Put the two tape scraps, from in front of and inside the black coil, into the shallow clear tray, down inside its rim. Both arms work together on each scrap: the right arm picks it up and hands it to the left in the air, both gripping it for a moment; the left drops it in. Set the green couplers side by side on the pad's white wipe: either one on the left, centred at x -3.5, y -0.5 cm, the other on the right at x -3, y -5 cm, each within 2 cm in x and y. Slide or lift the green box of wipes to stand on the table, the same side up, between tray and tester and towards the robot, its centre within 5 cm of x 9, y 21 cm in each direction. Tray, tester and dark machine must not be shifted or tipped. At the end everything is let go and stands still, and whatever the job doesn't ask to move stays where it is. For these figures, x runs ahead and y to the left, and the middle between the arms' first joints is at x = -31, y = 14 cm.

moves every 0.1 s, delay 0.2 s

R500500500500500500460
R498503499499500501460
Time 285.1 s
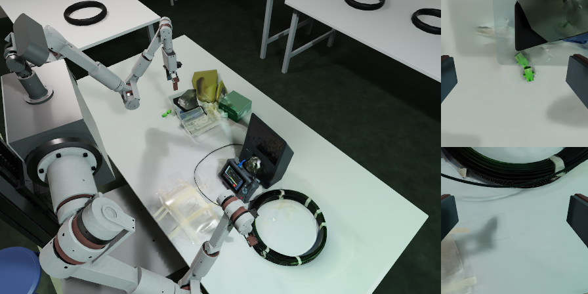C551 R522736349524596514542503409078e476733301 L440736534496600498545500411078e393722514

R498503499499500501467
R499501500500500500486
hold
R498502499
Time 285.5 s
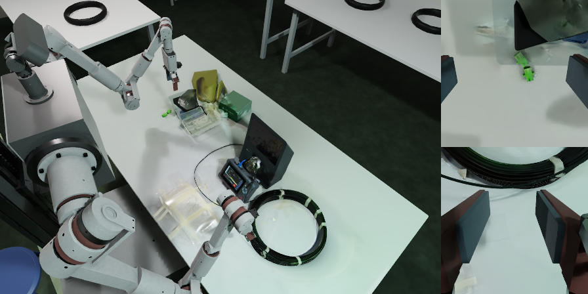C551 R522736349524596515542503409036e476733301 L440736534496600498545500411078e393722514

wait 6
R499502502499501500500e500500502
R497507506498505500500e497502505
R494513512498511500500e494504509
R490517518498515499500e490507512
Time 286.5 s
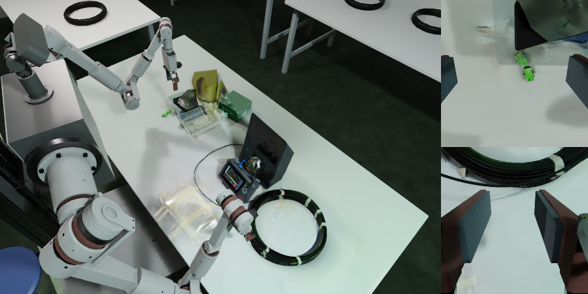C551 R521737349524596513540502408035e475733302 L440736534496600498545500411078e393722514

R486519521497516498500e488508515
R484519523497517496500e486508516
R483517525499518494500e485508517
R483515525500517493500e485507516
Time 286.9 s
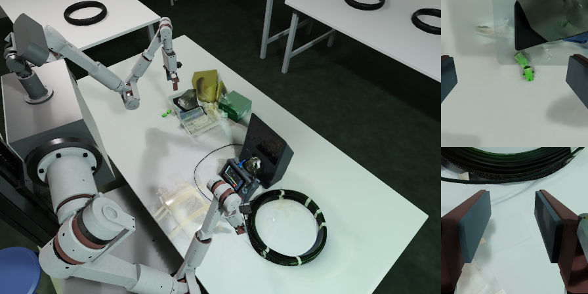C551 R517744357529596503517498401035e471736307 L440736534496600498545500411078e393722514

R484511522501515493500e487506515
R485508520501512493500e488505513
R488505516501509495500e491504510
R493503509501505497500e495502506
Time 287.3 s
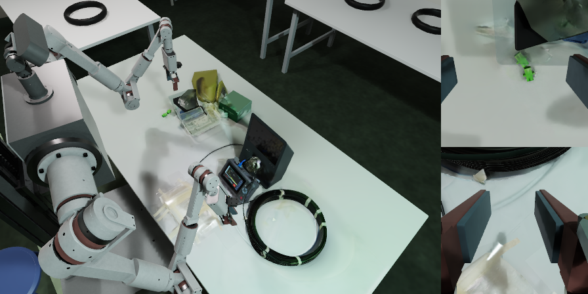C551 R511750366538592495491499400035e465739313 L440736534496600498545500411078e393722514

R497501504e497501501
hold
hold
hold
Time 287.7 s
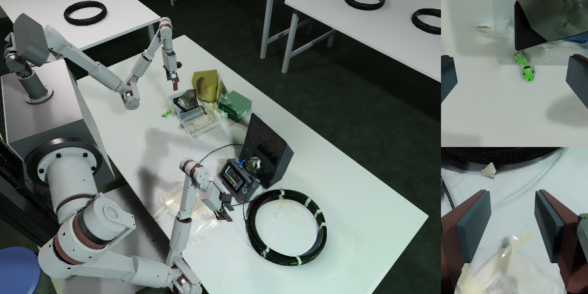C551 R509751369542591493484500401035e463739315 L440736534496600498545500411078e393722514

hold
R507507505e499500499
R523524515e498501498
R532538519499499501500e498501497
R524533513e498501498
R510515505e499500499
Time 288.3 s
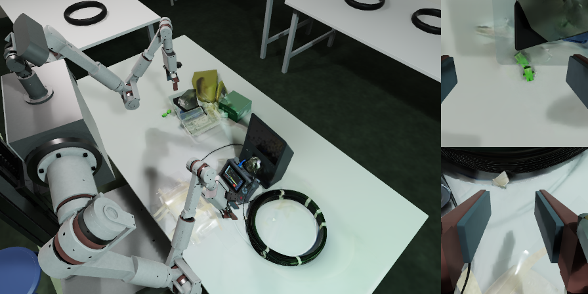C551 R516757374542590494484501401035e463740315 L440736534496600498545500411078e393722514

R501503501
hold
hold
hold
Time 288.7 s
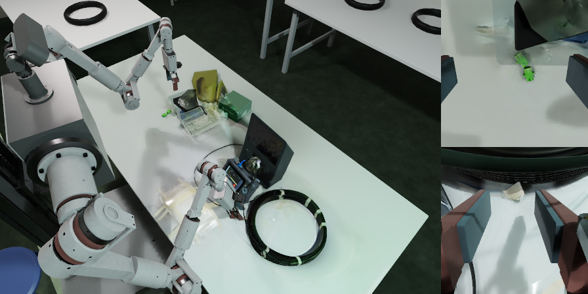C551 R520763376541591493485500401035e463740315 L440736534496600498545500411078e393722514

R501503500500500504500
R502505500501500507500
R503503500501500505500
R502503500501500505500
R502504500501500506500
R502504500501500506500
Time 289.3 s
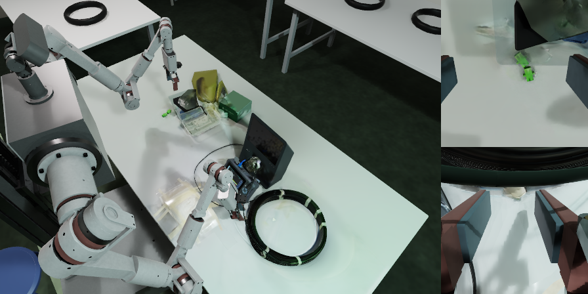C551 R520765376534594494485500401035e464739316 L440736534496600498545500411078e393722514

R501503500502500507500
R501502500502500509500
R502502500501500509500
R503502500502500509500
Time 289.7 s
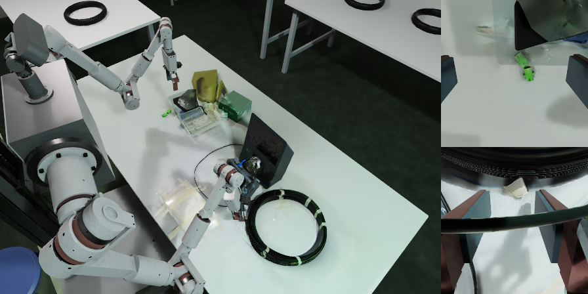C551 R521767376524597497485500401035e466738317 L440736534496600498545500411078e393722514

R501502500502500510500
R501501500502500509500
R501501500502500509500
R500502500501500510500
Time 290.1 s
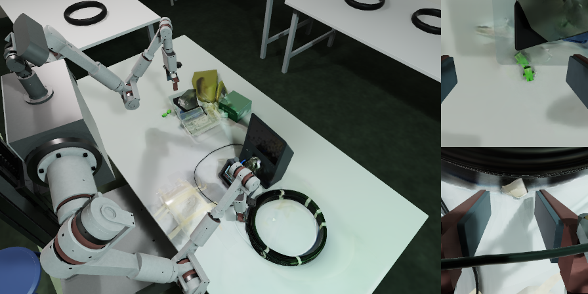C551 R521768376510599499485501401035e469736320 L440736534496600498545500411078e393722514

R501502500501500505500
R501502500
hold
R500502500
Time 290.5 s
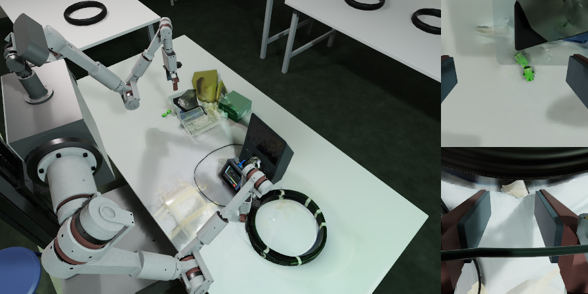C551 R521768376500600501485501401035e472735322 L440736534496600498545500411078e393722514

R500503500
R500503500
R500502500
R500502500
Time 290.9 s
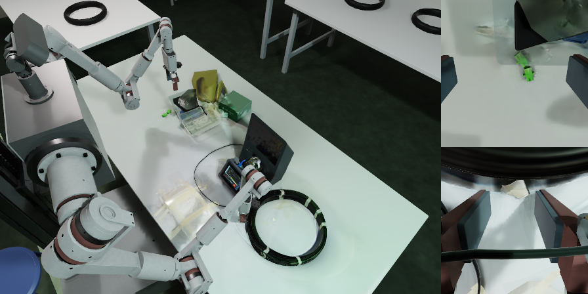C551 R521769376501600501485501401035e471735322 L440736534496600498545500411078e393722514

R500502500
hold
hold
hold
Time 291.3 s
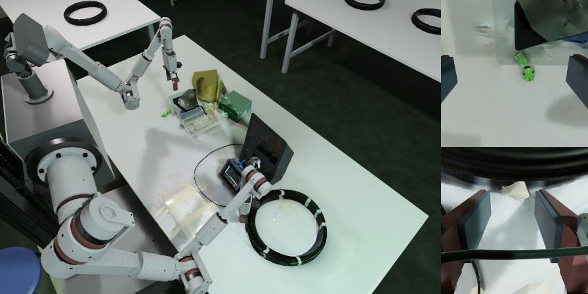C551 R521770376501600501485501401035e471735321 L440736534496600498545500411078e393722514

hold
R499502500
R500502500
R500502500
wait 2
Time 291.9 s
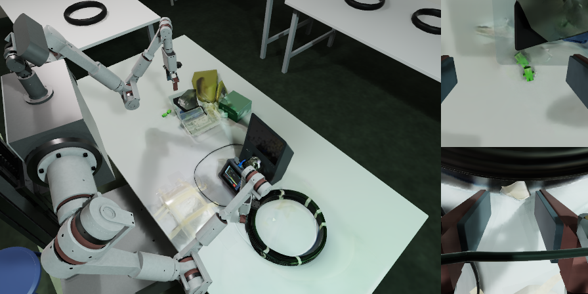C551 R521770376500600501485501401035e471735321 L440736534496600498545500411078e393722514

hold
hold
hold
R500502500
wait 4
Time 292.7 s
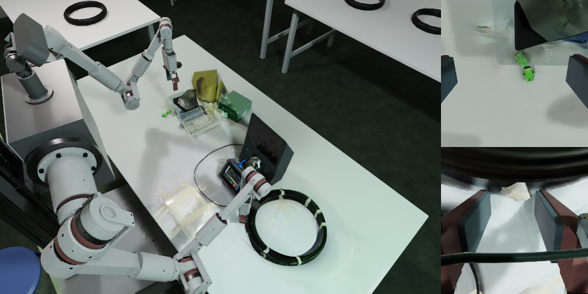C551 R521771376500600501485501401035e470735321 L440736534496600498545500411078e393722514

hold
R500501500
R500502500
hold
hold
hold
hold
hold
R500501500
R500502500
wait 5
R502499499500500500490
R504497498500500500490
R503498498500500500485
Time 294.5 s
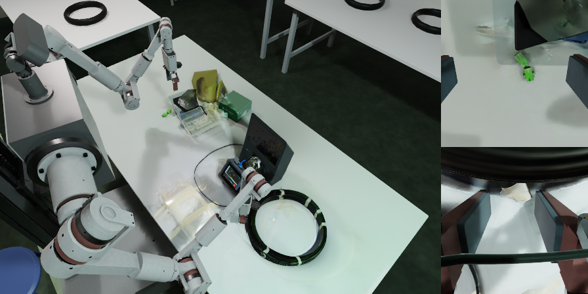C551 R521772376500600501485501401034e470736321 L440736534496600498545500411078e393722514

R502499500500500500491
R501500500500500500495
hold
hold
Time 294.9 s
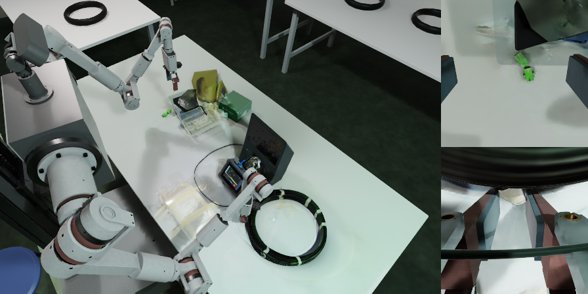C551 R522771376500600501485501401021e471735321 L440736534496600498545500411078e393722514

hold
R498500501
R496500501
R497500501
R496500501
R496500500
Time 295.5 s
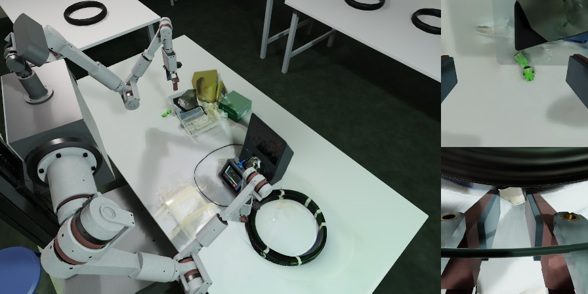C551 R522771376500600501485501401020e471735321 L440736534496600498545500411078e393722514

R497500500
R498500501
R497500501
R497500500
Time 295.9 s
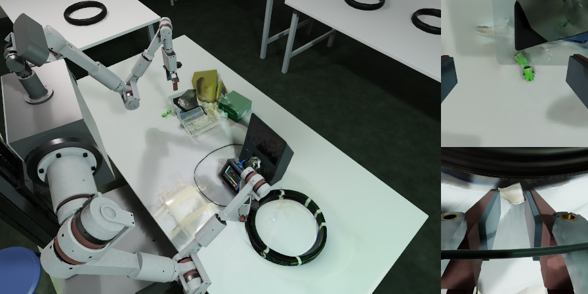C551 R521771376501600501485502401019e470736321 L440736534496600498545500411078e393722514

R497500500
R498500500
R500500501500500500513
R500501500500500500513
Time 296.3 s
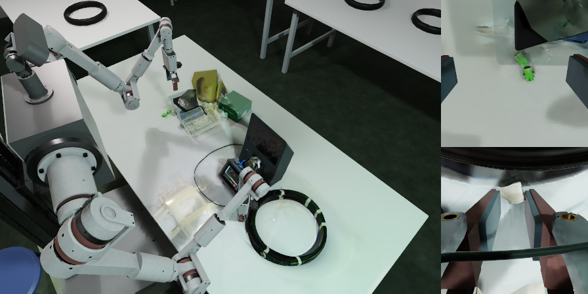C551 R520771376501600501485502401019e469736321 L440736534496600498545500411078e393722514

R500501500500500500509
hold
hold
hold
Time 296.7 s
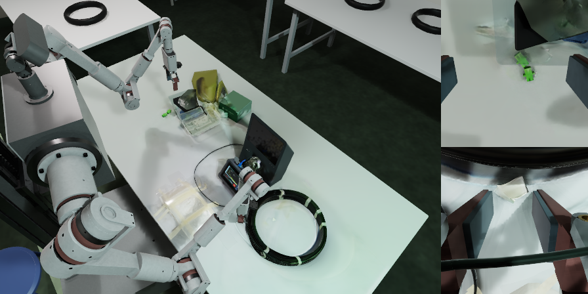C551 R519771376500600501486501401031e469736321 L440736534496600498545500411078e393722514

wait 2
R501501500
R502502500
R502502499
R502502499
R502502500
hold
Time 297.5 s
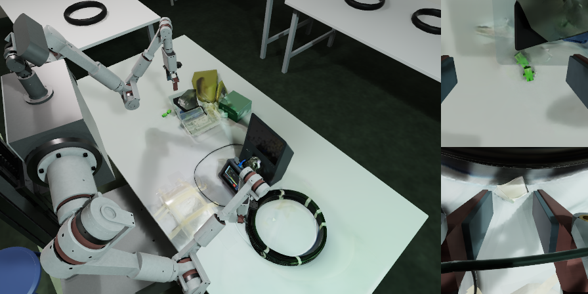C551 R519772377500600501485501401032e469736321 L440736534496600498545500411078e393722514

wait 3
R501502499
R501503500
R501502500
R501502499
R501502499
R501502500
R501501500
R501502499
R501502499
R502502500
R501501500
hold
R501502499
R502502499
R501502500
hold
R503499500
R505496500
R505499500
R505502500
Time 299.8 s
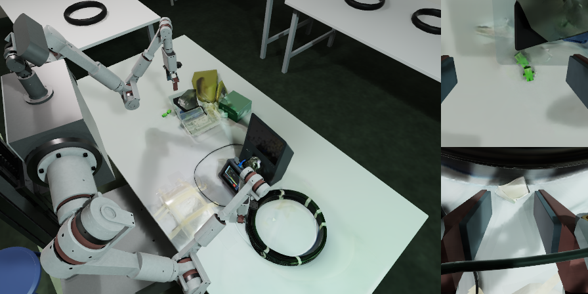C551 R520772377500600502485501401033e470736321 L440736534496600498545500411078e393722514

R503501500500500500486
R502500500500500500486
R502501500500499500490
R500503498499498500495
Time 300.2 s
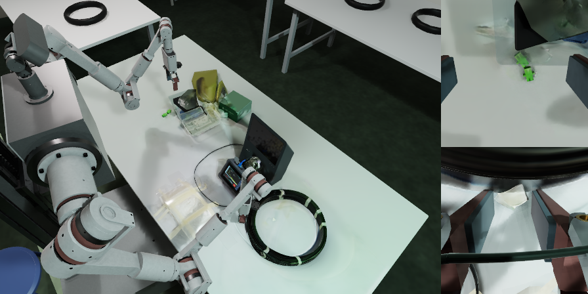C551 R521771376500600501484501401027e471735321 L440736534496600498545500411078e393722514

R499500498500500500495
R500500500500500500495
R498495500499500496505 L500500500500500500460
R495491501499500493500 L500500500500500500460
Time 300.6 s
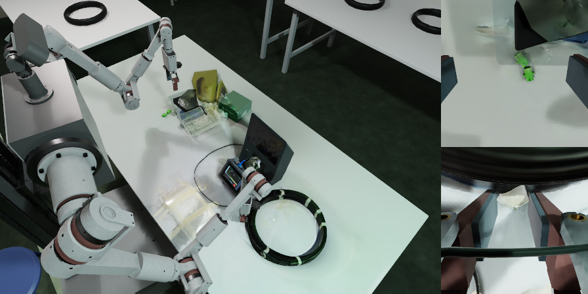C551 R522771377500600501485501401025e471735321 L440736534496600498545500411078e393722514

R495490501499500493500 L500500500500500500460
R495491501499500494500 L500500500500500500476
R496493501499499495500 L500500500500500500492
R497494501499499494500
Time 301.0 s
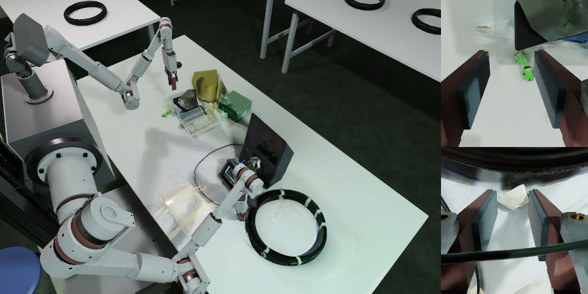C551 R520768377509600500485501401025e469736320 L440736534496600498545500411031e393722514

R497493501498500492500 Le503501494
R497494500498500492500 Le504501494
R497495501499500493500
R498497501499500495500
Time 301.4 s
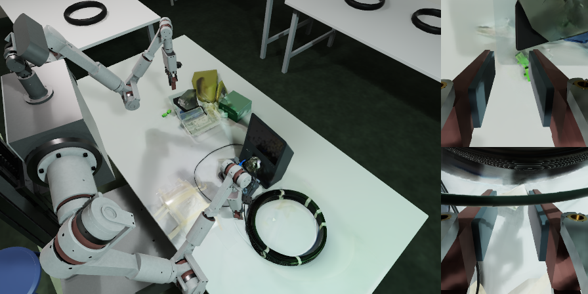C551 R519765377519598497485500401025e467737319 L440737534496600498545500411027e394722513

R498497500499500496500
R498496500499500495500
R498496501499499495500
R499496501500499495500
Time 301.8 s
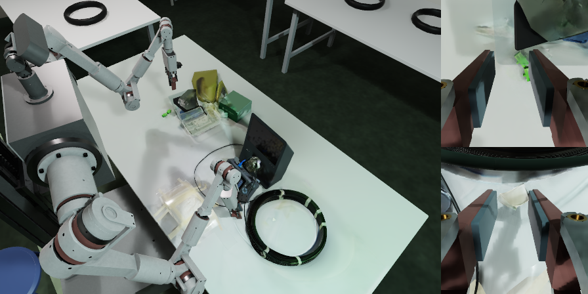C551 R518763377527596495485499401024e466738318 L440737534496600498545500411027e394722512

R499497500500500495500
R498497500499500496500
R498497500499500497500
R499498500499500497500
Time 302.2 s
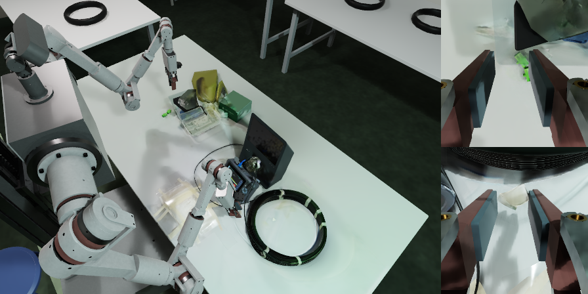C551 R517762377533594495486500401024e464739317 L440737534496600498545500411027e394722512

R499498500
R499498501 Le503500494
R499498501 Le504500494
R498499500
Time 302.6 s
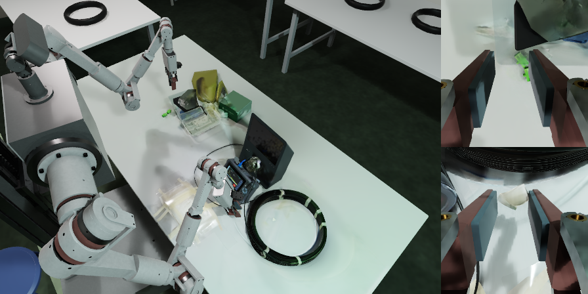C551 R517761377537593494486499401024e464739317 L440737534496600498545500411027e394722512

R499499500
R499498500
R498498500
R499498500
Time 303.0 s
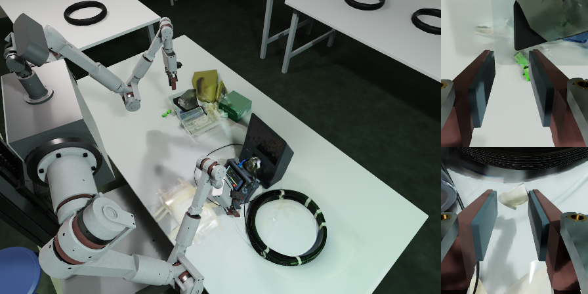C551 R516760377537593494486499401024e464739317 L440737534496600498545500411027e395723511

R499498500
R499498500
hold
hold
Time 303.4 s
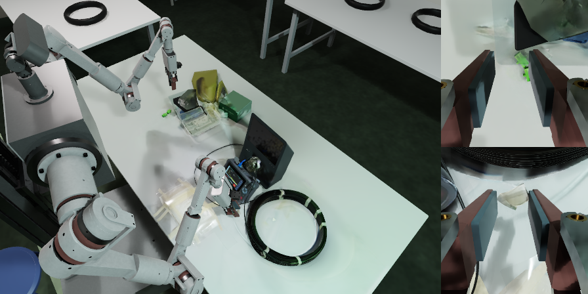C551 R515759377537593494486499401024e464739318 L440737534496600498545500411027e395723511

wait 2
R499501503501498501500e499500500
R495502511501493503500e499500502
R490503520502486506500e500499505
R485504530503479509500e500499508
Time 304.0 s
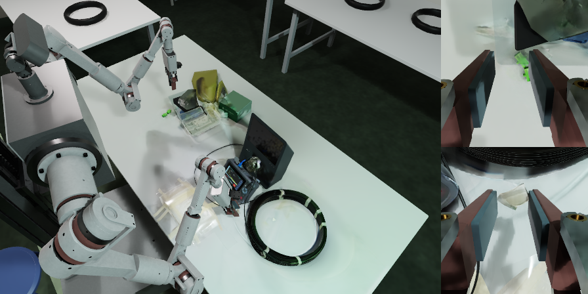C551 R515759378536593495488499401024e464739318 L440737534496600498545500411027e395723511

R482502537505473510500e501498510
R477498543508469510500e500498511
R473494546510467510500e500498513
R471488548512466509500e501497514
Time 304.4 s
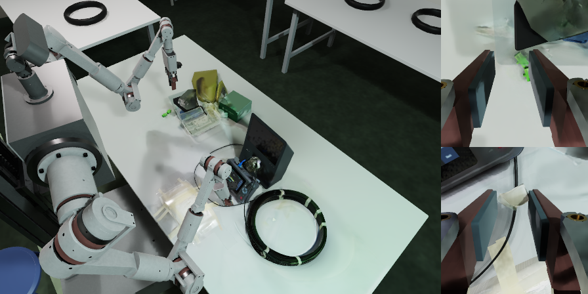C551 R509761390525597508518504402024e464739321 L440737534496600498545500411027e395723511

R469482547515466508500e501497514
R468476545517467507500e500497513
R470472542519469505500e500497513
R473469537520473503500e500497511
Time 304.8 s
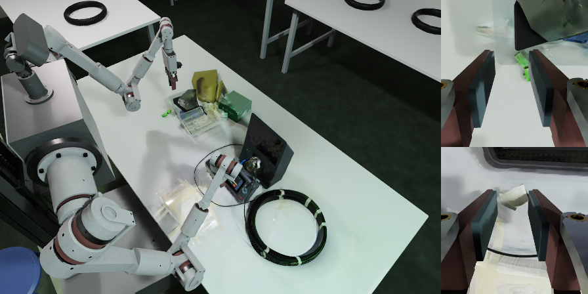C551 R494754413497593536567529432024e464737327 L440737534496600498545500411027e395723511

R476469531518477502500e500498510
R481472524516482501500e500497510
R488479516512488501500e500498506
R493488508506493500500e501499504
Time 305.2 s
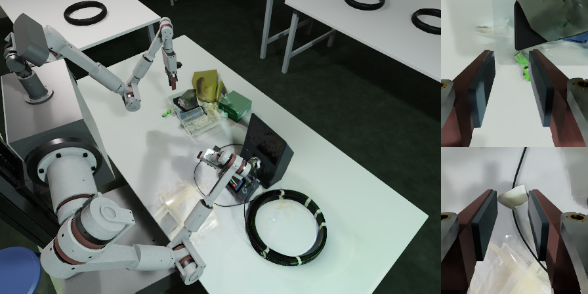C551 R483741428475580555585545473024e464736331 L440737534496600498545500411027e395723511

R498496503502497500500e500499502
hold
hold
hold
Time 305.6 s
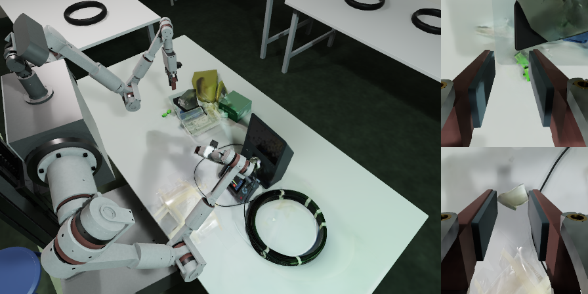C551 R480737431469575559587547486024e464736333 L440737534496600498545500411027e395723511

hold
L506502496500500499500e500501498
L522509483498501495500e498504494
L540516464495503490500e496509488
L554519442491504486500e494512482
L560518419486503484500e493514478
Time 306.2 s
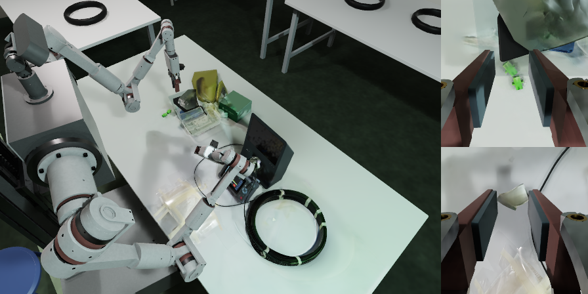C551 R480737431469575559587547486024e465736333 L447739529502600496544495410027e395724509

L557512400481502485500e492514475
L551504383476502486500e491515473
L538492381473501489500e491513474
L524484383472500492500e491512475
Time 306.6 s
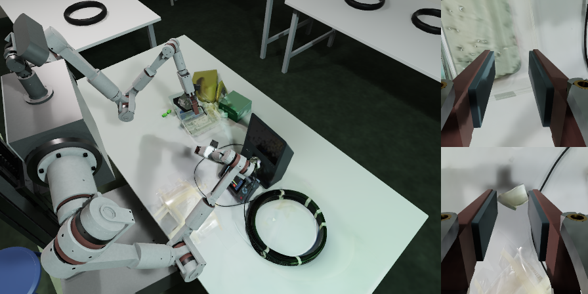C551 R480737431469575559587547486024e465736333 L473744492525593472537464414027e392729500

L513479402475500496500e492510479
L504480423480501499500e494507484
L501486455488500500500e496504490
L499495483495500500500e498502496
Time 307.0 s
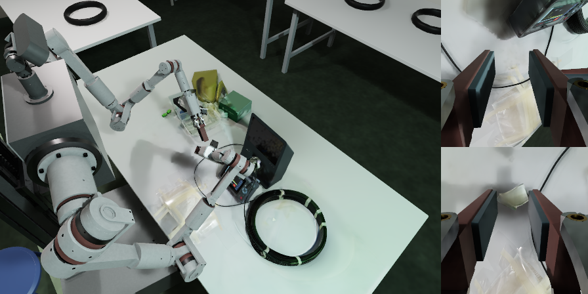C551 R480737431469575559587547486024e465736333 L483738449534574442532433433027e389733491

L499499497
hold
hold
hold
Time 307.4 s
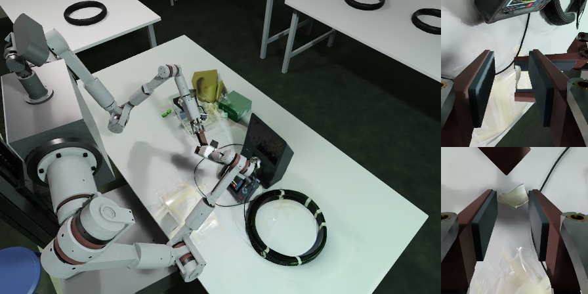C551 R480737431469575559587547486024e465736333 L483734438534567434531426441027e388734488

L500502497e499500502
L499503491e497501506
L497504489e496501507
L498502495e498500504
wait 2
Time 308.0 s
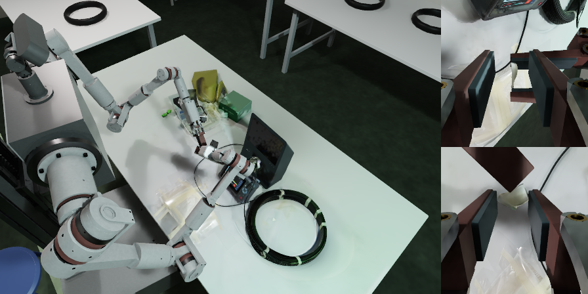C551 R480737431469575559587547486024e465736333 L483735435534567434531426441027e387735490

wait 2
L499501499
L499502499
L499501498
L499501498e498499512
L499501498e498498515
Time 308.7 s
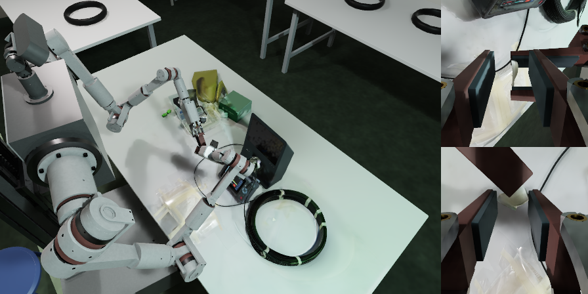C551 R480737431469575559587547486024e465736333 L482736435534567434531426441027e386735491

L498503500
L499502499
L499501498
L499502498
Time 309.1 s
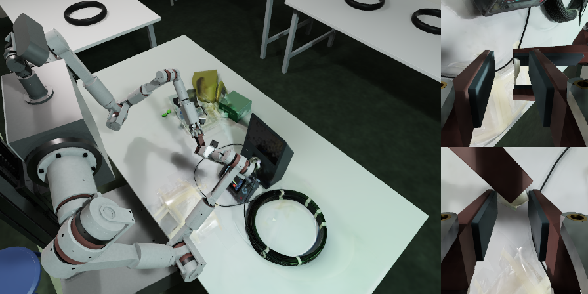C551 R480737431469575559587547486024e465736333 L482736434534567434532426441027e385735494

Le499499508
Le500498508
hold
L500500500500500500474
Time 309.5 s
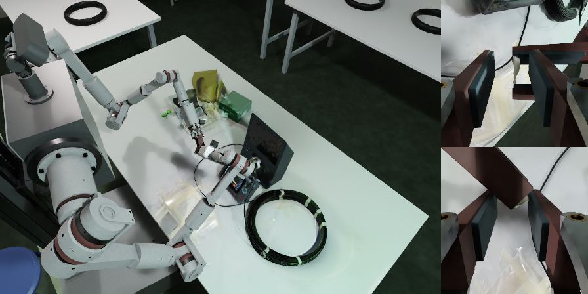C551 R480737431469575559587547486024e465736333 L482737433534567434532426441027e385735495

L500500500500500500474
L500500500500500500485
hold
hold
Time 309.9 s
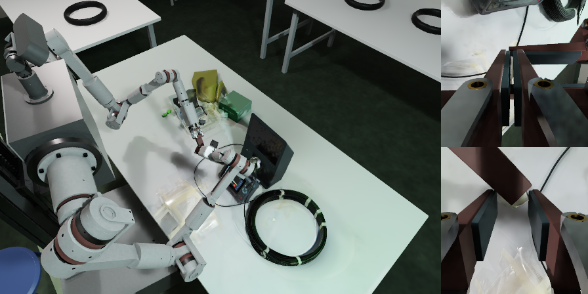C551 R480737431469574559587547486025e465736333 L482736433534566433532425442002e385735495

hold
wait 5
R499500500500500500515
R500500500500500500515
R500500500500500500511
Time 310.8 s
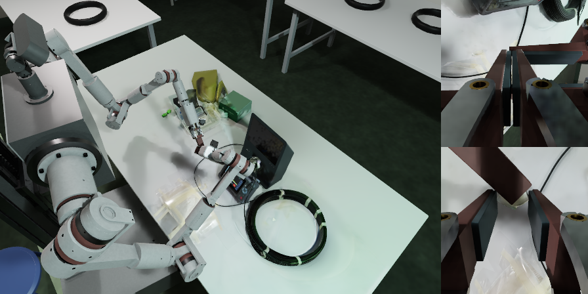C551 R480737431469574559587547486026e465736333 L482736433534566433531425442001e385735495

hold
hold
hold
hold
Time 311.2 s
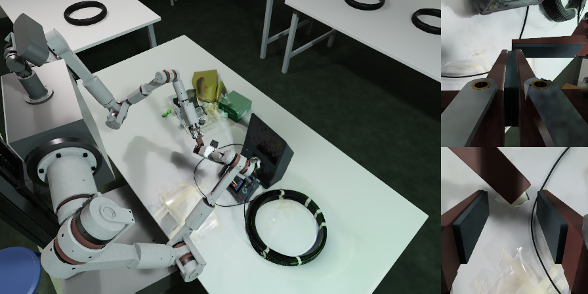C551 R480737431469574559587547486038e465736333 L482736433534566433531425441000e385735495

R502495496
R504491493
R505490493
R505490492500501500487
R505490492500501500487
R503493495500500500491
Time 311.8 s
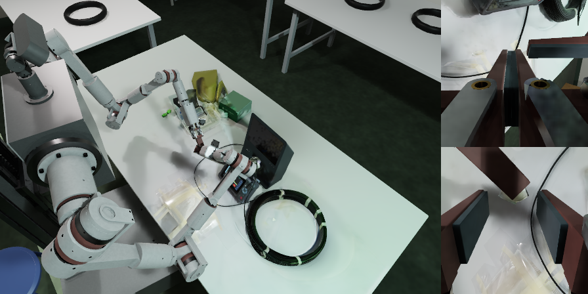C551 R481733429469574559587547486036e466735333 L482736433534566433531425441000e385735495

R501498499
hold
hold
hold
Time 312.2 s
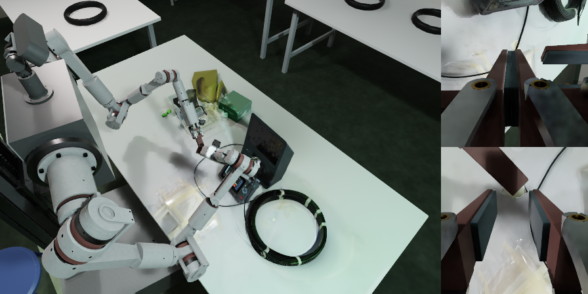C551 R482731427469574559587547486025e468734333 L482736433534566433531425441000e385734497

L499513513507501503500e506495509
L495541552523504510500e518482531
L490558605539504518500e528465553
L485545643546500522500e530454561
L482517649543496521500e526451557
L486498604528496514500e516464538
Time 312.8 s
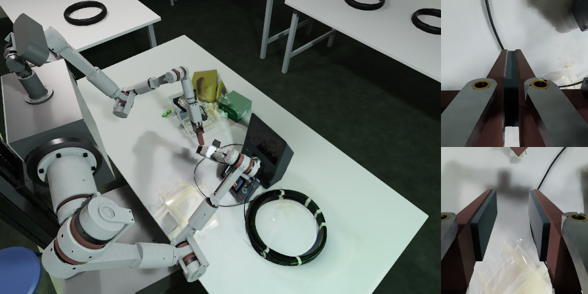C551 R482731427469574559587547486025e468734333 L477755464515593466540463416000e392725509

L495495543511498505500e506484516
L500498507
hold
hold
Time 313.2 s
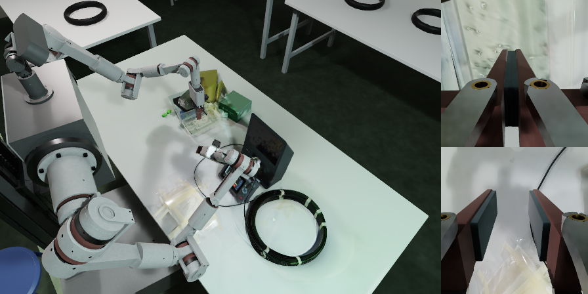C551 R482731427469574559587547486025e468734333 L473756499499600500547500412000e399713524

hold
L500506500
L500512500
L499515500
L499515500
L499513500
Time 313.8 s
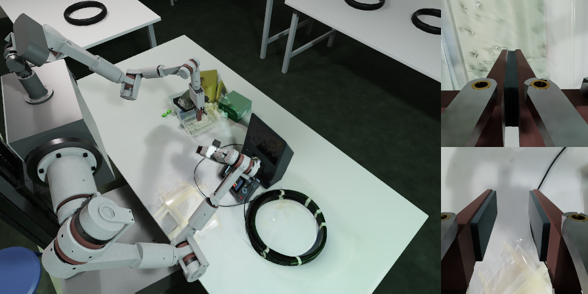C551 R482731427469574559587547486025e468734333 L473759499500600499547500411000e398714524

L499510500
L500508500
L500508500
L499507500
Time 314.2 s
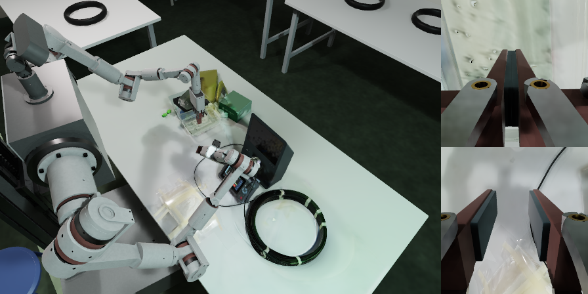C551 R482731427469574559587547486025e468734333 L473764499500600499547500411000e396715523

L499504500
hold
L500500500500500500526
L500500500500500500526
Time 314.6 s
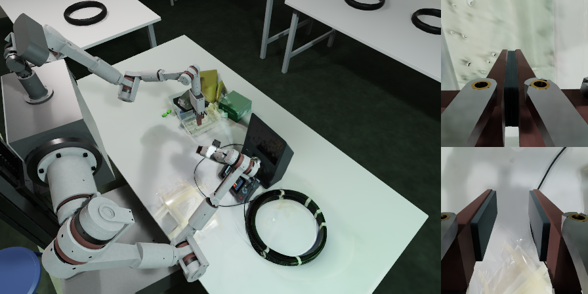C551 R482731427469574559587547486025e468734333 L473766499500600499547500411000e395716523

L500500500500500500520
L500500501500500500505
hold
hold
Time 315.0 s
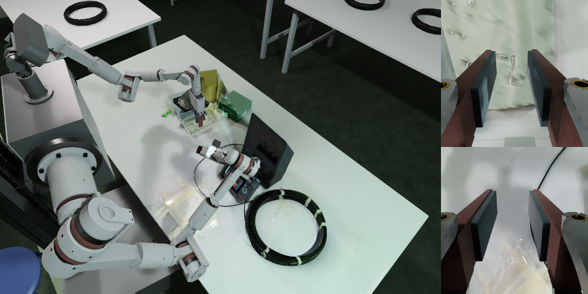C551 R482731427469574559587547486025e468734333 L473766499500600500546500411025e395716523

hold
L500494500
L500488500
L500487500
L501485500
L501485500
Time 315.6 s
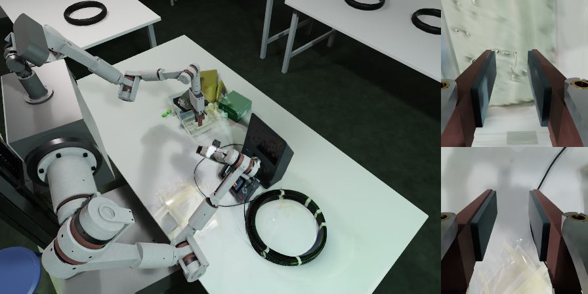C551 R482731427469574559587547486025e468734333 L472764499499600500546500411025e396715523

L501486500
L501486500
L501485500
L501486500
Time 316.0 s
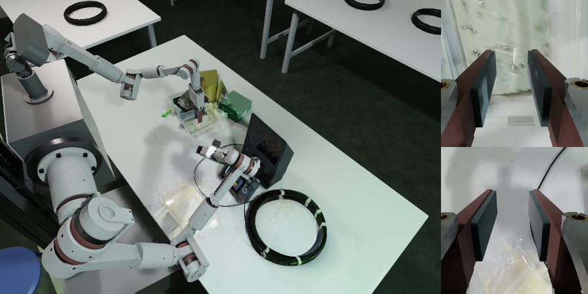C551 R482731427469574559587547486025e468734333 L473758499499600500546500411025e398713524

L501493499
L501498500
hold
hold
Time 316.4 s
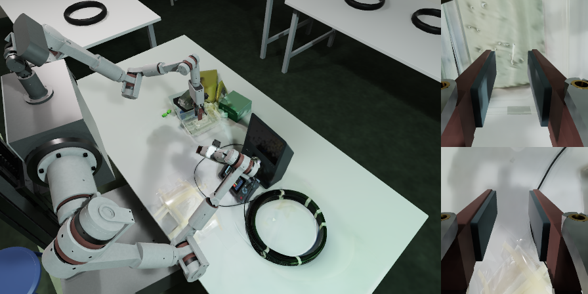C551 R482731427469574559587547486025e468734333 L473754499499600500546500411025e400712524

R514505492495504499500e508497499
R549516471482514499500e527487498
R584519446470525500500e546475497
R595509431467533500500e553468495
R585495429471533499500e549467493
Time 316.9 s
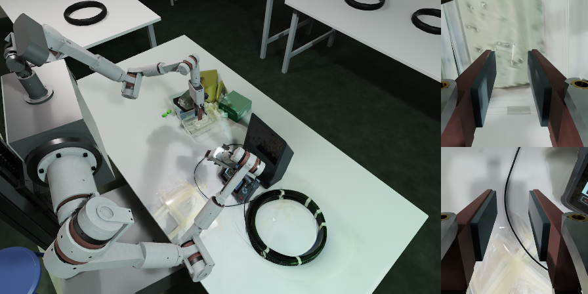C551 R496736418477585548583543464025e475730333 L473754499499600500546500411025e400712524

R554489451482523499500e532476495
R521493481494509500500e513490498
R504498497
hold
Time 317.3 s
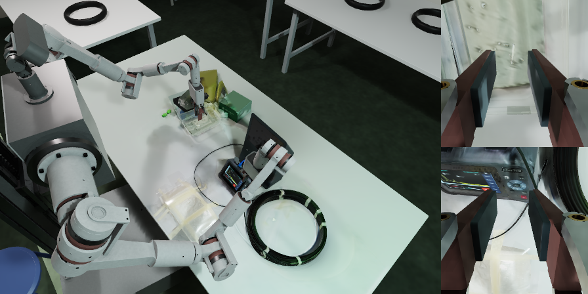C551 R525735394491597522560523423025e492719331 L473754499499600500546500411025e400712524

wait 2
R508502495498505500500e502498500
R530506484493516499500e508493498
R551510470488527499500e515487496
R557509460486531498500e518484495
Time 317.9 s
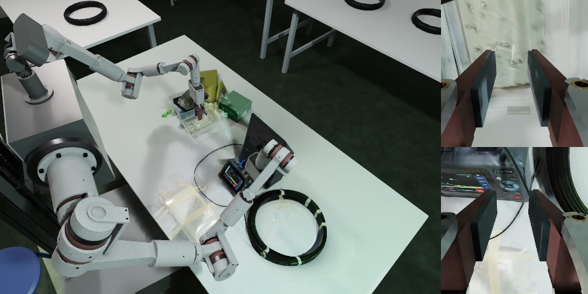C551 R528736392492598520555521419025e493718330 L473754499499600500546500411025e400712524

R552506459486529497500e516485495
R533502471491519498500e511490497
R513500488497507499500e504495499
R502500498
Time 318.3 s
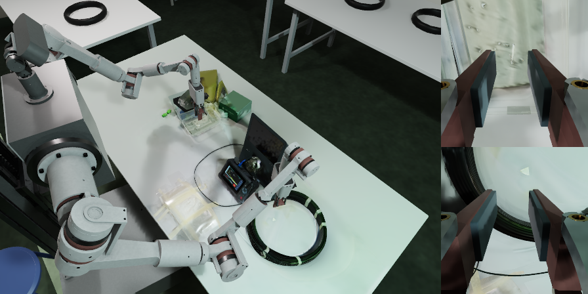C551 R550740376500600502517502401025e499713329 L473754499499600500546500411025e400712524

hold
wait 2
R500508501500504500500e497503501
R500528502500512500500e488513500
R498550503500520501500e477523500
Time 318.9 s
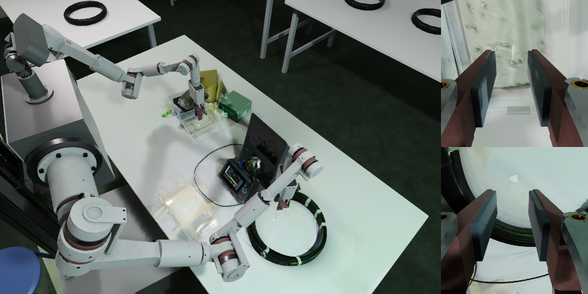C551 R552740374500600501512501401025e499713328 L473754499499600500546500411025e400712524

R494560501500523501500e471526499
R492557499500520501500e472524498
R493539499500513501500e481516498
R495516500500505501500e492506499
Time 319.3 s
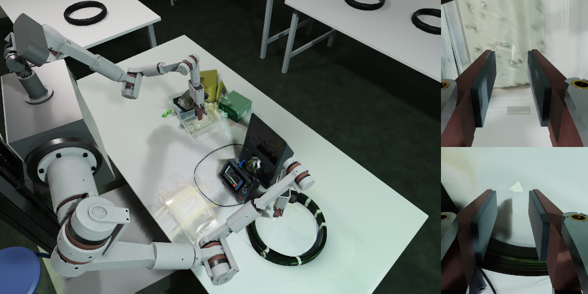C551 R552760375501600501482501402025e491721328 L473754499499600500546500411025e400712524

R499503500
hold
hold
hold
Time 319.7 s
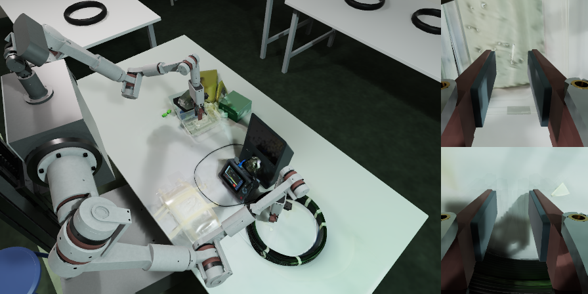C551 R550767375500600501474501403025e487724328 L473754499499600500546500411025e400712524

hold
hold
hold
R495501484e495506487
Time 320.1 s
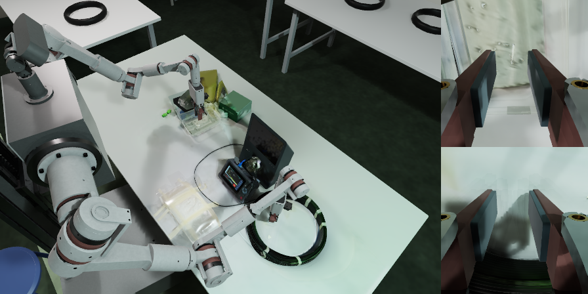C551 R550767375500600501474501403025e487724328 L473754499499600500546500411025e400712524

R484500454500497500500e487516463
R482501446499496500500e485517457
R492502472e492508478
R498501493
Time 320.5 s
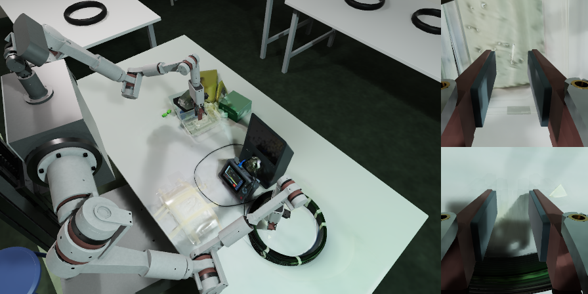C551 R546767364500600501477501403025e484727320 L473754499499600500546500411025e400712524

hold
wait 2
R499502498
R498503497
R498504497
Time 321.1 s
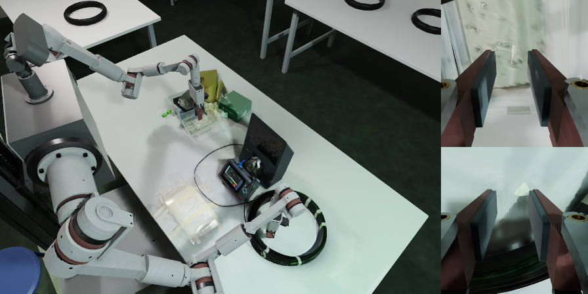C551 R545767359500600500478500403025e482729315 L473754499499600500546500411025e400712524

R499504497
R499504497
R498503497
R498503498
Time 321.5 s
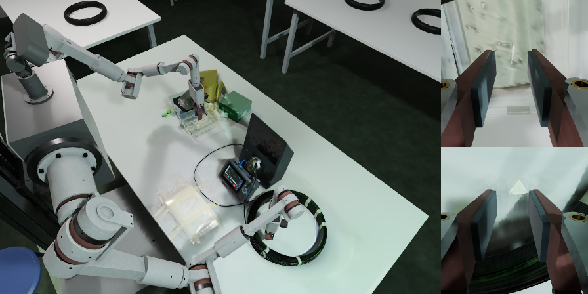C551 R544769358500600500478500402025e481730314 L473754499499600500546500411025e400712524

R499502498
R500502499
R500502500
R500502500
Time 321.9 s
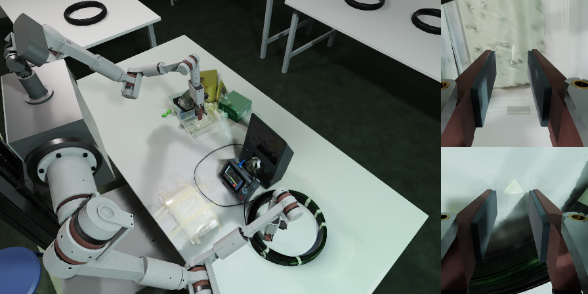C551 R544770357500600500478500402025e480730313 L473754499499600500546500411025e400712524

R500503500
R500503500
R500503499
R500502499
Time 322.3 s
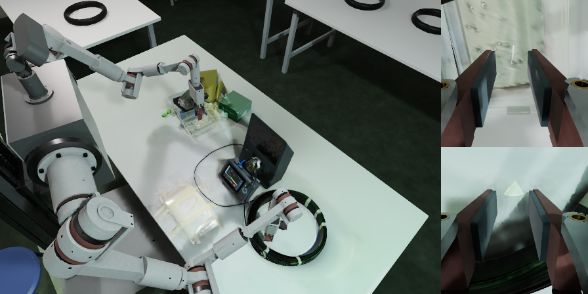C551 R544771357500600500478500402025e480731313 L473754499499600500546500411025e400712524

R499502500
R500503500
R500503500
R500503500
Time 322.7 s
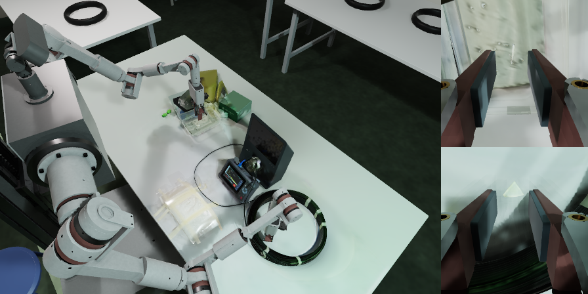C551 R544771357500600501478501403025e480731313 L473754499499600500546500411025e400712524

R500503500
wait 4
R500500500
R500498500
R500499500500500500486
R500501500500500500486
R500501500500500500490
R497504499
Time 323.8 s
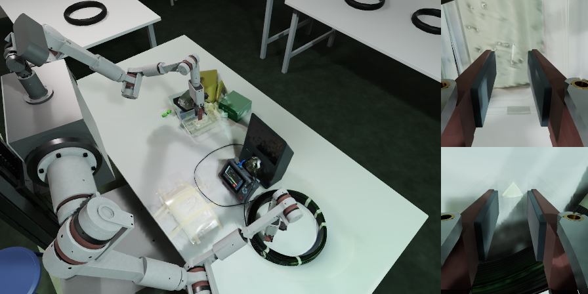C551 R544771357500600501478501403019e480731313 L473754499499600500546500411025e400712524

R499499499
hold
R499495499
R500490500
R503489501
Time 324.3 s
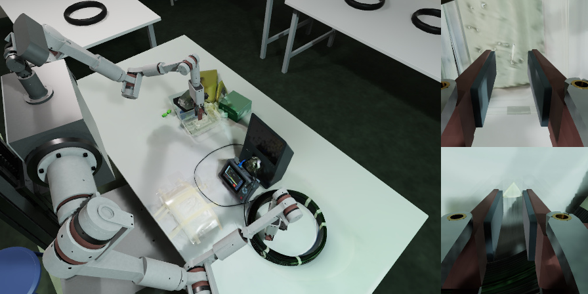C551 R544771357500600501478501403015e480731313 L473754499499600500546500411025e400712524

R505487502
R506488503
R504493502
R501498500
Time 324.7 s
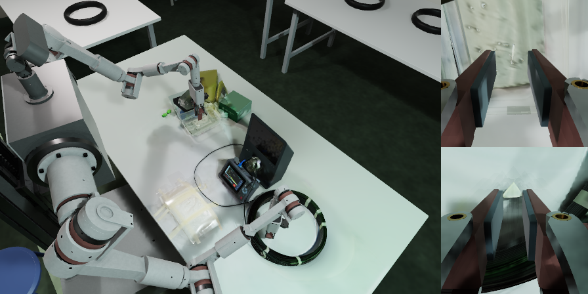C551 R545766358500600501478501403015e482729314 L473754499499600500546500411025e400712524

hold
hold
R498491514503493499500e502499504
R491468546510477496500e507494513
R479443577516461493500e512489523
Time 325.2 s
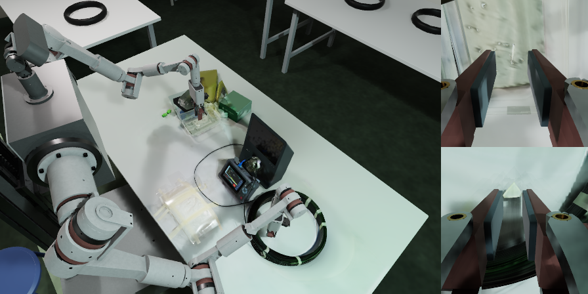C551 R545765359501600502480502402015e484728316 L473754499499600500546500411025e400712524

R468432584517454490500e514486528
R463434573516456489500e512486527
R473456544510471492500e508491518
R489483517503489496500e503496508
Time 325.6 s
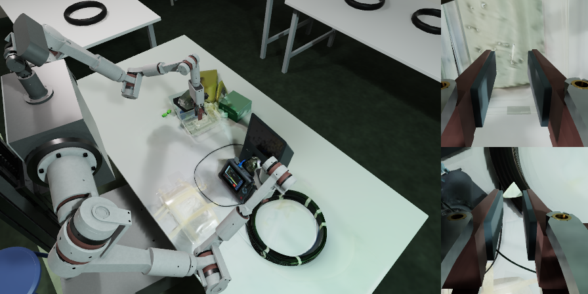C551 R534741389504597525538522410015e488724323 L473754499499600500546500411025e400712524

R498497503
hold
hold
hold
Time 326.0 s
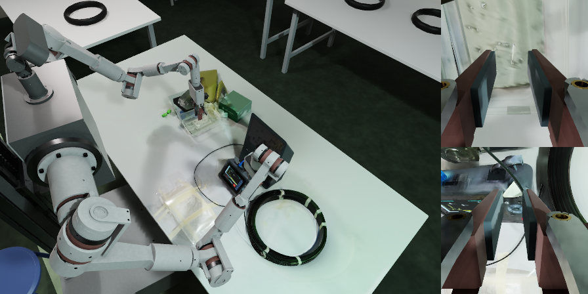C551 R529734397504595531554524420015e488723328 L473754499499600500546500411025e400712524

R491504509502495501500e494504502
R465511532508483502500e480513507
R432516555515470502500e463524511
R409514565520464503500e451528514
R402505562523465504500e446526514
R414496549522473503500e452520511
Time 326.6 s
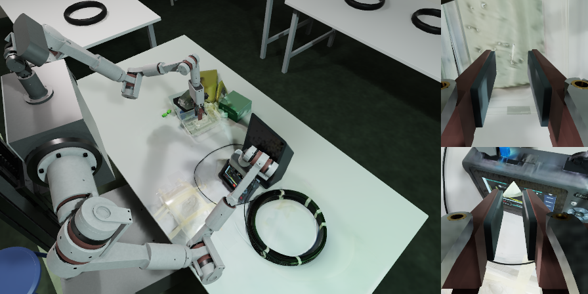C551 R510737413490589545576536446015e479728331 L473754499499600500546500411025e400712524

R446494529514485502500e469512506
R477498511505494502500e487504503
R495500502
hold
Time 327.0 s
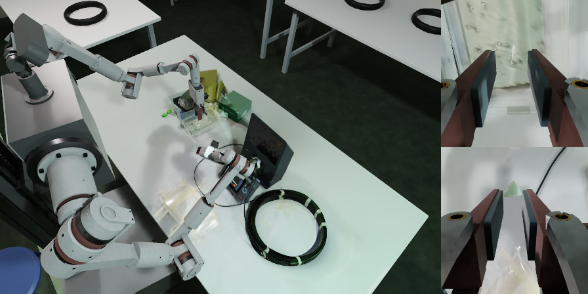C551 R480737431470575559587547485015e463736335 L473754499499600500546500411025e400712524

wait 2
L503501484496501498500e498505495
L512502443483503491500e492519483
L519495400469504484500e483533468
L519477380461502481500e477540457
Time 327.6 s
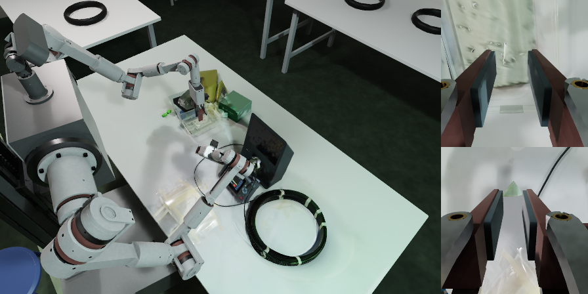C551 R480737431469574559587547485015e463736335 L475754493503600493545492411025e399714521

L515457387460499481500e474539454
L509450415465497484500e475531459
L504463452477497490500e483519473
L500486484492499497500e494507489
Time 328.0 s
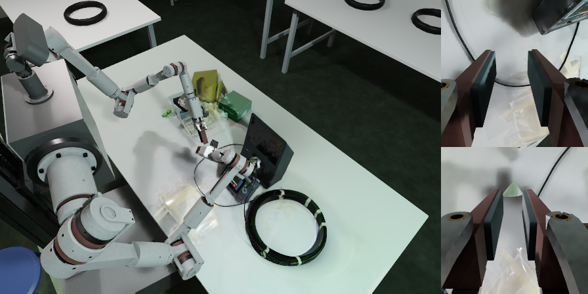C551 R480737431469574559587547485015e463736335 L483741447528577443534437431025e390728507

L500498497
hold
hold
hold
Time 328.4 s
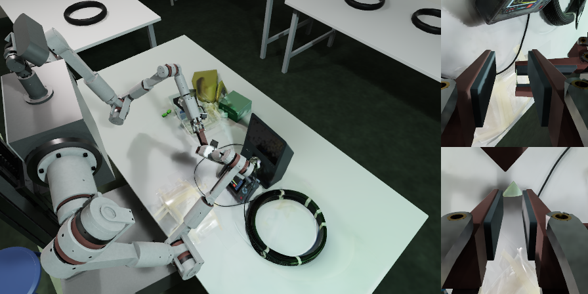C551 R480737431469574559587547485015e463736335 L483734439534567434531426441025e386732501

L500500497e500498505
L500502492e499496515
L500504491e499495517
L499503496e500497509
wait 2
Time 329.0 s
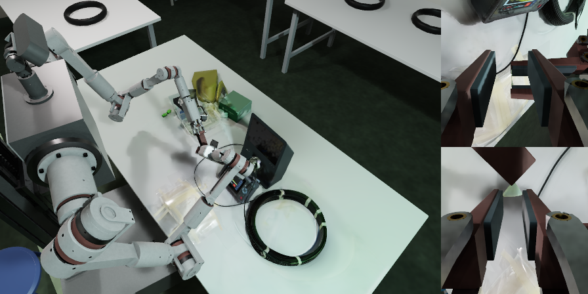C551 R480737431469574559587547485015e463736335 L483735436534567434531425441025e386731505

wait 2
L499501499
L499501499
L499501498
L499501498
L499501498
L499501498
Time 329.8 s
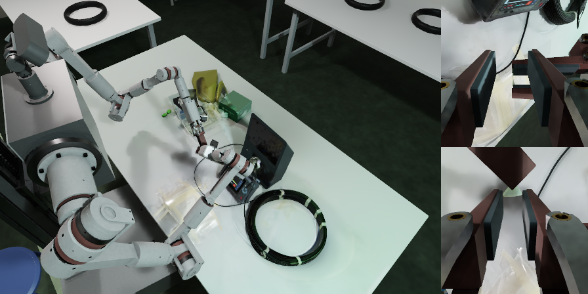C551 R480737431469574559587547485015e463736335 L483735436534567434531426441025e386731505

L499501498
L499500498
L499500498
L499501498
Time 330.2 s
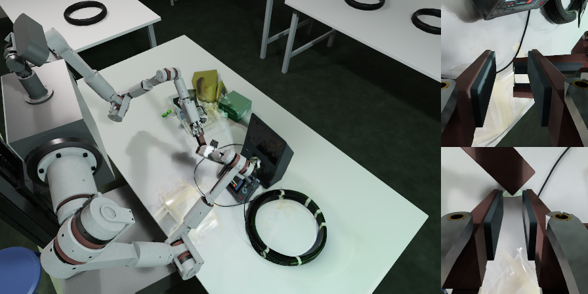C551 R480737431469574559587547485015e463736335 L483736435534567434531426441025e386731505

hold
hold
L500500500500500500475
L500500500500500500475
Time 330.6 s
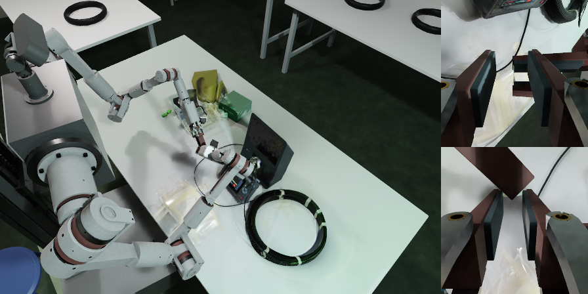C551 R480737431469574559587547485015e463736335 L482736435534567434531426441025e385732505

L500500500500500500486
hold
hold
hold
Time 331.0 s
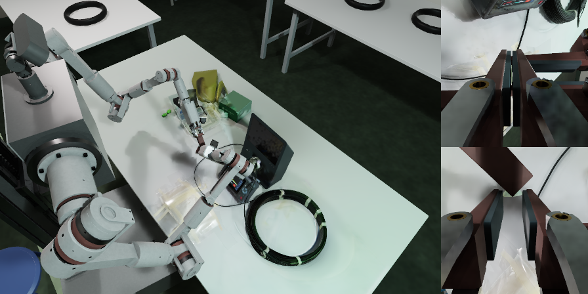C551 R480737431470574559587547485015e463736335 L483736434534567434531426441001e385732505

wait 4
R501500500500500500514
R500500500500500500514
R500500500500500500510
hold
hold
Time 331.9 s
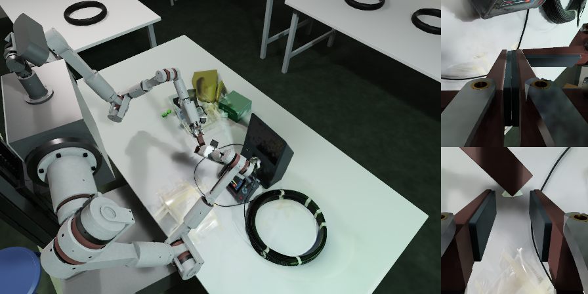C551 R480737431469574559587547485027e463736335 L483736434534567434531426441000e385732505

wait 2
R502495496
R504491493
R505490493
R505490492500500500540
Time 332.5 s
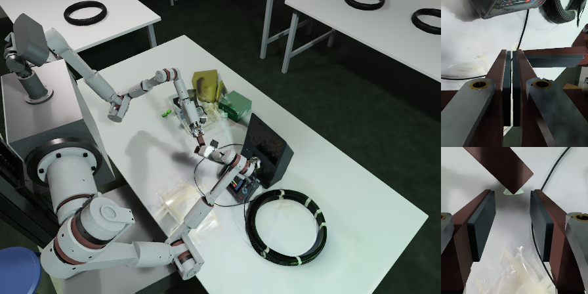C551 R480736430469574559587548486028e463736335 L483736434534567434531426441001e385732505

R504490492500500500540
R503493495500500499538
R502497499501500499519
R500500500500500500508
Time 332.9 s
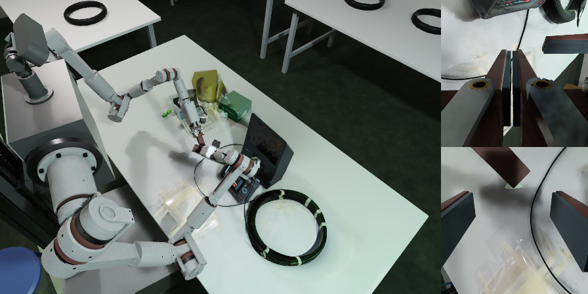C551 R482731427469574559587547486064e466735335 L483736434534567434531426441001e385732505

hold
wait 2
R511500483500501501500e505500490
R535497439499501503500e518499465
R556490392499501503500e532495439
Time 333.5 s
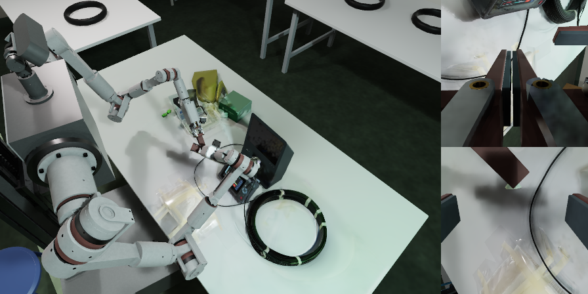C551 R483731426469574560587547486076e468734332 L483736434534567434531426441001e385732505

R560478368500502500500e535489424
R546472374500501497500e529485428
R527478414500501497500e518487450
R511490466e506494479
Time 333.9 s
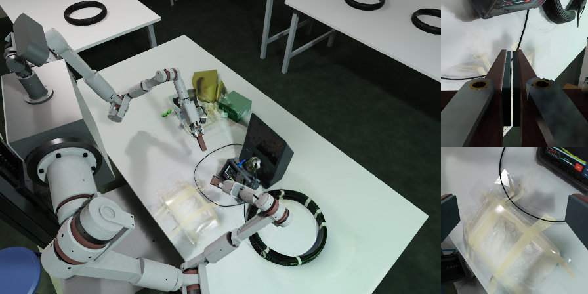C551 R502724381468574559586549486076e477732312 L483736434534567434531426441001e385732505

R502498493
hold
hold
hold
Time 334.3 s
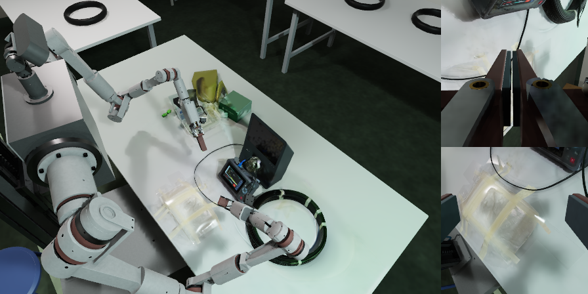C551 R507720366470574560587547485076e482729301 L483736434534567434531426441001e385732505

L501510510505501502500e505495506
L503535540518502508500e517482521
L504553581532503514500e529467536
L502551618539502518500e534454544
L498529640540499519500e533447546
L493507627533496517500e525451537
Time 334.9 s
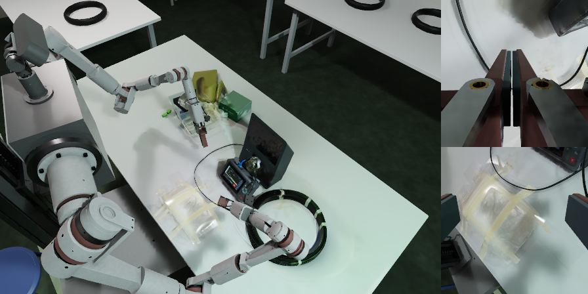C551 R507720366470574560587547485076e482729301 L482753458519589459538455419001e393722514

L494494585521496511500e516466524
L498494533509498504500e507485509
L500498505
hold
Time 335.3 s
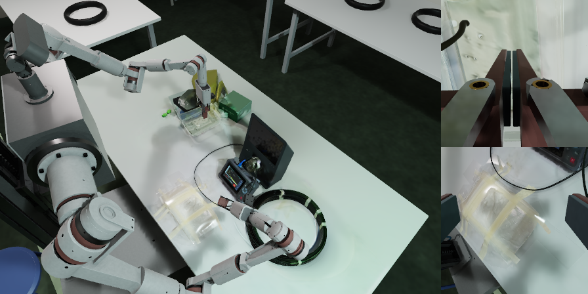C551 R507720366470574560587547485076e482729301 L480757503500600499547499412001e402706528

hold
hold
L500506500
L500512501
L499515500
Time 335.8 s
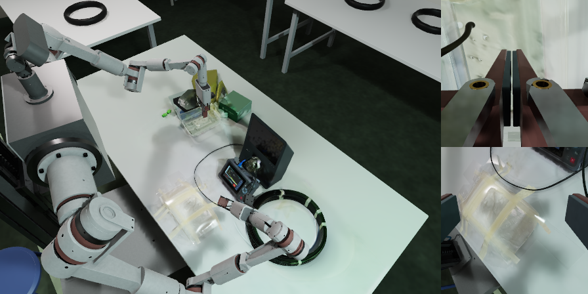C551 R507720366470574560587547485076e482729301 L480757503500600500546500411001e403705528

L499515500
L499513500
L500507500
L500505500
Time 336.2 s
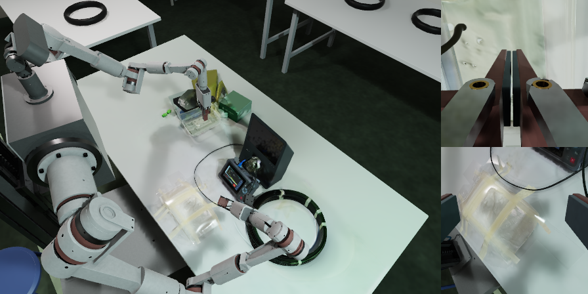C551 R507720366470574560587547485076e482729301 L480762503500600500547500411001e401707528

L500506500
L499507500
L499507500
L500504500
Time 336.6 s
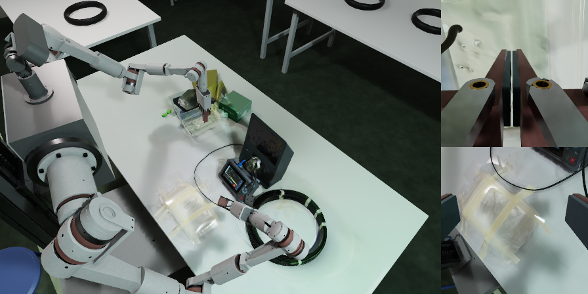C551 R507720366470574560587547485076e482729301 L481765503500600500547500412001e401708528

hold
L500500500500500500526
L500500500500500500526
L500500500500501500520
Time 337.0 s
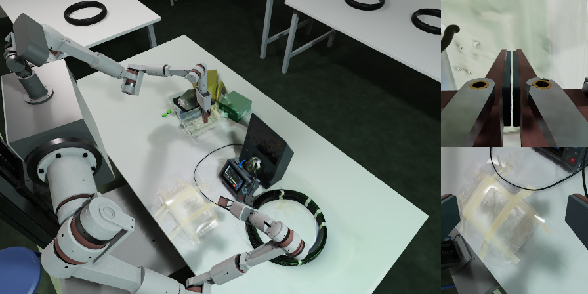C551 R507720366470574560587547485076e482729301 L480766503500600500547500412003e400709527

L500500500500501500505
hold
hold
hold
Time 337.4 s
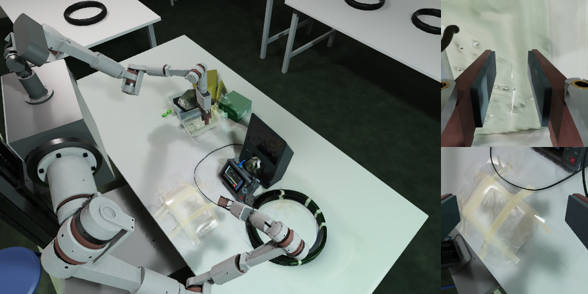C551 R507720366470574560587547485076e482729301 L480766503500600500546500411025e400708527

L500494500
L500488500
L500487500500500500511
L500486500500500500511
L501486500500500500507
L501486500
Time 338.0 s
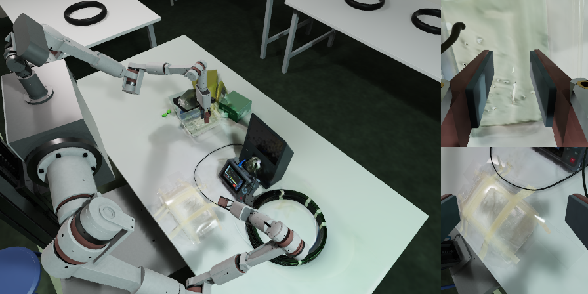C551 R507720366470574560587547485076e482729301 L480763503499600500546501411031e401707528

L501492500
L501498500
hold
hold
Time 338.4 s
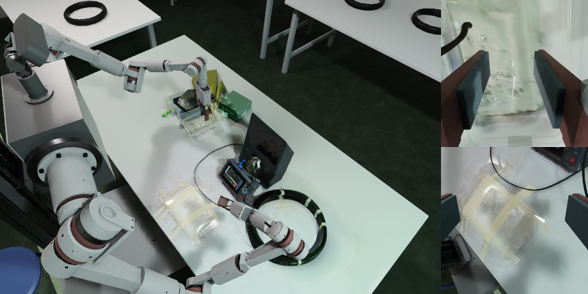C551 R507720366470574560587547485076e482729301 L480758503500600500546501411035e402706529

L496498499499499500500e497499504
L485491496496499501500e491496514
L471484494493500502500e483492525
L457477492491501503500e475488534
L446474490491502504500e471484537
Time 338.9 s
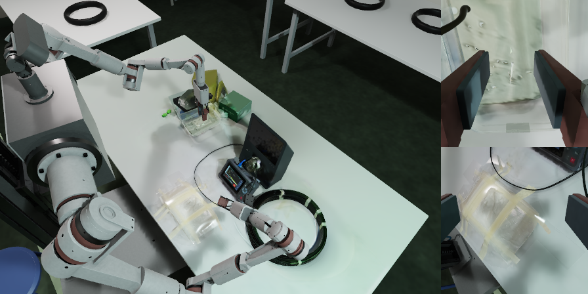C551 R507720366470574560587547485076e482729301 L476756501499600495547496412035e400704532

L439473490492502505500e469482537
L438475491494503507500e471482533
L448481494496503506500e477484524
L467489498498501504500e484490515
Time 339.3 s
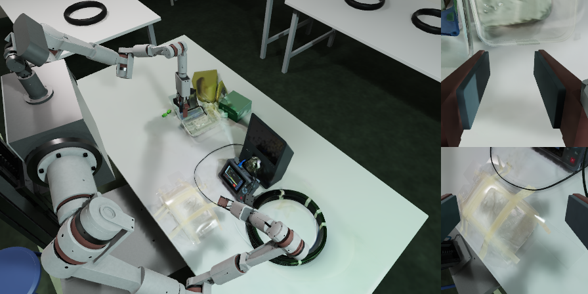C551 R507720366470574560587547485076e482729301 L452744495491598482545488411035e389698546

L486496500e493496506
L498499500
hold
hold
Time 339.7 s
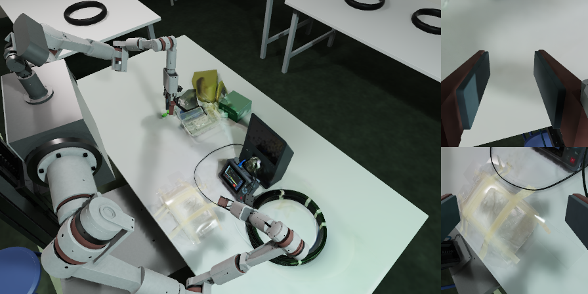C551 R507720366470574560587547485076e482729301 L440740494486597479543488411035e382694553

hold
L494513515502498500500e485500508
L480539550507493500500e455496522
L463555577512490502500e433490530
L462543566511492503500e445488523
L480518530505497501500e475493510
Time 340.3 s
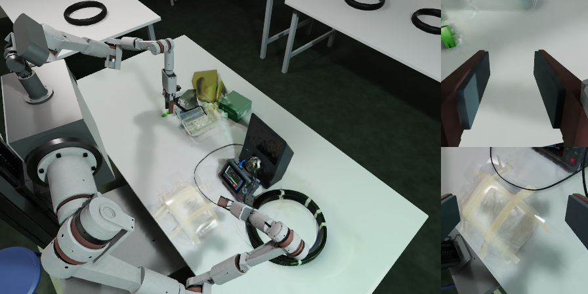C551 R507720366470574560587547485076e482729301 L436750508488598485549493413035e373693557

L494503506
hold
hold
hold
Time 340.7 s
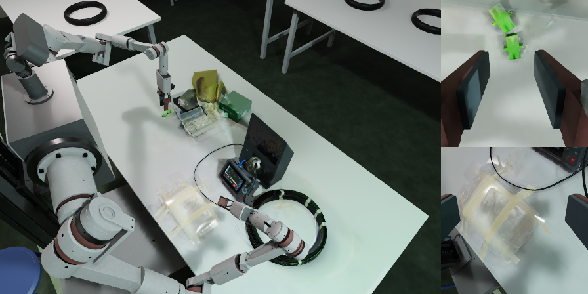C551 R507720366470574560587547485076e482729301 L428758520486599492553500415035e361691563

L499506499
L499512498
L498514497
L497513498
L498512498e497514493
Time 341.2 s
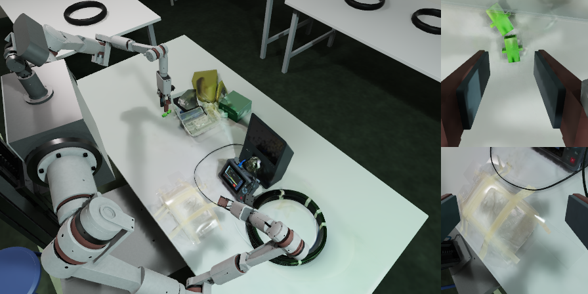C551 R507720366470574560587547485076e482729301 L428760519487599492553500415035e360692562

L498509499e498514493
L499509497
L499509499
L498509499
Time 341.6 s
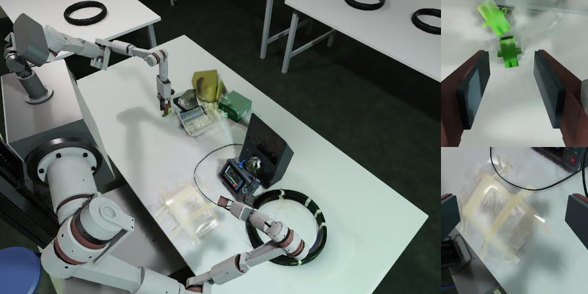C551 R507720366470574560587547485076e482729301 L427765518487599491553500415035e359696560

L499506499
L499504500
L499503500
L499504499e500508495
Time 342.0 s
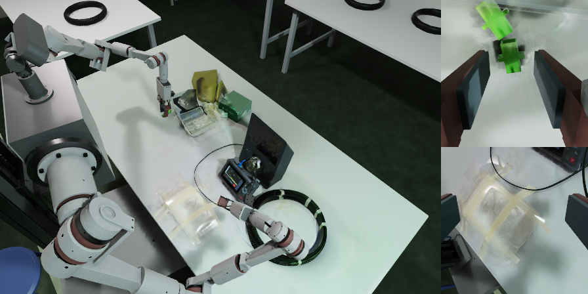C551 R507720366470574560587547485076e482729301 L427768518487599492553500415035e358698559

L499504499e500508495
L500503499
hold
L500500500500500500478
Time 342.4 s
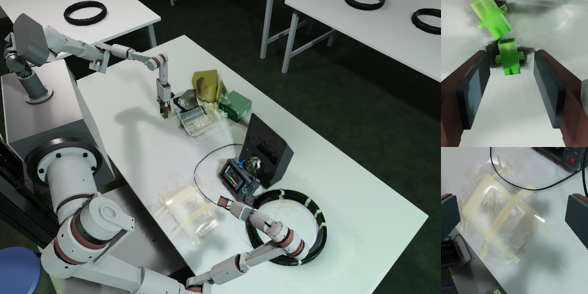C551 R507720366470574560587547485076e482729301 L426770518487599491553500415035e358699558

L500500500500500500478
L500500500500500501486
L500500500500500500494
L501500500500500500494
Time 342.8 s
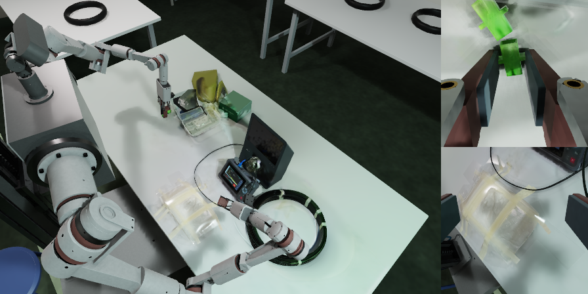C551 R507720366470574560587547485076e482729301 L426770518487599492553500415020e357700558

L500500500500500500493
L501494500
L500488501500500501504
L502487501
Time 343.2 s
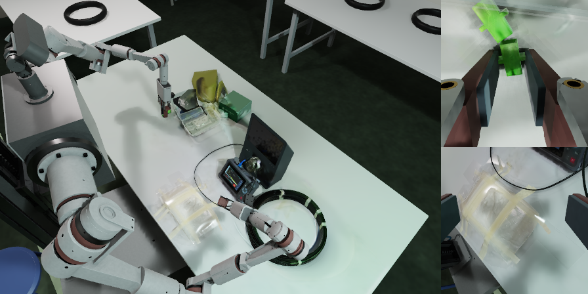C551 R507720366470574560587547485076e482729301 L427770518487599491553500415020e358699558

L504486501500500499490
L502492501500500499504
L501498501
hold
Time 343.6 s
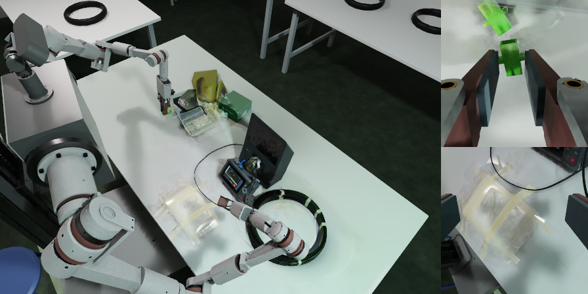C551 R507720366470574560587547485076e482729301 L427765518486599491553500415020e359698559

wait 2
L502500494499502500490e504502498
L508500479496508499490e510509492
L514500460492515497504e518517485
L520499442488522495500e525523478
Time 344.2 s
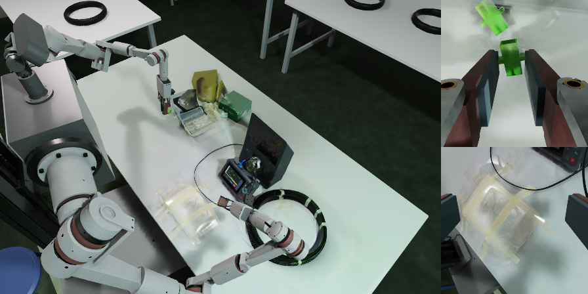C551 R507720366470574560587547485076e482729301 L428764516487599490550498414020e361699558

L522495428485527494500e532526471
L522490419484529493500e535527465
L522485412483532490500e538526459
L519480413483532489500e537524457
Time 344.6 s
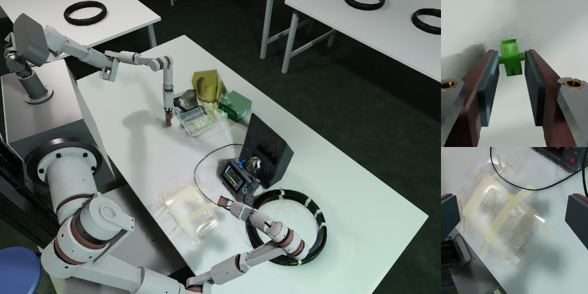C551 R507720366470574560587547485076e482729301 L436762491489597477517479404020e371708548

L515476417484531489500e535520456
L511475425486528489500e531515458
L507476438488522490500e524511465
L504480453491517492500e518507472
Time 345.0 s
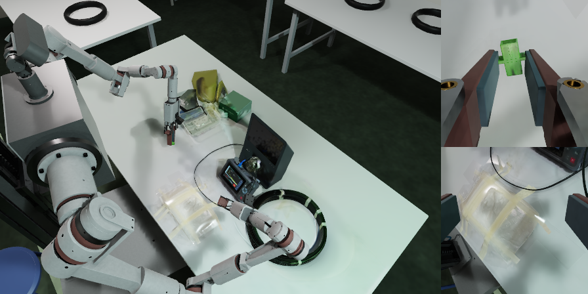C551 R507720366470574560587547485076e482729301 L444754456489591459467458416020e386717531

L502487472495510495500e511504483
L501495489498504498500e504502494
L500499498
hold
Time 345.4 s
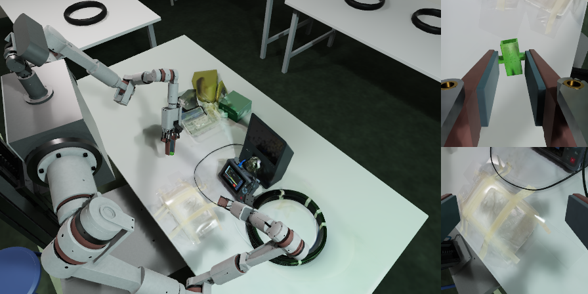C551 R507720366470574560587547485076e482729301 L445747439488587452446454430020e393720521

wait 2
L502502496499501499500e501502497
L507506487499504497500e503505488
L514511475499509493500e508508476
L520514462498513490500e511511466
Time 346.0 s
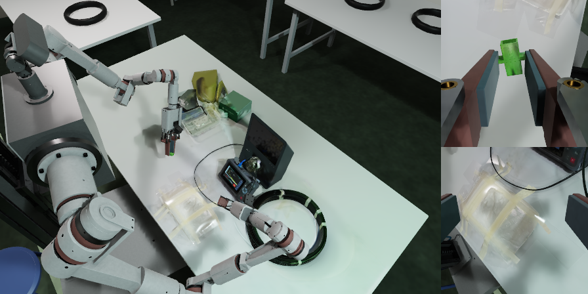C551 R507720366470574560587547485076e482729301 L446747438488587452444454431020e393720519

L522514454498516488500e512511458
L523514446498518485500e512511452
L523513443498519484490e511509449
L522509441499520483490e511506446
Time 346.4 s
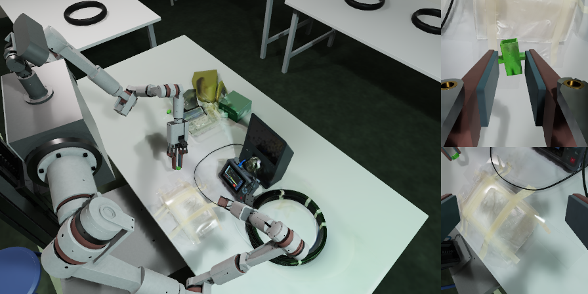C551 R507720366470574560587547485076e482729301 L454753425492587452426462444020e397724507

L520504442501520484504e511502447
L518501447501518485500e509499451
L515498456501515487500e505498461
L511497467501512489490e504498470
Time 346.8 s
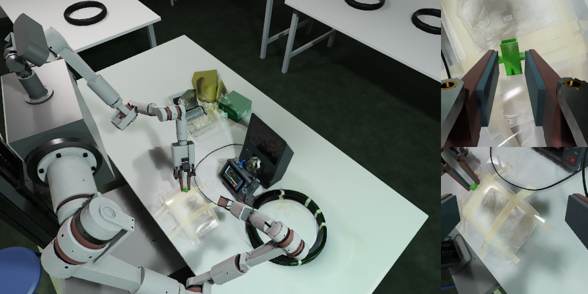C551 R507720366470574560587547485076e482729301 L465757398501588453405487473020e402726483

L506496480500507494490e502499483
L502498492500502498504e501499493
hold
L500500500500500500490
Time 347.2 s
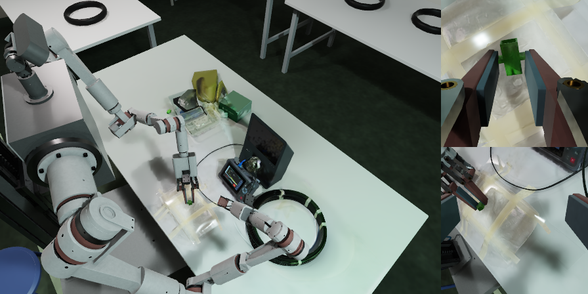C551 R507720366470574560587547485076e482729301 L469756386506588453401500487020e404725472

hold
L500500500500500500504
L500504498
L500507496500500500490
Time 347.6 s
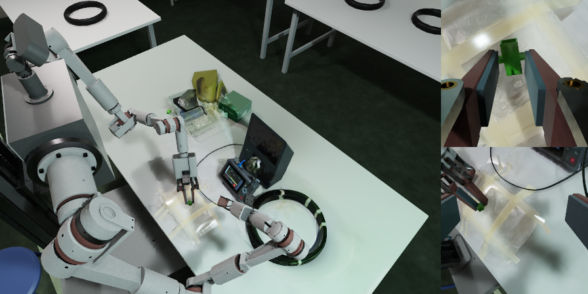C551 R507720366470574560587547485076e482729301 L469756386506588453401500487020e404725472

L500508496
L500508496500500500504
L500506497
L500504498500500500490
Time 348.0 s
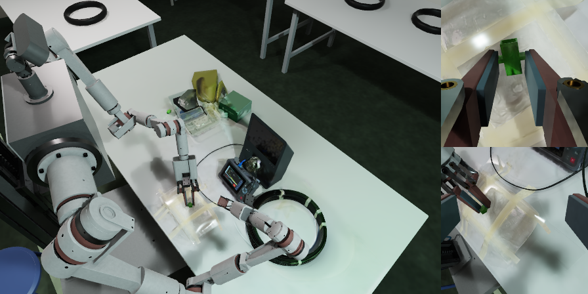C551 R507720366470574560587547485076e482729301 L469759385506588454401500487020e403726471

L500503498
L500504498500500500504
L500502499
L500500500500500500490
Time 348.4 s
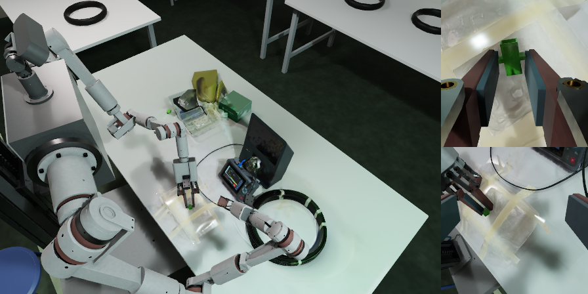C551 R507720366470574560587547485076e482729301 L469760384506588454401500486020e403726471

L500500500500500500514
L500500500500500500514
L500500500500500500511
hold
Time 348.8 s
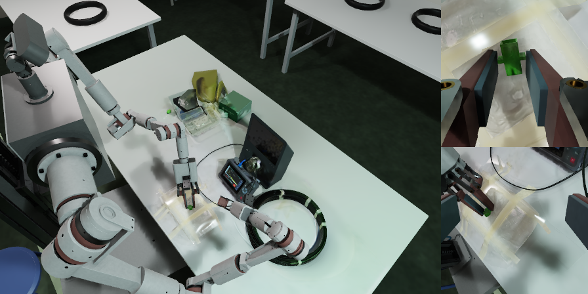C551 R507720366470574560587547485076e482729301 L469761384506588454401500486026e402726471

hold
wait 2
L500495502
L499489505
L499487507
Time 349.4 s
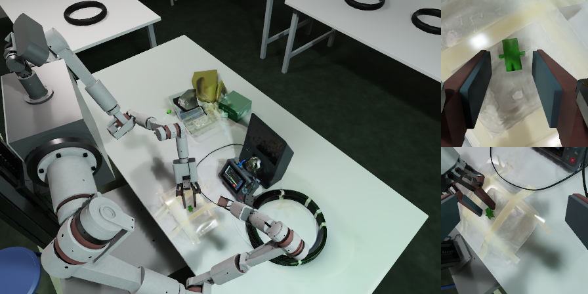C551 R507720366470574560587547485076e482729301 L469761384506588454401500487032e402726471

L500491505
L500492504
L500490505
L501494503
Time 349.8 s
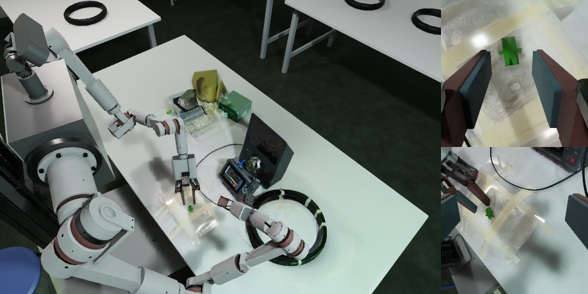C551 R507720366470574560587547485076e482729301 L468757386506588454401500487032e403726471

hold
hold
hold
L499501504500499501500e500500503
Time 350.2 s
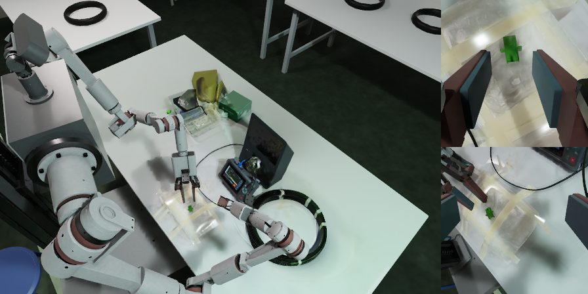C551 R507720366470574560587547485076e482729301 L469755387506588453401500487032e404725472

L496503514501496504500e500500512
L493506528502492507500e500500524
L490507541502489509500e499499536
L487506552503486512500e498497546
L485504561504483513500e497493552
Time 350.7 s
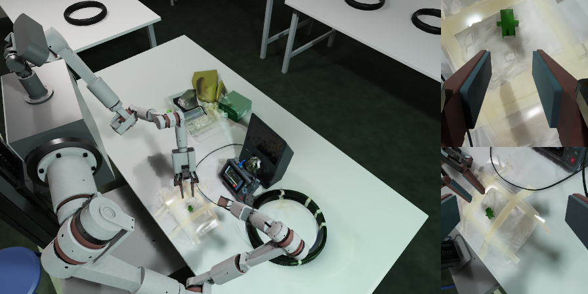C551 R507720366470574560587547485076e482729301 L466756395503589455403492478032e404725480

L482500567505481513500e494490558
L480496573507480514500e493485561
L478491573507479514500e492480561
L477486572507479513500e489477561
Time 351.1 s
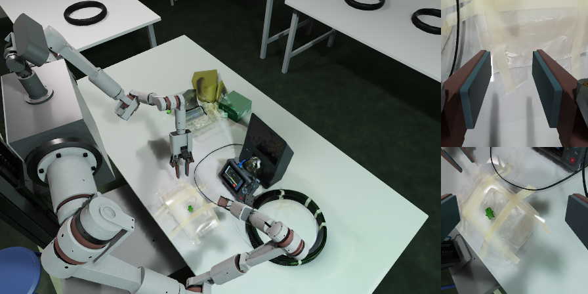C551 R507720366470574560587547485076e482729301 L458757421495592460416475452032e402722502

L476483568508480511500e487475557
L476482561508481510500e486474550
L477482553507484508500e485475544
L481484542505487506500e487479534
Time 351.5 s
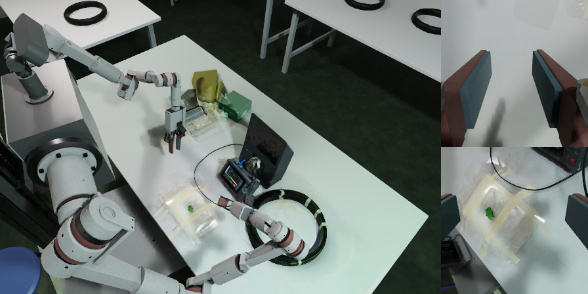C551 R507720366470574560587547485076e482729301 L448751449488594468441467426032e397713525

L486488531504490505500e490484524
L492492519503494503500e494490514
L497497507e498496505
hold
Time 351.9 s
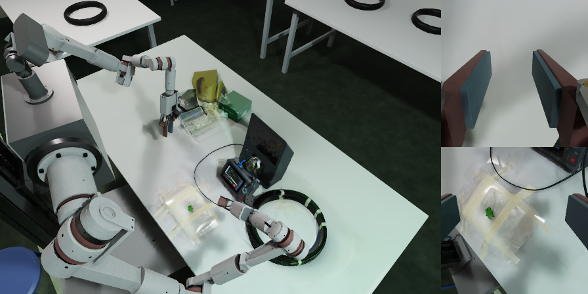C551 R507720366470574560587547485076e482729301 L440745465485595472458468415032e393705538

hold
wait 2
L500503507501497500500e495499504
L498511527504487502500e483496516
L495520552509476504500e468491528
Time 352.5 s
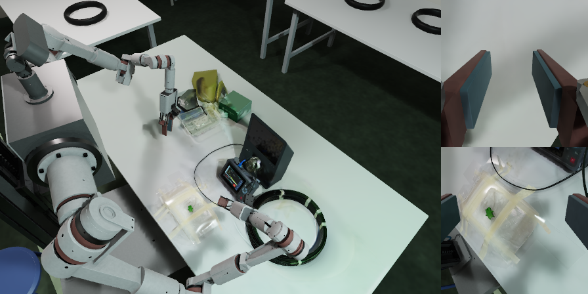C551 R507720366470574560587547485076e482729301 L440744467485595473460469414032e391704541

L490526573512468505500e456485536
L485525584514464504500e447480539
L480521589515464503500e446475537
L477515582513468502500e450473531
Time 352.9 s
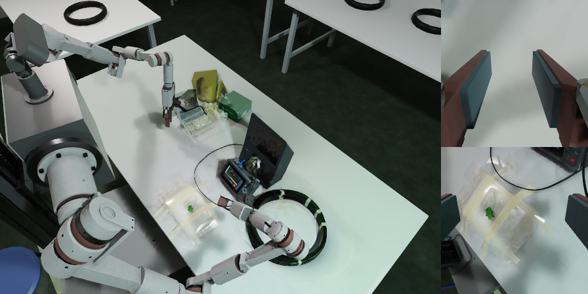C551 R507720366470574560587547485076e482729301 L437753490489598481498481402032e378699552

L478510567511475502500e460476523
L485505542507485501500e476484513
L494501516503495500500e491494505
L498500503
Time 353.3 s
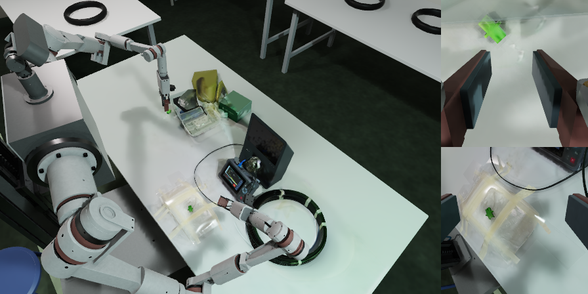C551 R507720366470574560587547485076e482729301 L429758521491600495540499408032e360690563

hold
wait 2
L501506500501500499500
L502512500501500497500
L501515499501500497500
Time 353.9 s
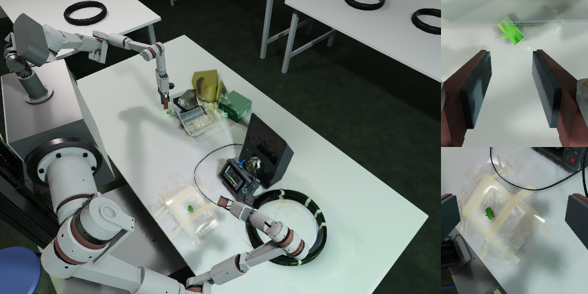C551 R507720366470574560587547485076e482729301 L429759523492600497542500409032e357689564

L500513500501500498500e493516493
L500511500e496517492
L501511498
L501511499
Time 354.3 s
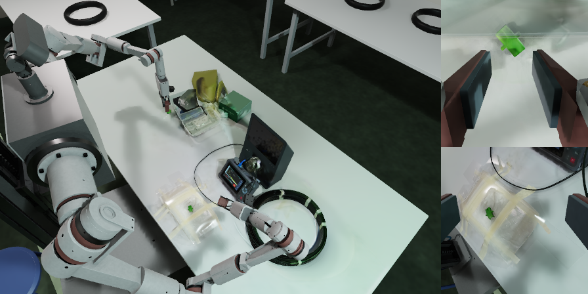C551 R507720366470574560587547485076e482729301 L429764523496600498542500409032e355693563

L501510500
L500507501
L500505500
L500504499e498509495
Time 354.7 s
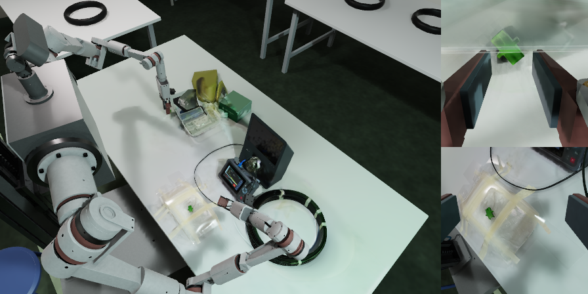C551 R507720366470574560587547485076e482729301 L430768523497600498542500409032e354696561

L500504500e498510494
L500504499
L500503499
hold
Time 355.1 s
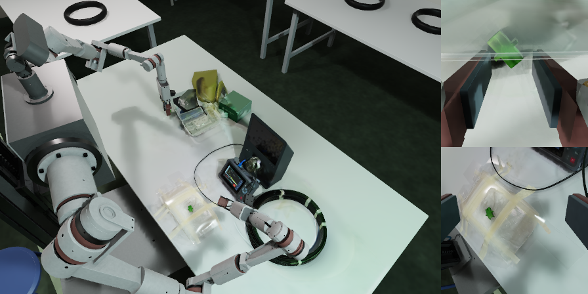C551 R507720366470574560587547485076e482729301 L430770523496600498542500409032e354698560

L500500500500500500481
L500500500500500500481
L500500500500500500487
L500500500500500500492
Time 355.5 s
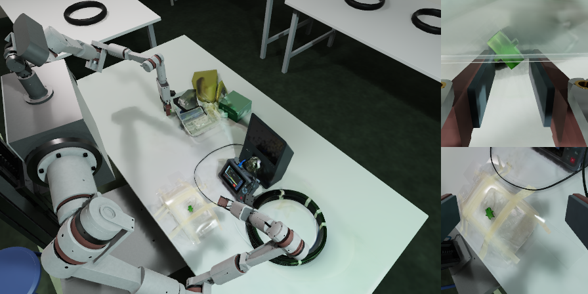C551 R507720366470574560587547485076e482729301 L430770523496600498542500409027e354699560

L500500500500500500492
L500500500500500500492
L499494500
L498488499500500501490
L498486499499500502490
L499486499
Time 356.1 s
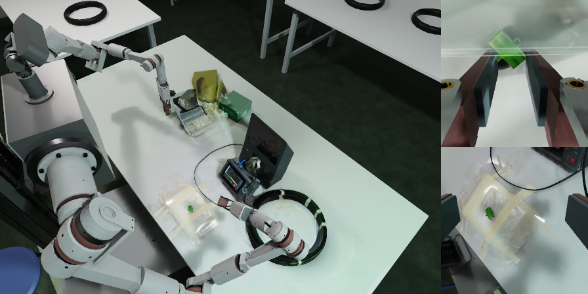C551 R507720366470574560587547485076e482729301 L429769523496600498542500409022e354698560

L500487500500500501490
L500493500
L501498500
hold
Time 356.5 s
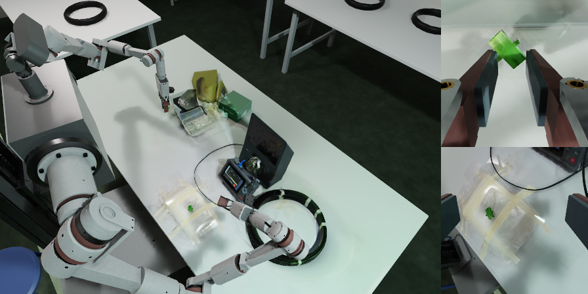C551 R507720366470574560587547485076e482729301 L429764523493600497542500409022e356696561

hold
L501500495499502501490e503503498
L504502479496508501490e511510492
L507502459492517501490e520519484
L509500440489525502490e531526475
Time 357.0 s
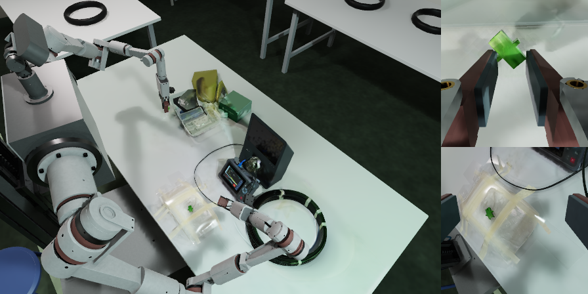C551 R507720366470574560587547485076e482729301 L429764520493600496539499408022e358698559

L511496428488529501490e539529468
L510491418486534500490e544530460
L508486415485538499490e545528454
L506481416485539497490e545524450
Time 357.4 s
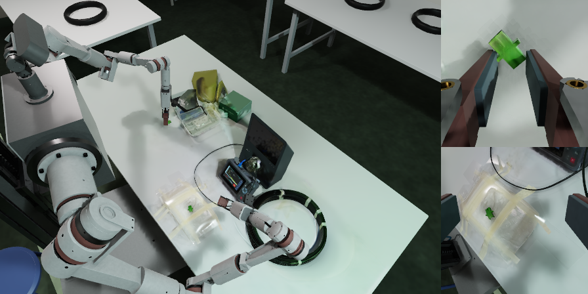C551 R507720366470574560587547485076e482729301 L432763499488598486508487401022e368707550

L503477421485537496490e542519450
L500475430486534496490e538514452
L499476443489529496490e532509457
L498481458492522497490e524505466
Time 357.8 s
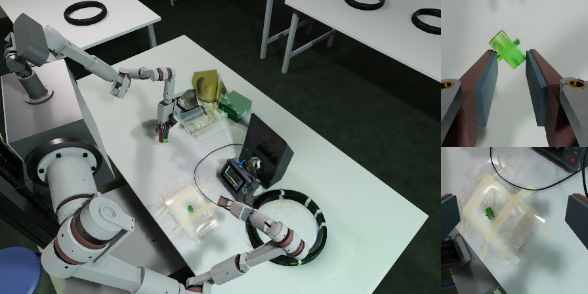C551 R507720366470574560587547485076e482729301 L434754461478594473448465422022e388717529

L499489476495512498490e513502481
L500495491498504499490e505500493
hold
hold
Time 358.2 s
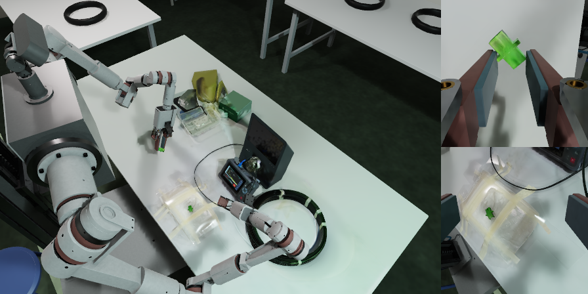C551 R507720366470574560587547485077e482729301 L433748446474592470428461443022e397720516

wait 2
L502502496499501499490e501501497
L509506484497504497490e502506488
L517511469494507493490e503511476
L524514455492509489490e502515467
L528515448492511487490e502516460
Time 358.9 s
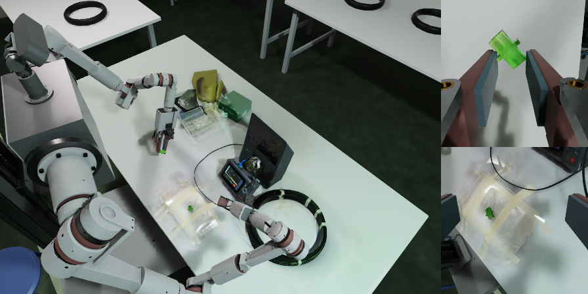C551 R507720366470574560587547485077e482729301 L436749442476592468424462448022e397721512

L530514441491513485490e501516454
L531512441492513484490e499514453
L530508443494513483490e499511453
L527503446495512484490e498509455
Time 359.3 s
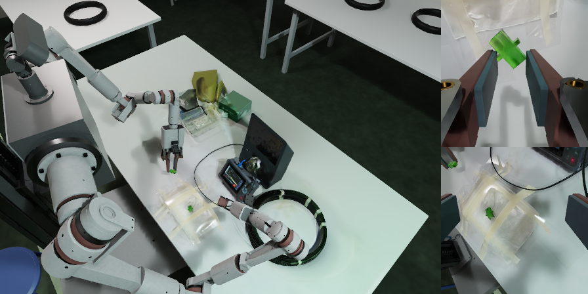C551 R507720366470574560587547485077e482729301 L449756420490591460409475467022e398727496

L523500454496511486490e497506461
L517498465497508489490e497504470
L510499479498504493490e498502483
L503500492499502497490e499501494
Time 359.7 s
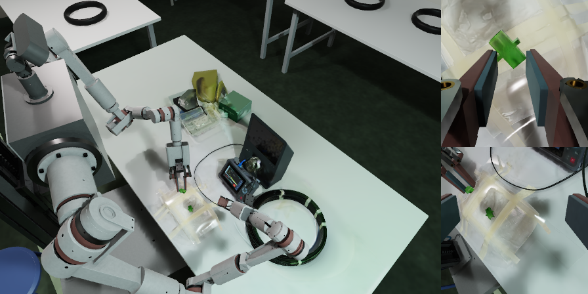C551 R507720366470574560587547485077e482729301 L461757399504589455401496484022e397730479

hold
hold
hold
hold
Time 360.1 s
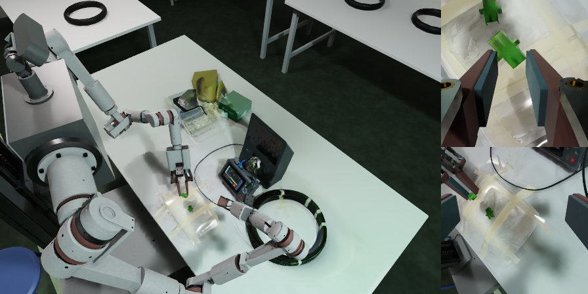C551 R507720366470574560587547485077e482729301 L462757395506588453401500487022e396731476

L500503498
L501506496
L500508496
L500508496
L500506497
L500504498
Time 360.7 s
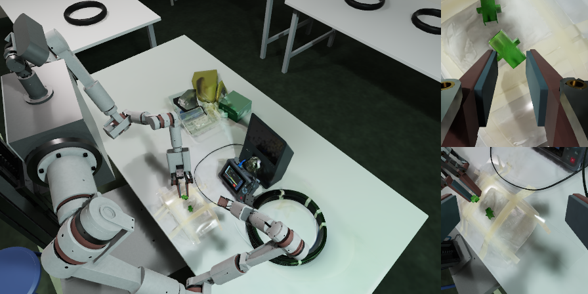C551 R507720366470574560587547485077e482729301 L463759394506588453401500487022e396731475

L500504498
L500504498
L500502499
hold
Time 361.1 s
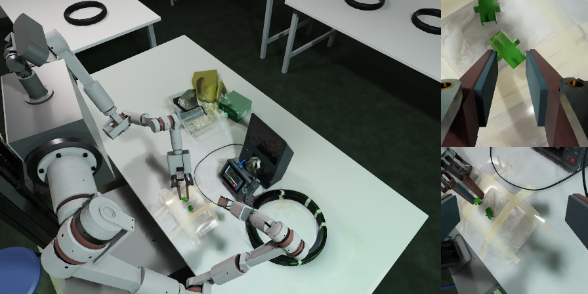C551 R507720366470574560587547485077e482729301 L463761393506588453401500487022e395732475

L500500500500500500514
L500500500500500500514
L500500500500500500511
hold
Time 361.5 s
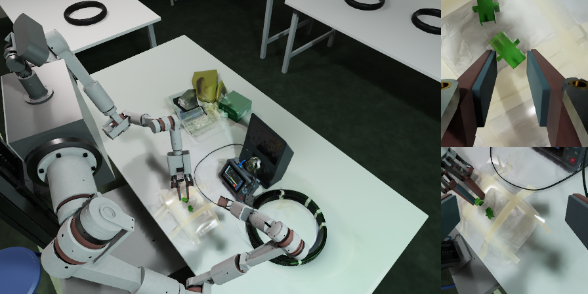C551 R507720366470574560587547485077e482729301 L463762393506588453401500487024e395732475

hold
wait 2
L500495502
L499489505
L499488507
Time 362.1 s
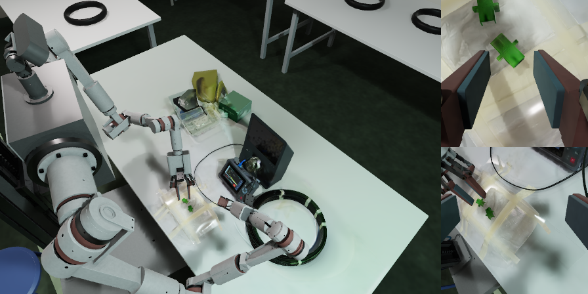C551 R507720366470574560587547485077e482729301 L462762393506588453401500487034e395732475

L500491505
L501492504500499500540
L500490505500500500540
L500494503500500500533
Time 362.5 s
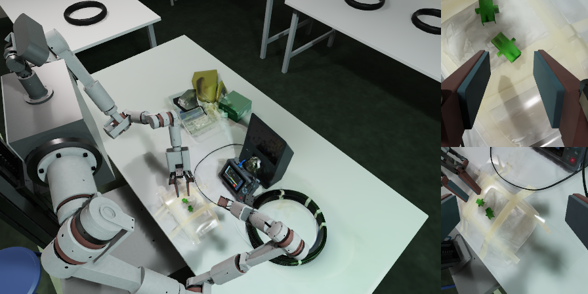C551 R507720366470574560587547485077e482729301 L462758395506588453401500487039e396731475

L501498501500500500515
L500500500500500500505
hold
hold
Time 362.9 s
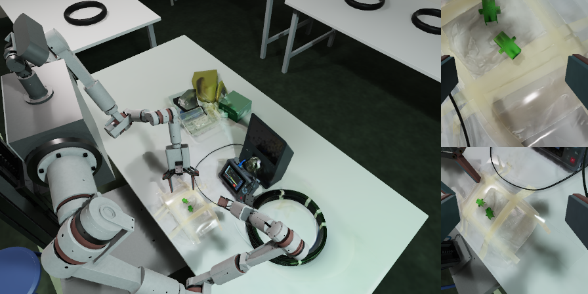C551 R507720366470574560587547485077e482729301 L462755396506588453401500487077e397730476

hold
L506503508502499500500e503498502
L523513532508495501500e510492511
L544522565515491501500e520485521
L561524598521487501500e526477531
L566517622523483501500e530470537
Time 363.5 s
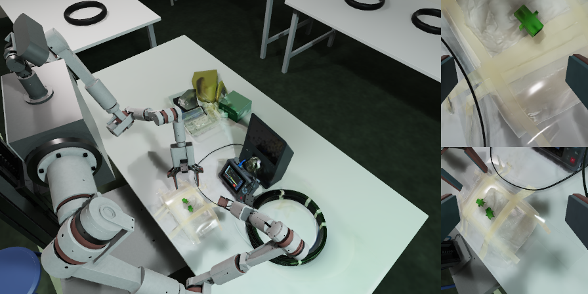C551 R507720366470574560587547485077e482729301 L466758401507590458401500484077e399729477

L565503641524480501500e531463541
L557488652524479502500e531457541
L543476647522479503500e528455537
L530464636518480502500e524454534
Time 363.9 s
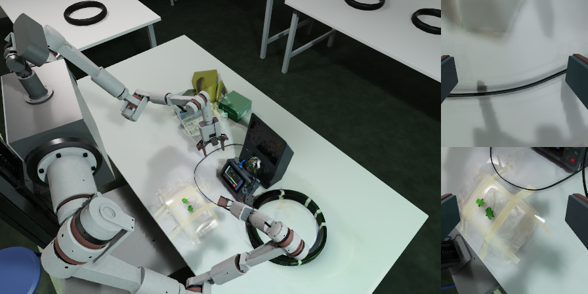C551 R507720366470574560587547485077e482729301 L495765459510599497409508459077e412715494

L517461614514483502500e518459529
L507468583510487502500e513468520
L502478549505492501500e507480512
L501492517502497500500e503492504
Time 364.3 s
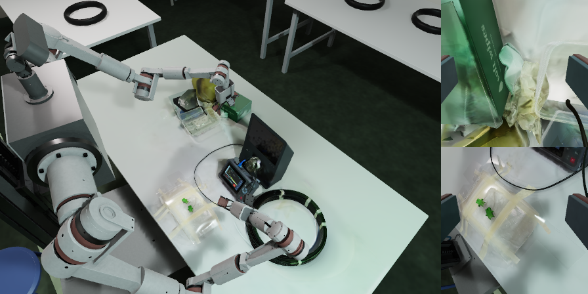C551 R507720366470574560587547485077e482729301 L507752513503597524423518439077e421698507

L500499503
hold
hold
hold
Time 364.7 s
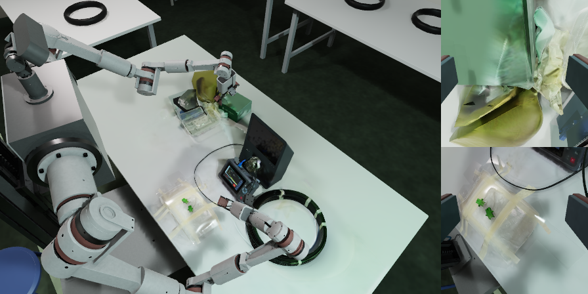C551 R507720366470574560587547485077e482729301 L507748521502596528426520436077e423693510

hold
L505498515501497500500e504492501
L513495541502493500500e510480502
L512495544502493500500e510478502
L505495521501496499500e505489502
L501498503
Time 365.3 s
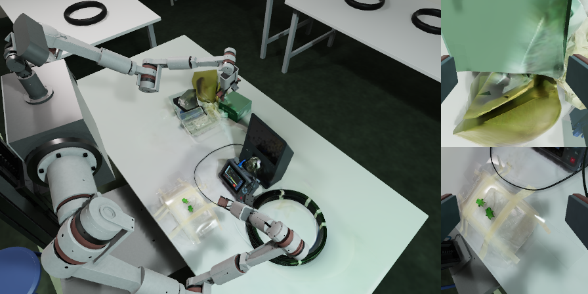C551 R507720366470574560587547485077e482729301 L510747532499595530430521432077e425690510

hold
hold
hold
hold
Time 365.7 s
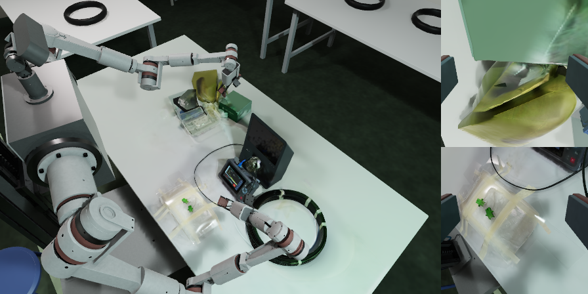C551 R507720366470574560587547485077e482729301 L511746535500595530431522431077e426688511

L496504504
L492507507
L491509508500499501500
L492509507500498500500
L491508508
L490509508500499500500
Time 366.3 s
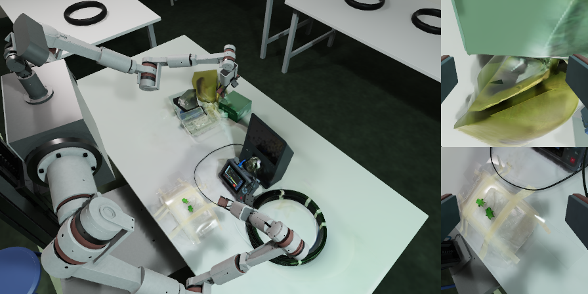C551 R507720366470574560587547485077e482729301 L508749537500595530432522430077e423690512

L491509508
L492509507500499500500
L495511504
L498513501
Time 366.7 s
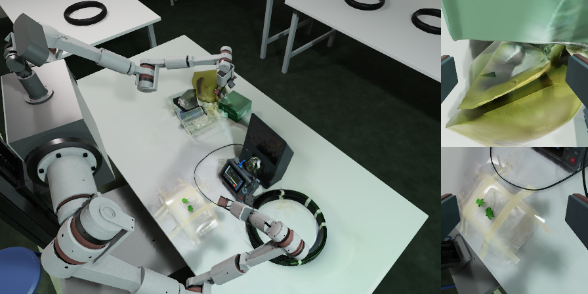C551 R507720366470574560587547485077e482729301 L505752540499595530433522429077e420694515

L500513500
L500514500
L499514500
L499513500
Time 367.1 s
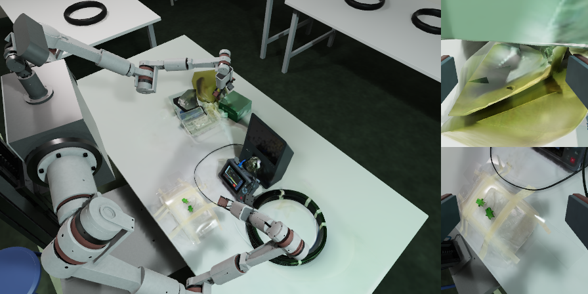C551 R507720366470574560587547485077e482729301 L504757541499595530433522429077e419696515

L502508498
L504503496
L508500494500502500500
L512500494500505500500e508489499
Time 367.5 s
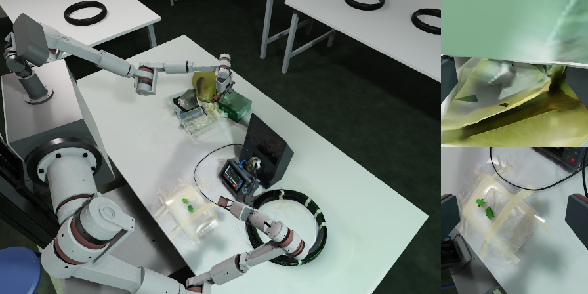C551 R507720366470574560587547485077e482729301 L504762541499595530433522429077e419697514

L514500494500506500500e508488499
L513499495500506501500
L513499494500506500500
L513499493500506500500
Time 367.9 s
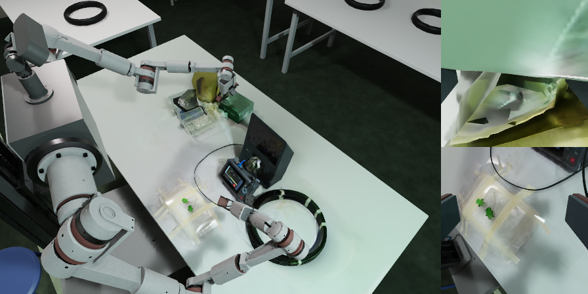C551 R507720366470574560587547485077e482729301 L509763539501595530429522433077e421694513

L508500496500504500500
L508499496500505500500
L511500494500509500500
L514499494500510500500
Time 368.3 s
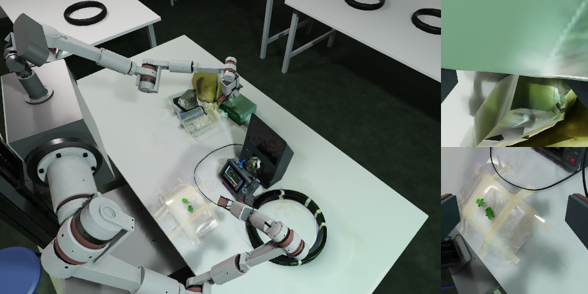C551 R507720366470574560587547485077e482729301 L513762536503595530424522439077e424691511

L508500497500505500500
L506499494500502500500
L507500490500502500500
L509500489500503500500
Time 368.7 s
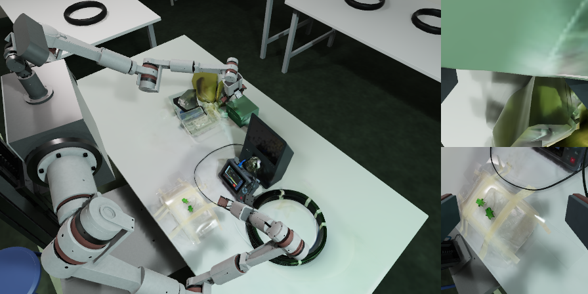C551 R507720366470574560587547485077e482729301 L517762534506595530418522447077e425689510

L509500489500503500500e507489496
L509499488500503500500e507488496
L510498490
L509499489
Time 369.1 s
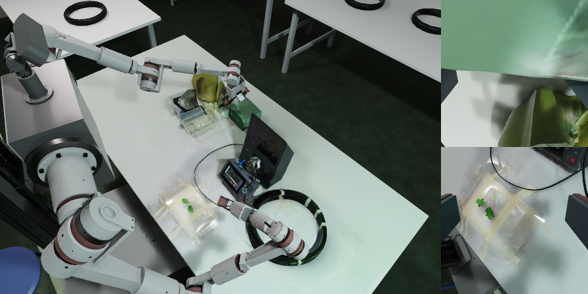C551 R507720366470574560587547485077e482729301 L521763530507595529416521450077e427687507

L508499487
L508500487
L508500487
L508499487
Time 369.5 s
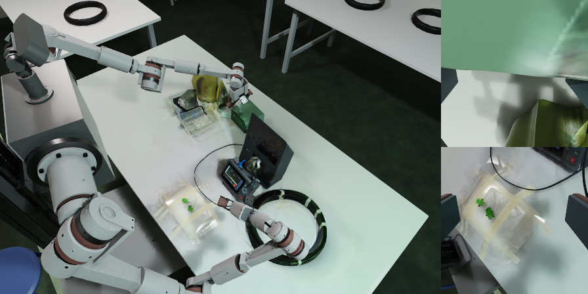C551 R507720366470574560587547485077e482729301 L524762525507595529415522451077e431682503

L508499488
L506499490
L504499493
L501498498
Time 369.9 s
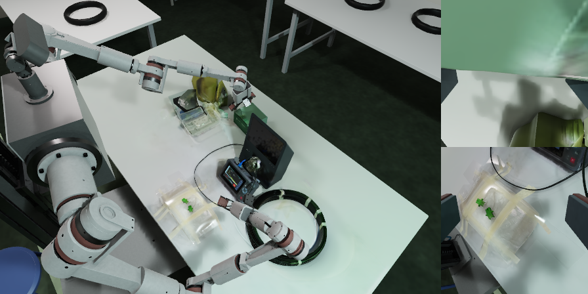C551 R507720366470574560587547485077e482729301 L528762520507595529415522451077e434678497

L499495502
L499491503e498498512
L499488502e499496512
L500485504
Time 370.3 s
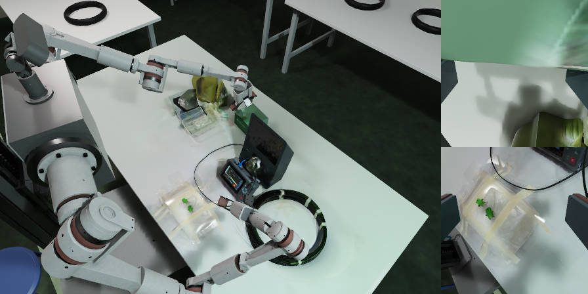C551 R507720366470574560587547485077e482729301 L528761519508595529415522451077e435676497

L500486501
L500486500
L500487501
L500487501
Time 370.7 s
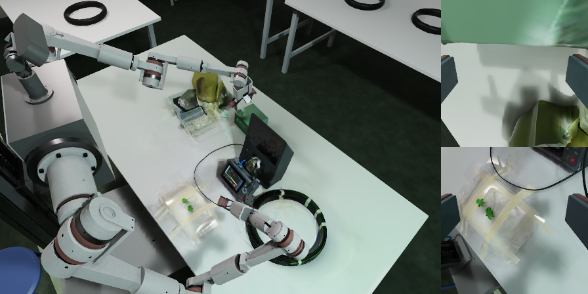C551 R507720366470574560587547485077e482729301 L528755520507595529415522451077e434675500

L500486501500492500500
L500486501500484500500
L501485499500483500500
L501484498500482500500
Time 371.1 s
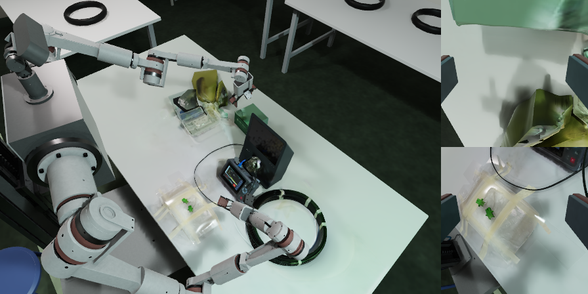C551 R507720366470574560587547485077e482729301 L527750521505595530420522444077e436670499

L501487497500490500500
L502495499
hold
hold
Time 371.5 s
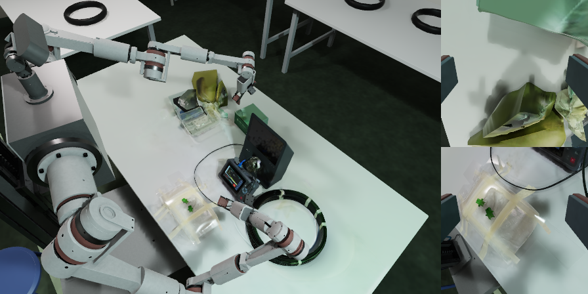C551 R507720366470574560587547485077e482729301 L528744520501595531432523430077e441656488

L501500500500499500500e500501500
L503501500500497498500e500502502
L506501500500495496500e499504504
L508502501500492494500e499506506
L511502502499489492500e498509507
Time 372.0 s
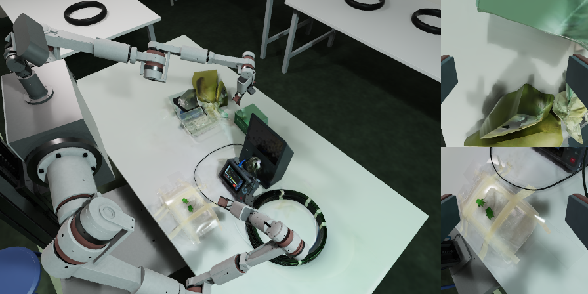C551 R507720366470574560587547485077e482729301 L528745520502595530435524428077e440656488

L513502502499487491500e497511509
L514502500498486490500e496514511
L515502500498485489500e495520516
L515503499497483487500e493524519
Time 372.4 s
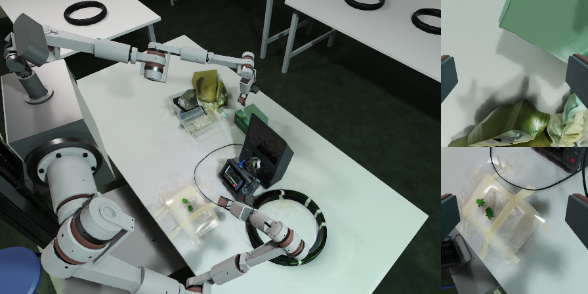C551 R507720366470574560587547485077e482729301 L533746520508595530452530417077e440659491

L515504499496482487500e492524520
L514505500496482487500e494516513
L515502496495481487500e494516513
L513503497494482487500e493516512
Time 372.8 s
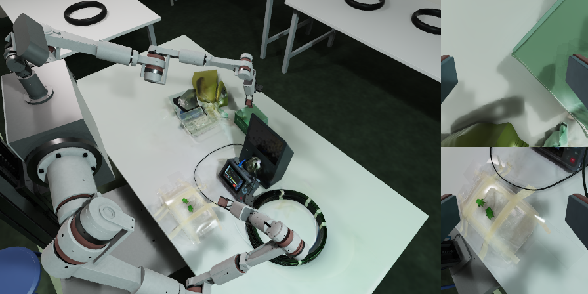C551 R507720366470574560587547485077e482729301 L540747520519594529482532407077e438666496

L512502495493482487500e492518514
L510503496492482488500e492517513
L509502494492483488500e492515512
L509501493492484489500e492515512
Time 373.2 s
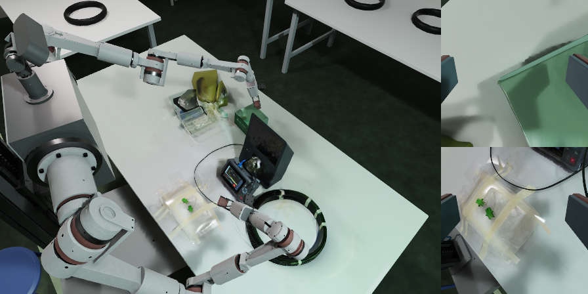C551 R507720366470574560587547485077e482729301 L546748517529592526515523404077e435672501

L507502493492486490500e493513510
L505501493492487491500e493513509
L504501494493489493500e494511508
L503501494494491494500e495508506
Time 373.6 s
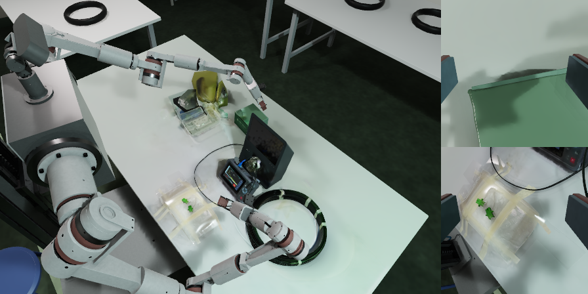C551 R507720366470574560587547485077e482729301 L550748514538589523540506409077e432678506

L502500495495492495500e495508506
L501500497496494496500e496506504
L501500498498497498500e498503503
Le499501501
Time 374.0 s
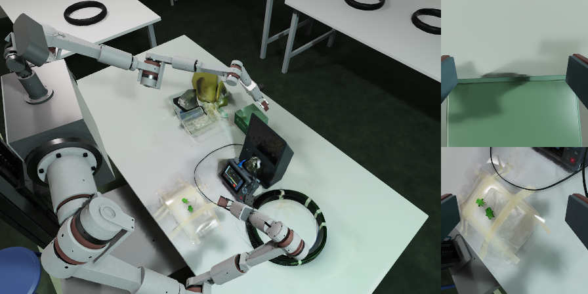C551 R507720366470574560587547485077e482729301 L551748511543588521551495414077e430681508

hold
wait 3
L504504502
L507509504500502499500
L507511504
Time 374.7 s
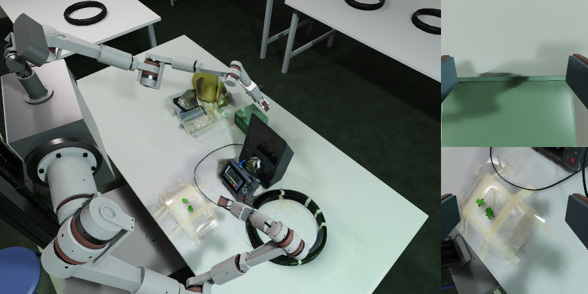C551 R507720366470574560587547485077e482729301 L551749511544588520553493416077e429682508

L506511505500502500500
L505508503
L505508501e505498489
L505512502
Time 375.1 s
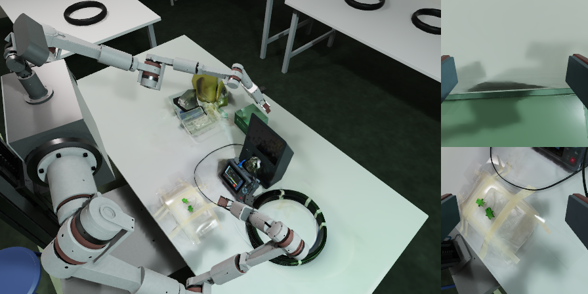C551 R507720366470574560587547485077e482729301 L554753512545587519550493414077e430681506

L503511501
L503511501
L505512502
L504510501
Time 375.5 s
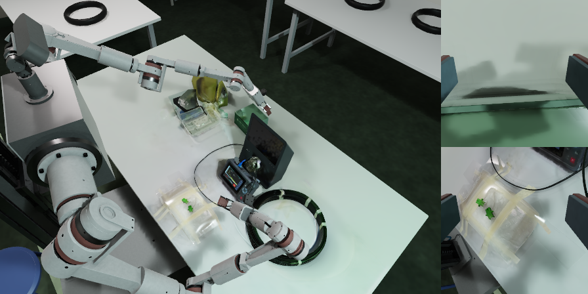C551 R507720366470574560587547485077e482729301 L556758513545587519550493414077e432680502

L499505499
L496503497
L493501495
L489502493500501501500
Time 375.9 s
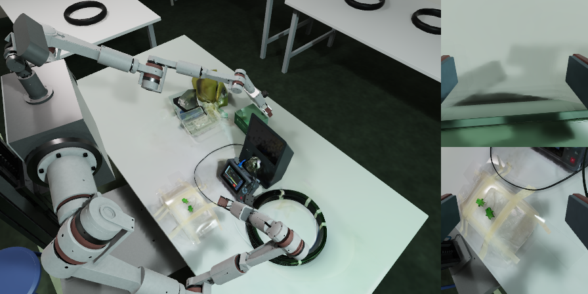C551 R507720366470574560587547485077e482729301 L557760513546587518550492414077e433680500

L489502492
L490500492500502500500
L488502493
L488501493
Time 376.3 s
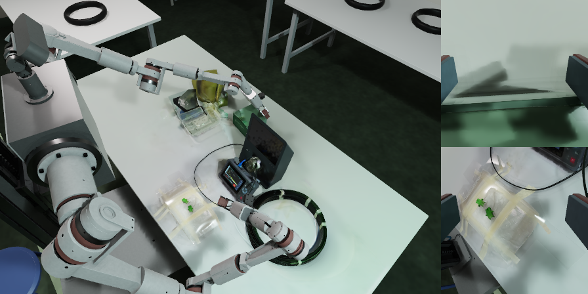C551 R507720366470574560587547485077e482729301 L553761510545587518549493413077e429685504

L492502495500501500500
L492501496e492514503
L489500495
L487502493
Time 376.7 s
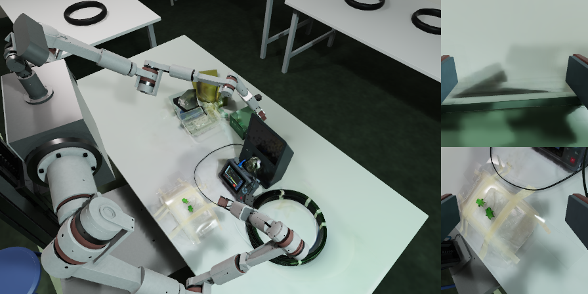C551 R507720366470574560587547485077e482729301 L550761507546587517548492413077e426690508

L487501494
L488501493
L488501493500499500500
L488501494
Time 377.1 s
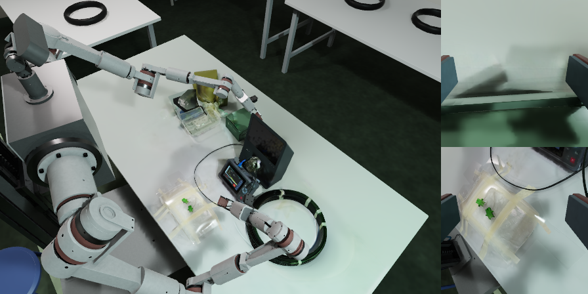C551 R507720366470574560587547485077e482729301 L544761505546587517548493412077e422696509

L488501494e491515498
L488501493e490516496
L488501491
L488501493
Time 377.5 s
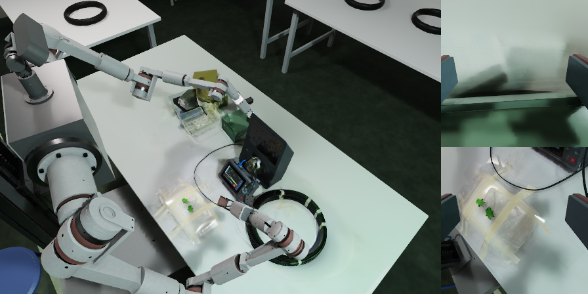C551 R507720366470574560587547485077e482729301 L539761502545587518548493413077e418701510

L488501494
L488501493
L488501493e491513495
L488500493500499500500e491514494
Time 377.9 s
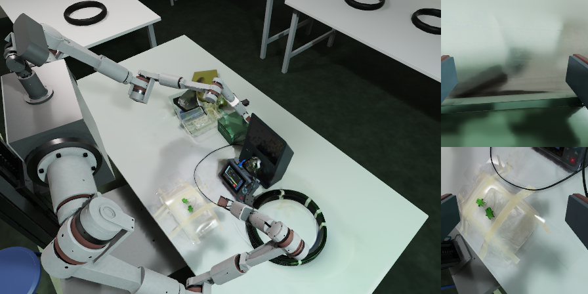C551 R507720366470574560587547485077e482729301 L535761499545587518548493413077e415705510

L488502492
L488501492
L488501493
L488501493
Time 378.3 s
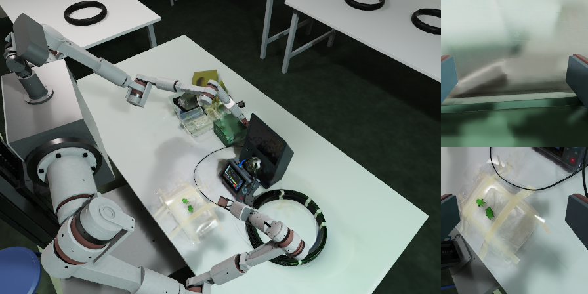C551 R507720366470574560587547485077e482729301 L529761495545587518549492413077e412710509

L488501493e491512494
L488501493e491513492
L487502491
L488500492
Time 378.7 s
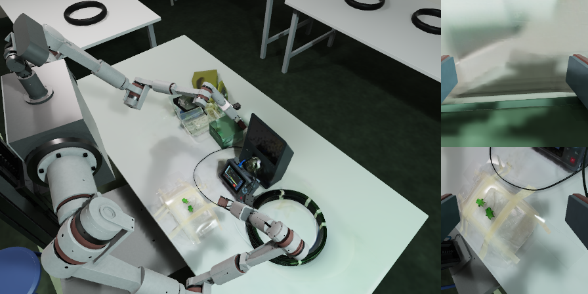C551 R507720366470574560587547485077e482729301 L524760492546587518549493413077e409713508

L488500493
L489501493
L488501492e491511492
L488501493e491512490
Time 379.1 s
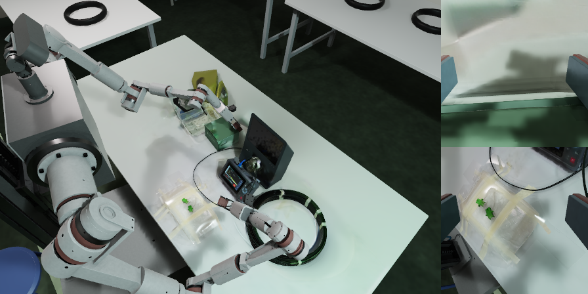C551 R507720366470574560587547485077e482729301 L519761489545587518549492413077e405717507

L488501492
L488501492
L489500493
L488501492
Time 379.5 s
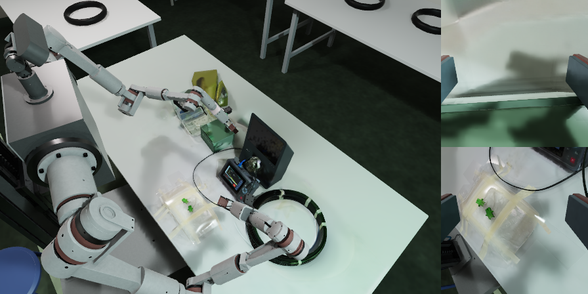C551 R507720366470574560587547485077e482729301 L515760487545587518549493413077e403721504

L488501493e491510490
L488501493e490511489
L487501491
L488500492
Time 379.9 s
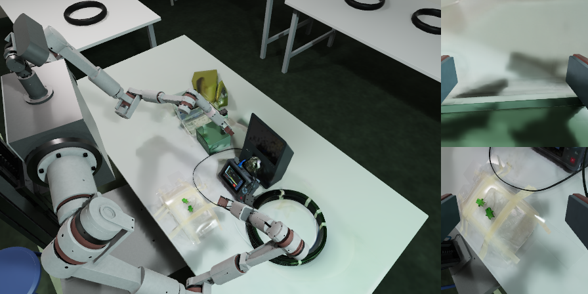C551 R507720366470574560587547485077e482729301 L509761483545587518549493413077e399724502

L489500492
L488501493
L488501493e491510489
L488501492e490510486
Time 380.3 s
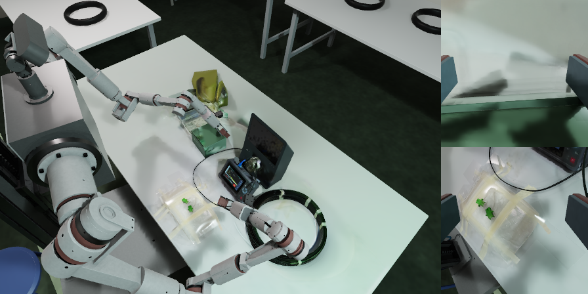C551 R507720366470574560587547485077e482729301 L504761480545587518549492413077e396727500

L488501491
L489500492
L489500492
L489500493
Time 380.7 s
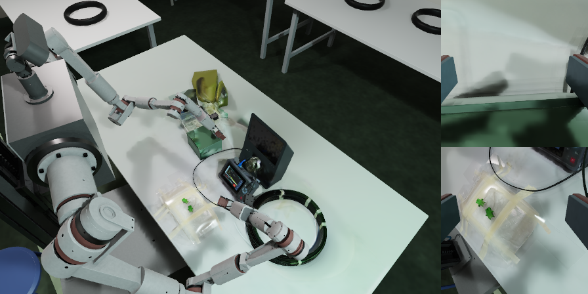C551 R507720366470574560587547485077e482729301 L499761477545587518549493413077e393730496

L488501493e490509488
L488501493e489509485
L488501491
L488500492
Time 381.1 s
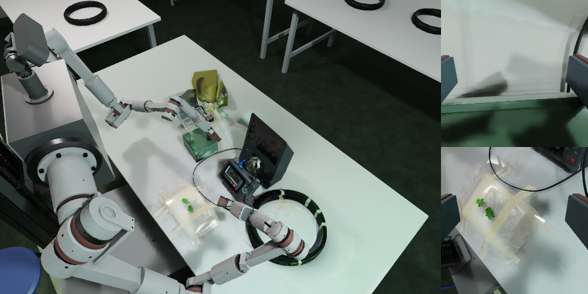C551 R507720366470574560587547485077e482729301 L494761474545587519549493413078e390733494

L488500492
L488500493
L488501493e489507487
L490501494e490507485
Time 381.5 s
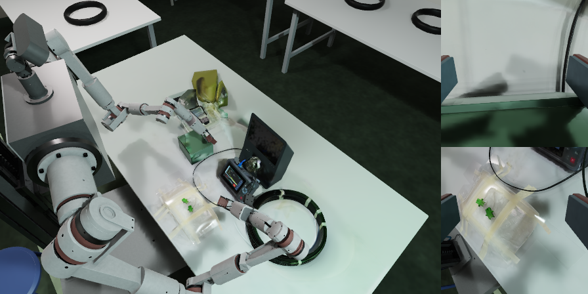C551 R507720366470574560587547485077e482729301 L489761471545587518549493413078e386735491

L496500496
L503496501
L503491502
L502487501
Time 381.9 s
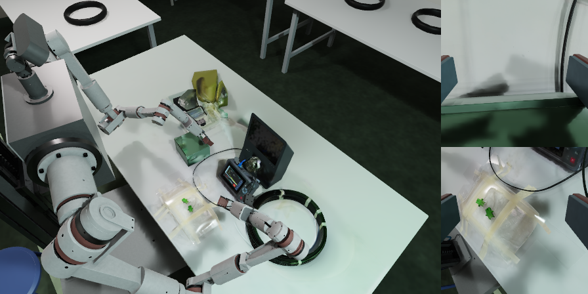C551 R507720366470574560587547485077e482729301 L486761469545587518549492413078e384737487

L501485501
L501485501e507498494
L502486500e506497494
L501490500
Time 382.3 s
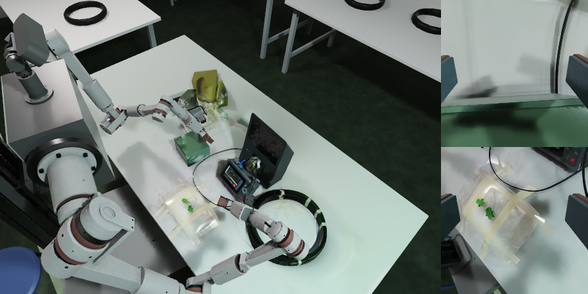C551 R507720366470574560587547485077e482729301 L486756469545588518549493413078e387735487

L501489501
L501487501
L502485500
L501485500
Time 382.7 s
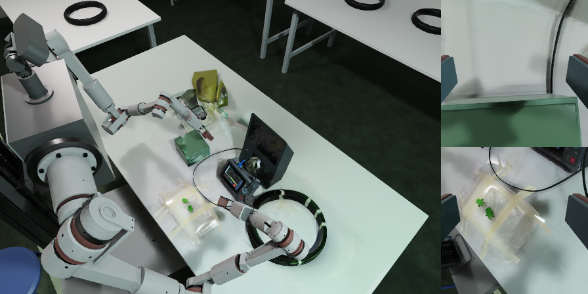C551 R507720366470574560587547485077e482729301 L486752469545588518549493413078e389734485

L501485500
L501490500
L501497501
hold
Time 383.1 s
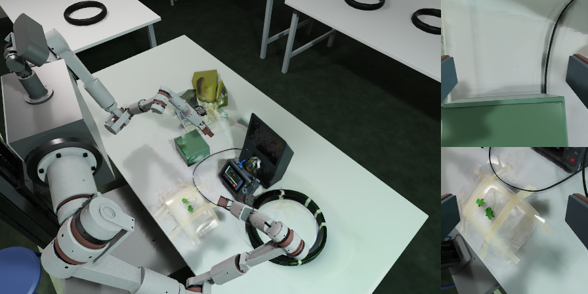C551 R507720366470574560587547485077e482729301 L487745469545588518549493413078e393732484

hold
hold
hold
hold
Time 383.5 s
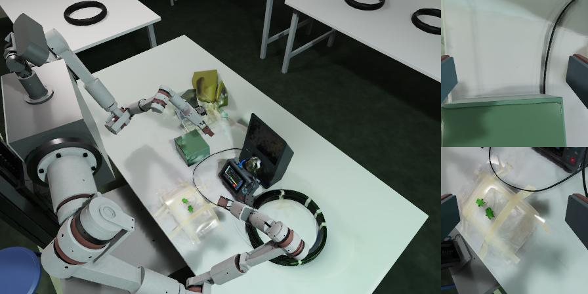C551 R507720366470574560587547485077e482729301 L487745469545588518549493413078e393732484

hold
hold
hold
hold
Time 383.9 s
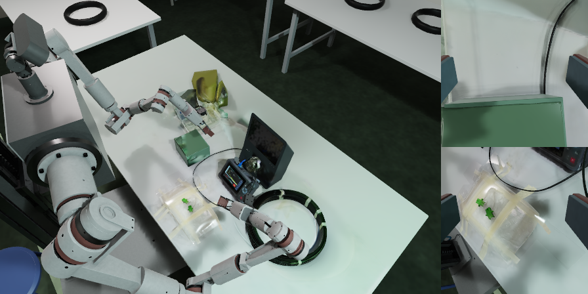C551 R507720366470574560587547485077e482729301 L487745469545588518549493413078e393732484

hold
hold
hold
hold
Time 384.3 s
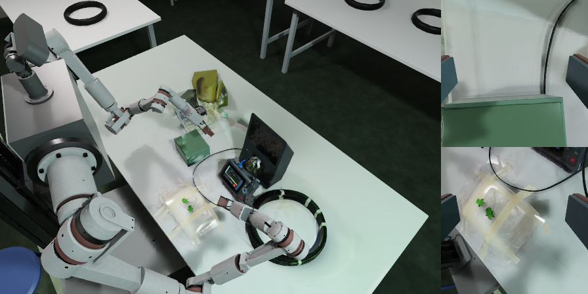C551 R507720366470574560587547485077e482729301 L487745469545588518549493413078e393732484

done
